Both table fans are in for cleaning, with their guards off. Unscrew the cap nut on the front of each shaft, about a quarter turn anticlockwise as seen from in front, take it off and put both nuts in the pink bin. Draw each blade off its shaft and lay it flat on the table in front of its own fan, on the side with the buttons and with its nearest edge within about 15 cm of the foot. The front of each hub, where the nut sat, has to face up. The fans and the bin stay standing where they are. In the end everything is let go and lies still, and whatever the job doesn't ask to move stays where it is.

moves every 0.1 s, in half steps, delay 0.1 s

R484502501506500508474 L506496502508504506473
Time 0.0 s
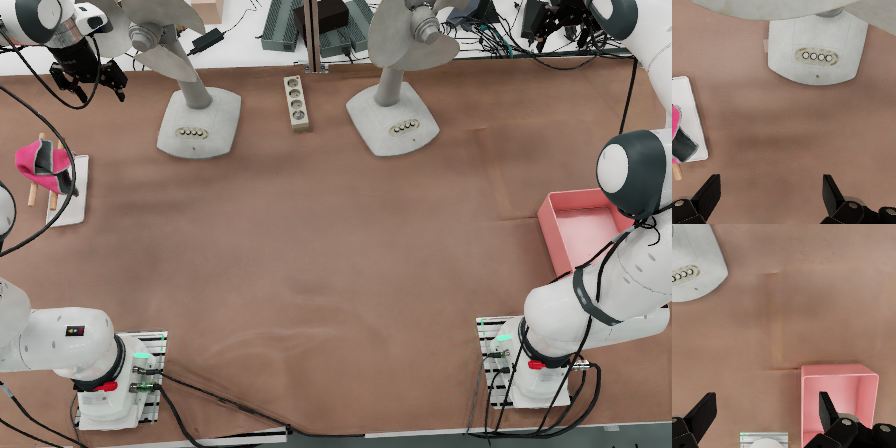C564 R622681445505599487600495507088e619630337 L358707435503600491600497501089e358628322

R468504502509502517474 L512490505513508513473
R436508503518502531475 L522480509527514525475
R414508497526504543492 L528470505538520536492
R402506489531504552500 L536460500546522542500
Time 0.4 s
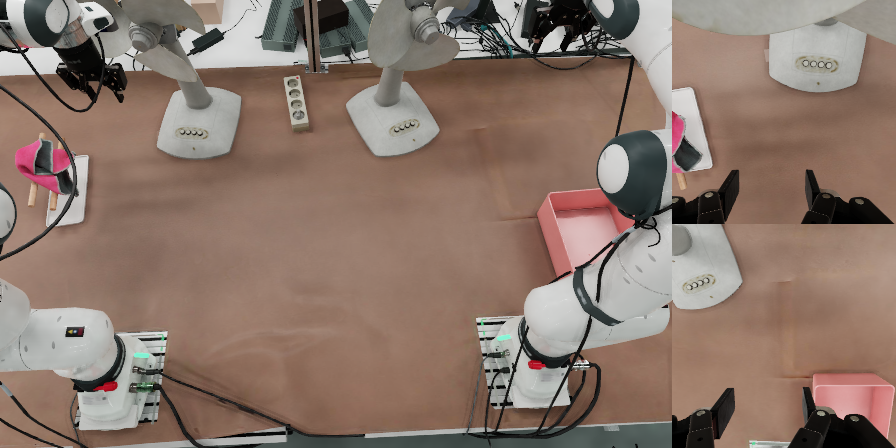C564 R616683448497600492600504507063e619630336 L360707438497600497600503497062e359628320

R401504479535504554500 L538456492548522545500
R401502473535504554500 L535456490550522547500
R401506471535506554500 L530458492550522545500
R401508473535506556500 L528460495550524545500
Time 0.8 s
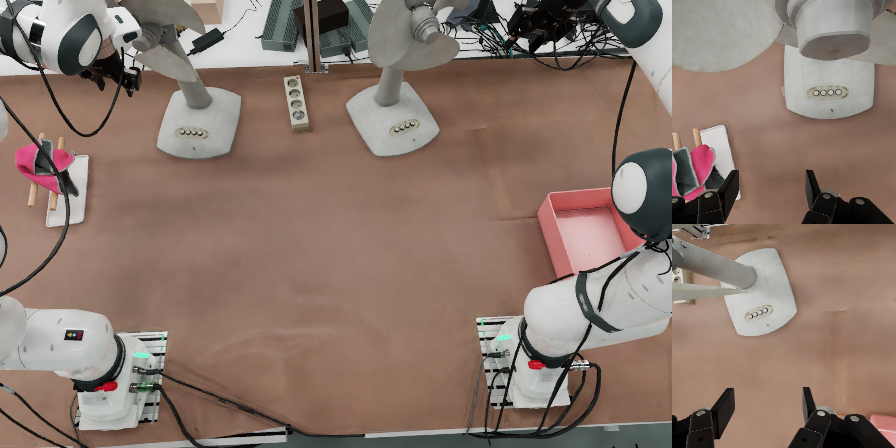C564 R600684450470595508595530508063e620626325 L367701440477595521596526488062e362625309

R401510475535506554500 L528460497548524545500
R399510477535506554500 L530460498548524545500
R399510479533506554500 L532460500548524543500
R399506479533506552500 L534458500550524543500
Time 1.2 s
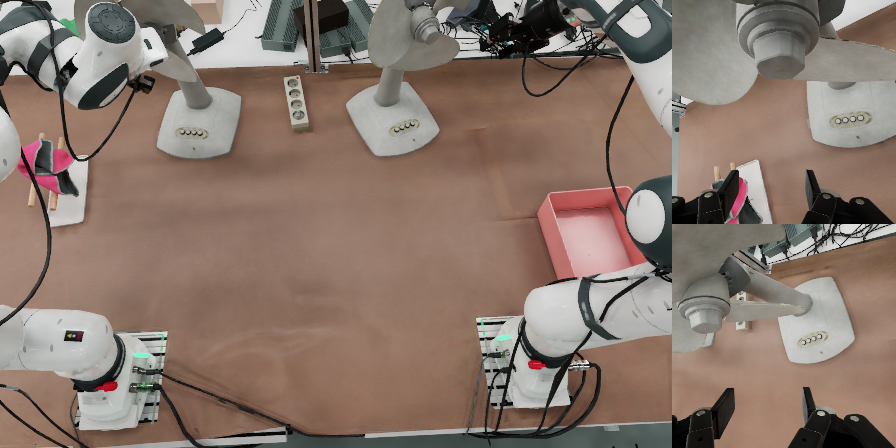C564 R584686451444579524583554513063e620624315 L372696442461580546585550486062e363624299

R401506481533506552500 L532456500550526543500
R417502482530506546500 L526460499544522536500
R431500480526506539500 L520462497536520532500
R455494482519506527500 L510468499527514521500
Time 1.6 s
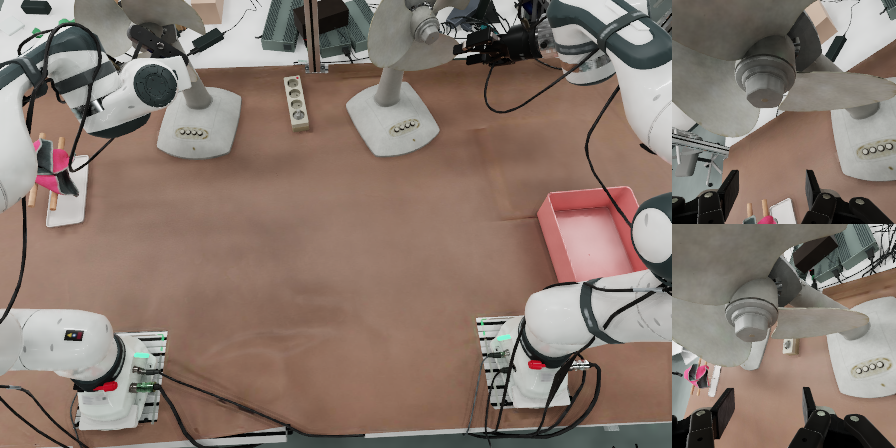C564 R568689451426557536566572522063e619623310 L379692443453558567571570490062e365624293

R471488484515504521500 L502472498521510515500
R487480485511504513500 L496478498516506509500
R497478488508504508500 L494480498510504507500
R503478488506504504500 L494482498508504504500
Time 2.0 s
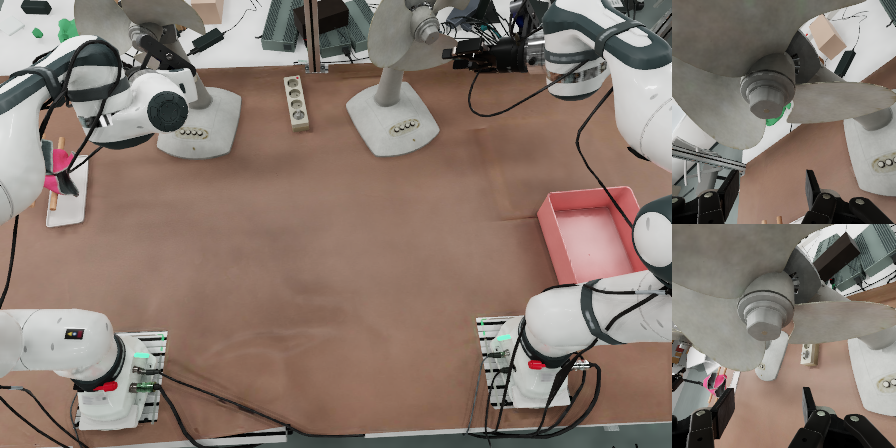C564 R563690450422548540560576526063e620623310 L380690443452549573565576493062e366624292

R503478488504502504500 L494482498508502502500
R503480486504502502500 L494482498508502502500
R501480486 L494482498508502502500
R501484488 L494486496506502502500
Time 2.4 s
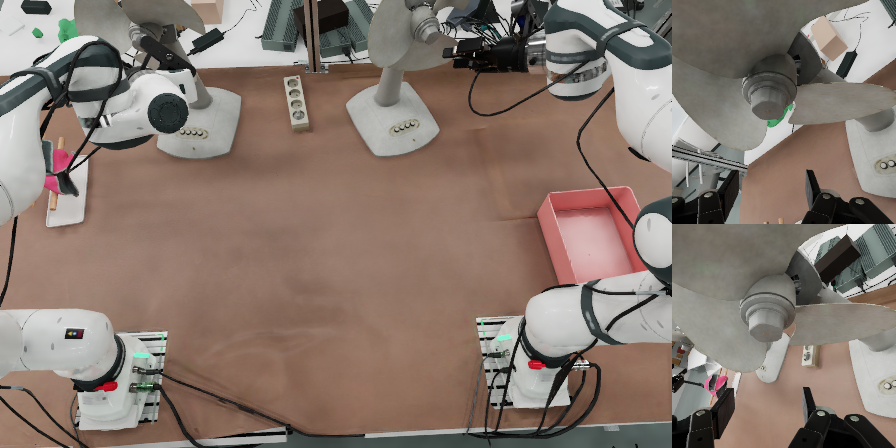C564 R563690450422547540559576526063e620623309 L380689443452547574564576493062e366624291

R501488490 L496490496
R500494494 L498496496
R502500498
R500504502
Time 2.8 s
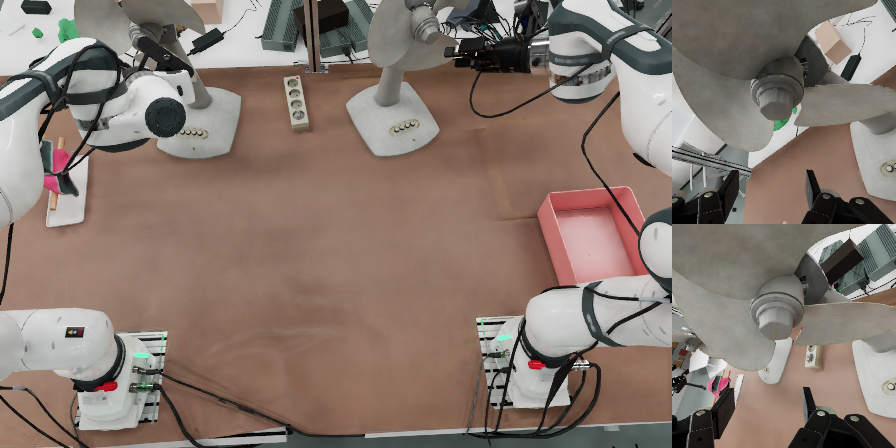C564 R563687448421546542559576526063e620623307 L379688442452545575564577494062e367624289

R500504504 L502502502
R500504506 L502502504
R500502506 L502502504
R500502506 L502502504
R500502506 L502502504
R500502506 L502502504
R500502506 L502502504
R500502506 L502502504
R491504522 L501502522
R482508535500502500500 L502504538
R467512564 L502506570500502498500
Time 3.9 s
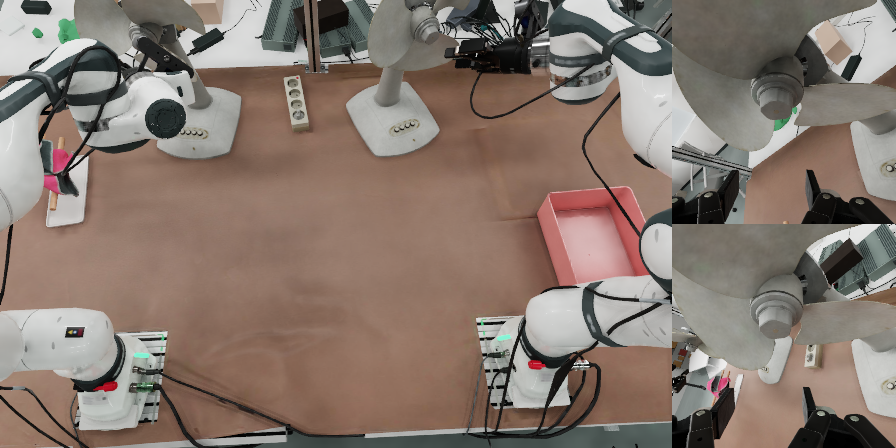C564 R563687448422546542559576526063e620623307 L379688443452545575564577495062e367624290

R453516588500504500500 L505510598498504498500
R451516594 L506512604
R455514592 L509512603
R464510578 L510510585
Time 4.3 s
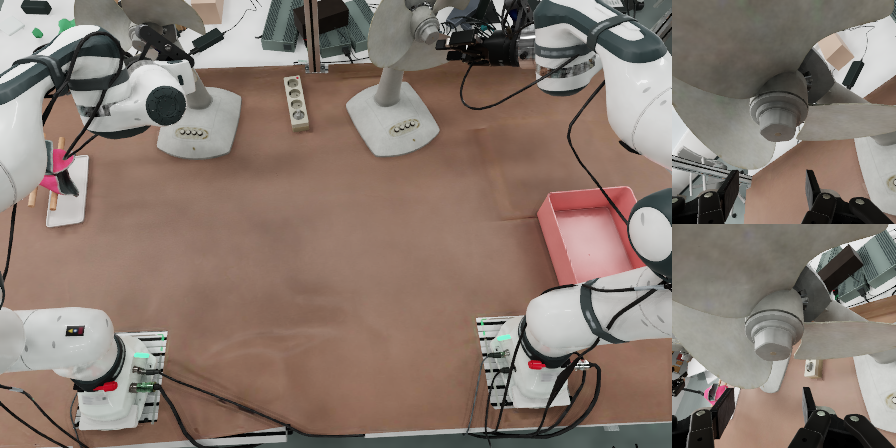C564 R558689456422546543559576526063e618624314 L379688452453545576564577494062e366624298

R475504565 L510504569
R481498547 L509500549
R486496535 L506496534
R489494523 L503494522
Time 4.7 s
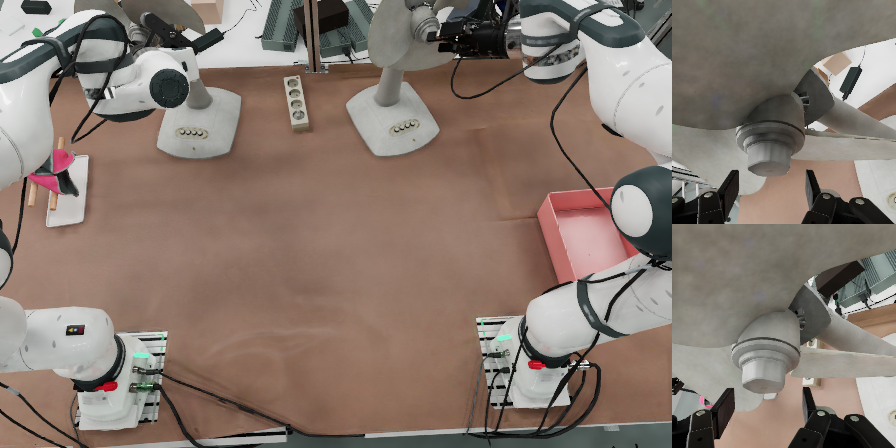C564 R555690464422546543560576526063e616625323 L380690461454546576565576493062e366625307

R489494515 L501494514
R491496512 L499494510
R491498510 L500496508
R491498510 L500498508
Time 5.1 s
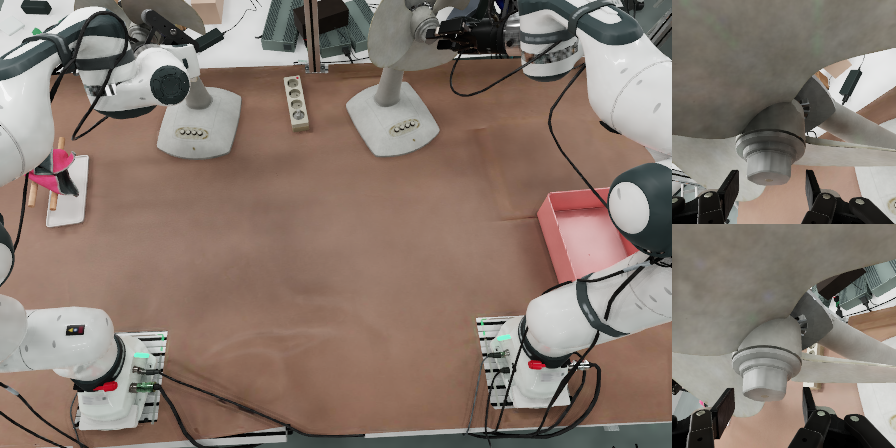C564 R555690465422546543560576527063e616626324 L381689462455546576565575493062e365625309

R493498510 L500500506
R493498510
R496500508
R500502506 L504500498
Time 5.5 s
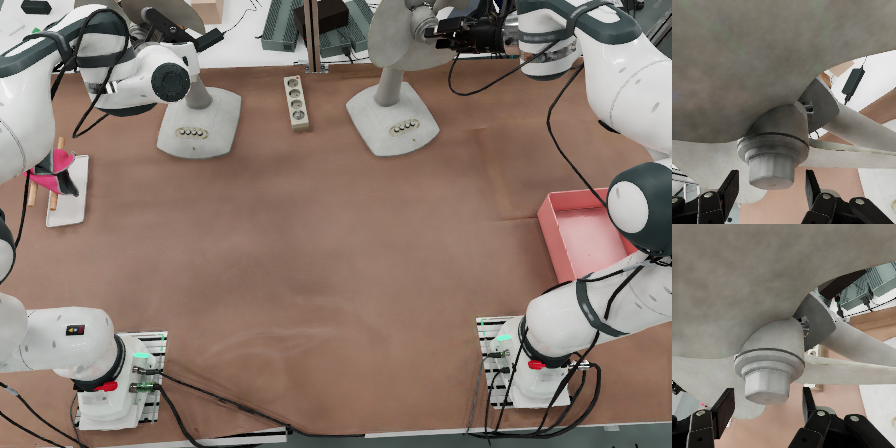C564 R554689466422546543559576526063e616626324 L380689464454546576564576493062e365625310

L504498496
L502498496
R504498498
R502498498
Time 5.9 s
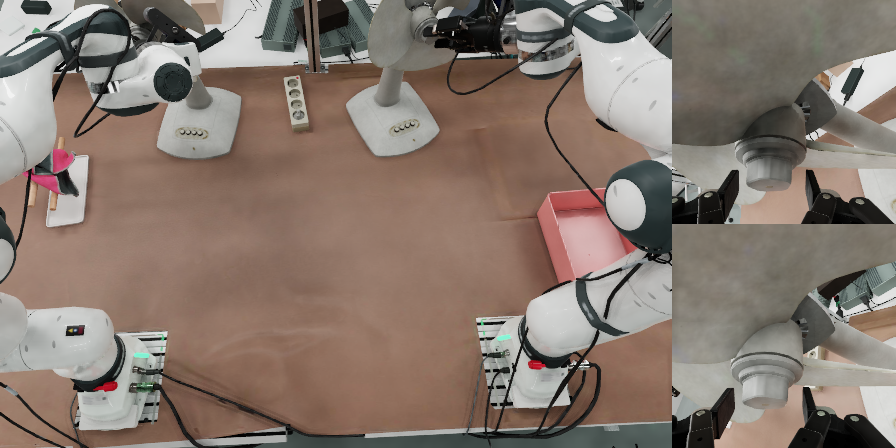C564 R554690467422546543559577525063e616626325 L381689464454546576564577493062e365625310

R502498496 L498498498
R500498496 L498498498
R500498496
R500498496
R500498496
R500498494500500500460 L496498496500500500460
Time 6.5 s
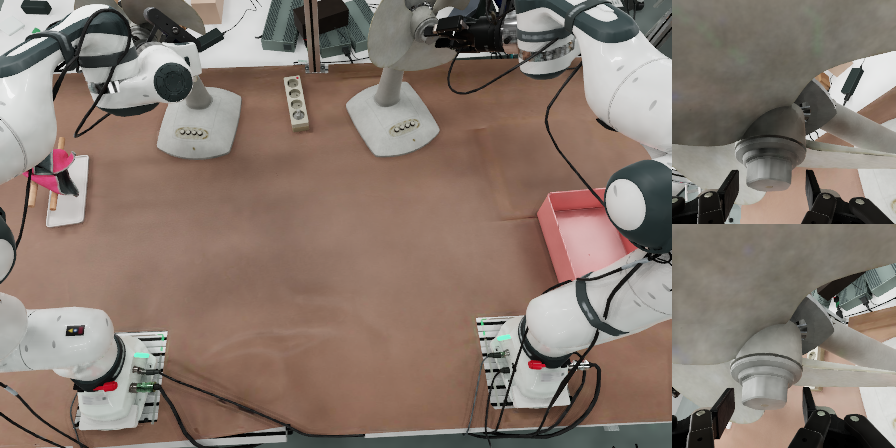C564 R554690467423546544559577525063e616626325 L381689464454546576564577493062e365625310

R498496494500500500460 L496498496500500500460
R498496494500500500460 L496498496500500500460
R500496494500500500460 L496498496500500500460
R502500496500500500463 L500500496500502498463
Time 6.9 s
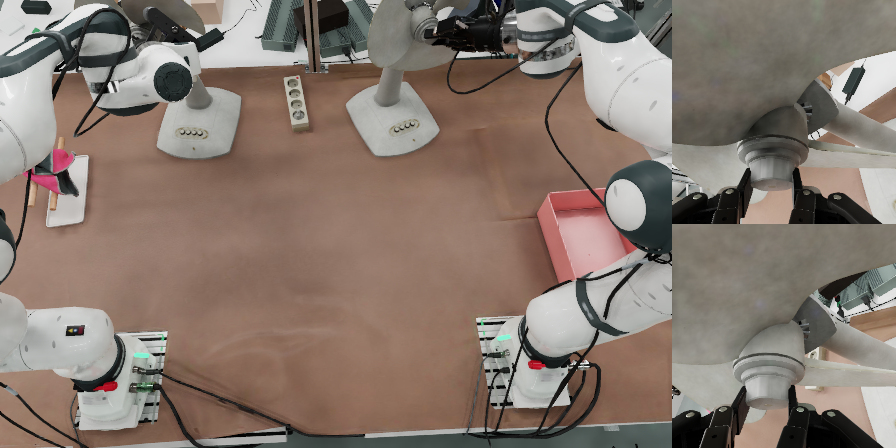C564 R553689467422546543559577525037e616626325 L380689463453546576564577493038e365625310

R502500496500500500463 L500500496500502498463
R502500496502500492463 L500502496500502492463
R504500496507500486490 L500502496499502484490
R504502496512500471490 L502502496498500468490
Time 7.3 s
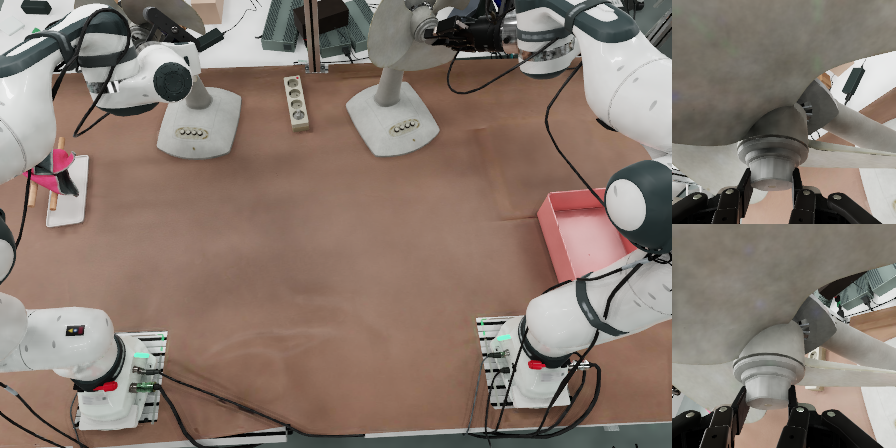C564 R553689467422546543559576525037e616626325 L380689463454546576564577493038e365625310

R504502496518500459490 L502502496496500456490
R504502496521502451490 L502502496495500448490
R504502496523502449490 L502502496495500446490
R504502496523500449490 L502504496495500446490
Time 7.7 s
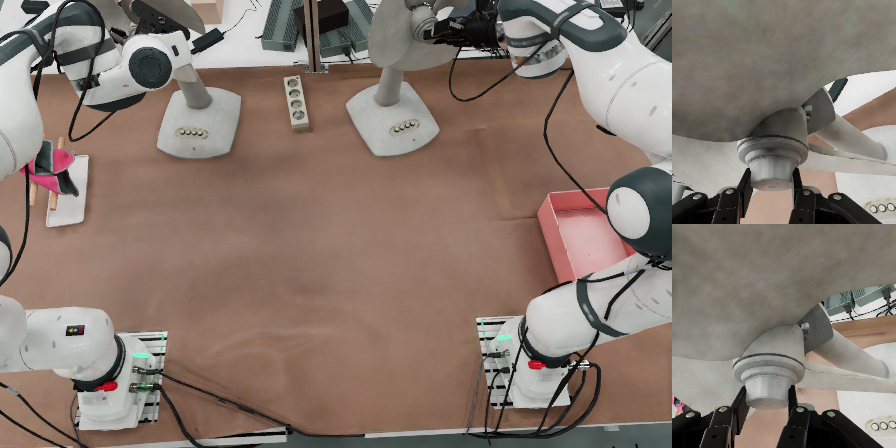C564 R554690467432556547572562530037e615626323 L381689463464556575578562491038e364625308

R504502494523500449490 L502504496495500446490
R504502494523500451490 L502504496495500446490
R504502494523500451490 L502504496497500446490
R504502494523500451490 L502504496497500446490
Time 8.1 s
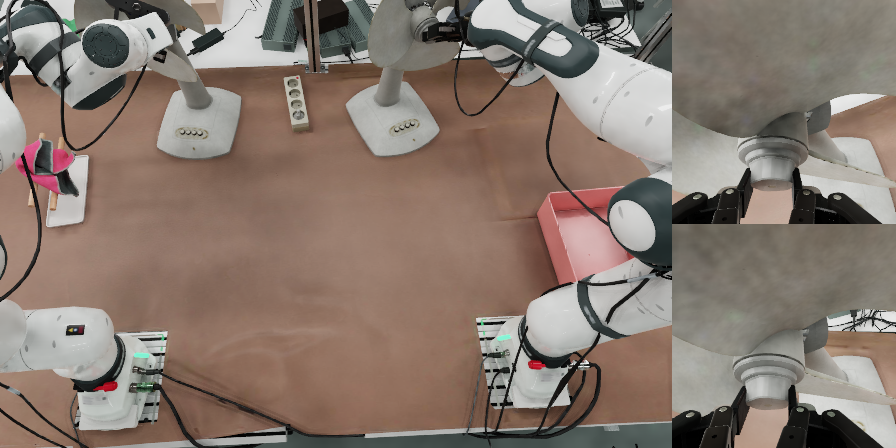C564 R554690467448566554585538536037e614625320 L381689463480566572592538490038e363624306

R504502494523500451490 L502504496497500446490
R504502494523498451490 L502504494495500446490
R506502494523498451490 L502502494495500446490
R506502494523498451490 L502502494495498448490
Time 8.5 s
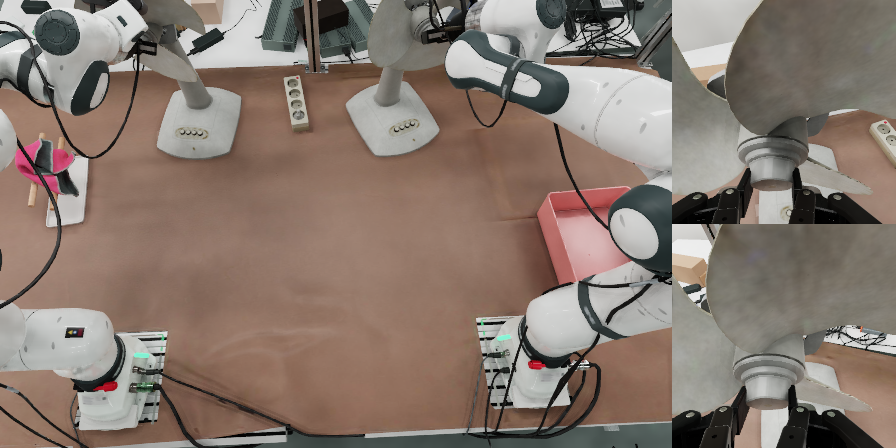C564 R554690468466571562592511538037e613625319 L382689463500571571599511488038e362624305

R506500492523498451490 L502502494497498448490
R508500492523498451490 L502502492497498448490
R509500490521498451490 L503502490497498448490
R509500488521498451490 L503502490495498448490
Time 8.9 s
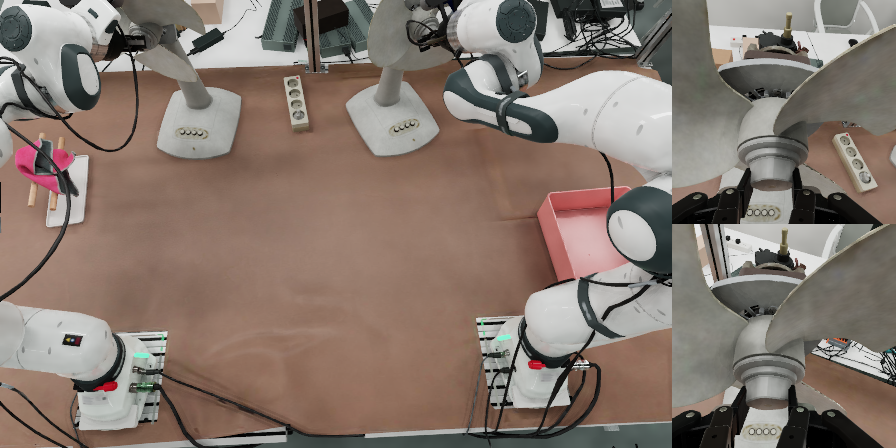C564 R555690468483570570591484538037e612625318 L382689463520570569598484488038e360624305

R509500488519500451490 L503502488493498448490
R509498486519500449490 L503500488491500445490
R509498488519500447490 L503500490491500445490
R509498488519500447490 L502500494491500445490
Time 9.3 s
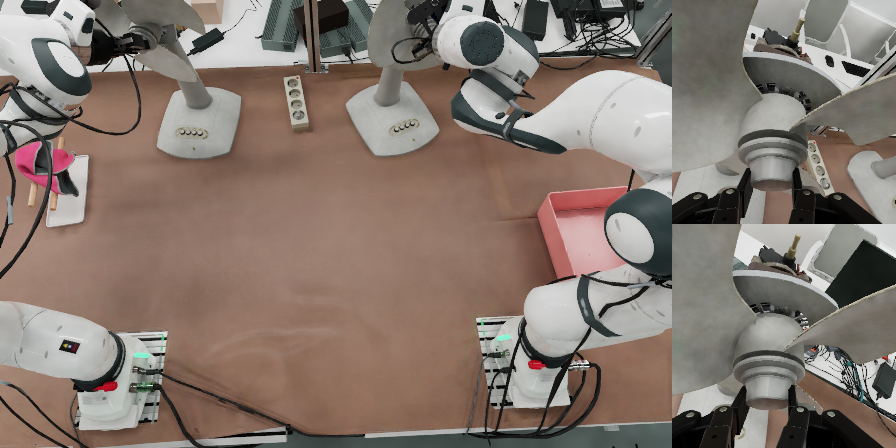C564 R556690467499564577584459535037e611625318 L382689462537564568590458490038e358624304

R507498488519500449490 L502500498493500448490
R509500486514500465490 L502500494494500464490
R509500482507500478490 L500502492497500478490
R509500480505500488490 L501502490499498488490
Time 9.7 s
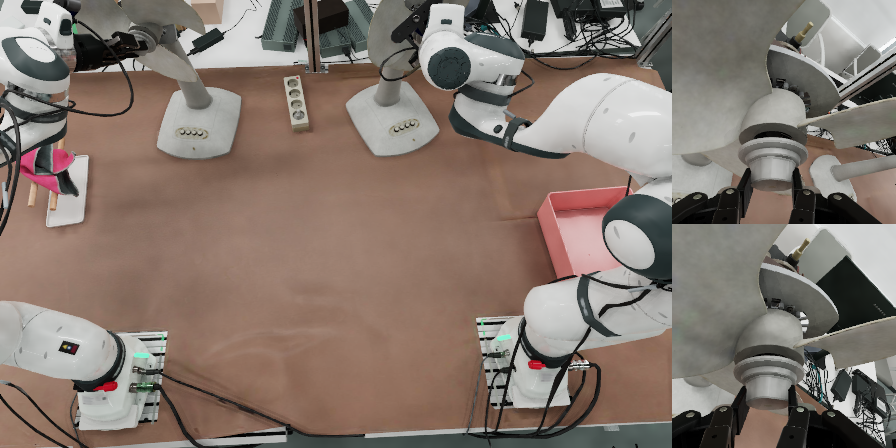C564 R556690466512556582573439531037e610625317 L382689460551556565579439491038e356624304

R509500480502500492490 L501502490498498492490
R509500480502500492490 L501502490
R509500480502500492490 L501502490
R509500482502500494490 L500502492
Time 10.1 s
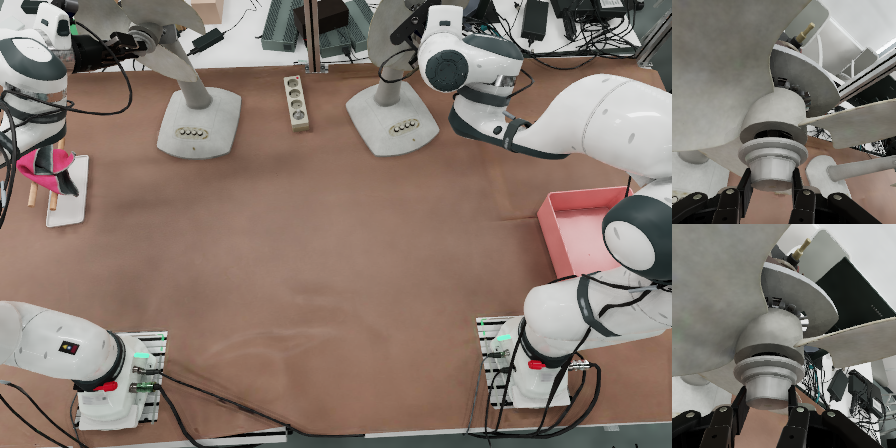C564 R556689466513555582572438530037e610625317 L382689460552555565577437491038e356624303

R509502482502500494490 L502504492
R509502482502500494490 L502504494
R507502484502500494490 L504502496
R507500488 L506500498
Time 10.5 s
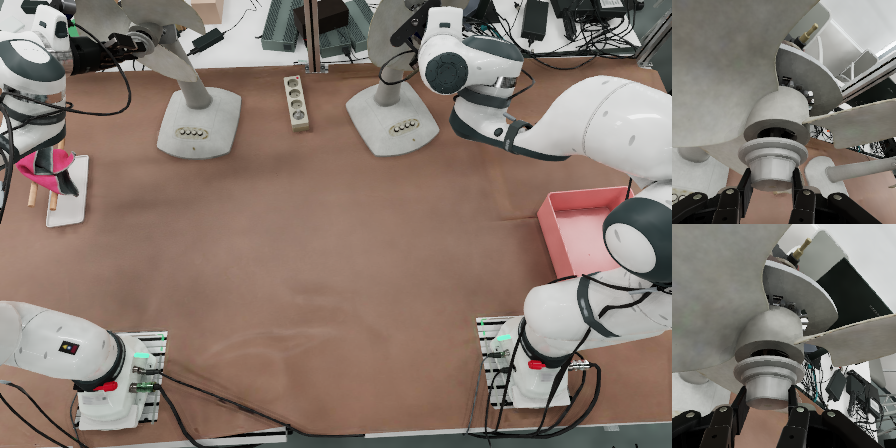C564 R557690465513555583571437530037e610625316 L382689459552554566576436493038e356624303

R506498494 L508498498
R506494500 L508498498
R504494504 L506500498
R502496506
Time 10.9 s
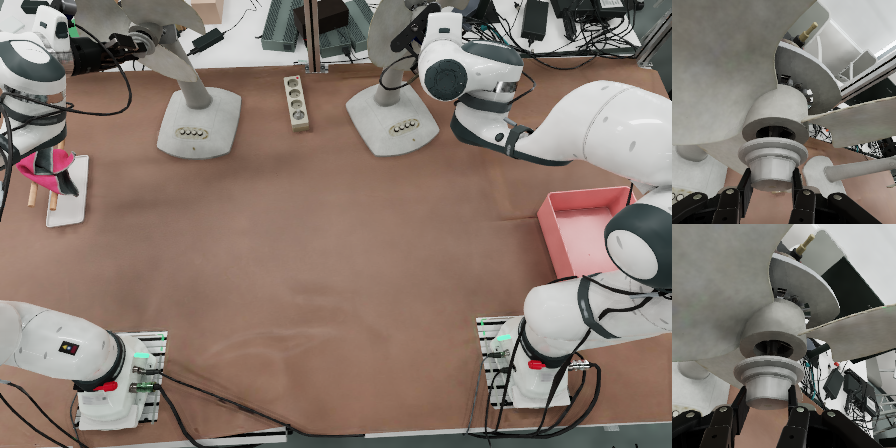C564 R557690463514554583570436530037e610624314 L382689459553554566576435492038e356624303

R500498506
R500498506
R498498506
R498498504
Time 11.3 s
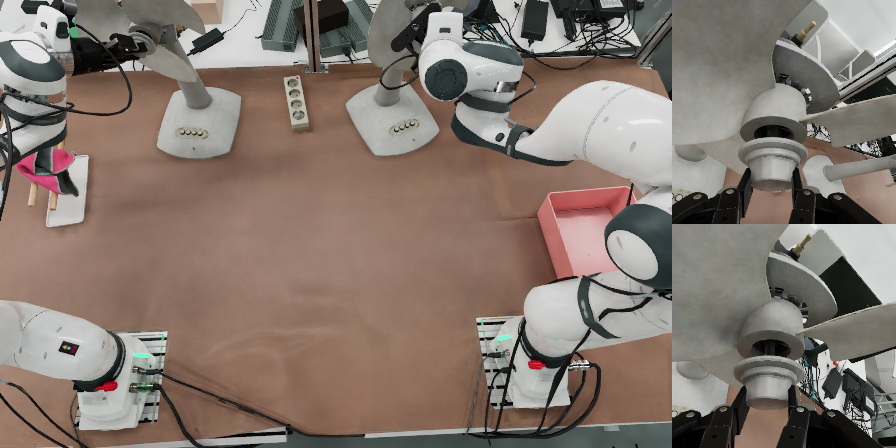C564 R558690463515554583570435530037e610624314 L383689459553554565576435492038e356624303

R496498504
R496498504
R496498504
R498500504
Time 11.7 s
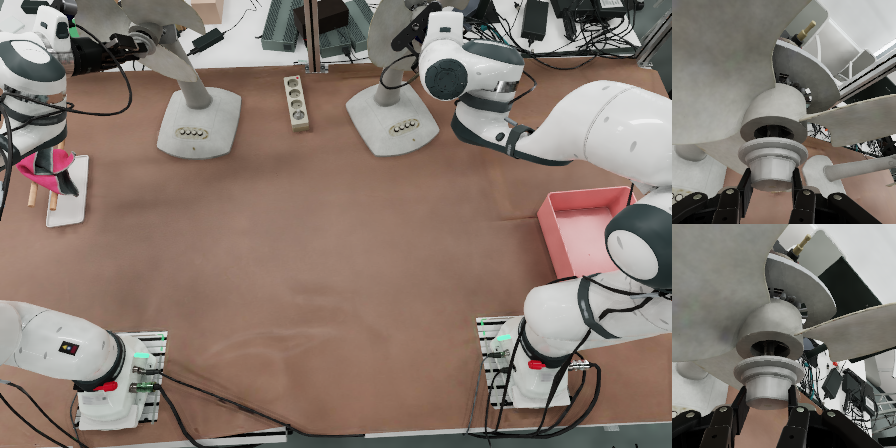C564 R558689463515554583570435530037e610624314 L383689459553554565576435492038e356624303

R498502504
R498502504
R498504502
R502504494 L498500494
R507504484 L497500486
R520504455 L496498466
R534506426 L493498448
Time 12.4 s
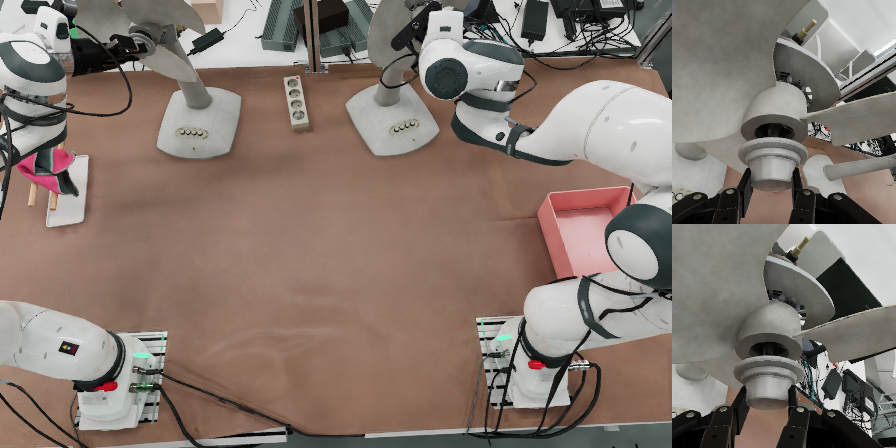C564 R558689463515554583571435529037e610624313 L383689458553554565576435492038e356624302

R562514393492502502490 L500500424502504500490
R585520368486506505490 L509504406504506502490
R610534362478512507490 L531512404506512502490
R621544364472514506490 L553518409508516500490
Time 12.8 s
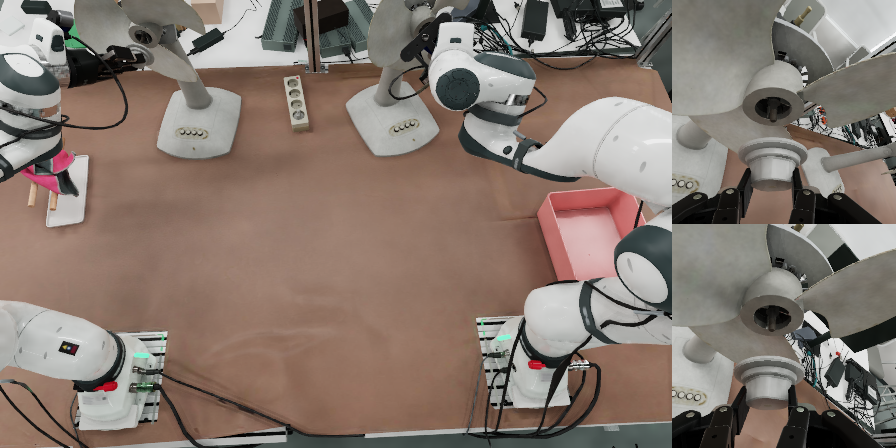C564 R564692454516558580572438531037e612624305 L383690449555554564575435490038e354623295

R627556373468516508490 L580526424510522501490
R629564381464518508490 L597534437512524501490
R626568385461518510490 L607538450514528501490
R622568388459518510490 L611540456514528503490
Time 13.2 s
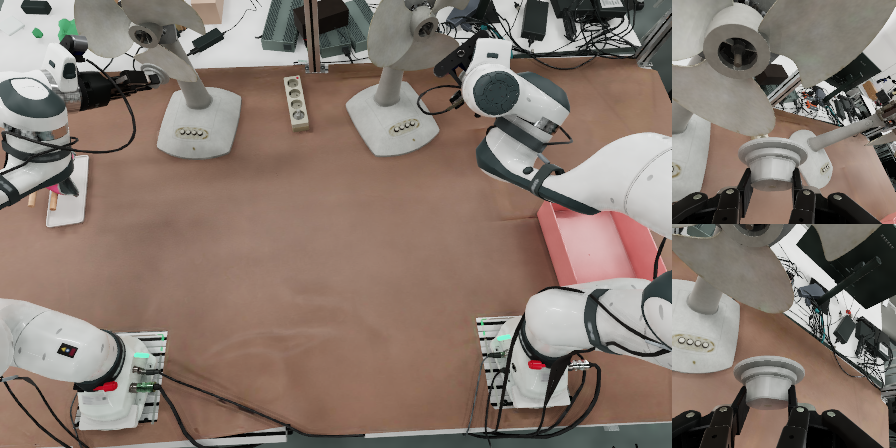C564 R583700438521570568577446533037e617625290 L394694438562550560573435478038e351624287

R620566388459518512490 L608538460514530503490
R616566388461518512490 L608538462514530503490
R614564388461518512490 L608540464512530503490
R610564388461516512490 L608544468512530503490
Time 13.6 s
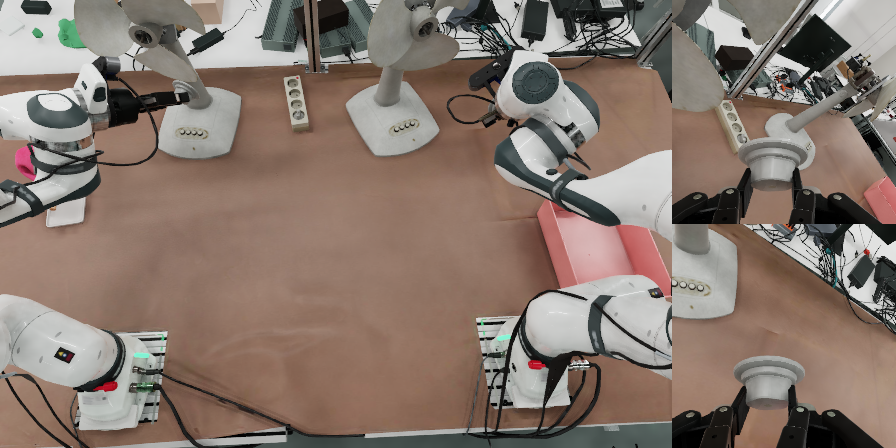C564 R602710425525583550583456533037e623626283 L411699430572545554568438461038e351624288

R608564390461516514490 L610548470512530503490
R606564391461516516490 L610550472512530503490
R604564391463516516490 L610554472512530503490
R604562393463516516490 L612554472512530503490
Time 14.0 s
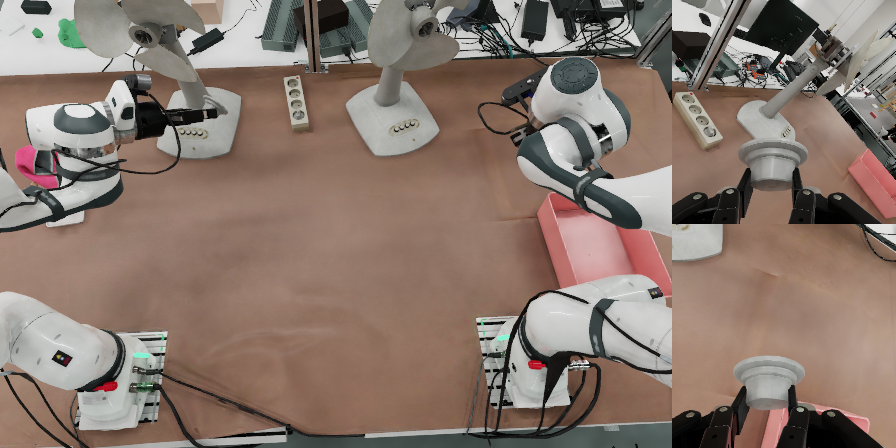C564 R620719412525592529588466532037e627628279 L427704423580541544560441446038e353623291

R604562393463516516490 L612552474512530503490
R604560395463516516490 L614552474512530503490
R602560397463518518490 L615550478512530503490
R602560399463518518490 L617550480512530503490
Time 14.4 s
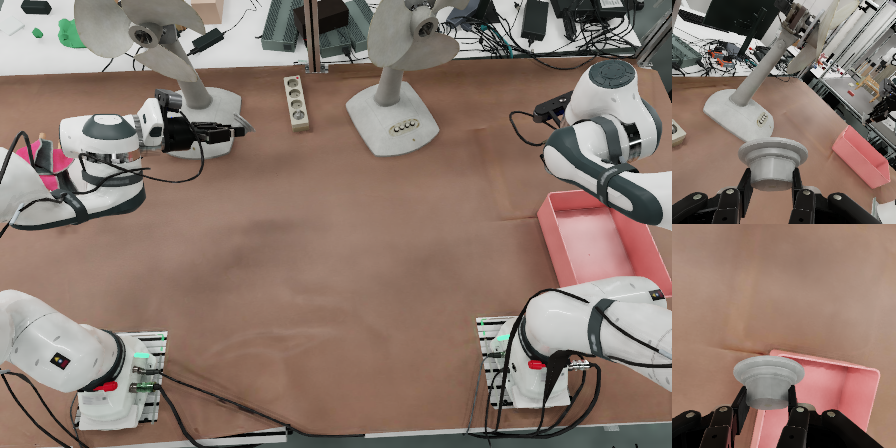C564 R639729397523597508593476528037e629628278 L443710415586538534550445433038e357623297

R599564403463518518490 L619550482512530503490
R599568409463518518490 L621552482512530503490
R601572413461518516490 L621552482512530503490
R605572415459518514490 L621554480512530503490
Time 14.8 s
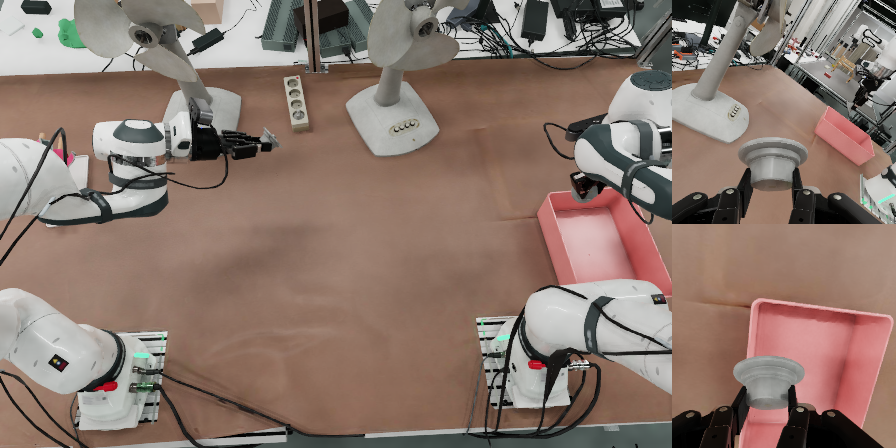C564 R655737383517598489597486521037e629628280 L459715409591536522538451422038e363624304

R604574421459518512490 L621554480512530501490
R604576429461516512490 L623556481512530501490
R591590441465514510490 L623556481512530501490
R581602448470510508490 L623558479512530503490
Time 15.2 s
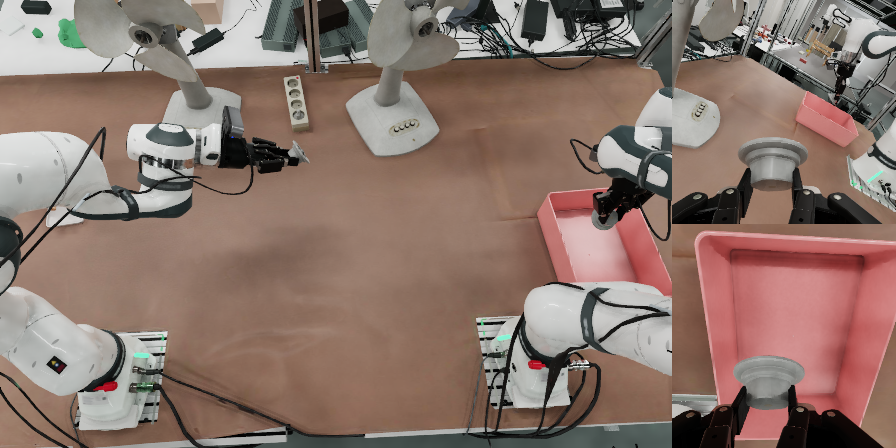C564 R670748370508595470599495513037e630625291 L475721402593534510525457413038e370626312

R558622463478506507490 L625558479512530503490
R541638474484504505490 L625558477512530501490
R523638483490502505490 L615556480510528501490
R509636488494502506490 L605554484508526502490
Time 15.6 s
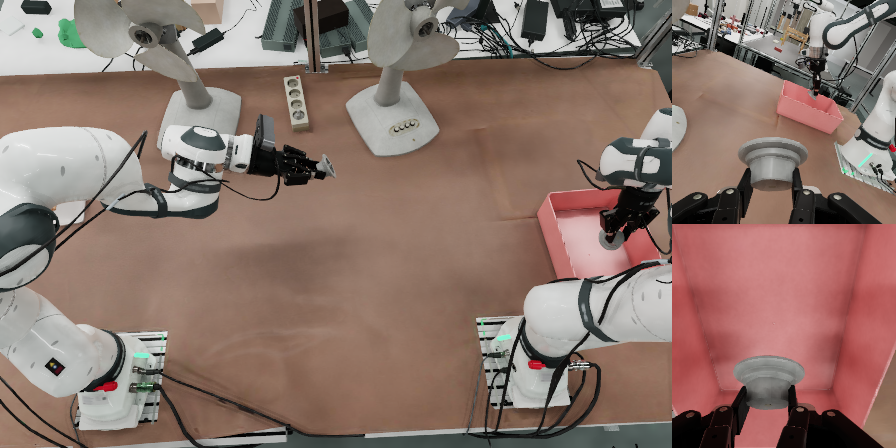C564 R679763363506591460600497509037e631625309 L492727396594534498511463408038e378630319

R498616492498500506490 L585548488506522502490
R496598492500500506490 L571542492506520504490
R492572494502500506490 L550536495504518504490
R490552495502502508490 L536532496504514506490
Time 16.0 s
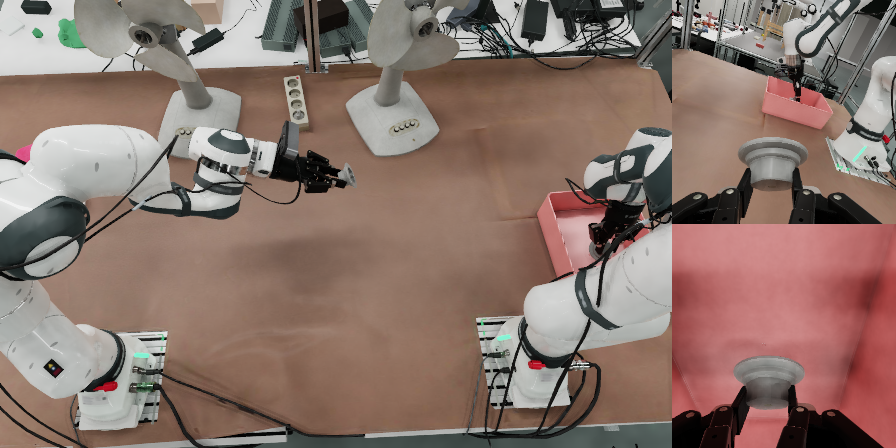C564 R681779362507590457600496509037e631627327 L503731393594533491503467406038e385634325

R488532497504502508490 L524528499502510506490
R488520501504502508490 L516524501502508506490
R488514503506502508490 L510524501500508506490
R488512503506502508490 L508522500500506506490
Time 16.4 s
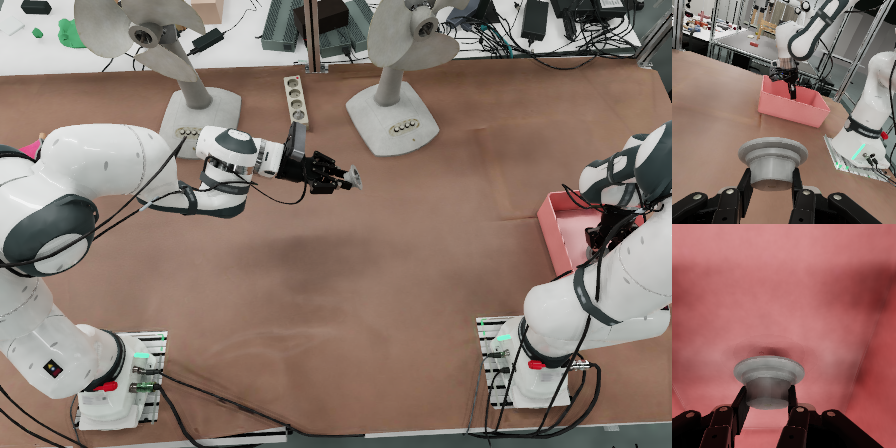C564 R681783361507589456600497509037e631629332 L506732393594533489500468405038e386635326

R490510503506502508490 L508524500500506506490
R490510501504502508490 L508524500500506506490
R492510500504500506490 L508522502498506506490
R494508500 L508516504
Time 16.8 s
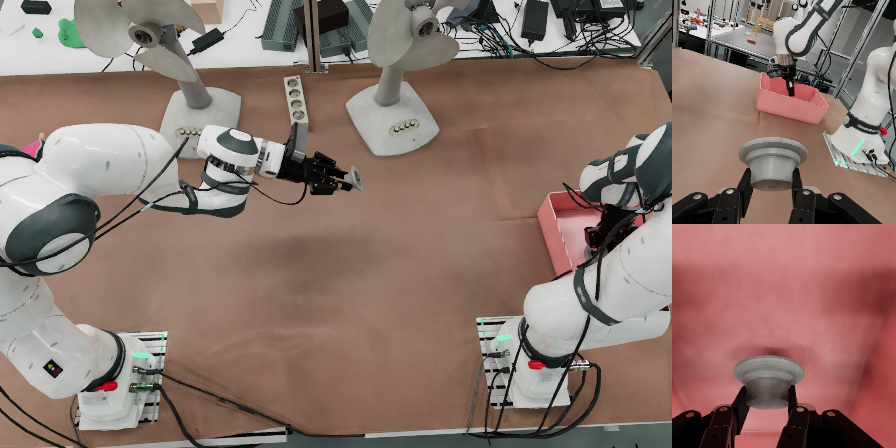C564 R680783362505590457600499509037e632629332 L506733393593534488498469405038e387636327

R496508498 L506508504
R496506498 L502500504
R496504498 L498496502
L496494500
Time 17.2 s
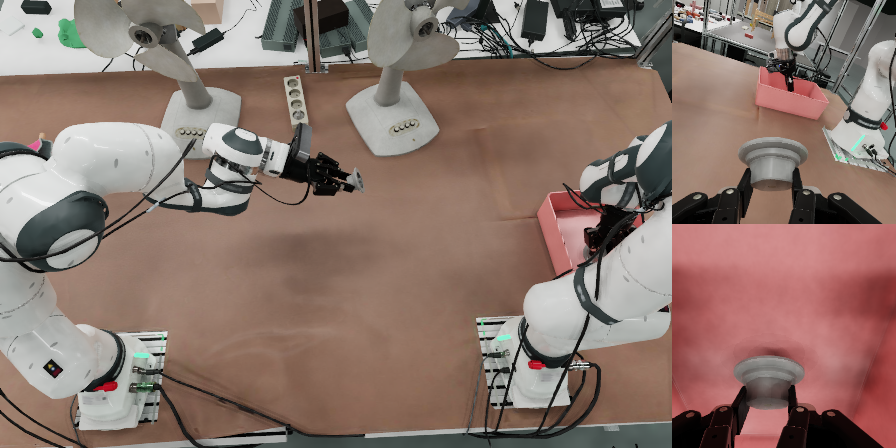C564 R680784362504591458600500509037e632629333 L508735393592535486498468405037e388637329

L494494498
L494494498
L496496496
L496496496
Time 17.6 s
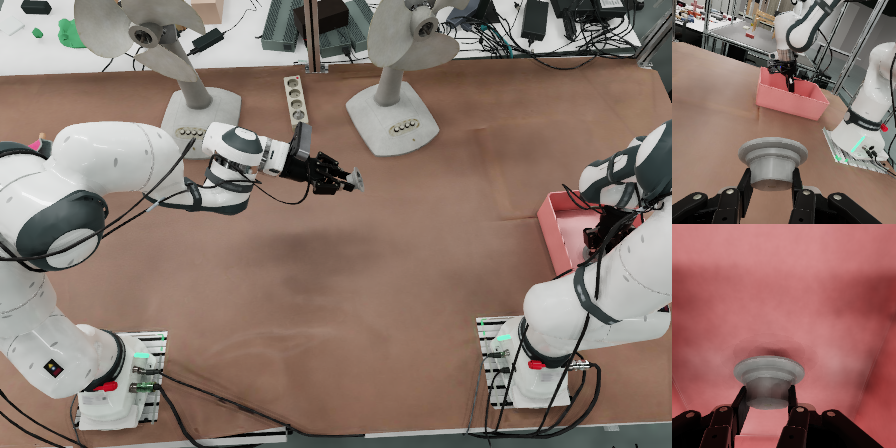C564 R680785361504591458600500509037e632629333 L508735394593535486498468405037e388637329

L496496496
L496496496
L496496496
L496496496
L496498496
L496500496
L496502496
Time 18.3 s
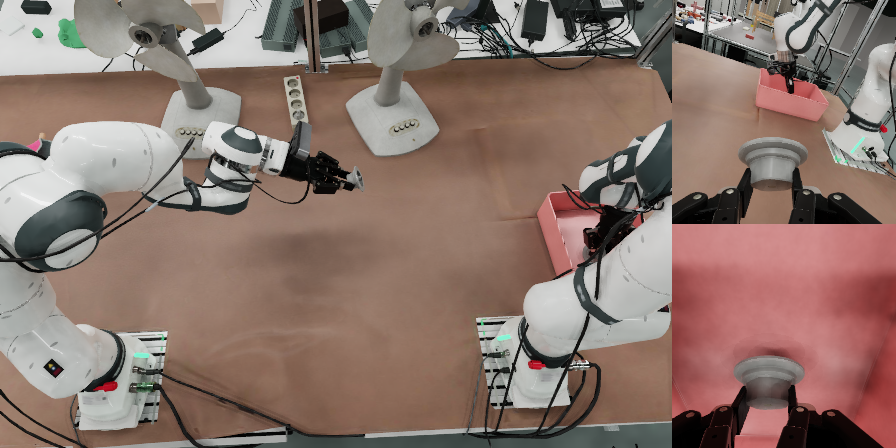C564 R680785361504591458600500509037e632629333 L508734394593535486498468405037e388637329

R500494500500500500540 L496502496
R500490500500500500540
R500438506520500501540
R499388512540502502540
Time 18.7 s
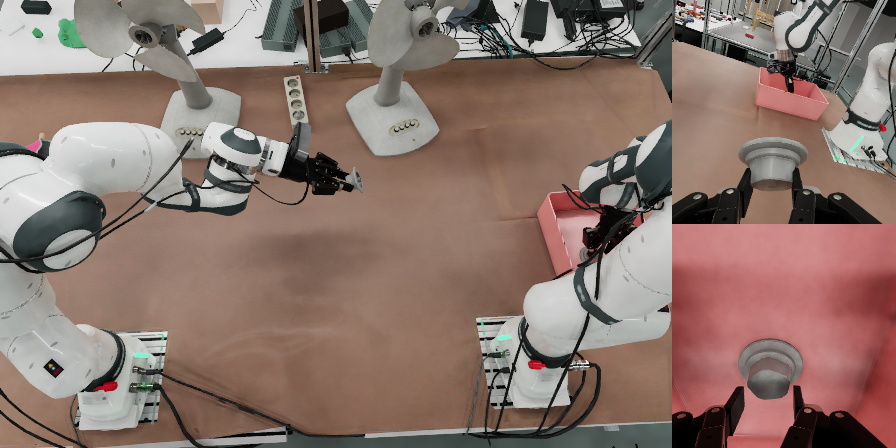C564 R680784362504591458600500509053e632629330 L507735393592535486498468405037e388637328

R487348517556502507529
R467322514565502512517
R430328506561500519500
R404346505553498521500
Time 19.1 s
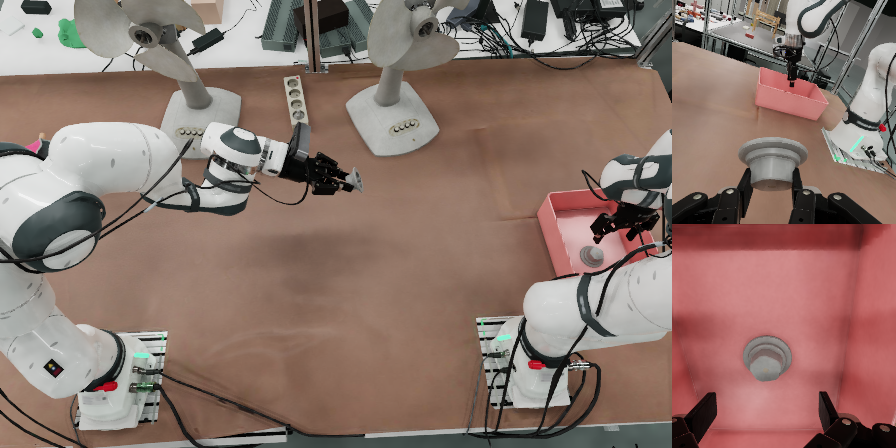C564 R681769366501597477600500507088e631625308 L507734393592535486498468405037e388637328

R373382507539498524500
R353414514525498527500
R333440519512498533500
R322456525502496534500
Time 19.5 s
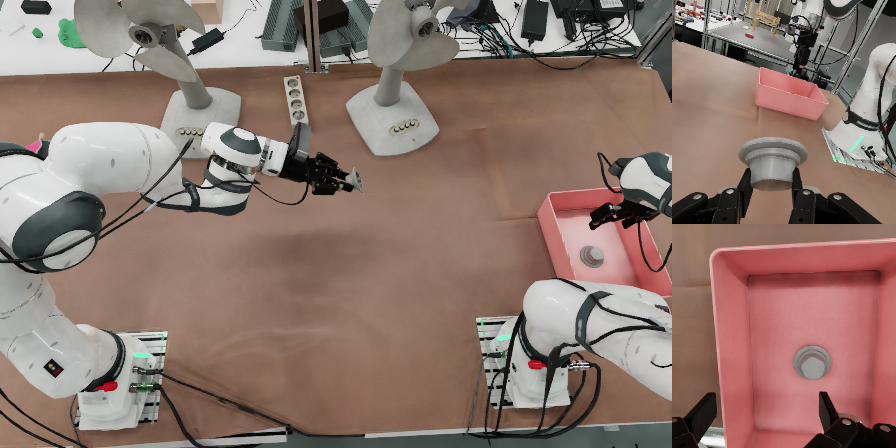C564 R665752369488599497599512507088e628629275 L507734393592535486498468405037e388637328

R318464526498498536500
R318466526494500536500
R320464524494500536500
R323462523494500536500
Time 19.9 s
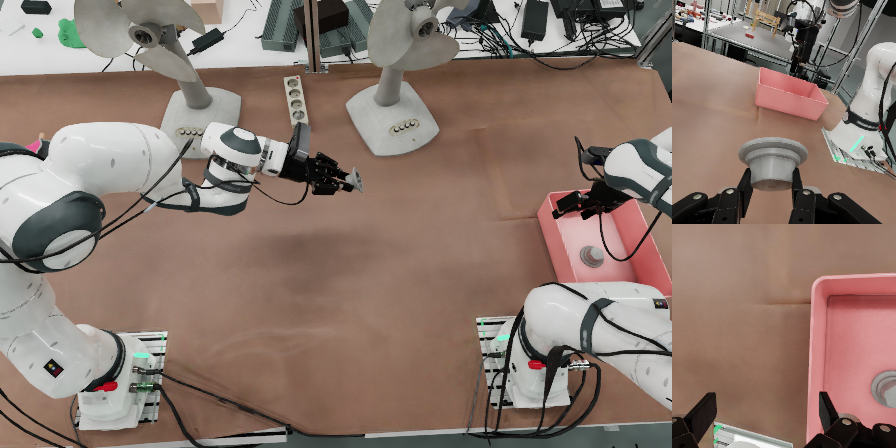C564 R638748374470595497595530510088e631631271 L507734393592535486498468405037e388637328

R323460521494500536500
R323460521494502536500
R323462521494502534500
R325464523494500534500
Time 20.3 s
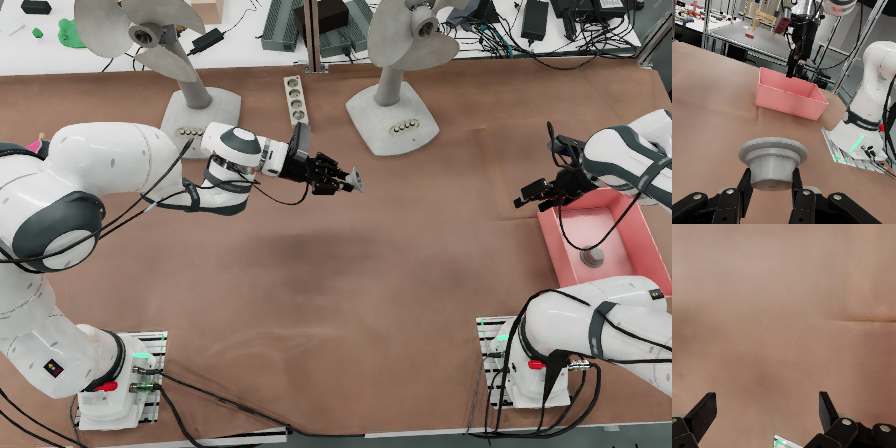C564 R612743379452587495587548509088e637631274 L507734393592535486498468405037e388637328

R328468525494500534500
R330472527492500534500
R332478531492500532500
R334482535492500532500
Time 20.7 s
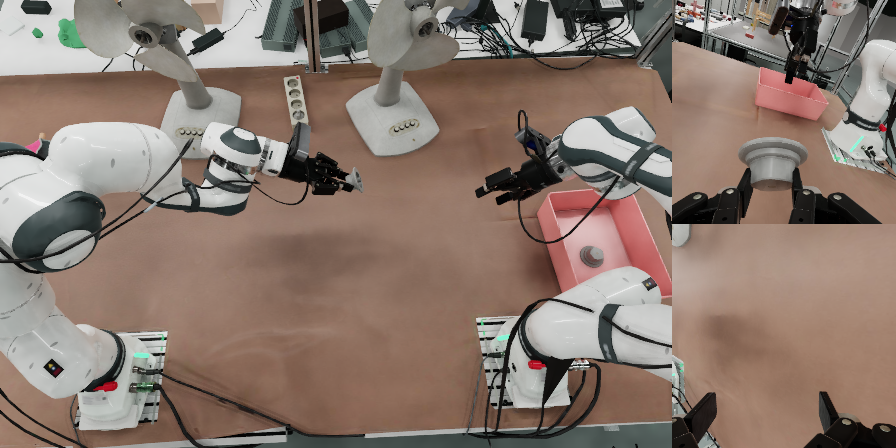C564 R584737382435576495575565509088e643631281 L507734393592535486498468405037e388637328

R336484539492498532500
R337482545492496532500
R337482549494496530500
R335484553494496530500
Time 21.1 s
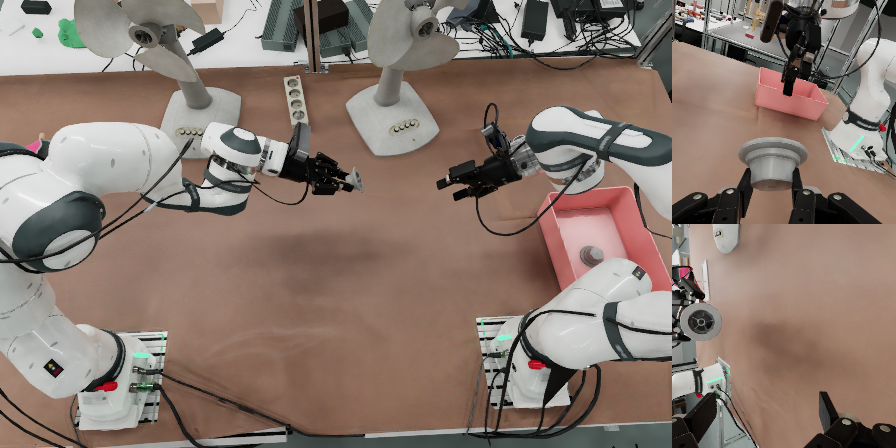C564 R559733385421561493561579506088e643628294 L507734393592535486498468405037e388637328

R333484553497496528500
R331486553496496530500
R347488548497494526500
R366488543499494524500
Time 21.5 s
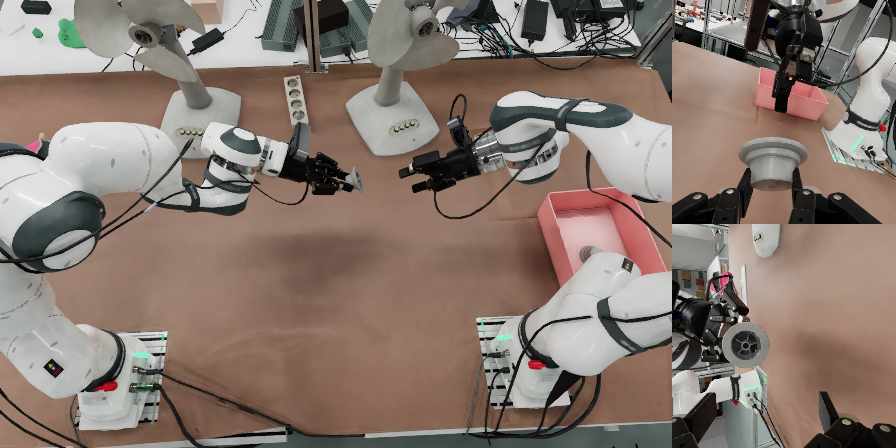C564 R534729390412547492547588504088e633625310 L507734393592535486498468405037e388637328

R404492539499494516500
R430492530499496512500
R459490522500496508500
R475488515502496508500
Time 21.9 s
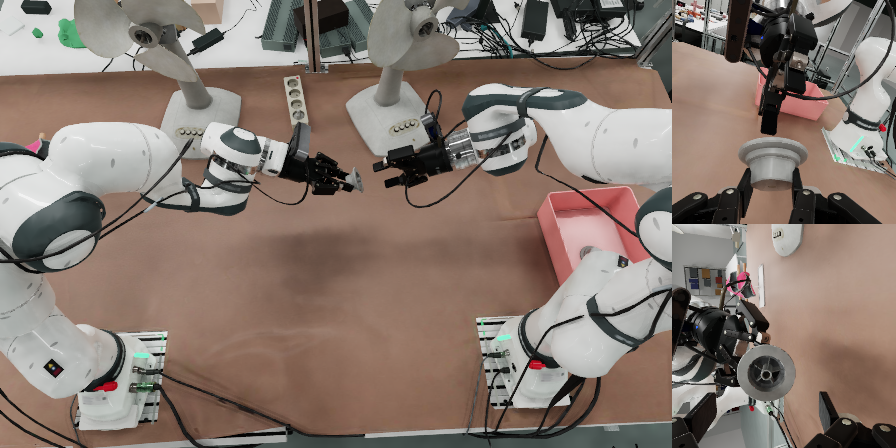C564 R520730394409540490540592503088e620625319 L507734393592535486498468405037e388637328

R483486509502496506500
R488486507
R488488507
R488488505
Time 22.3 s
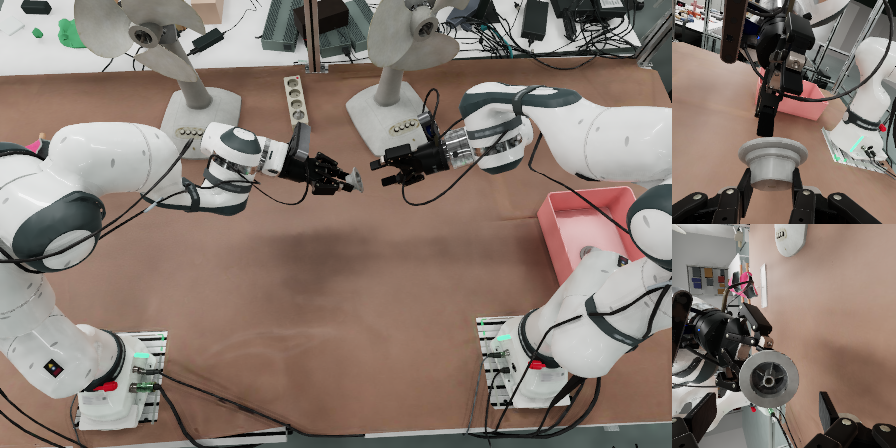C564 R519729394409539490539592504088e618625320 L507734393592535486498468405037e388637328

R492492506
R494498506
R498502504
R498504502
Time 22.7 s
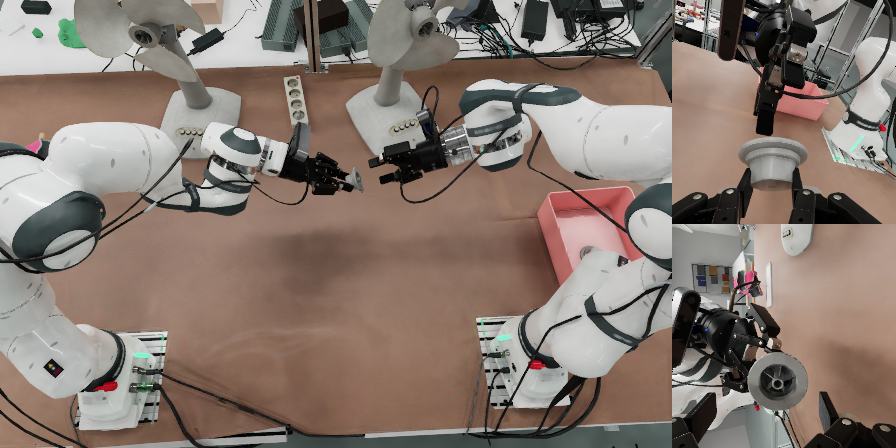C564 R518728395408538489537593505088e618625320 L507734393592535486498468405037e388637328

hold
hold
hold
hold
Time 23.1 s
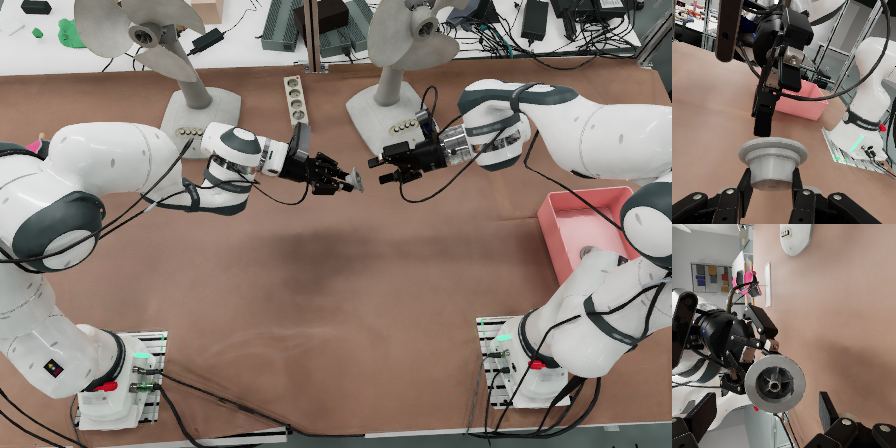C564 R518728395408538489538593505088e616625321 L507734393592535486498468405037e388637328

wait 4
R488504497
R478512497
R462524494
R452536493
R452540493
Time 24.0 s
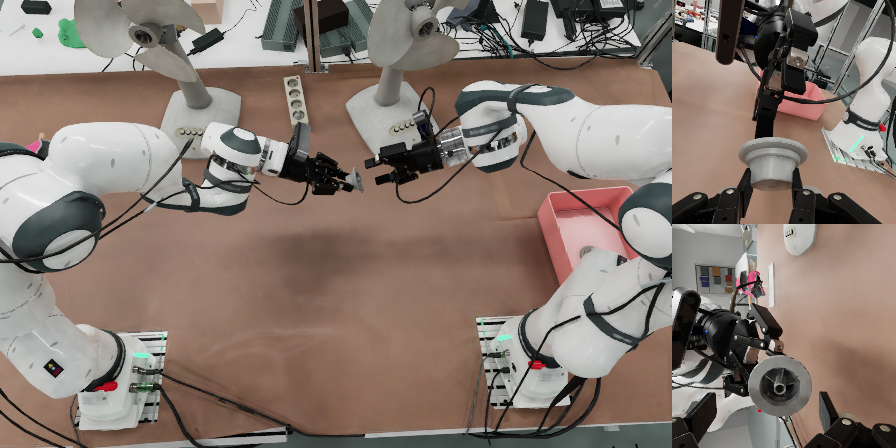C564 R515728394407536489536593504088e615625321 L507734393592535486498468405037e388637328

R456538498
R468530502
R478522505
R488514505
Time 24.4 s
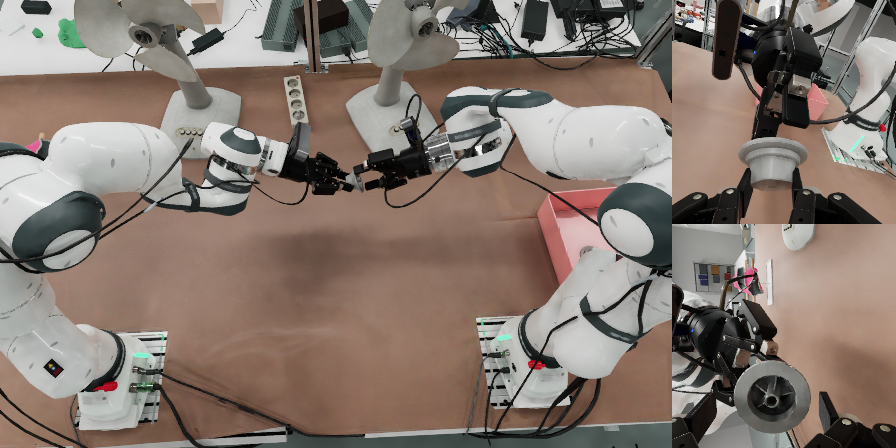C564 R508732393408536488536593504088e610626323 L507734393592535486498468405037e388637328

R496510504
R498508504
R500508502
R500508502
R500508502
R500508502
R500508504
R500506504
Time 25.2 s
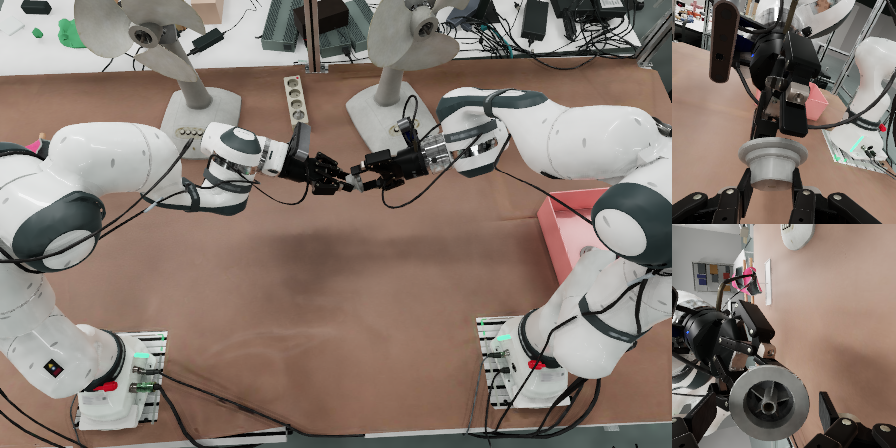C564 R507733393408537488537593504088e608626324 L507734393592535486498468405037e388637328

R502502504
R502500504
R502498504
hold
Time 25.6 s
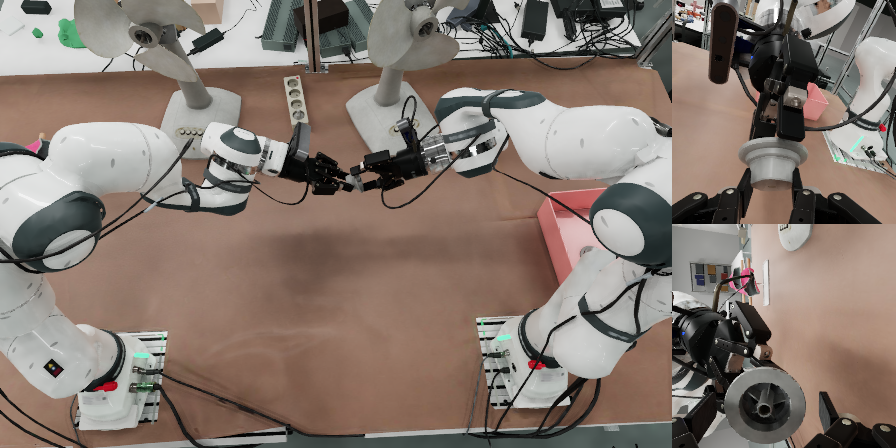C564 R507734394408538489538593505088e608627324 L507734393592535486498468405037e388637328

hold
hold
hold
R500500498500500500460
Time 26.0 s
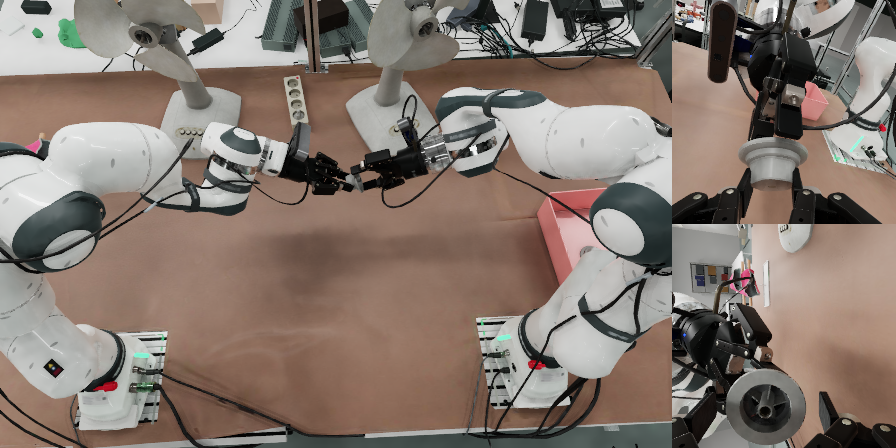C564 R507734394408538489537593505088e608627324 L507734393592535486498468405037e388637328

R500500498500500500460
R500500498500500500460
R500500498500500500460
R500500498500500500460
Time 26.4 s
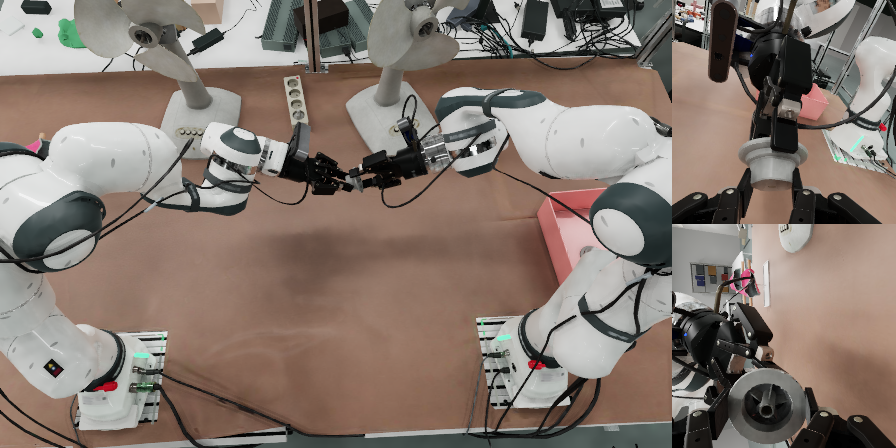C564 R507734394408538489537593505066e608627324 L507735393592535486498468405037e388637328

R500500498500500500460
R500500498500500500460
hold
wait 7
R502500498 L500498500500498500540
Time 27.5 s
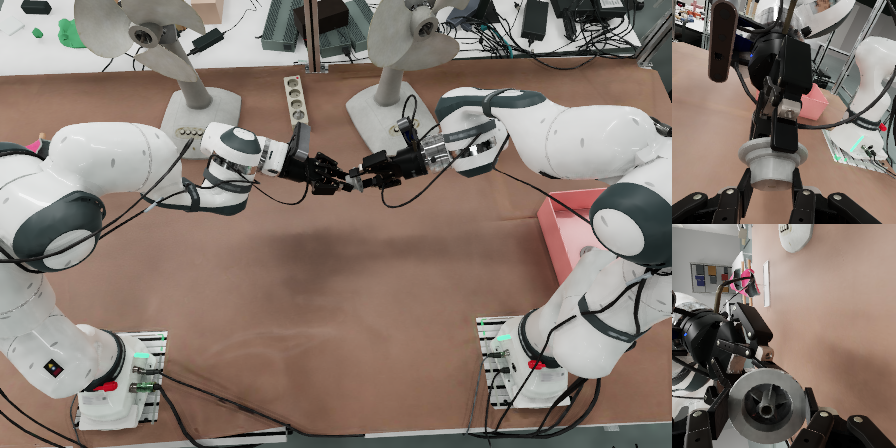C564 R507734394408538489537593505066e608627324 L507735393592535486498468405037e388637328

R504500498 L500498500500500500540
R520496499 L496498502500498500540
R534490502 L492498502500498500540
R574490500500500492490 L468492506500496502529
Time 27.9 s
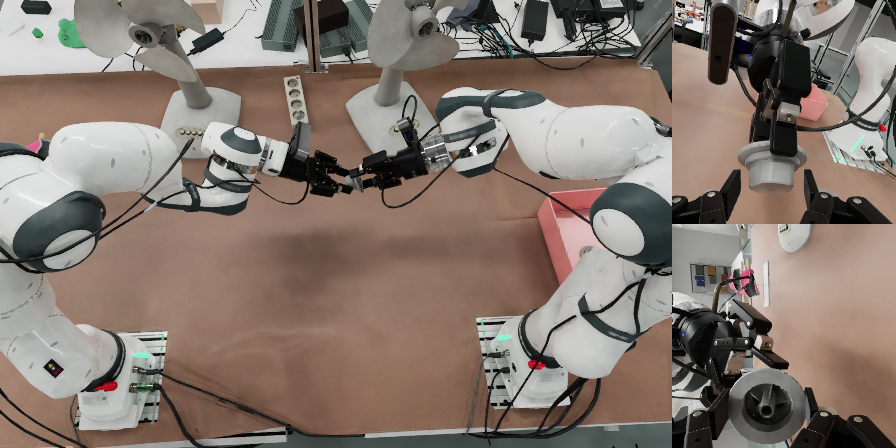C564 R508734394408538489538593504066e608626324 L507734393593535486498468405065e388637328

R610488498501500486490 L445484511500494504517
R643486492501500480490 L421474520500486508505
R661480485499502478490 L399466523499480510500
R667478477499502476490 L383462522497474516500
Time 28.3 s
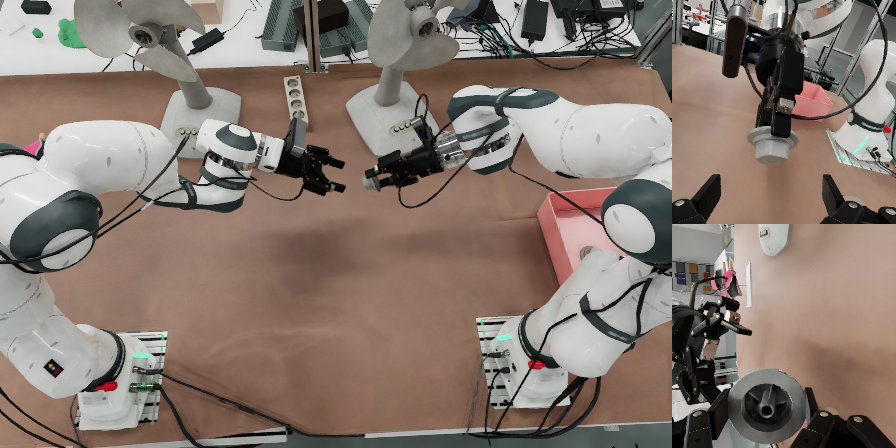C564 R521738396412547490547588506066e613626322 L504733397593536489501469405088e386636327

R668480473499504476490 L373460523497468520500
R664486471499504474490 L371462521497466524500
R662490469501504474490 L369464519497466526500
R660494470501502474490 L369466519497466526500
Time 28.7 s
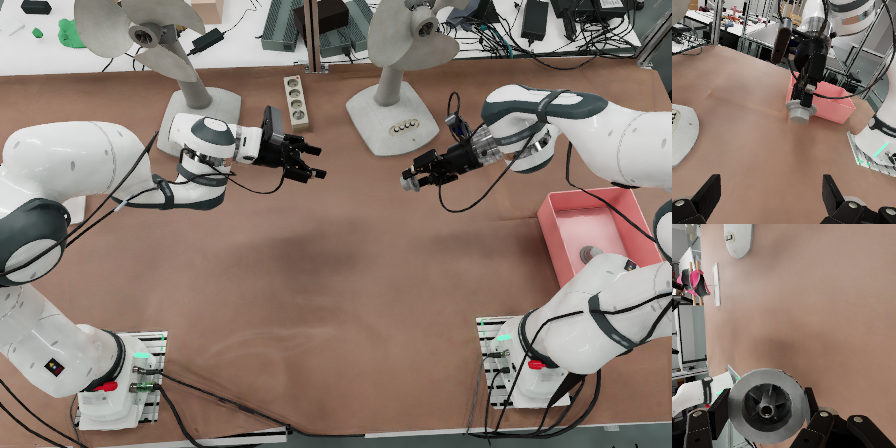C564 R546739396421560491560580507066e627624314 L490727404591542502516470406088e379630320

R658498470501502472490 L369468521497466524500
R656500472501504472490 L369470523497464524500
R654502472499504472490 L371470523497464524500
R652502472499504472490 L371470523497464524500
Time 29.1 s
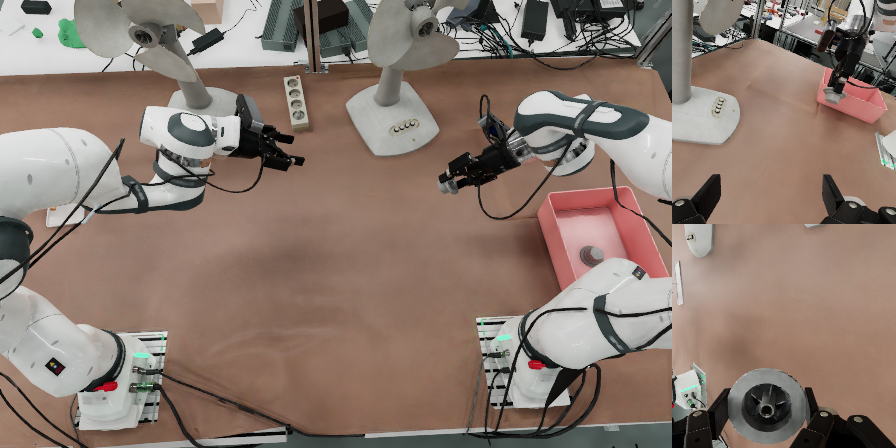C564 R570742395431572493572569508066e635625304 L475721410585551517535472410088e371626311

R652502470500502470490 L371468523497464522500
R652502470500502470490 L370468525499464522500
R652502468500502470490 L370468525499464522500
R652502468500504470490 L372468525499464522500
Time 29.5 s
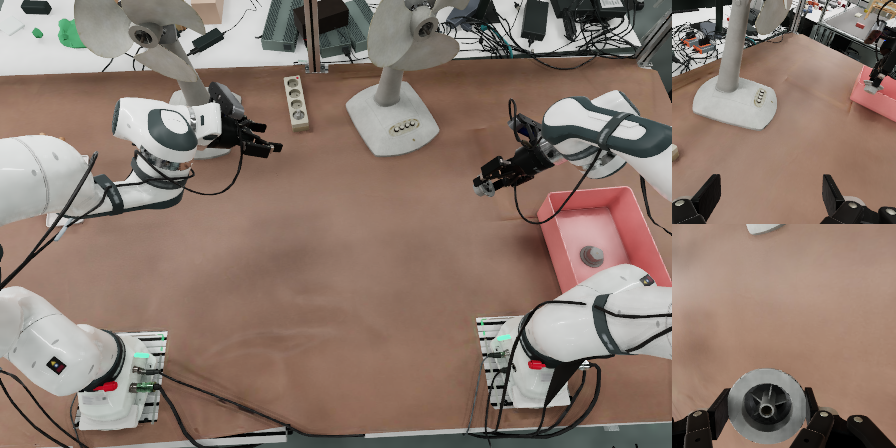C564 R594744394444583495582556509066e636625296 L460716416575559530551476418088e365624304

R652504468500504470490 L372468525499464522500
R650504468498504470490 L374468525499464522500
R650504468498504468490 L374468525501462522500
R652504470498502468490 L377468523501462520500
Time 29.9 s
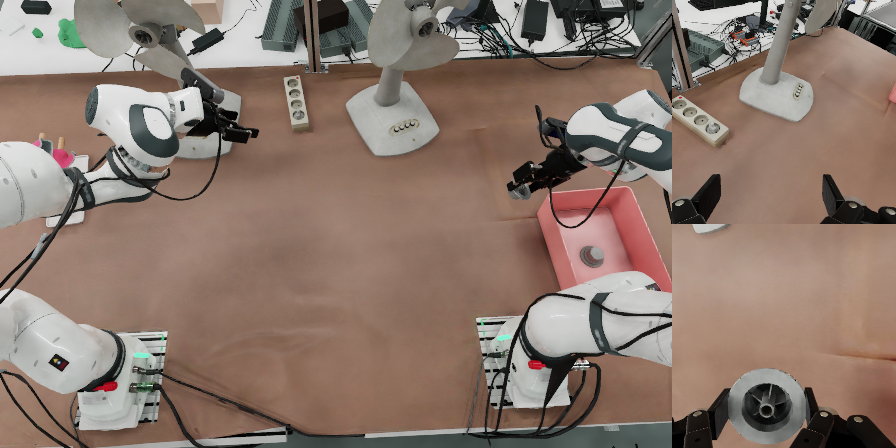C564 R617747393458591497590542509066e635626292 L444711422563566540566481428088e361623298

R654504474500502468490 L379466524503462520500
R657504480500504466490 L379466524503462520500
R661506483502502466490 L378464526503462522500
R663512485500502466490 L380464526503462522500
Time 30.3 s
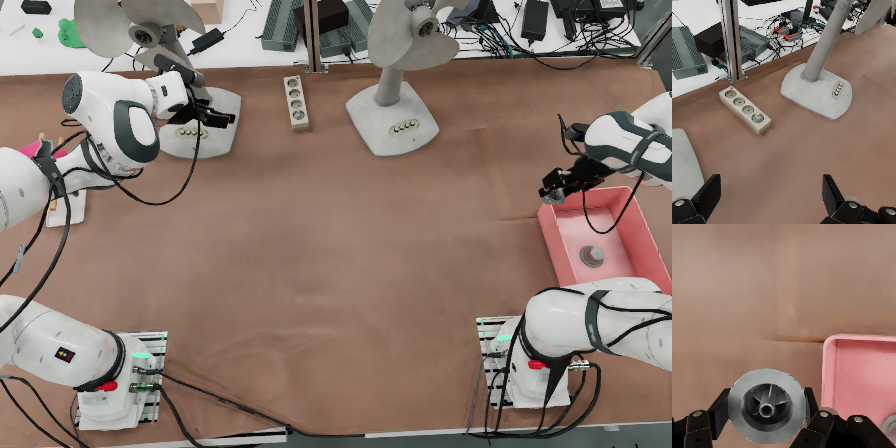C564 R639749390473596498596527508066e633626290 L429706428549572549579488440088e360623292

R665516485500502466490 L380466526503462522500
R659532486498502468490 L383468524501464520500
R651546488496500470490 L385468522501464520500
R629572487493500474490 L385464524501464520500
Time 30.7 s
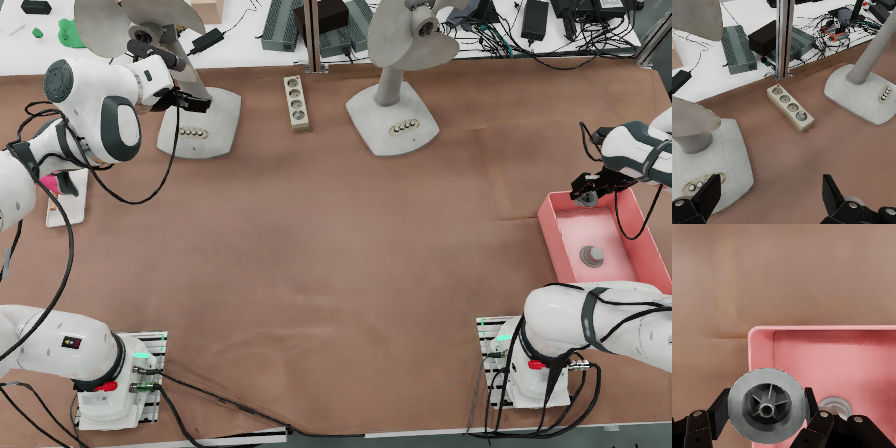C564 R660751389488599503599512507066e631625291 L413701434533575558589496454088e363624288

R611592488493500478490 L388460526501464522500
R583618488491498481490 L388458528499464522500
R561638485491498485490 L390458530499462522500
R537642486490498491490 L398460529499466520500
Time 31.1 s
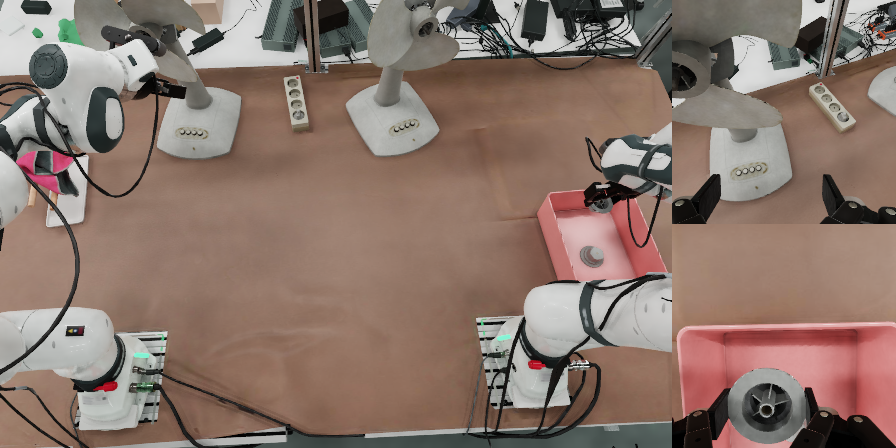C564 R674762389497600504600503506066e631624303 L397696439516577561595505469088e366624286

R521638487490498495490 L409464525501468518500
R517616489492498496490 L425472520501474516500
R517596491492500496490 L439478515501478514500
R516566495494500496490 L455484510499482510500
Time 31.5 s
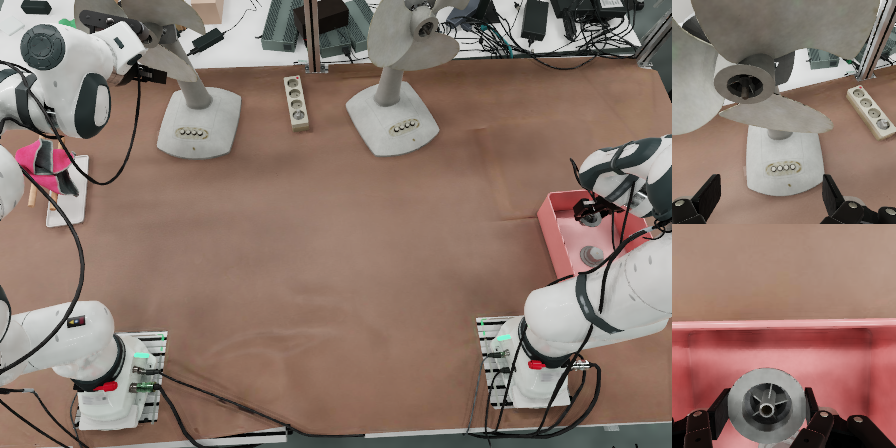C564 R675781388499600502600501507066e631627325 L385691444501578563598512483088e369624287

R514544501 L466488506500486508500
R514522503 L476492503500490506500
R512508501 L482494503502492506500
R512502499 L486498501502494506500
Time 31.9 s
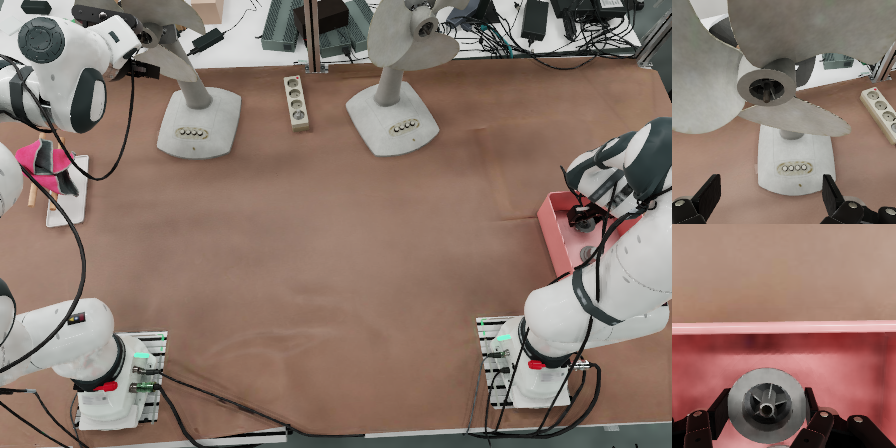C564 R676788388501600500600499507066e629630335 L381690445497578562598514487088e370624288

R512500499 L488498501500494506500
R510500499 L490498499500494506500
R510500499 L488498499500494504500
R508500498 L490498499502496504500
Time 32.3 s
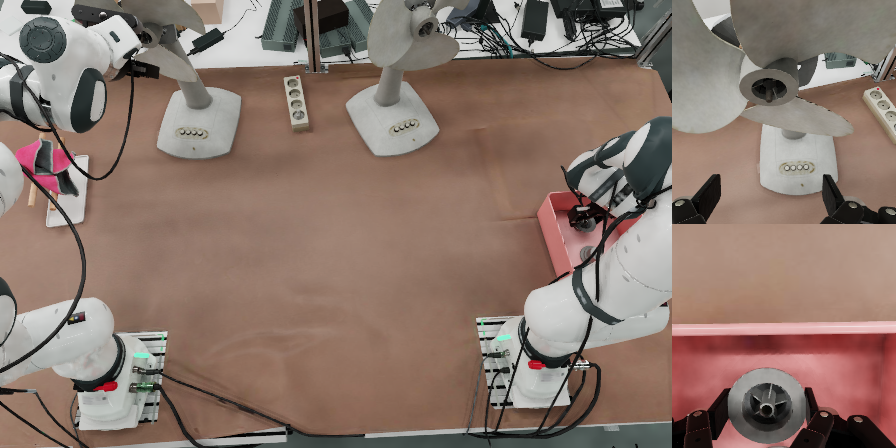C564 R676788388501600501600499507066e629630336 L381690445496578562598515488088e370624288

R504500498 L492498500
L496498500
hold
R498502498
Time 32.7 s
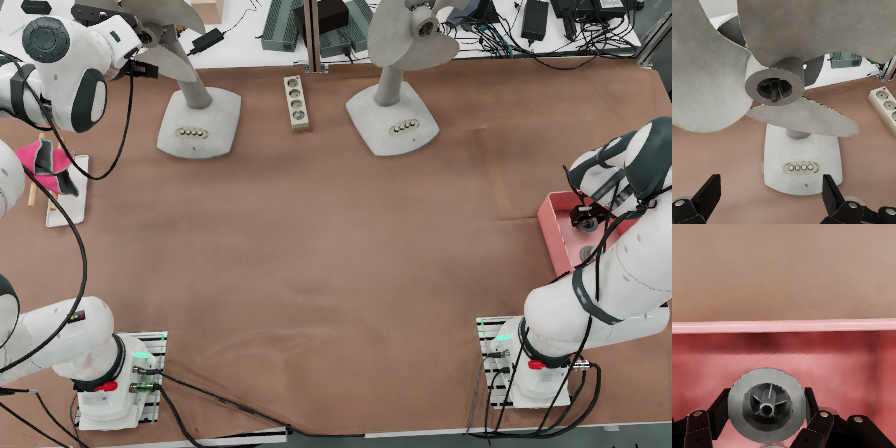C564 R678788388501600501600499507066e629630336 L380690445494578562598517489088e371624288

hold
hold
hold
hold
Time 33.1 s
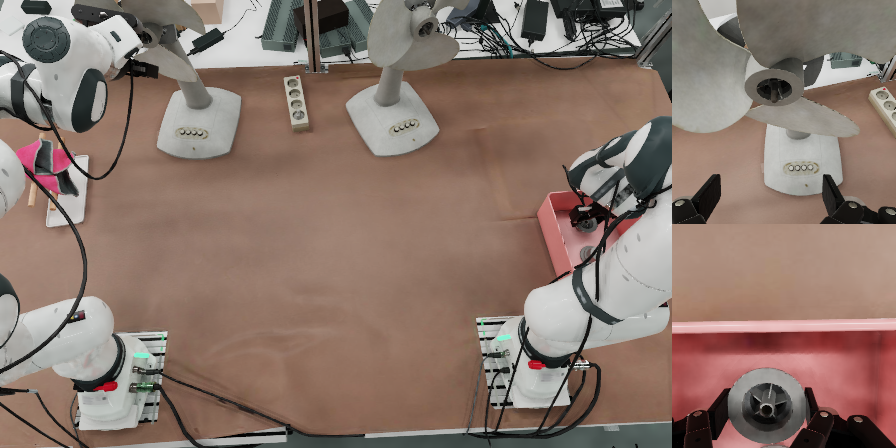C564 R677788388500600500600500507066e629630336 L380690445494578562598517489088e371624288

hold
hold
hold
hold
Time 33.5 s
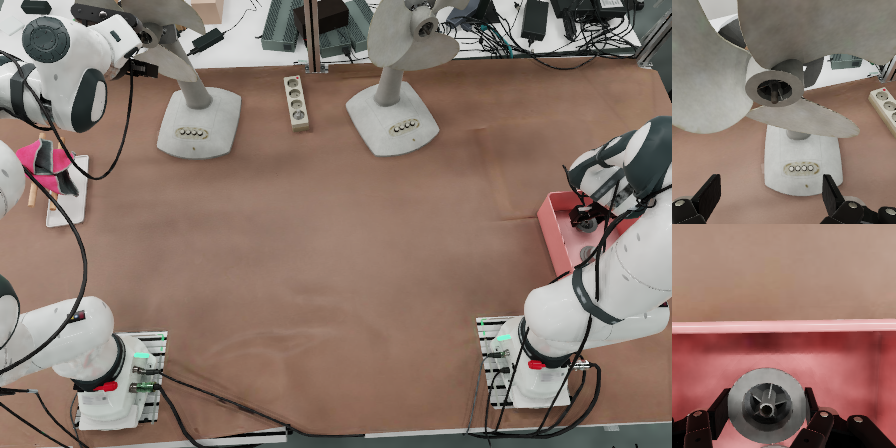C564 R677788388500600500600500507066e629630336 L380689445494578563598517489088e371625288

R500496500500500500523
R500492500500500500523
R500442500500500500523
R500394500500500500515
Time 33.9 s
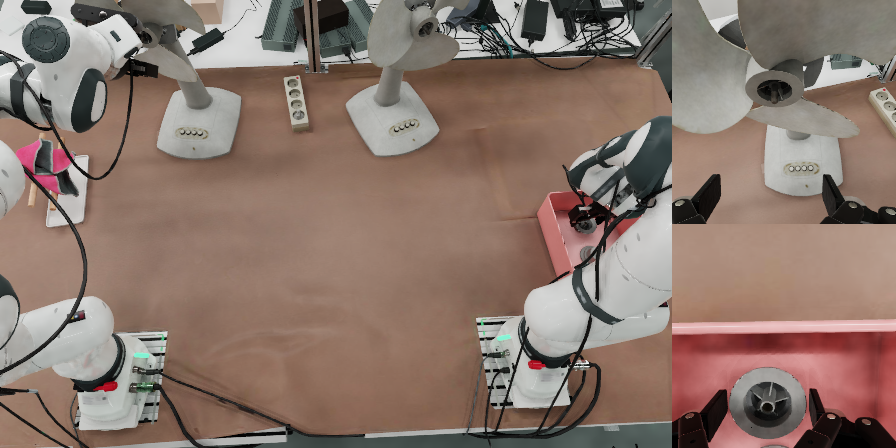C564 R678788388500600500600500507080e630630334 L380689445494578563598517489088e371625288

R486350505
R461320514510502507500
R433318522517500511500
R417328526521498511500
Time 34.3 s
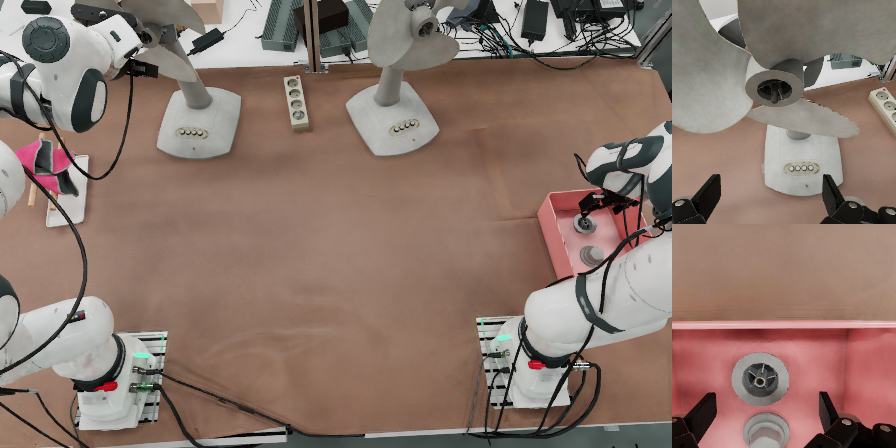C564 R679772389502600495600498508088e631626320 L380689445493578563598517489088e371625288

R400352533524496509500
R388374540522496507500
R371396547522494505500
R359410553522494507500
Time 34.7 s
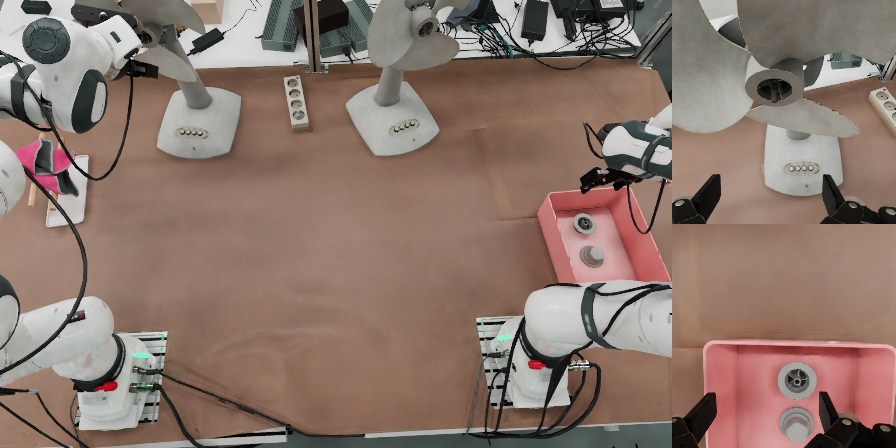C564 R667750396496600505599503511088e632625297 L380690445494578563598517489088e371625288

R349418558524494509500
R343420560523494513500
R343418560523494513500
R345414560525494513500
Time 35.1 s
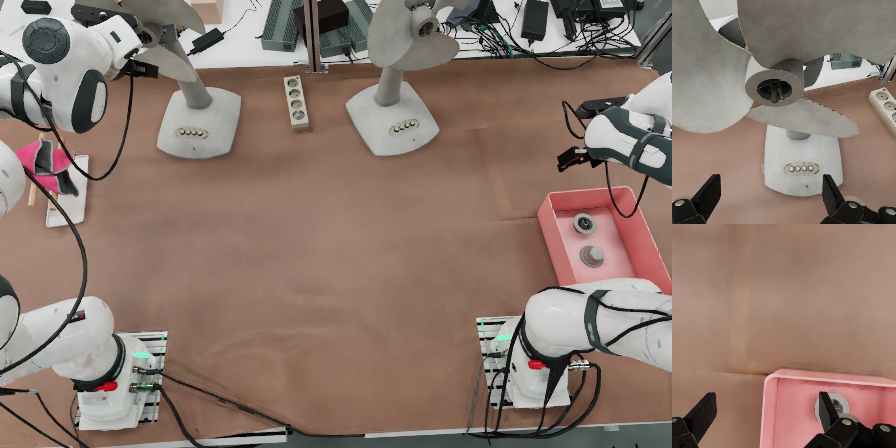C564 R648739406493599514599505516088e632626290 L380689445494577563598517489088e371625288

R348410564525494513500
R352408568527494513500
R354408570527494513500
R356410570527494513500
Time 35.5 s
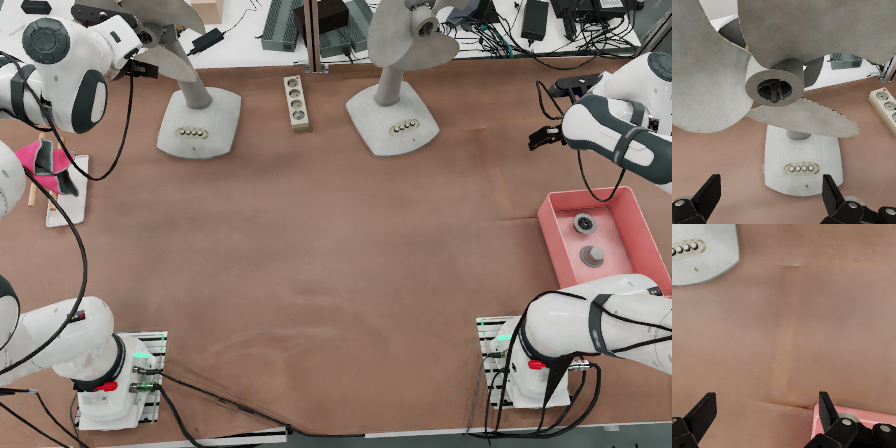C564 R626728417487596524597508522088e632626288 L380689445493577563598517489088e371625288

R356410568525496513500
R356412568525496513500
R358412573523496513500
R358416577523496513500
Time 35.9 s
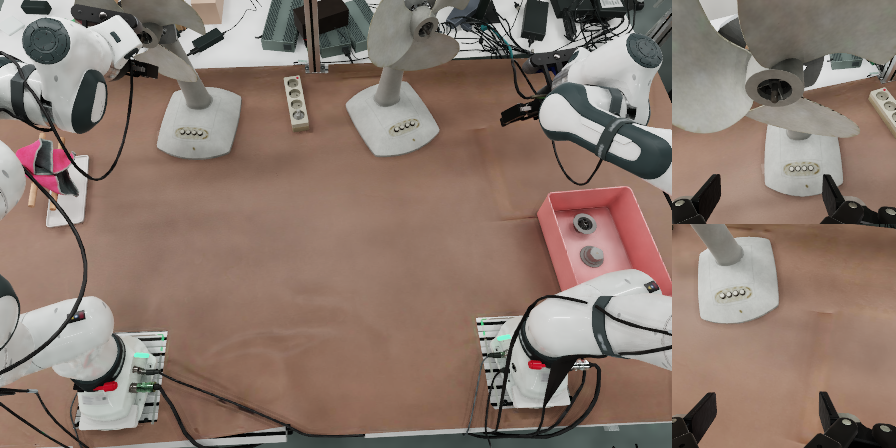C564 R605715427480592534595510528088e633626289 L380689445493577563598517489088e371625288

R359420583521496513500
R359426587521496513500
R359428589519496511500
R359428591519496511500
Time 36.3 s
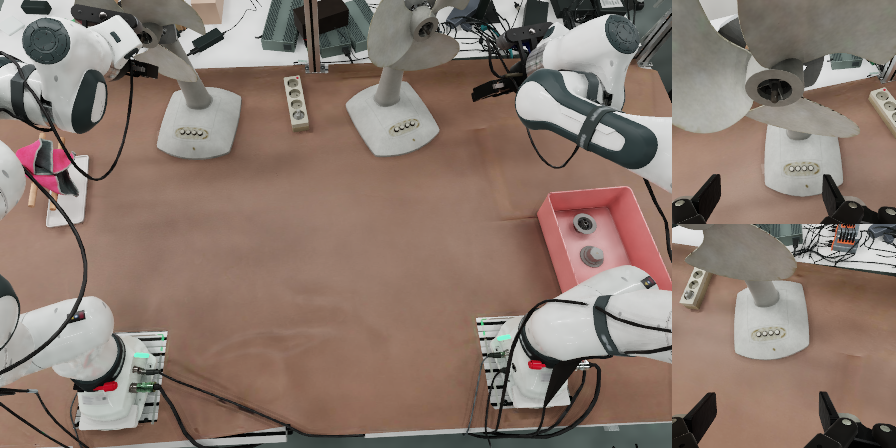C564 R585703436472586543593513535088e631625294 L380689445493577563598517489088e371625288

R373434583517498511500
R390440574516498509500
R421456558512500509500
R444466543510502507500
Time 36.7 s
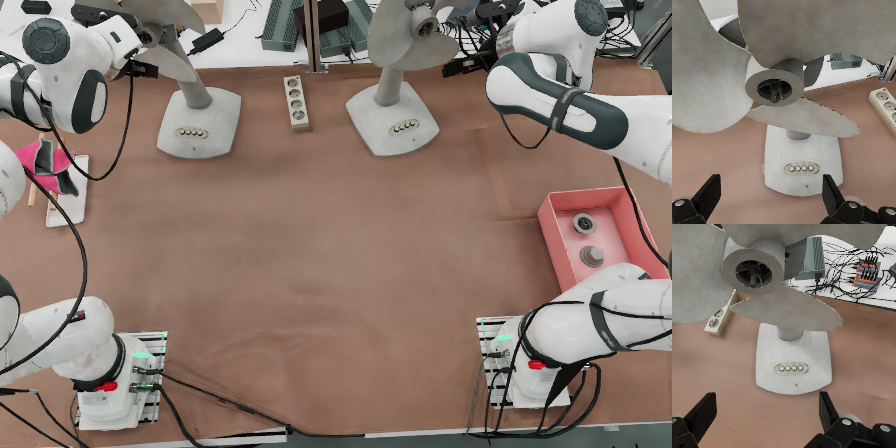C564 R567694446467581549591513540088e626624303 L380689445493577563598517489088e371625288

R466478528508504506500
R479484519506504504500
R485488511504504506500
R488488507502504506500
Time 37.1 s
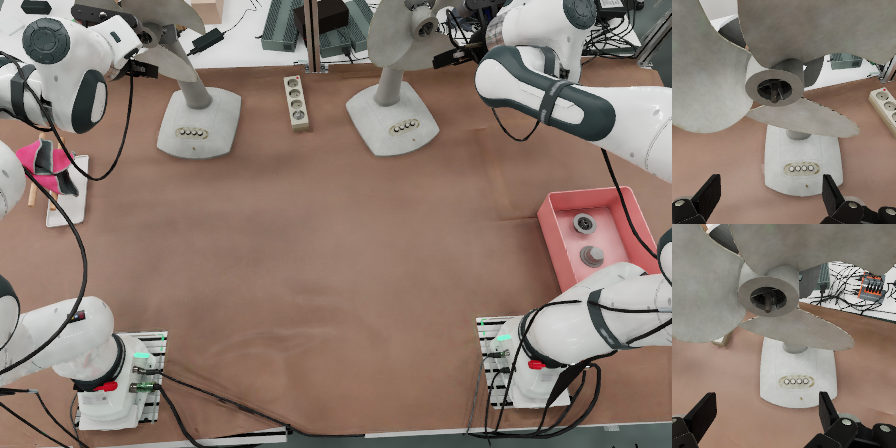C564 R563692450466579550590513541088e624623306 L380689445493577563598517489088e371625288

R488488507502504504500
R490490507504504504500
R490492507502504504500
R494496506
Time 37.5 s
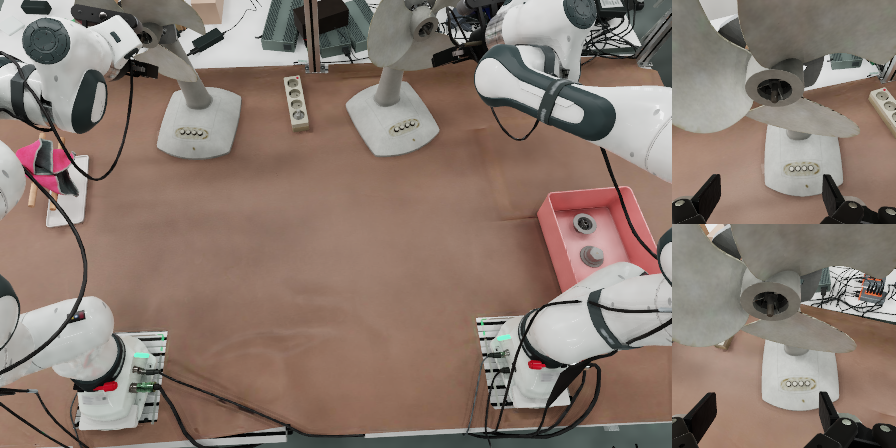C564 R562690450465579551591514540088e624623306 L380689445493577563598517489088e371625288

hold
hold
R504500502
hold
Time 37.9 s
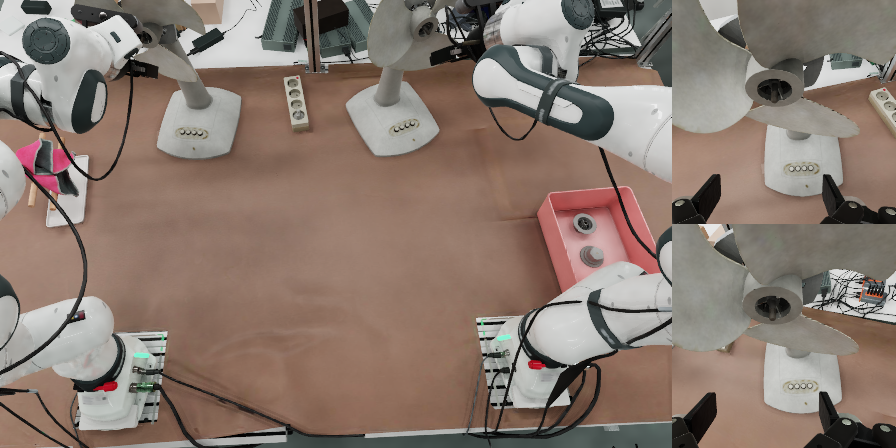C564 R562690451465578552591515539088e624623307 L380689445494577563598517489088e371625288

hold
hold
hold
R493500514504500500500 L501500516504500498500
R486500529510502503500 L502500532508500498500
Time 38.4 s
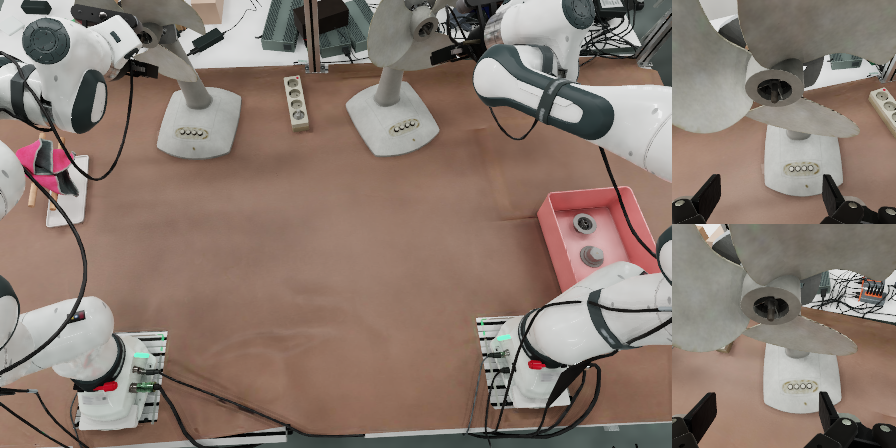C564 R562690451465578552591515539088e624623307 L380689445494577563598517489088e371625288

R475500559516502505500 L506500566516502499500
R464504582522504509500 L509504595522504497500
R459506598522502509500 L510510617522504495500
R458508606522502507500 L513514627522504495500
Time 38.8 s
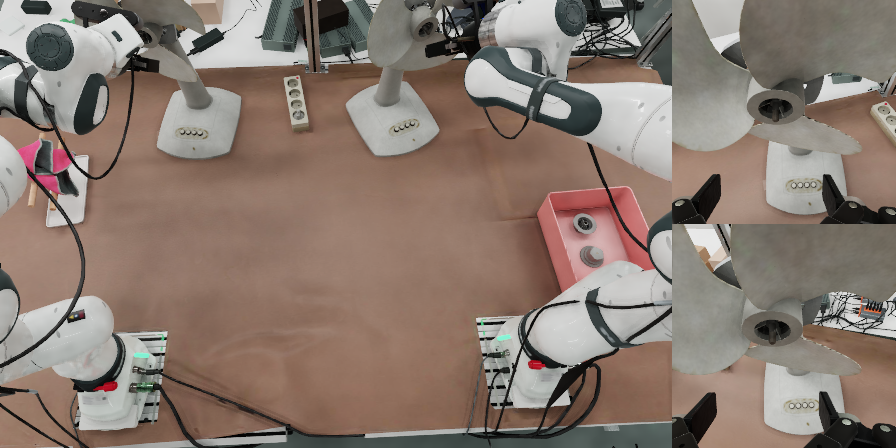C564 R558689458463572559591516538088e621624311 L380688451494571570598518490088e370624291

R465506594518500503500 L514510621516504493500
R472502583514500501500 L514502611512504493500
R479498563510498499500 L511496591508502492500
R485494549508498500500 L510490577506500494500
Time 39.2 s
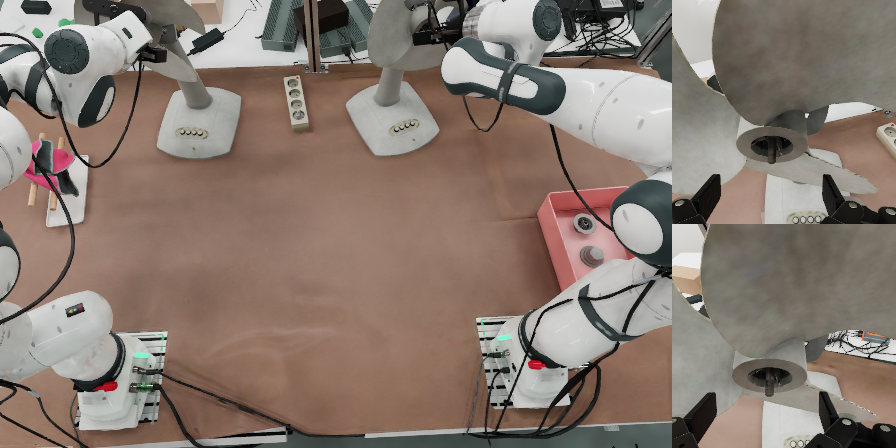C564 R553691470462566565591516538088e614625322 L381690464496566575598519489088e367624304

R492492534506498500500 L509488559506500494500
R497492524 L507490548504500494500
R499494514 L504492536504500494500
R502496508 L500492530
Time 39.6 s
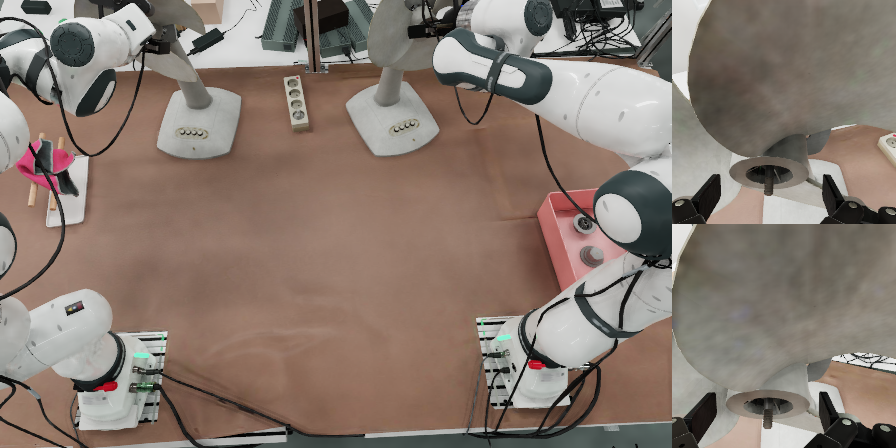C564 R550690475462564566591516538088e611627326 L382690469496564577598519489088e364625310

R504498506 L501494526
R504498504 L501494524
R504498504 L501494524
R504498504 L501494524
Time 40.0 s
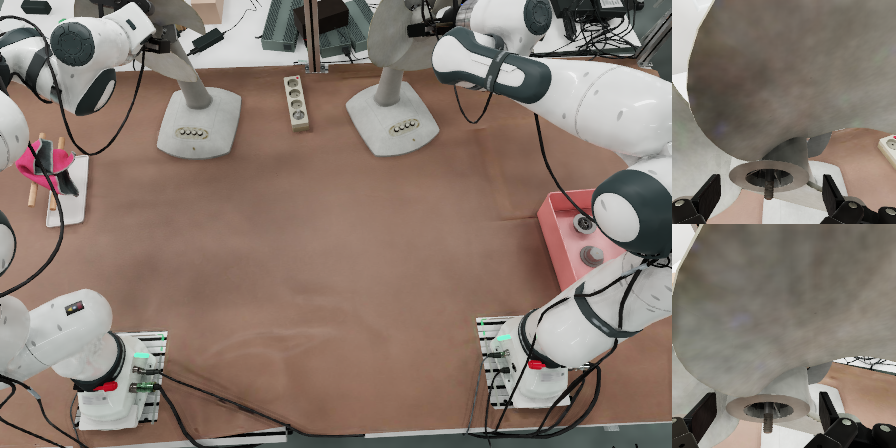C564 R550690476462564566591516538088e610627326 L382690470496564577598518489088e364625310

R504498502 L501494522
L501498518
L501500510
L502502504
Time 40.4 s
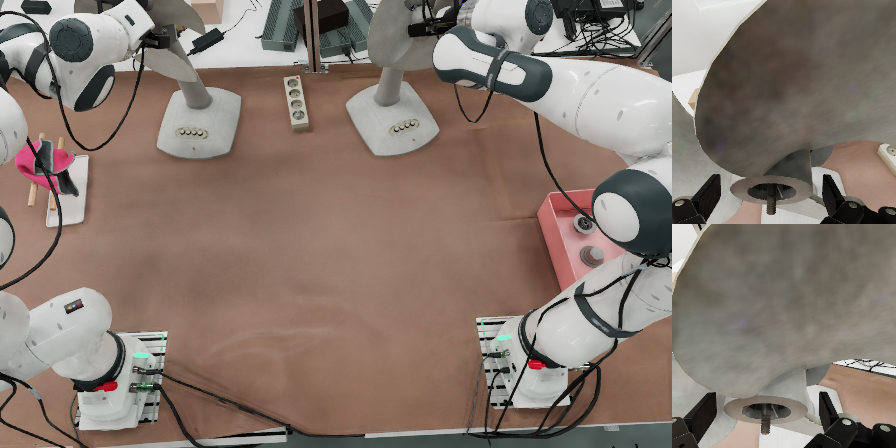C564 R551690476461564567591515539088e610627326 L382689473497563578598517490088e362625312

hold
L502498494
L500498494
L498498494
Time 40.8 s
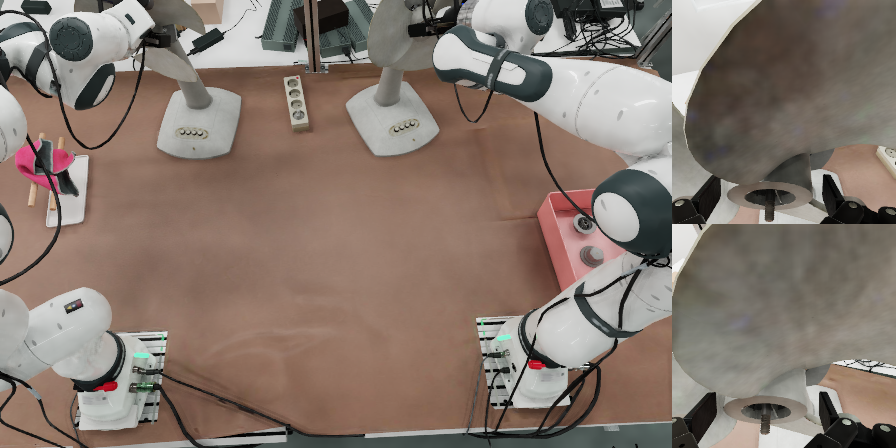C564 R551690476461564567591514539088e610627326 L383689474498563578598516489088e362626314

L498498494
L496498494
L496498494
L496498494
L496498494
R498502500500500500460 L496498494500500502460
R498502498500500500460 L496500492500500502460
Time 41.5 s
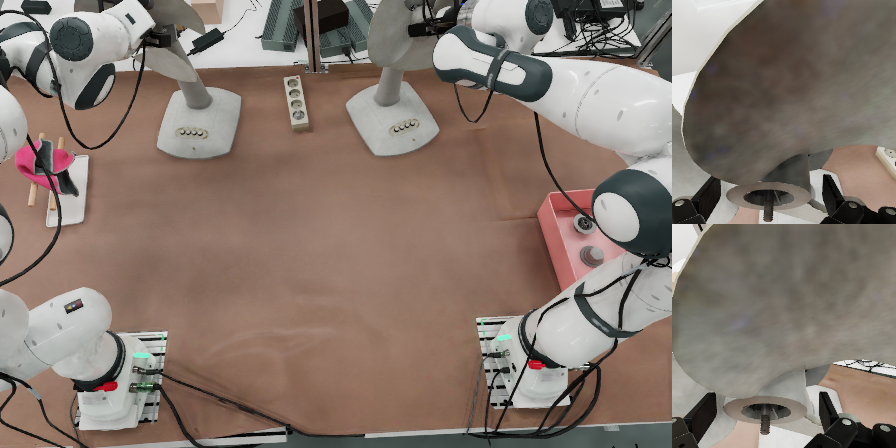C564 R551690476461564567591514539088e610627326 L383689474498563578598516489087e362626314

R498502498500500500460 L496502492498500502460
R498502498500500500460 L496504494498500502460
R500502498500502500460 L498506494498500502460
R500502498500502500460 L498506494498500502460
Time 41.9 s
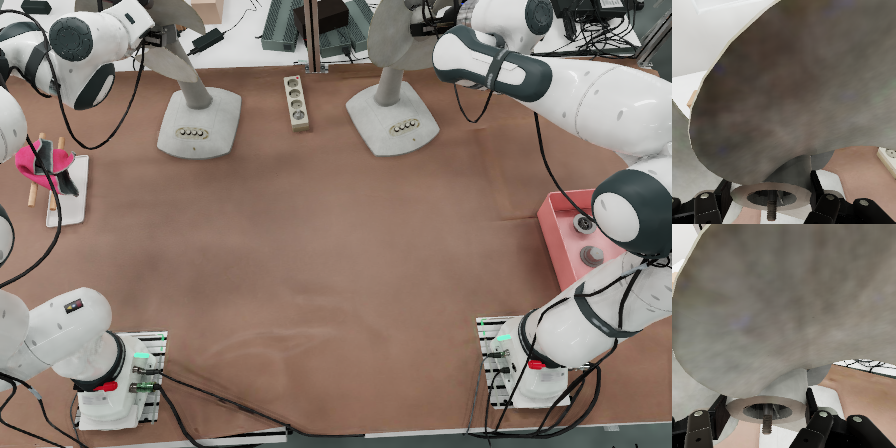C564 R551690476461564567591514539065e610627326 L383688473498563578598517489066e362626313

R502502494500502500460 L497506488498500502460
R505502488 L497506484
R512502469 L496506464
R521502451 L493506448
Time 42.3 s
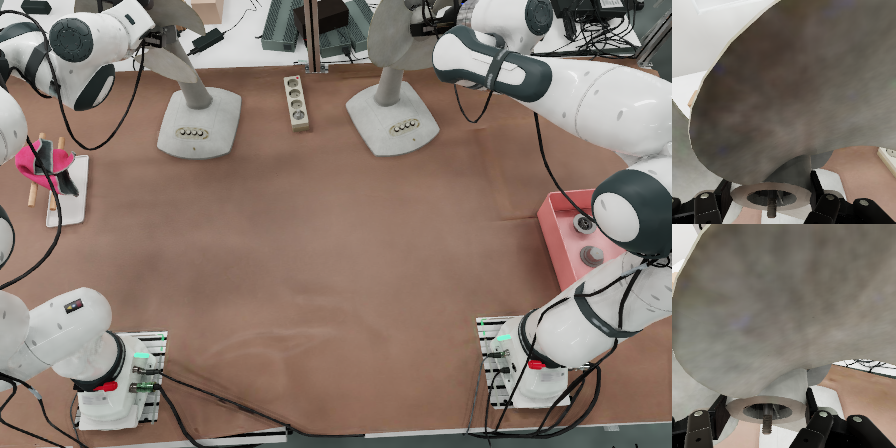C564 R551690476461564567591514539065e610627326 L382689472497563578598517489066e363625312

R530502425 L492504425
R541502400 L489504411
R555506369494498500490 L488506393
R562508347492498500490 L486508381498500500490
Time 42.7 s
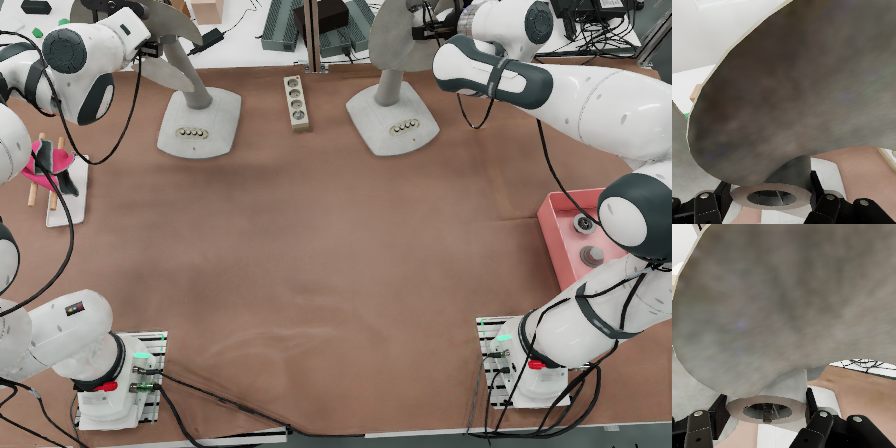C564 R552690473463562569592513538065e612626323 L382689464497564577598517489066e367624303

R564524343484498497490 L487524377488500501490
R562538345476498493490 L486538379480500503490
R558566359465498488490 L492554395468502504490
R551578377457500484490 L497566412460504504490
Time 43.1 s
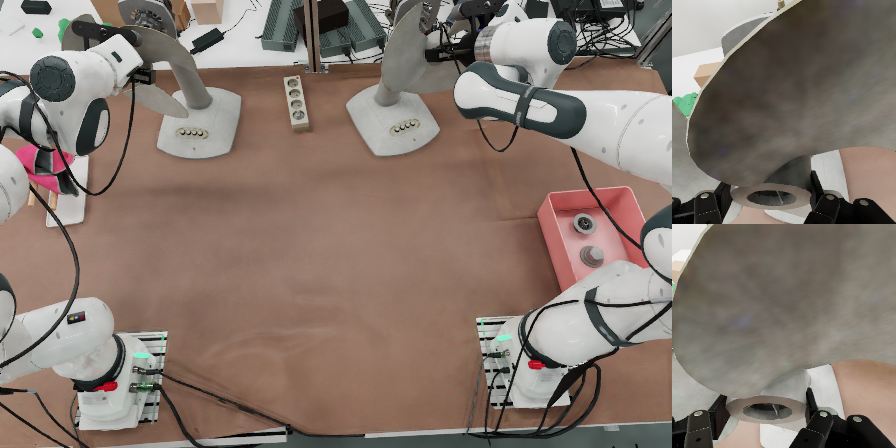C564 R559694456463568564591515538065e621624311 L378694446496569572598517490066e370624288

R544582394451500479490 L502578426452504503490
R539584406449502477490 L505586438448504503490
R539584414449502477490 L507588444446506503490
R538582420451502475490 L511586450446506503490
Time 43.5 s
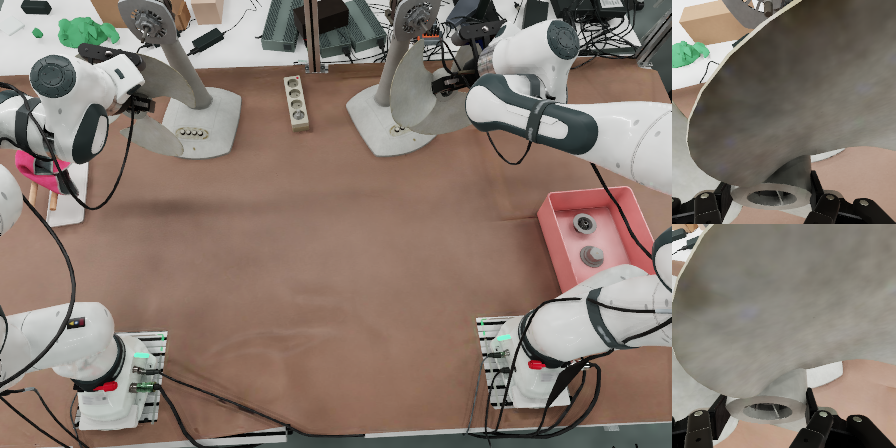C564 R565709442469584544592515535065e622623306 L376707431492584554598518487066e369625283

R538582428451502475490 L514586457446506501490
R537584436449502473490 L518590463444506499490
R537588440449502473490 L518594465442506499490
R539592444447502471490 L520596467442506497490
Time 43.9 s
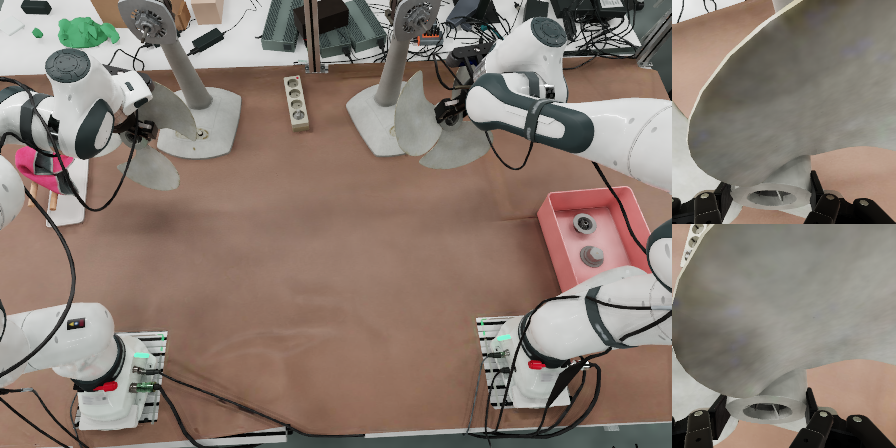C564 R569722430478595521593515532065e621623308 L374721419488595529597517483066e368624287

R539594446447504471490 L520596467442506499490
R539592446448504469490 L520596467442506499490
R539590446448502469490 L518594465442508501490
R541588444448502469490 L516594467442508501490
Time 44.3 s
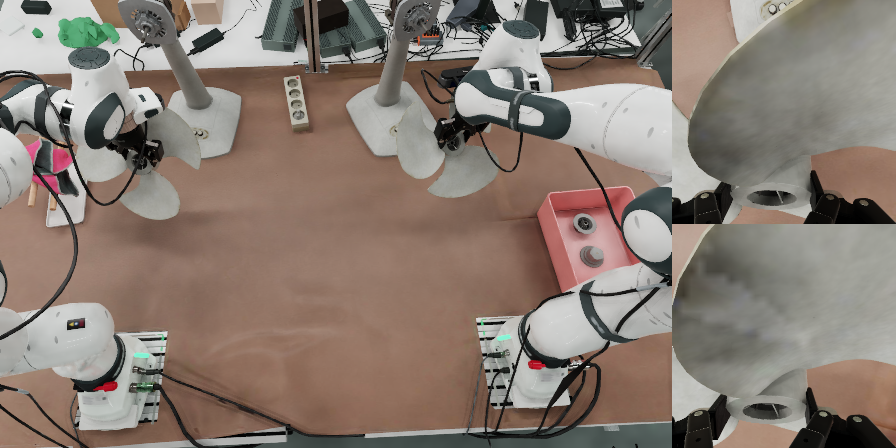C564 R573737420488599495595513529065e616625318 L373735409488599501597512480066e365624299

R541588444448502469490 L512596469442508503490
R543590446448502469490 L508598470442508503490
R541596452448500469490 L507608476442506505490
R536602458448500469490 L507616482442506505490
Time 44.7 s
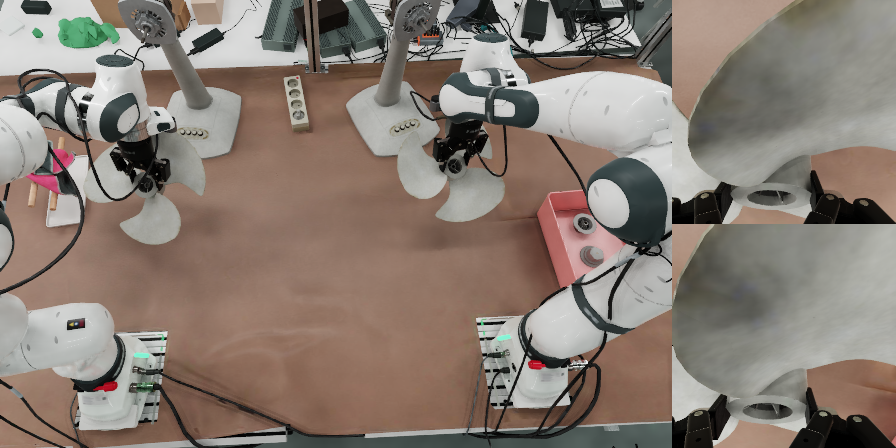C564 R576752411499595470596509526065e610629332 L373749399487595473597507476066e362626315

R532612470448500469490 L508630494444504507490
R527622477448500469490 L510642505444504507490
R523616489457500474490 L509638515454502506490
R520608499465498476490 L509632523464502506490
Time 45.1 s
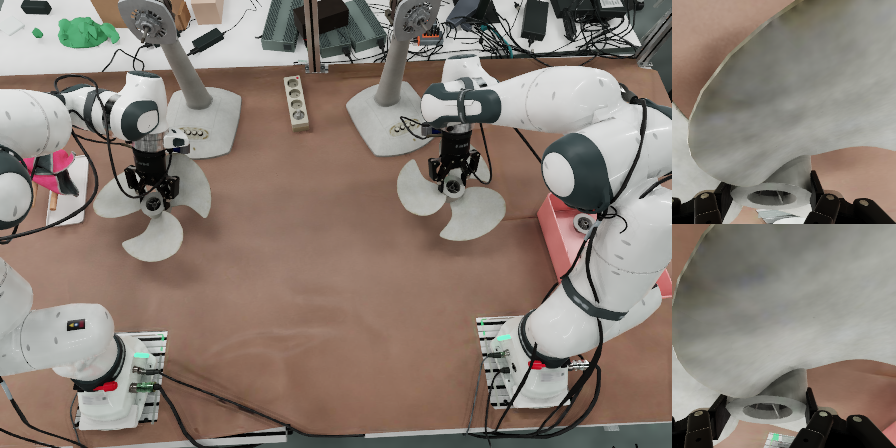C564 R579770405509585447597506525065e602639349 L373766393485584449596501473066e359635336

R518580503479498483490 L507608526476502505490
R516552503487500485490 L505582524486502505490
R516520503493500490490 L503552522494502506490
R516498501496500492490 L501532520498504506490
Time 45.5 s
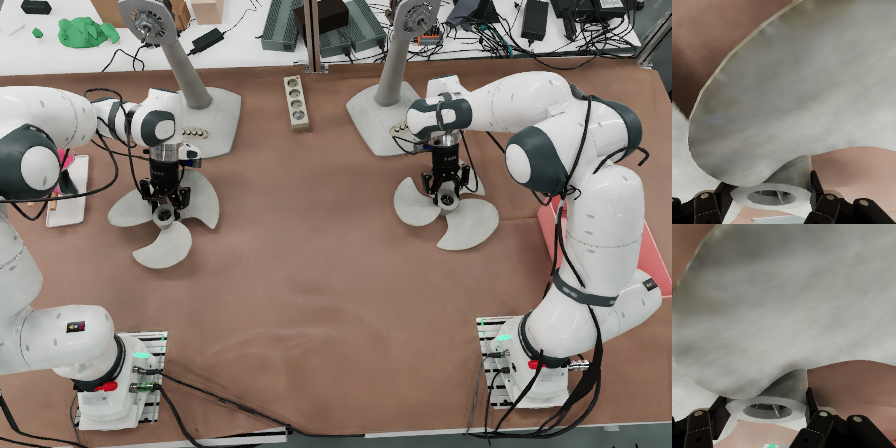C564 R579787405513578438597503525065e596652362 L374783393485577439596498474066e357648352

R516494501498498494490 L501516520500504506490
R516494499498498494490 L501510518
R516494499498498494490 L501510518
R516494499498498494490 L501512516
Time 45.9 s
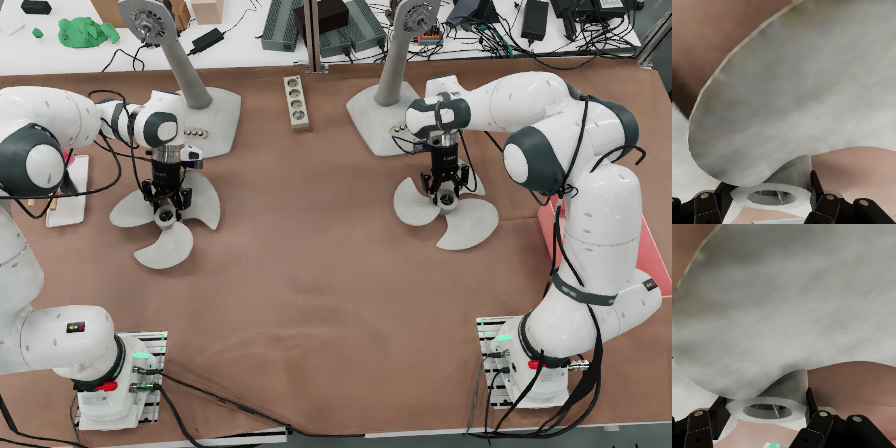C564 R579787405514577438597502524065e596653363 L374784394484577438596498474066e357649354

R516494499498498494490 L501512514
R516494499498498494490 L501512514
R516494499498498494490 L501512512
R512494499 L502510508
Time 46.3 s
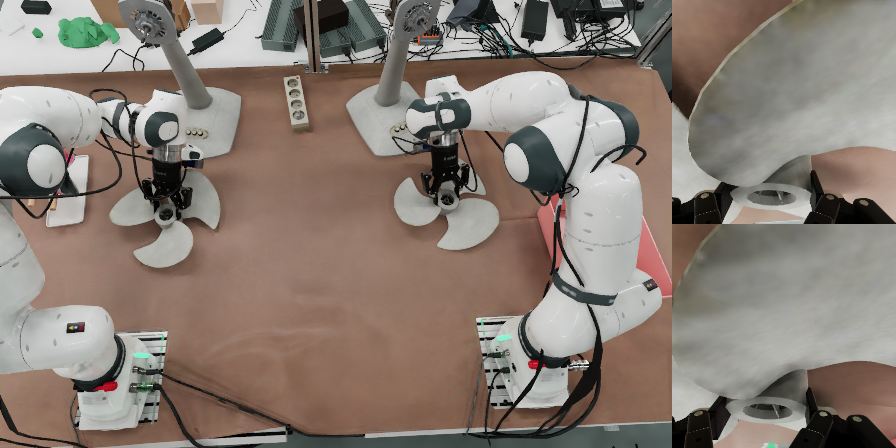C564 R580787405515577438597502525065e596653363 L374785395483577439596500473066e358650355

R508494496 L502506504
R502492496
R498492496
R496494498 L498496498
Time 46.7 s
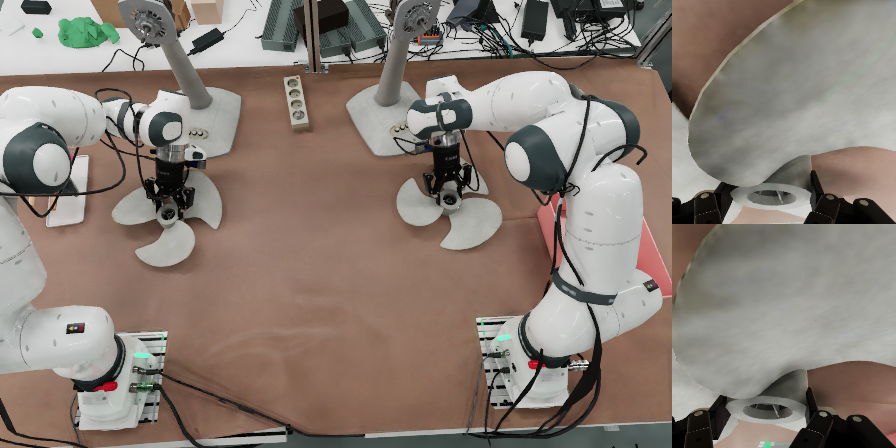C564 R582787405516577438597500525065e597654364 L374786396482577438596500472066e358652356

R498496498 L498494498
L498496498
L498496498
L498496498
L498496498
L498496498
L498496498
R500496500500500500524 L498492498500500498523
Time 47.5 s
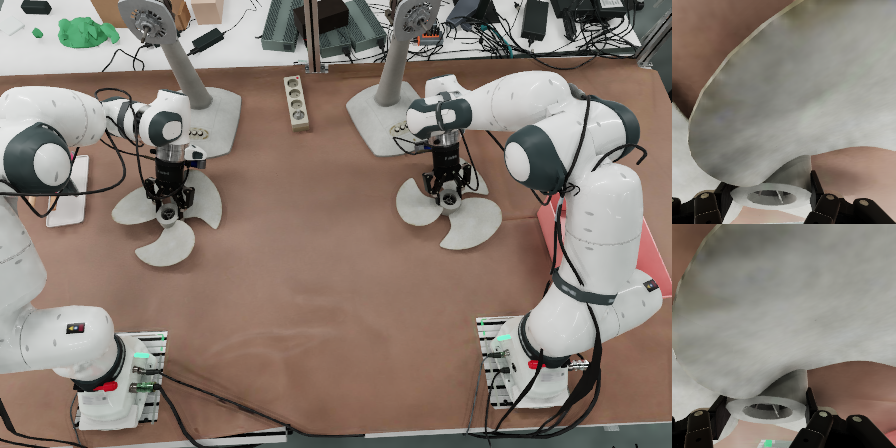C564 R581787405516576437597500525065e597654364 L374786396482576438596500472066e358652357

R500494500500500500524 L498490496500500498523
R500458498504500502524 L498456494502500498523
R500424498508500502516 L500426494506500498515
R502386494520500507500 L503392488518500495500
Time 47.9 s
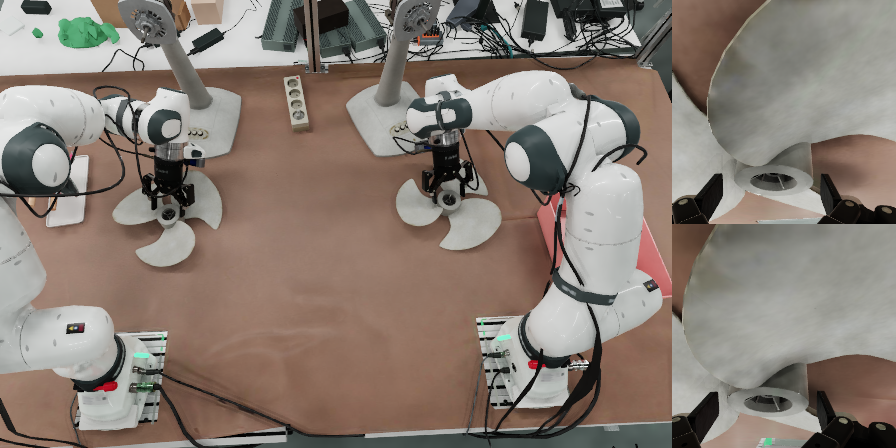C564 R581785405516576437597500525087e597652362 L374783397481576438596501472087e358650354

R505360488529500512500 L505372480528500494500
R511342475543500518500 L508356466543500488500
R516336463553500523500 L508352458555500485500
R518358457555500523500 L506372458557500485500
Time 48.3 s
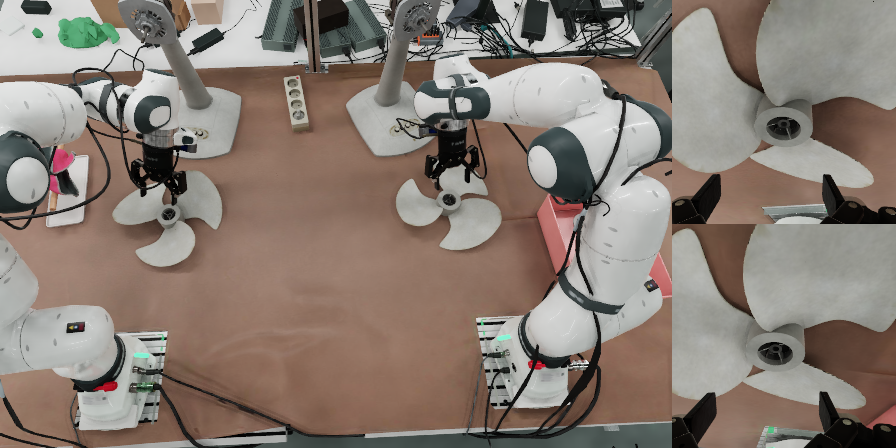C564 R580767408512584447597502525089e602641351 L373765398480584449596506472088e360638340

R521378453551500523500 L500390456553500487500
R520418457541500518500 L500428462541500488500
R518452467531498514500 L503460474529500488500
R513484479520498509500 L507492486517500489500
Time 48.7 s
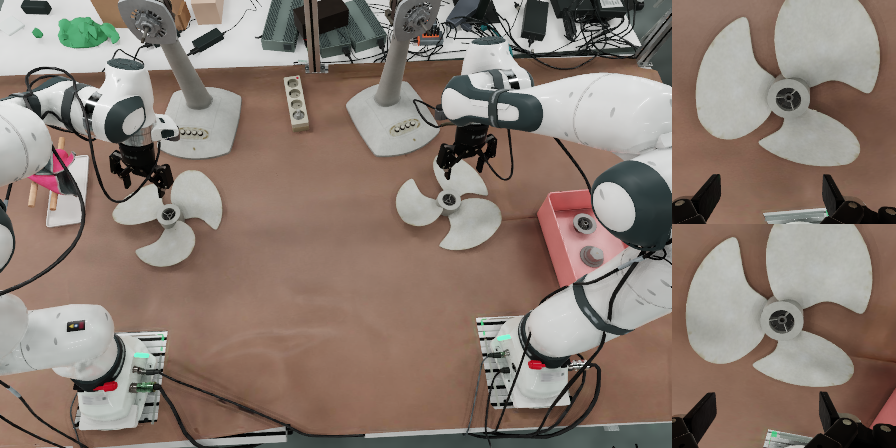C564 R581748403504594467597505525089e612627327 L373746393482594471596511474088e363625312

R509502490512498505500 L510510497509500488500
R506510498508498504500 L514520505505500488500
R506512502506498502500 L516520509503500488500
R504510502506498502500 L516518509503500488500
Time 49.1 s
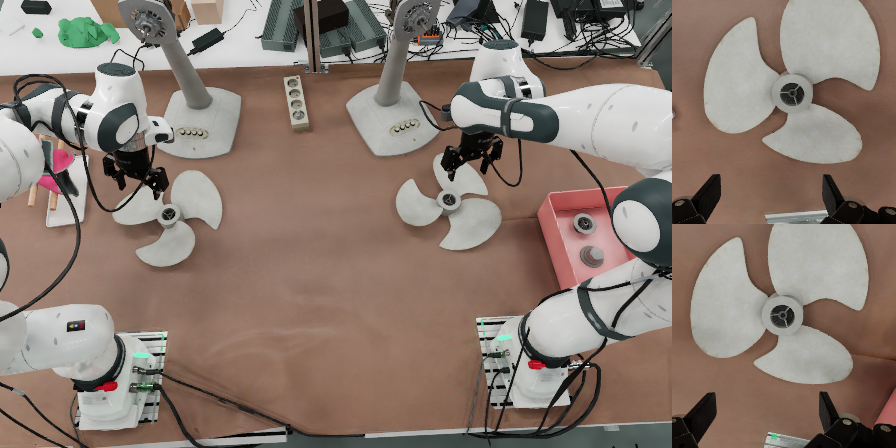C564 R582746401502596471597505525089e615625320 L372744391481595475596512474088e365624304

R504508504506498502500 L518516509503500488500
R504506502 L514514509503500490500
R504502500 L510510505500502492500
R504498498 L506506502
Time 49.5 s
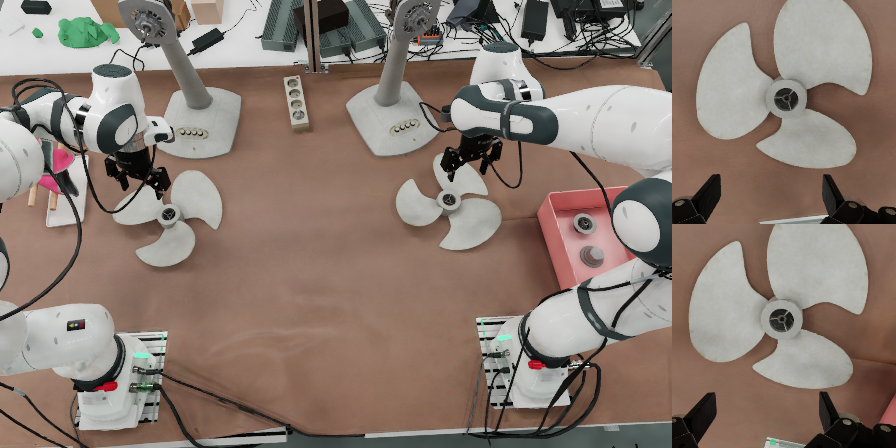C564 R582747402502596472597505525089e615625320 L373746392485596476596508474088e365624304

R502496498 L504504502
R502494498
R500494498
R500496498
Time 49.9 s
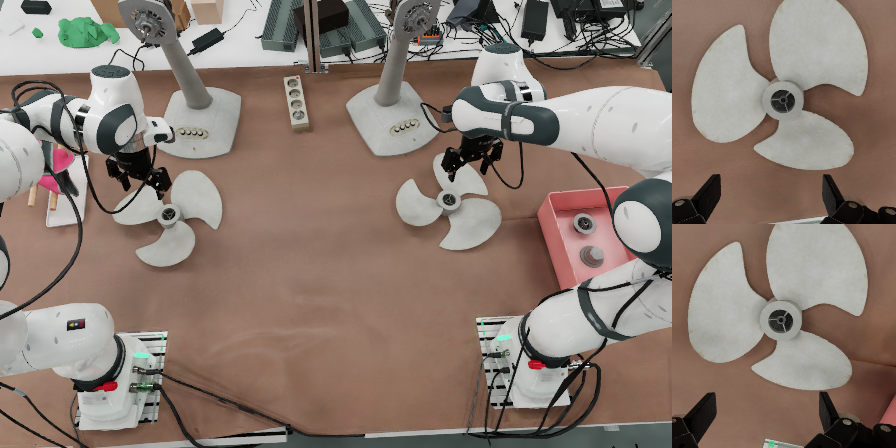C564 R583747402502596473596506526089e615625320 L374746392487596476596507474088e365624304

hold
hold
hold
hold
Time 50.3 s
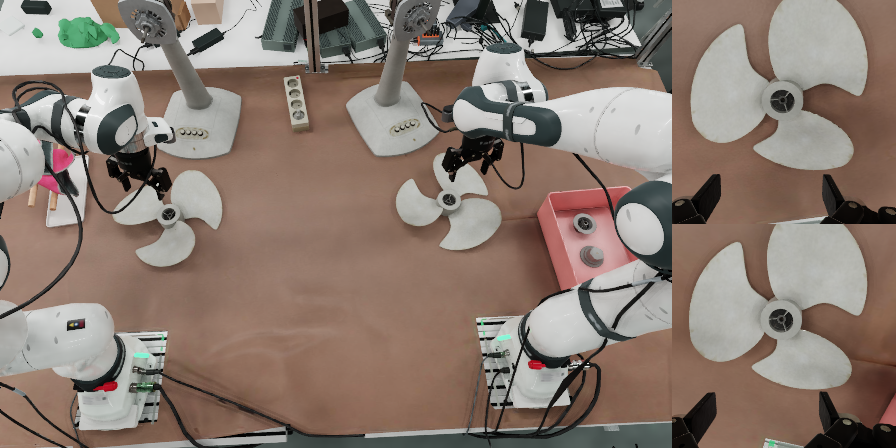C564 R583747402501596473596506526089e616625319 L374747392487596476596507474088e365624304

hold
hold
hold
hold
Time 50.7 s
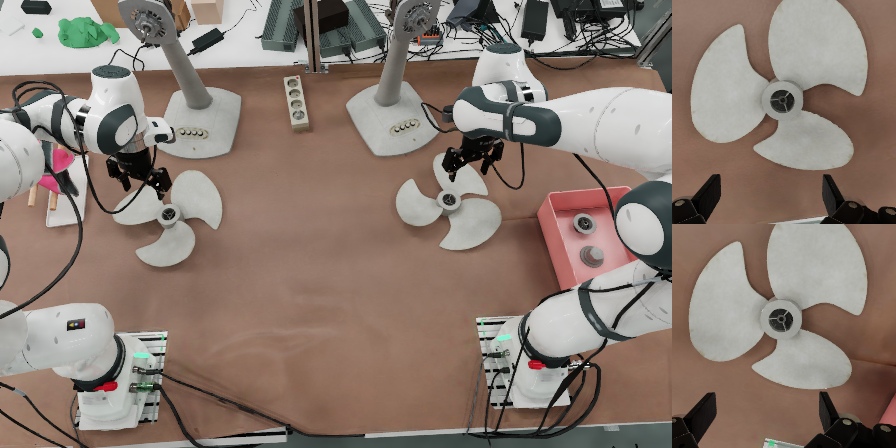C564 R583747401501596473596506526089e616625319 L374746392487596476596507474088e365624304

hold
hold
hold
hold
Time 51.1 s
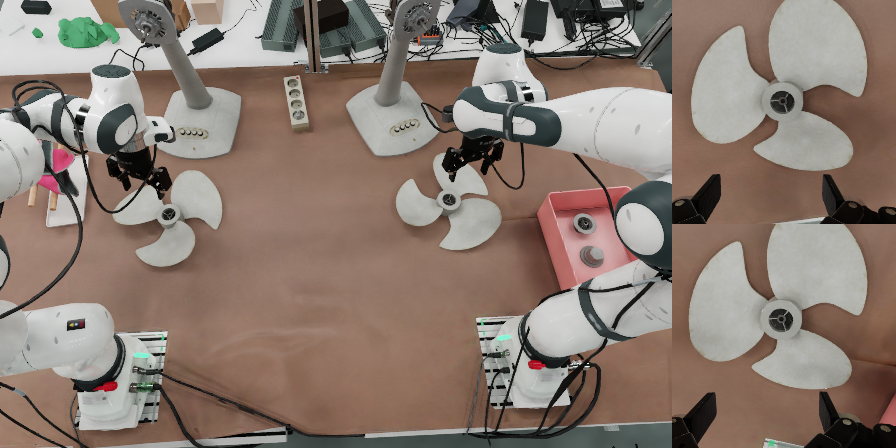C564 R583747401501596473596506526089e616625319 L374746392487596476596507474088e365624304

hold
hold
hold
hold
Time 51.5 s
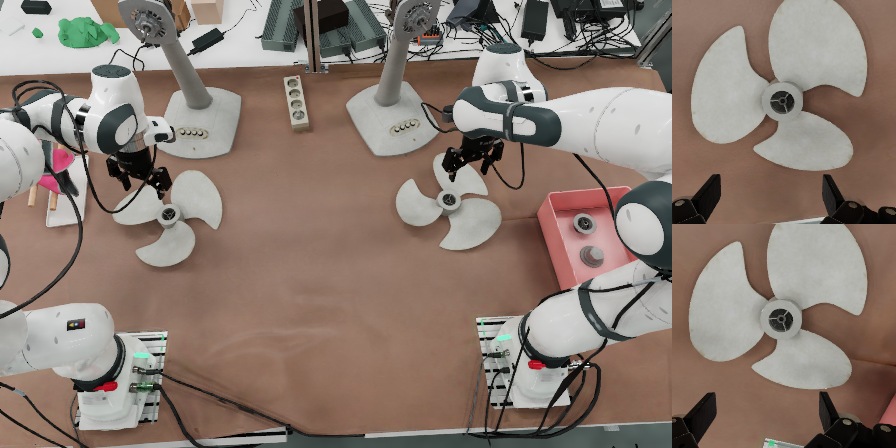C564 R583747401501596473596506526089e616625319 L374746392487596476596507474088e365624304

done
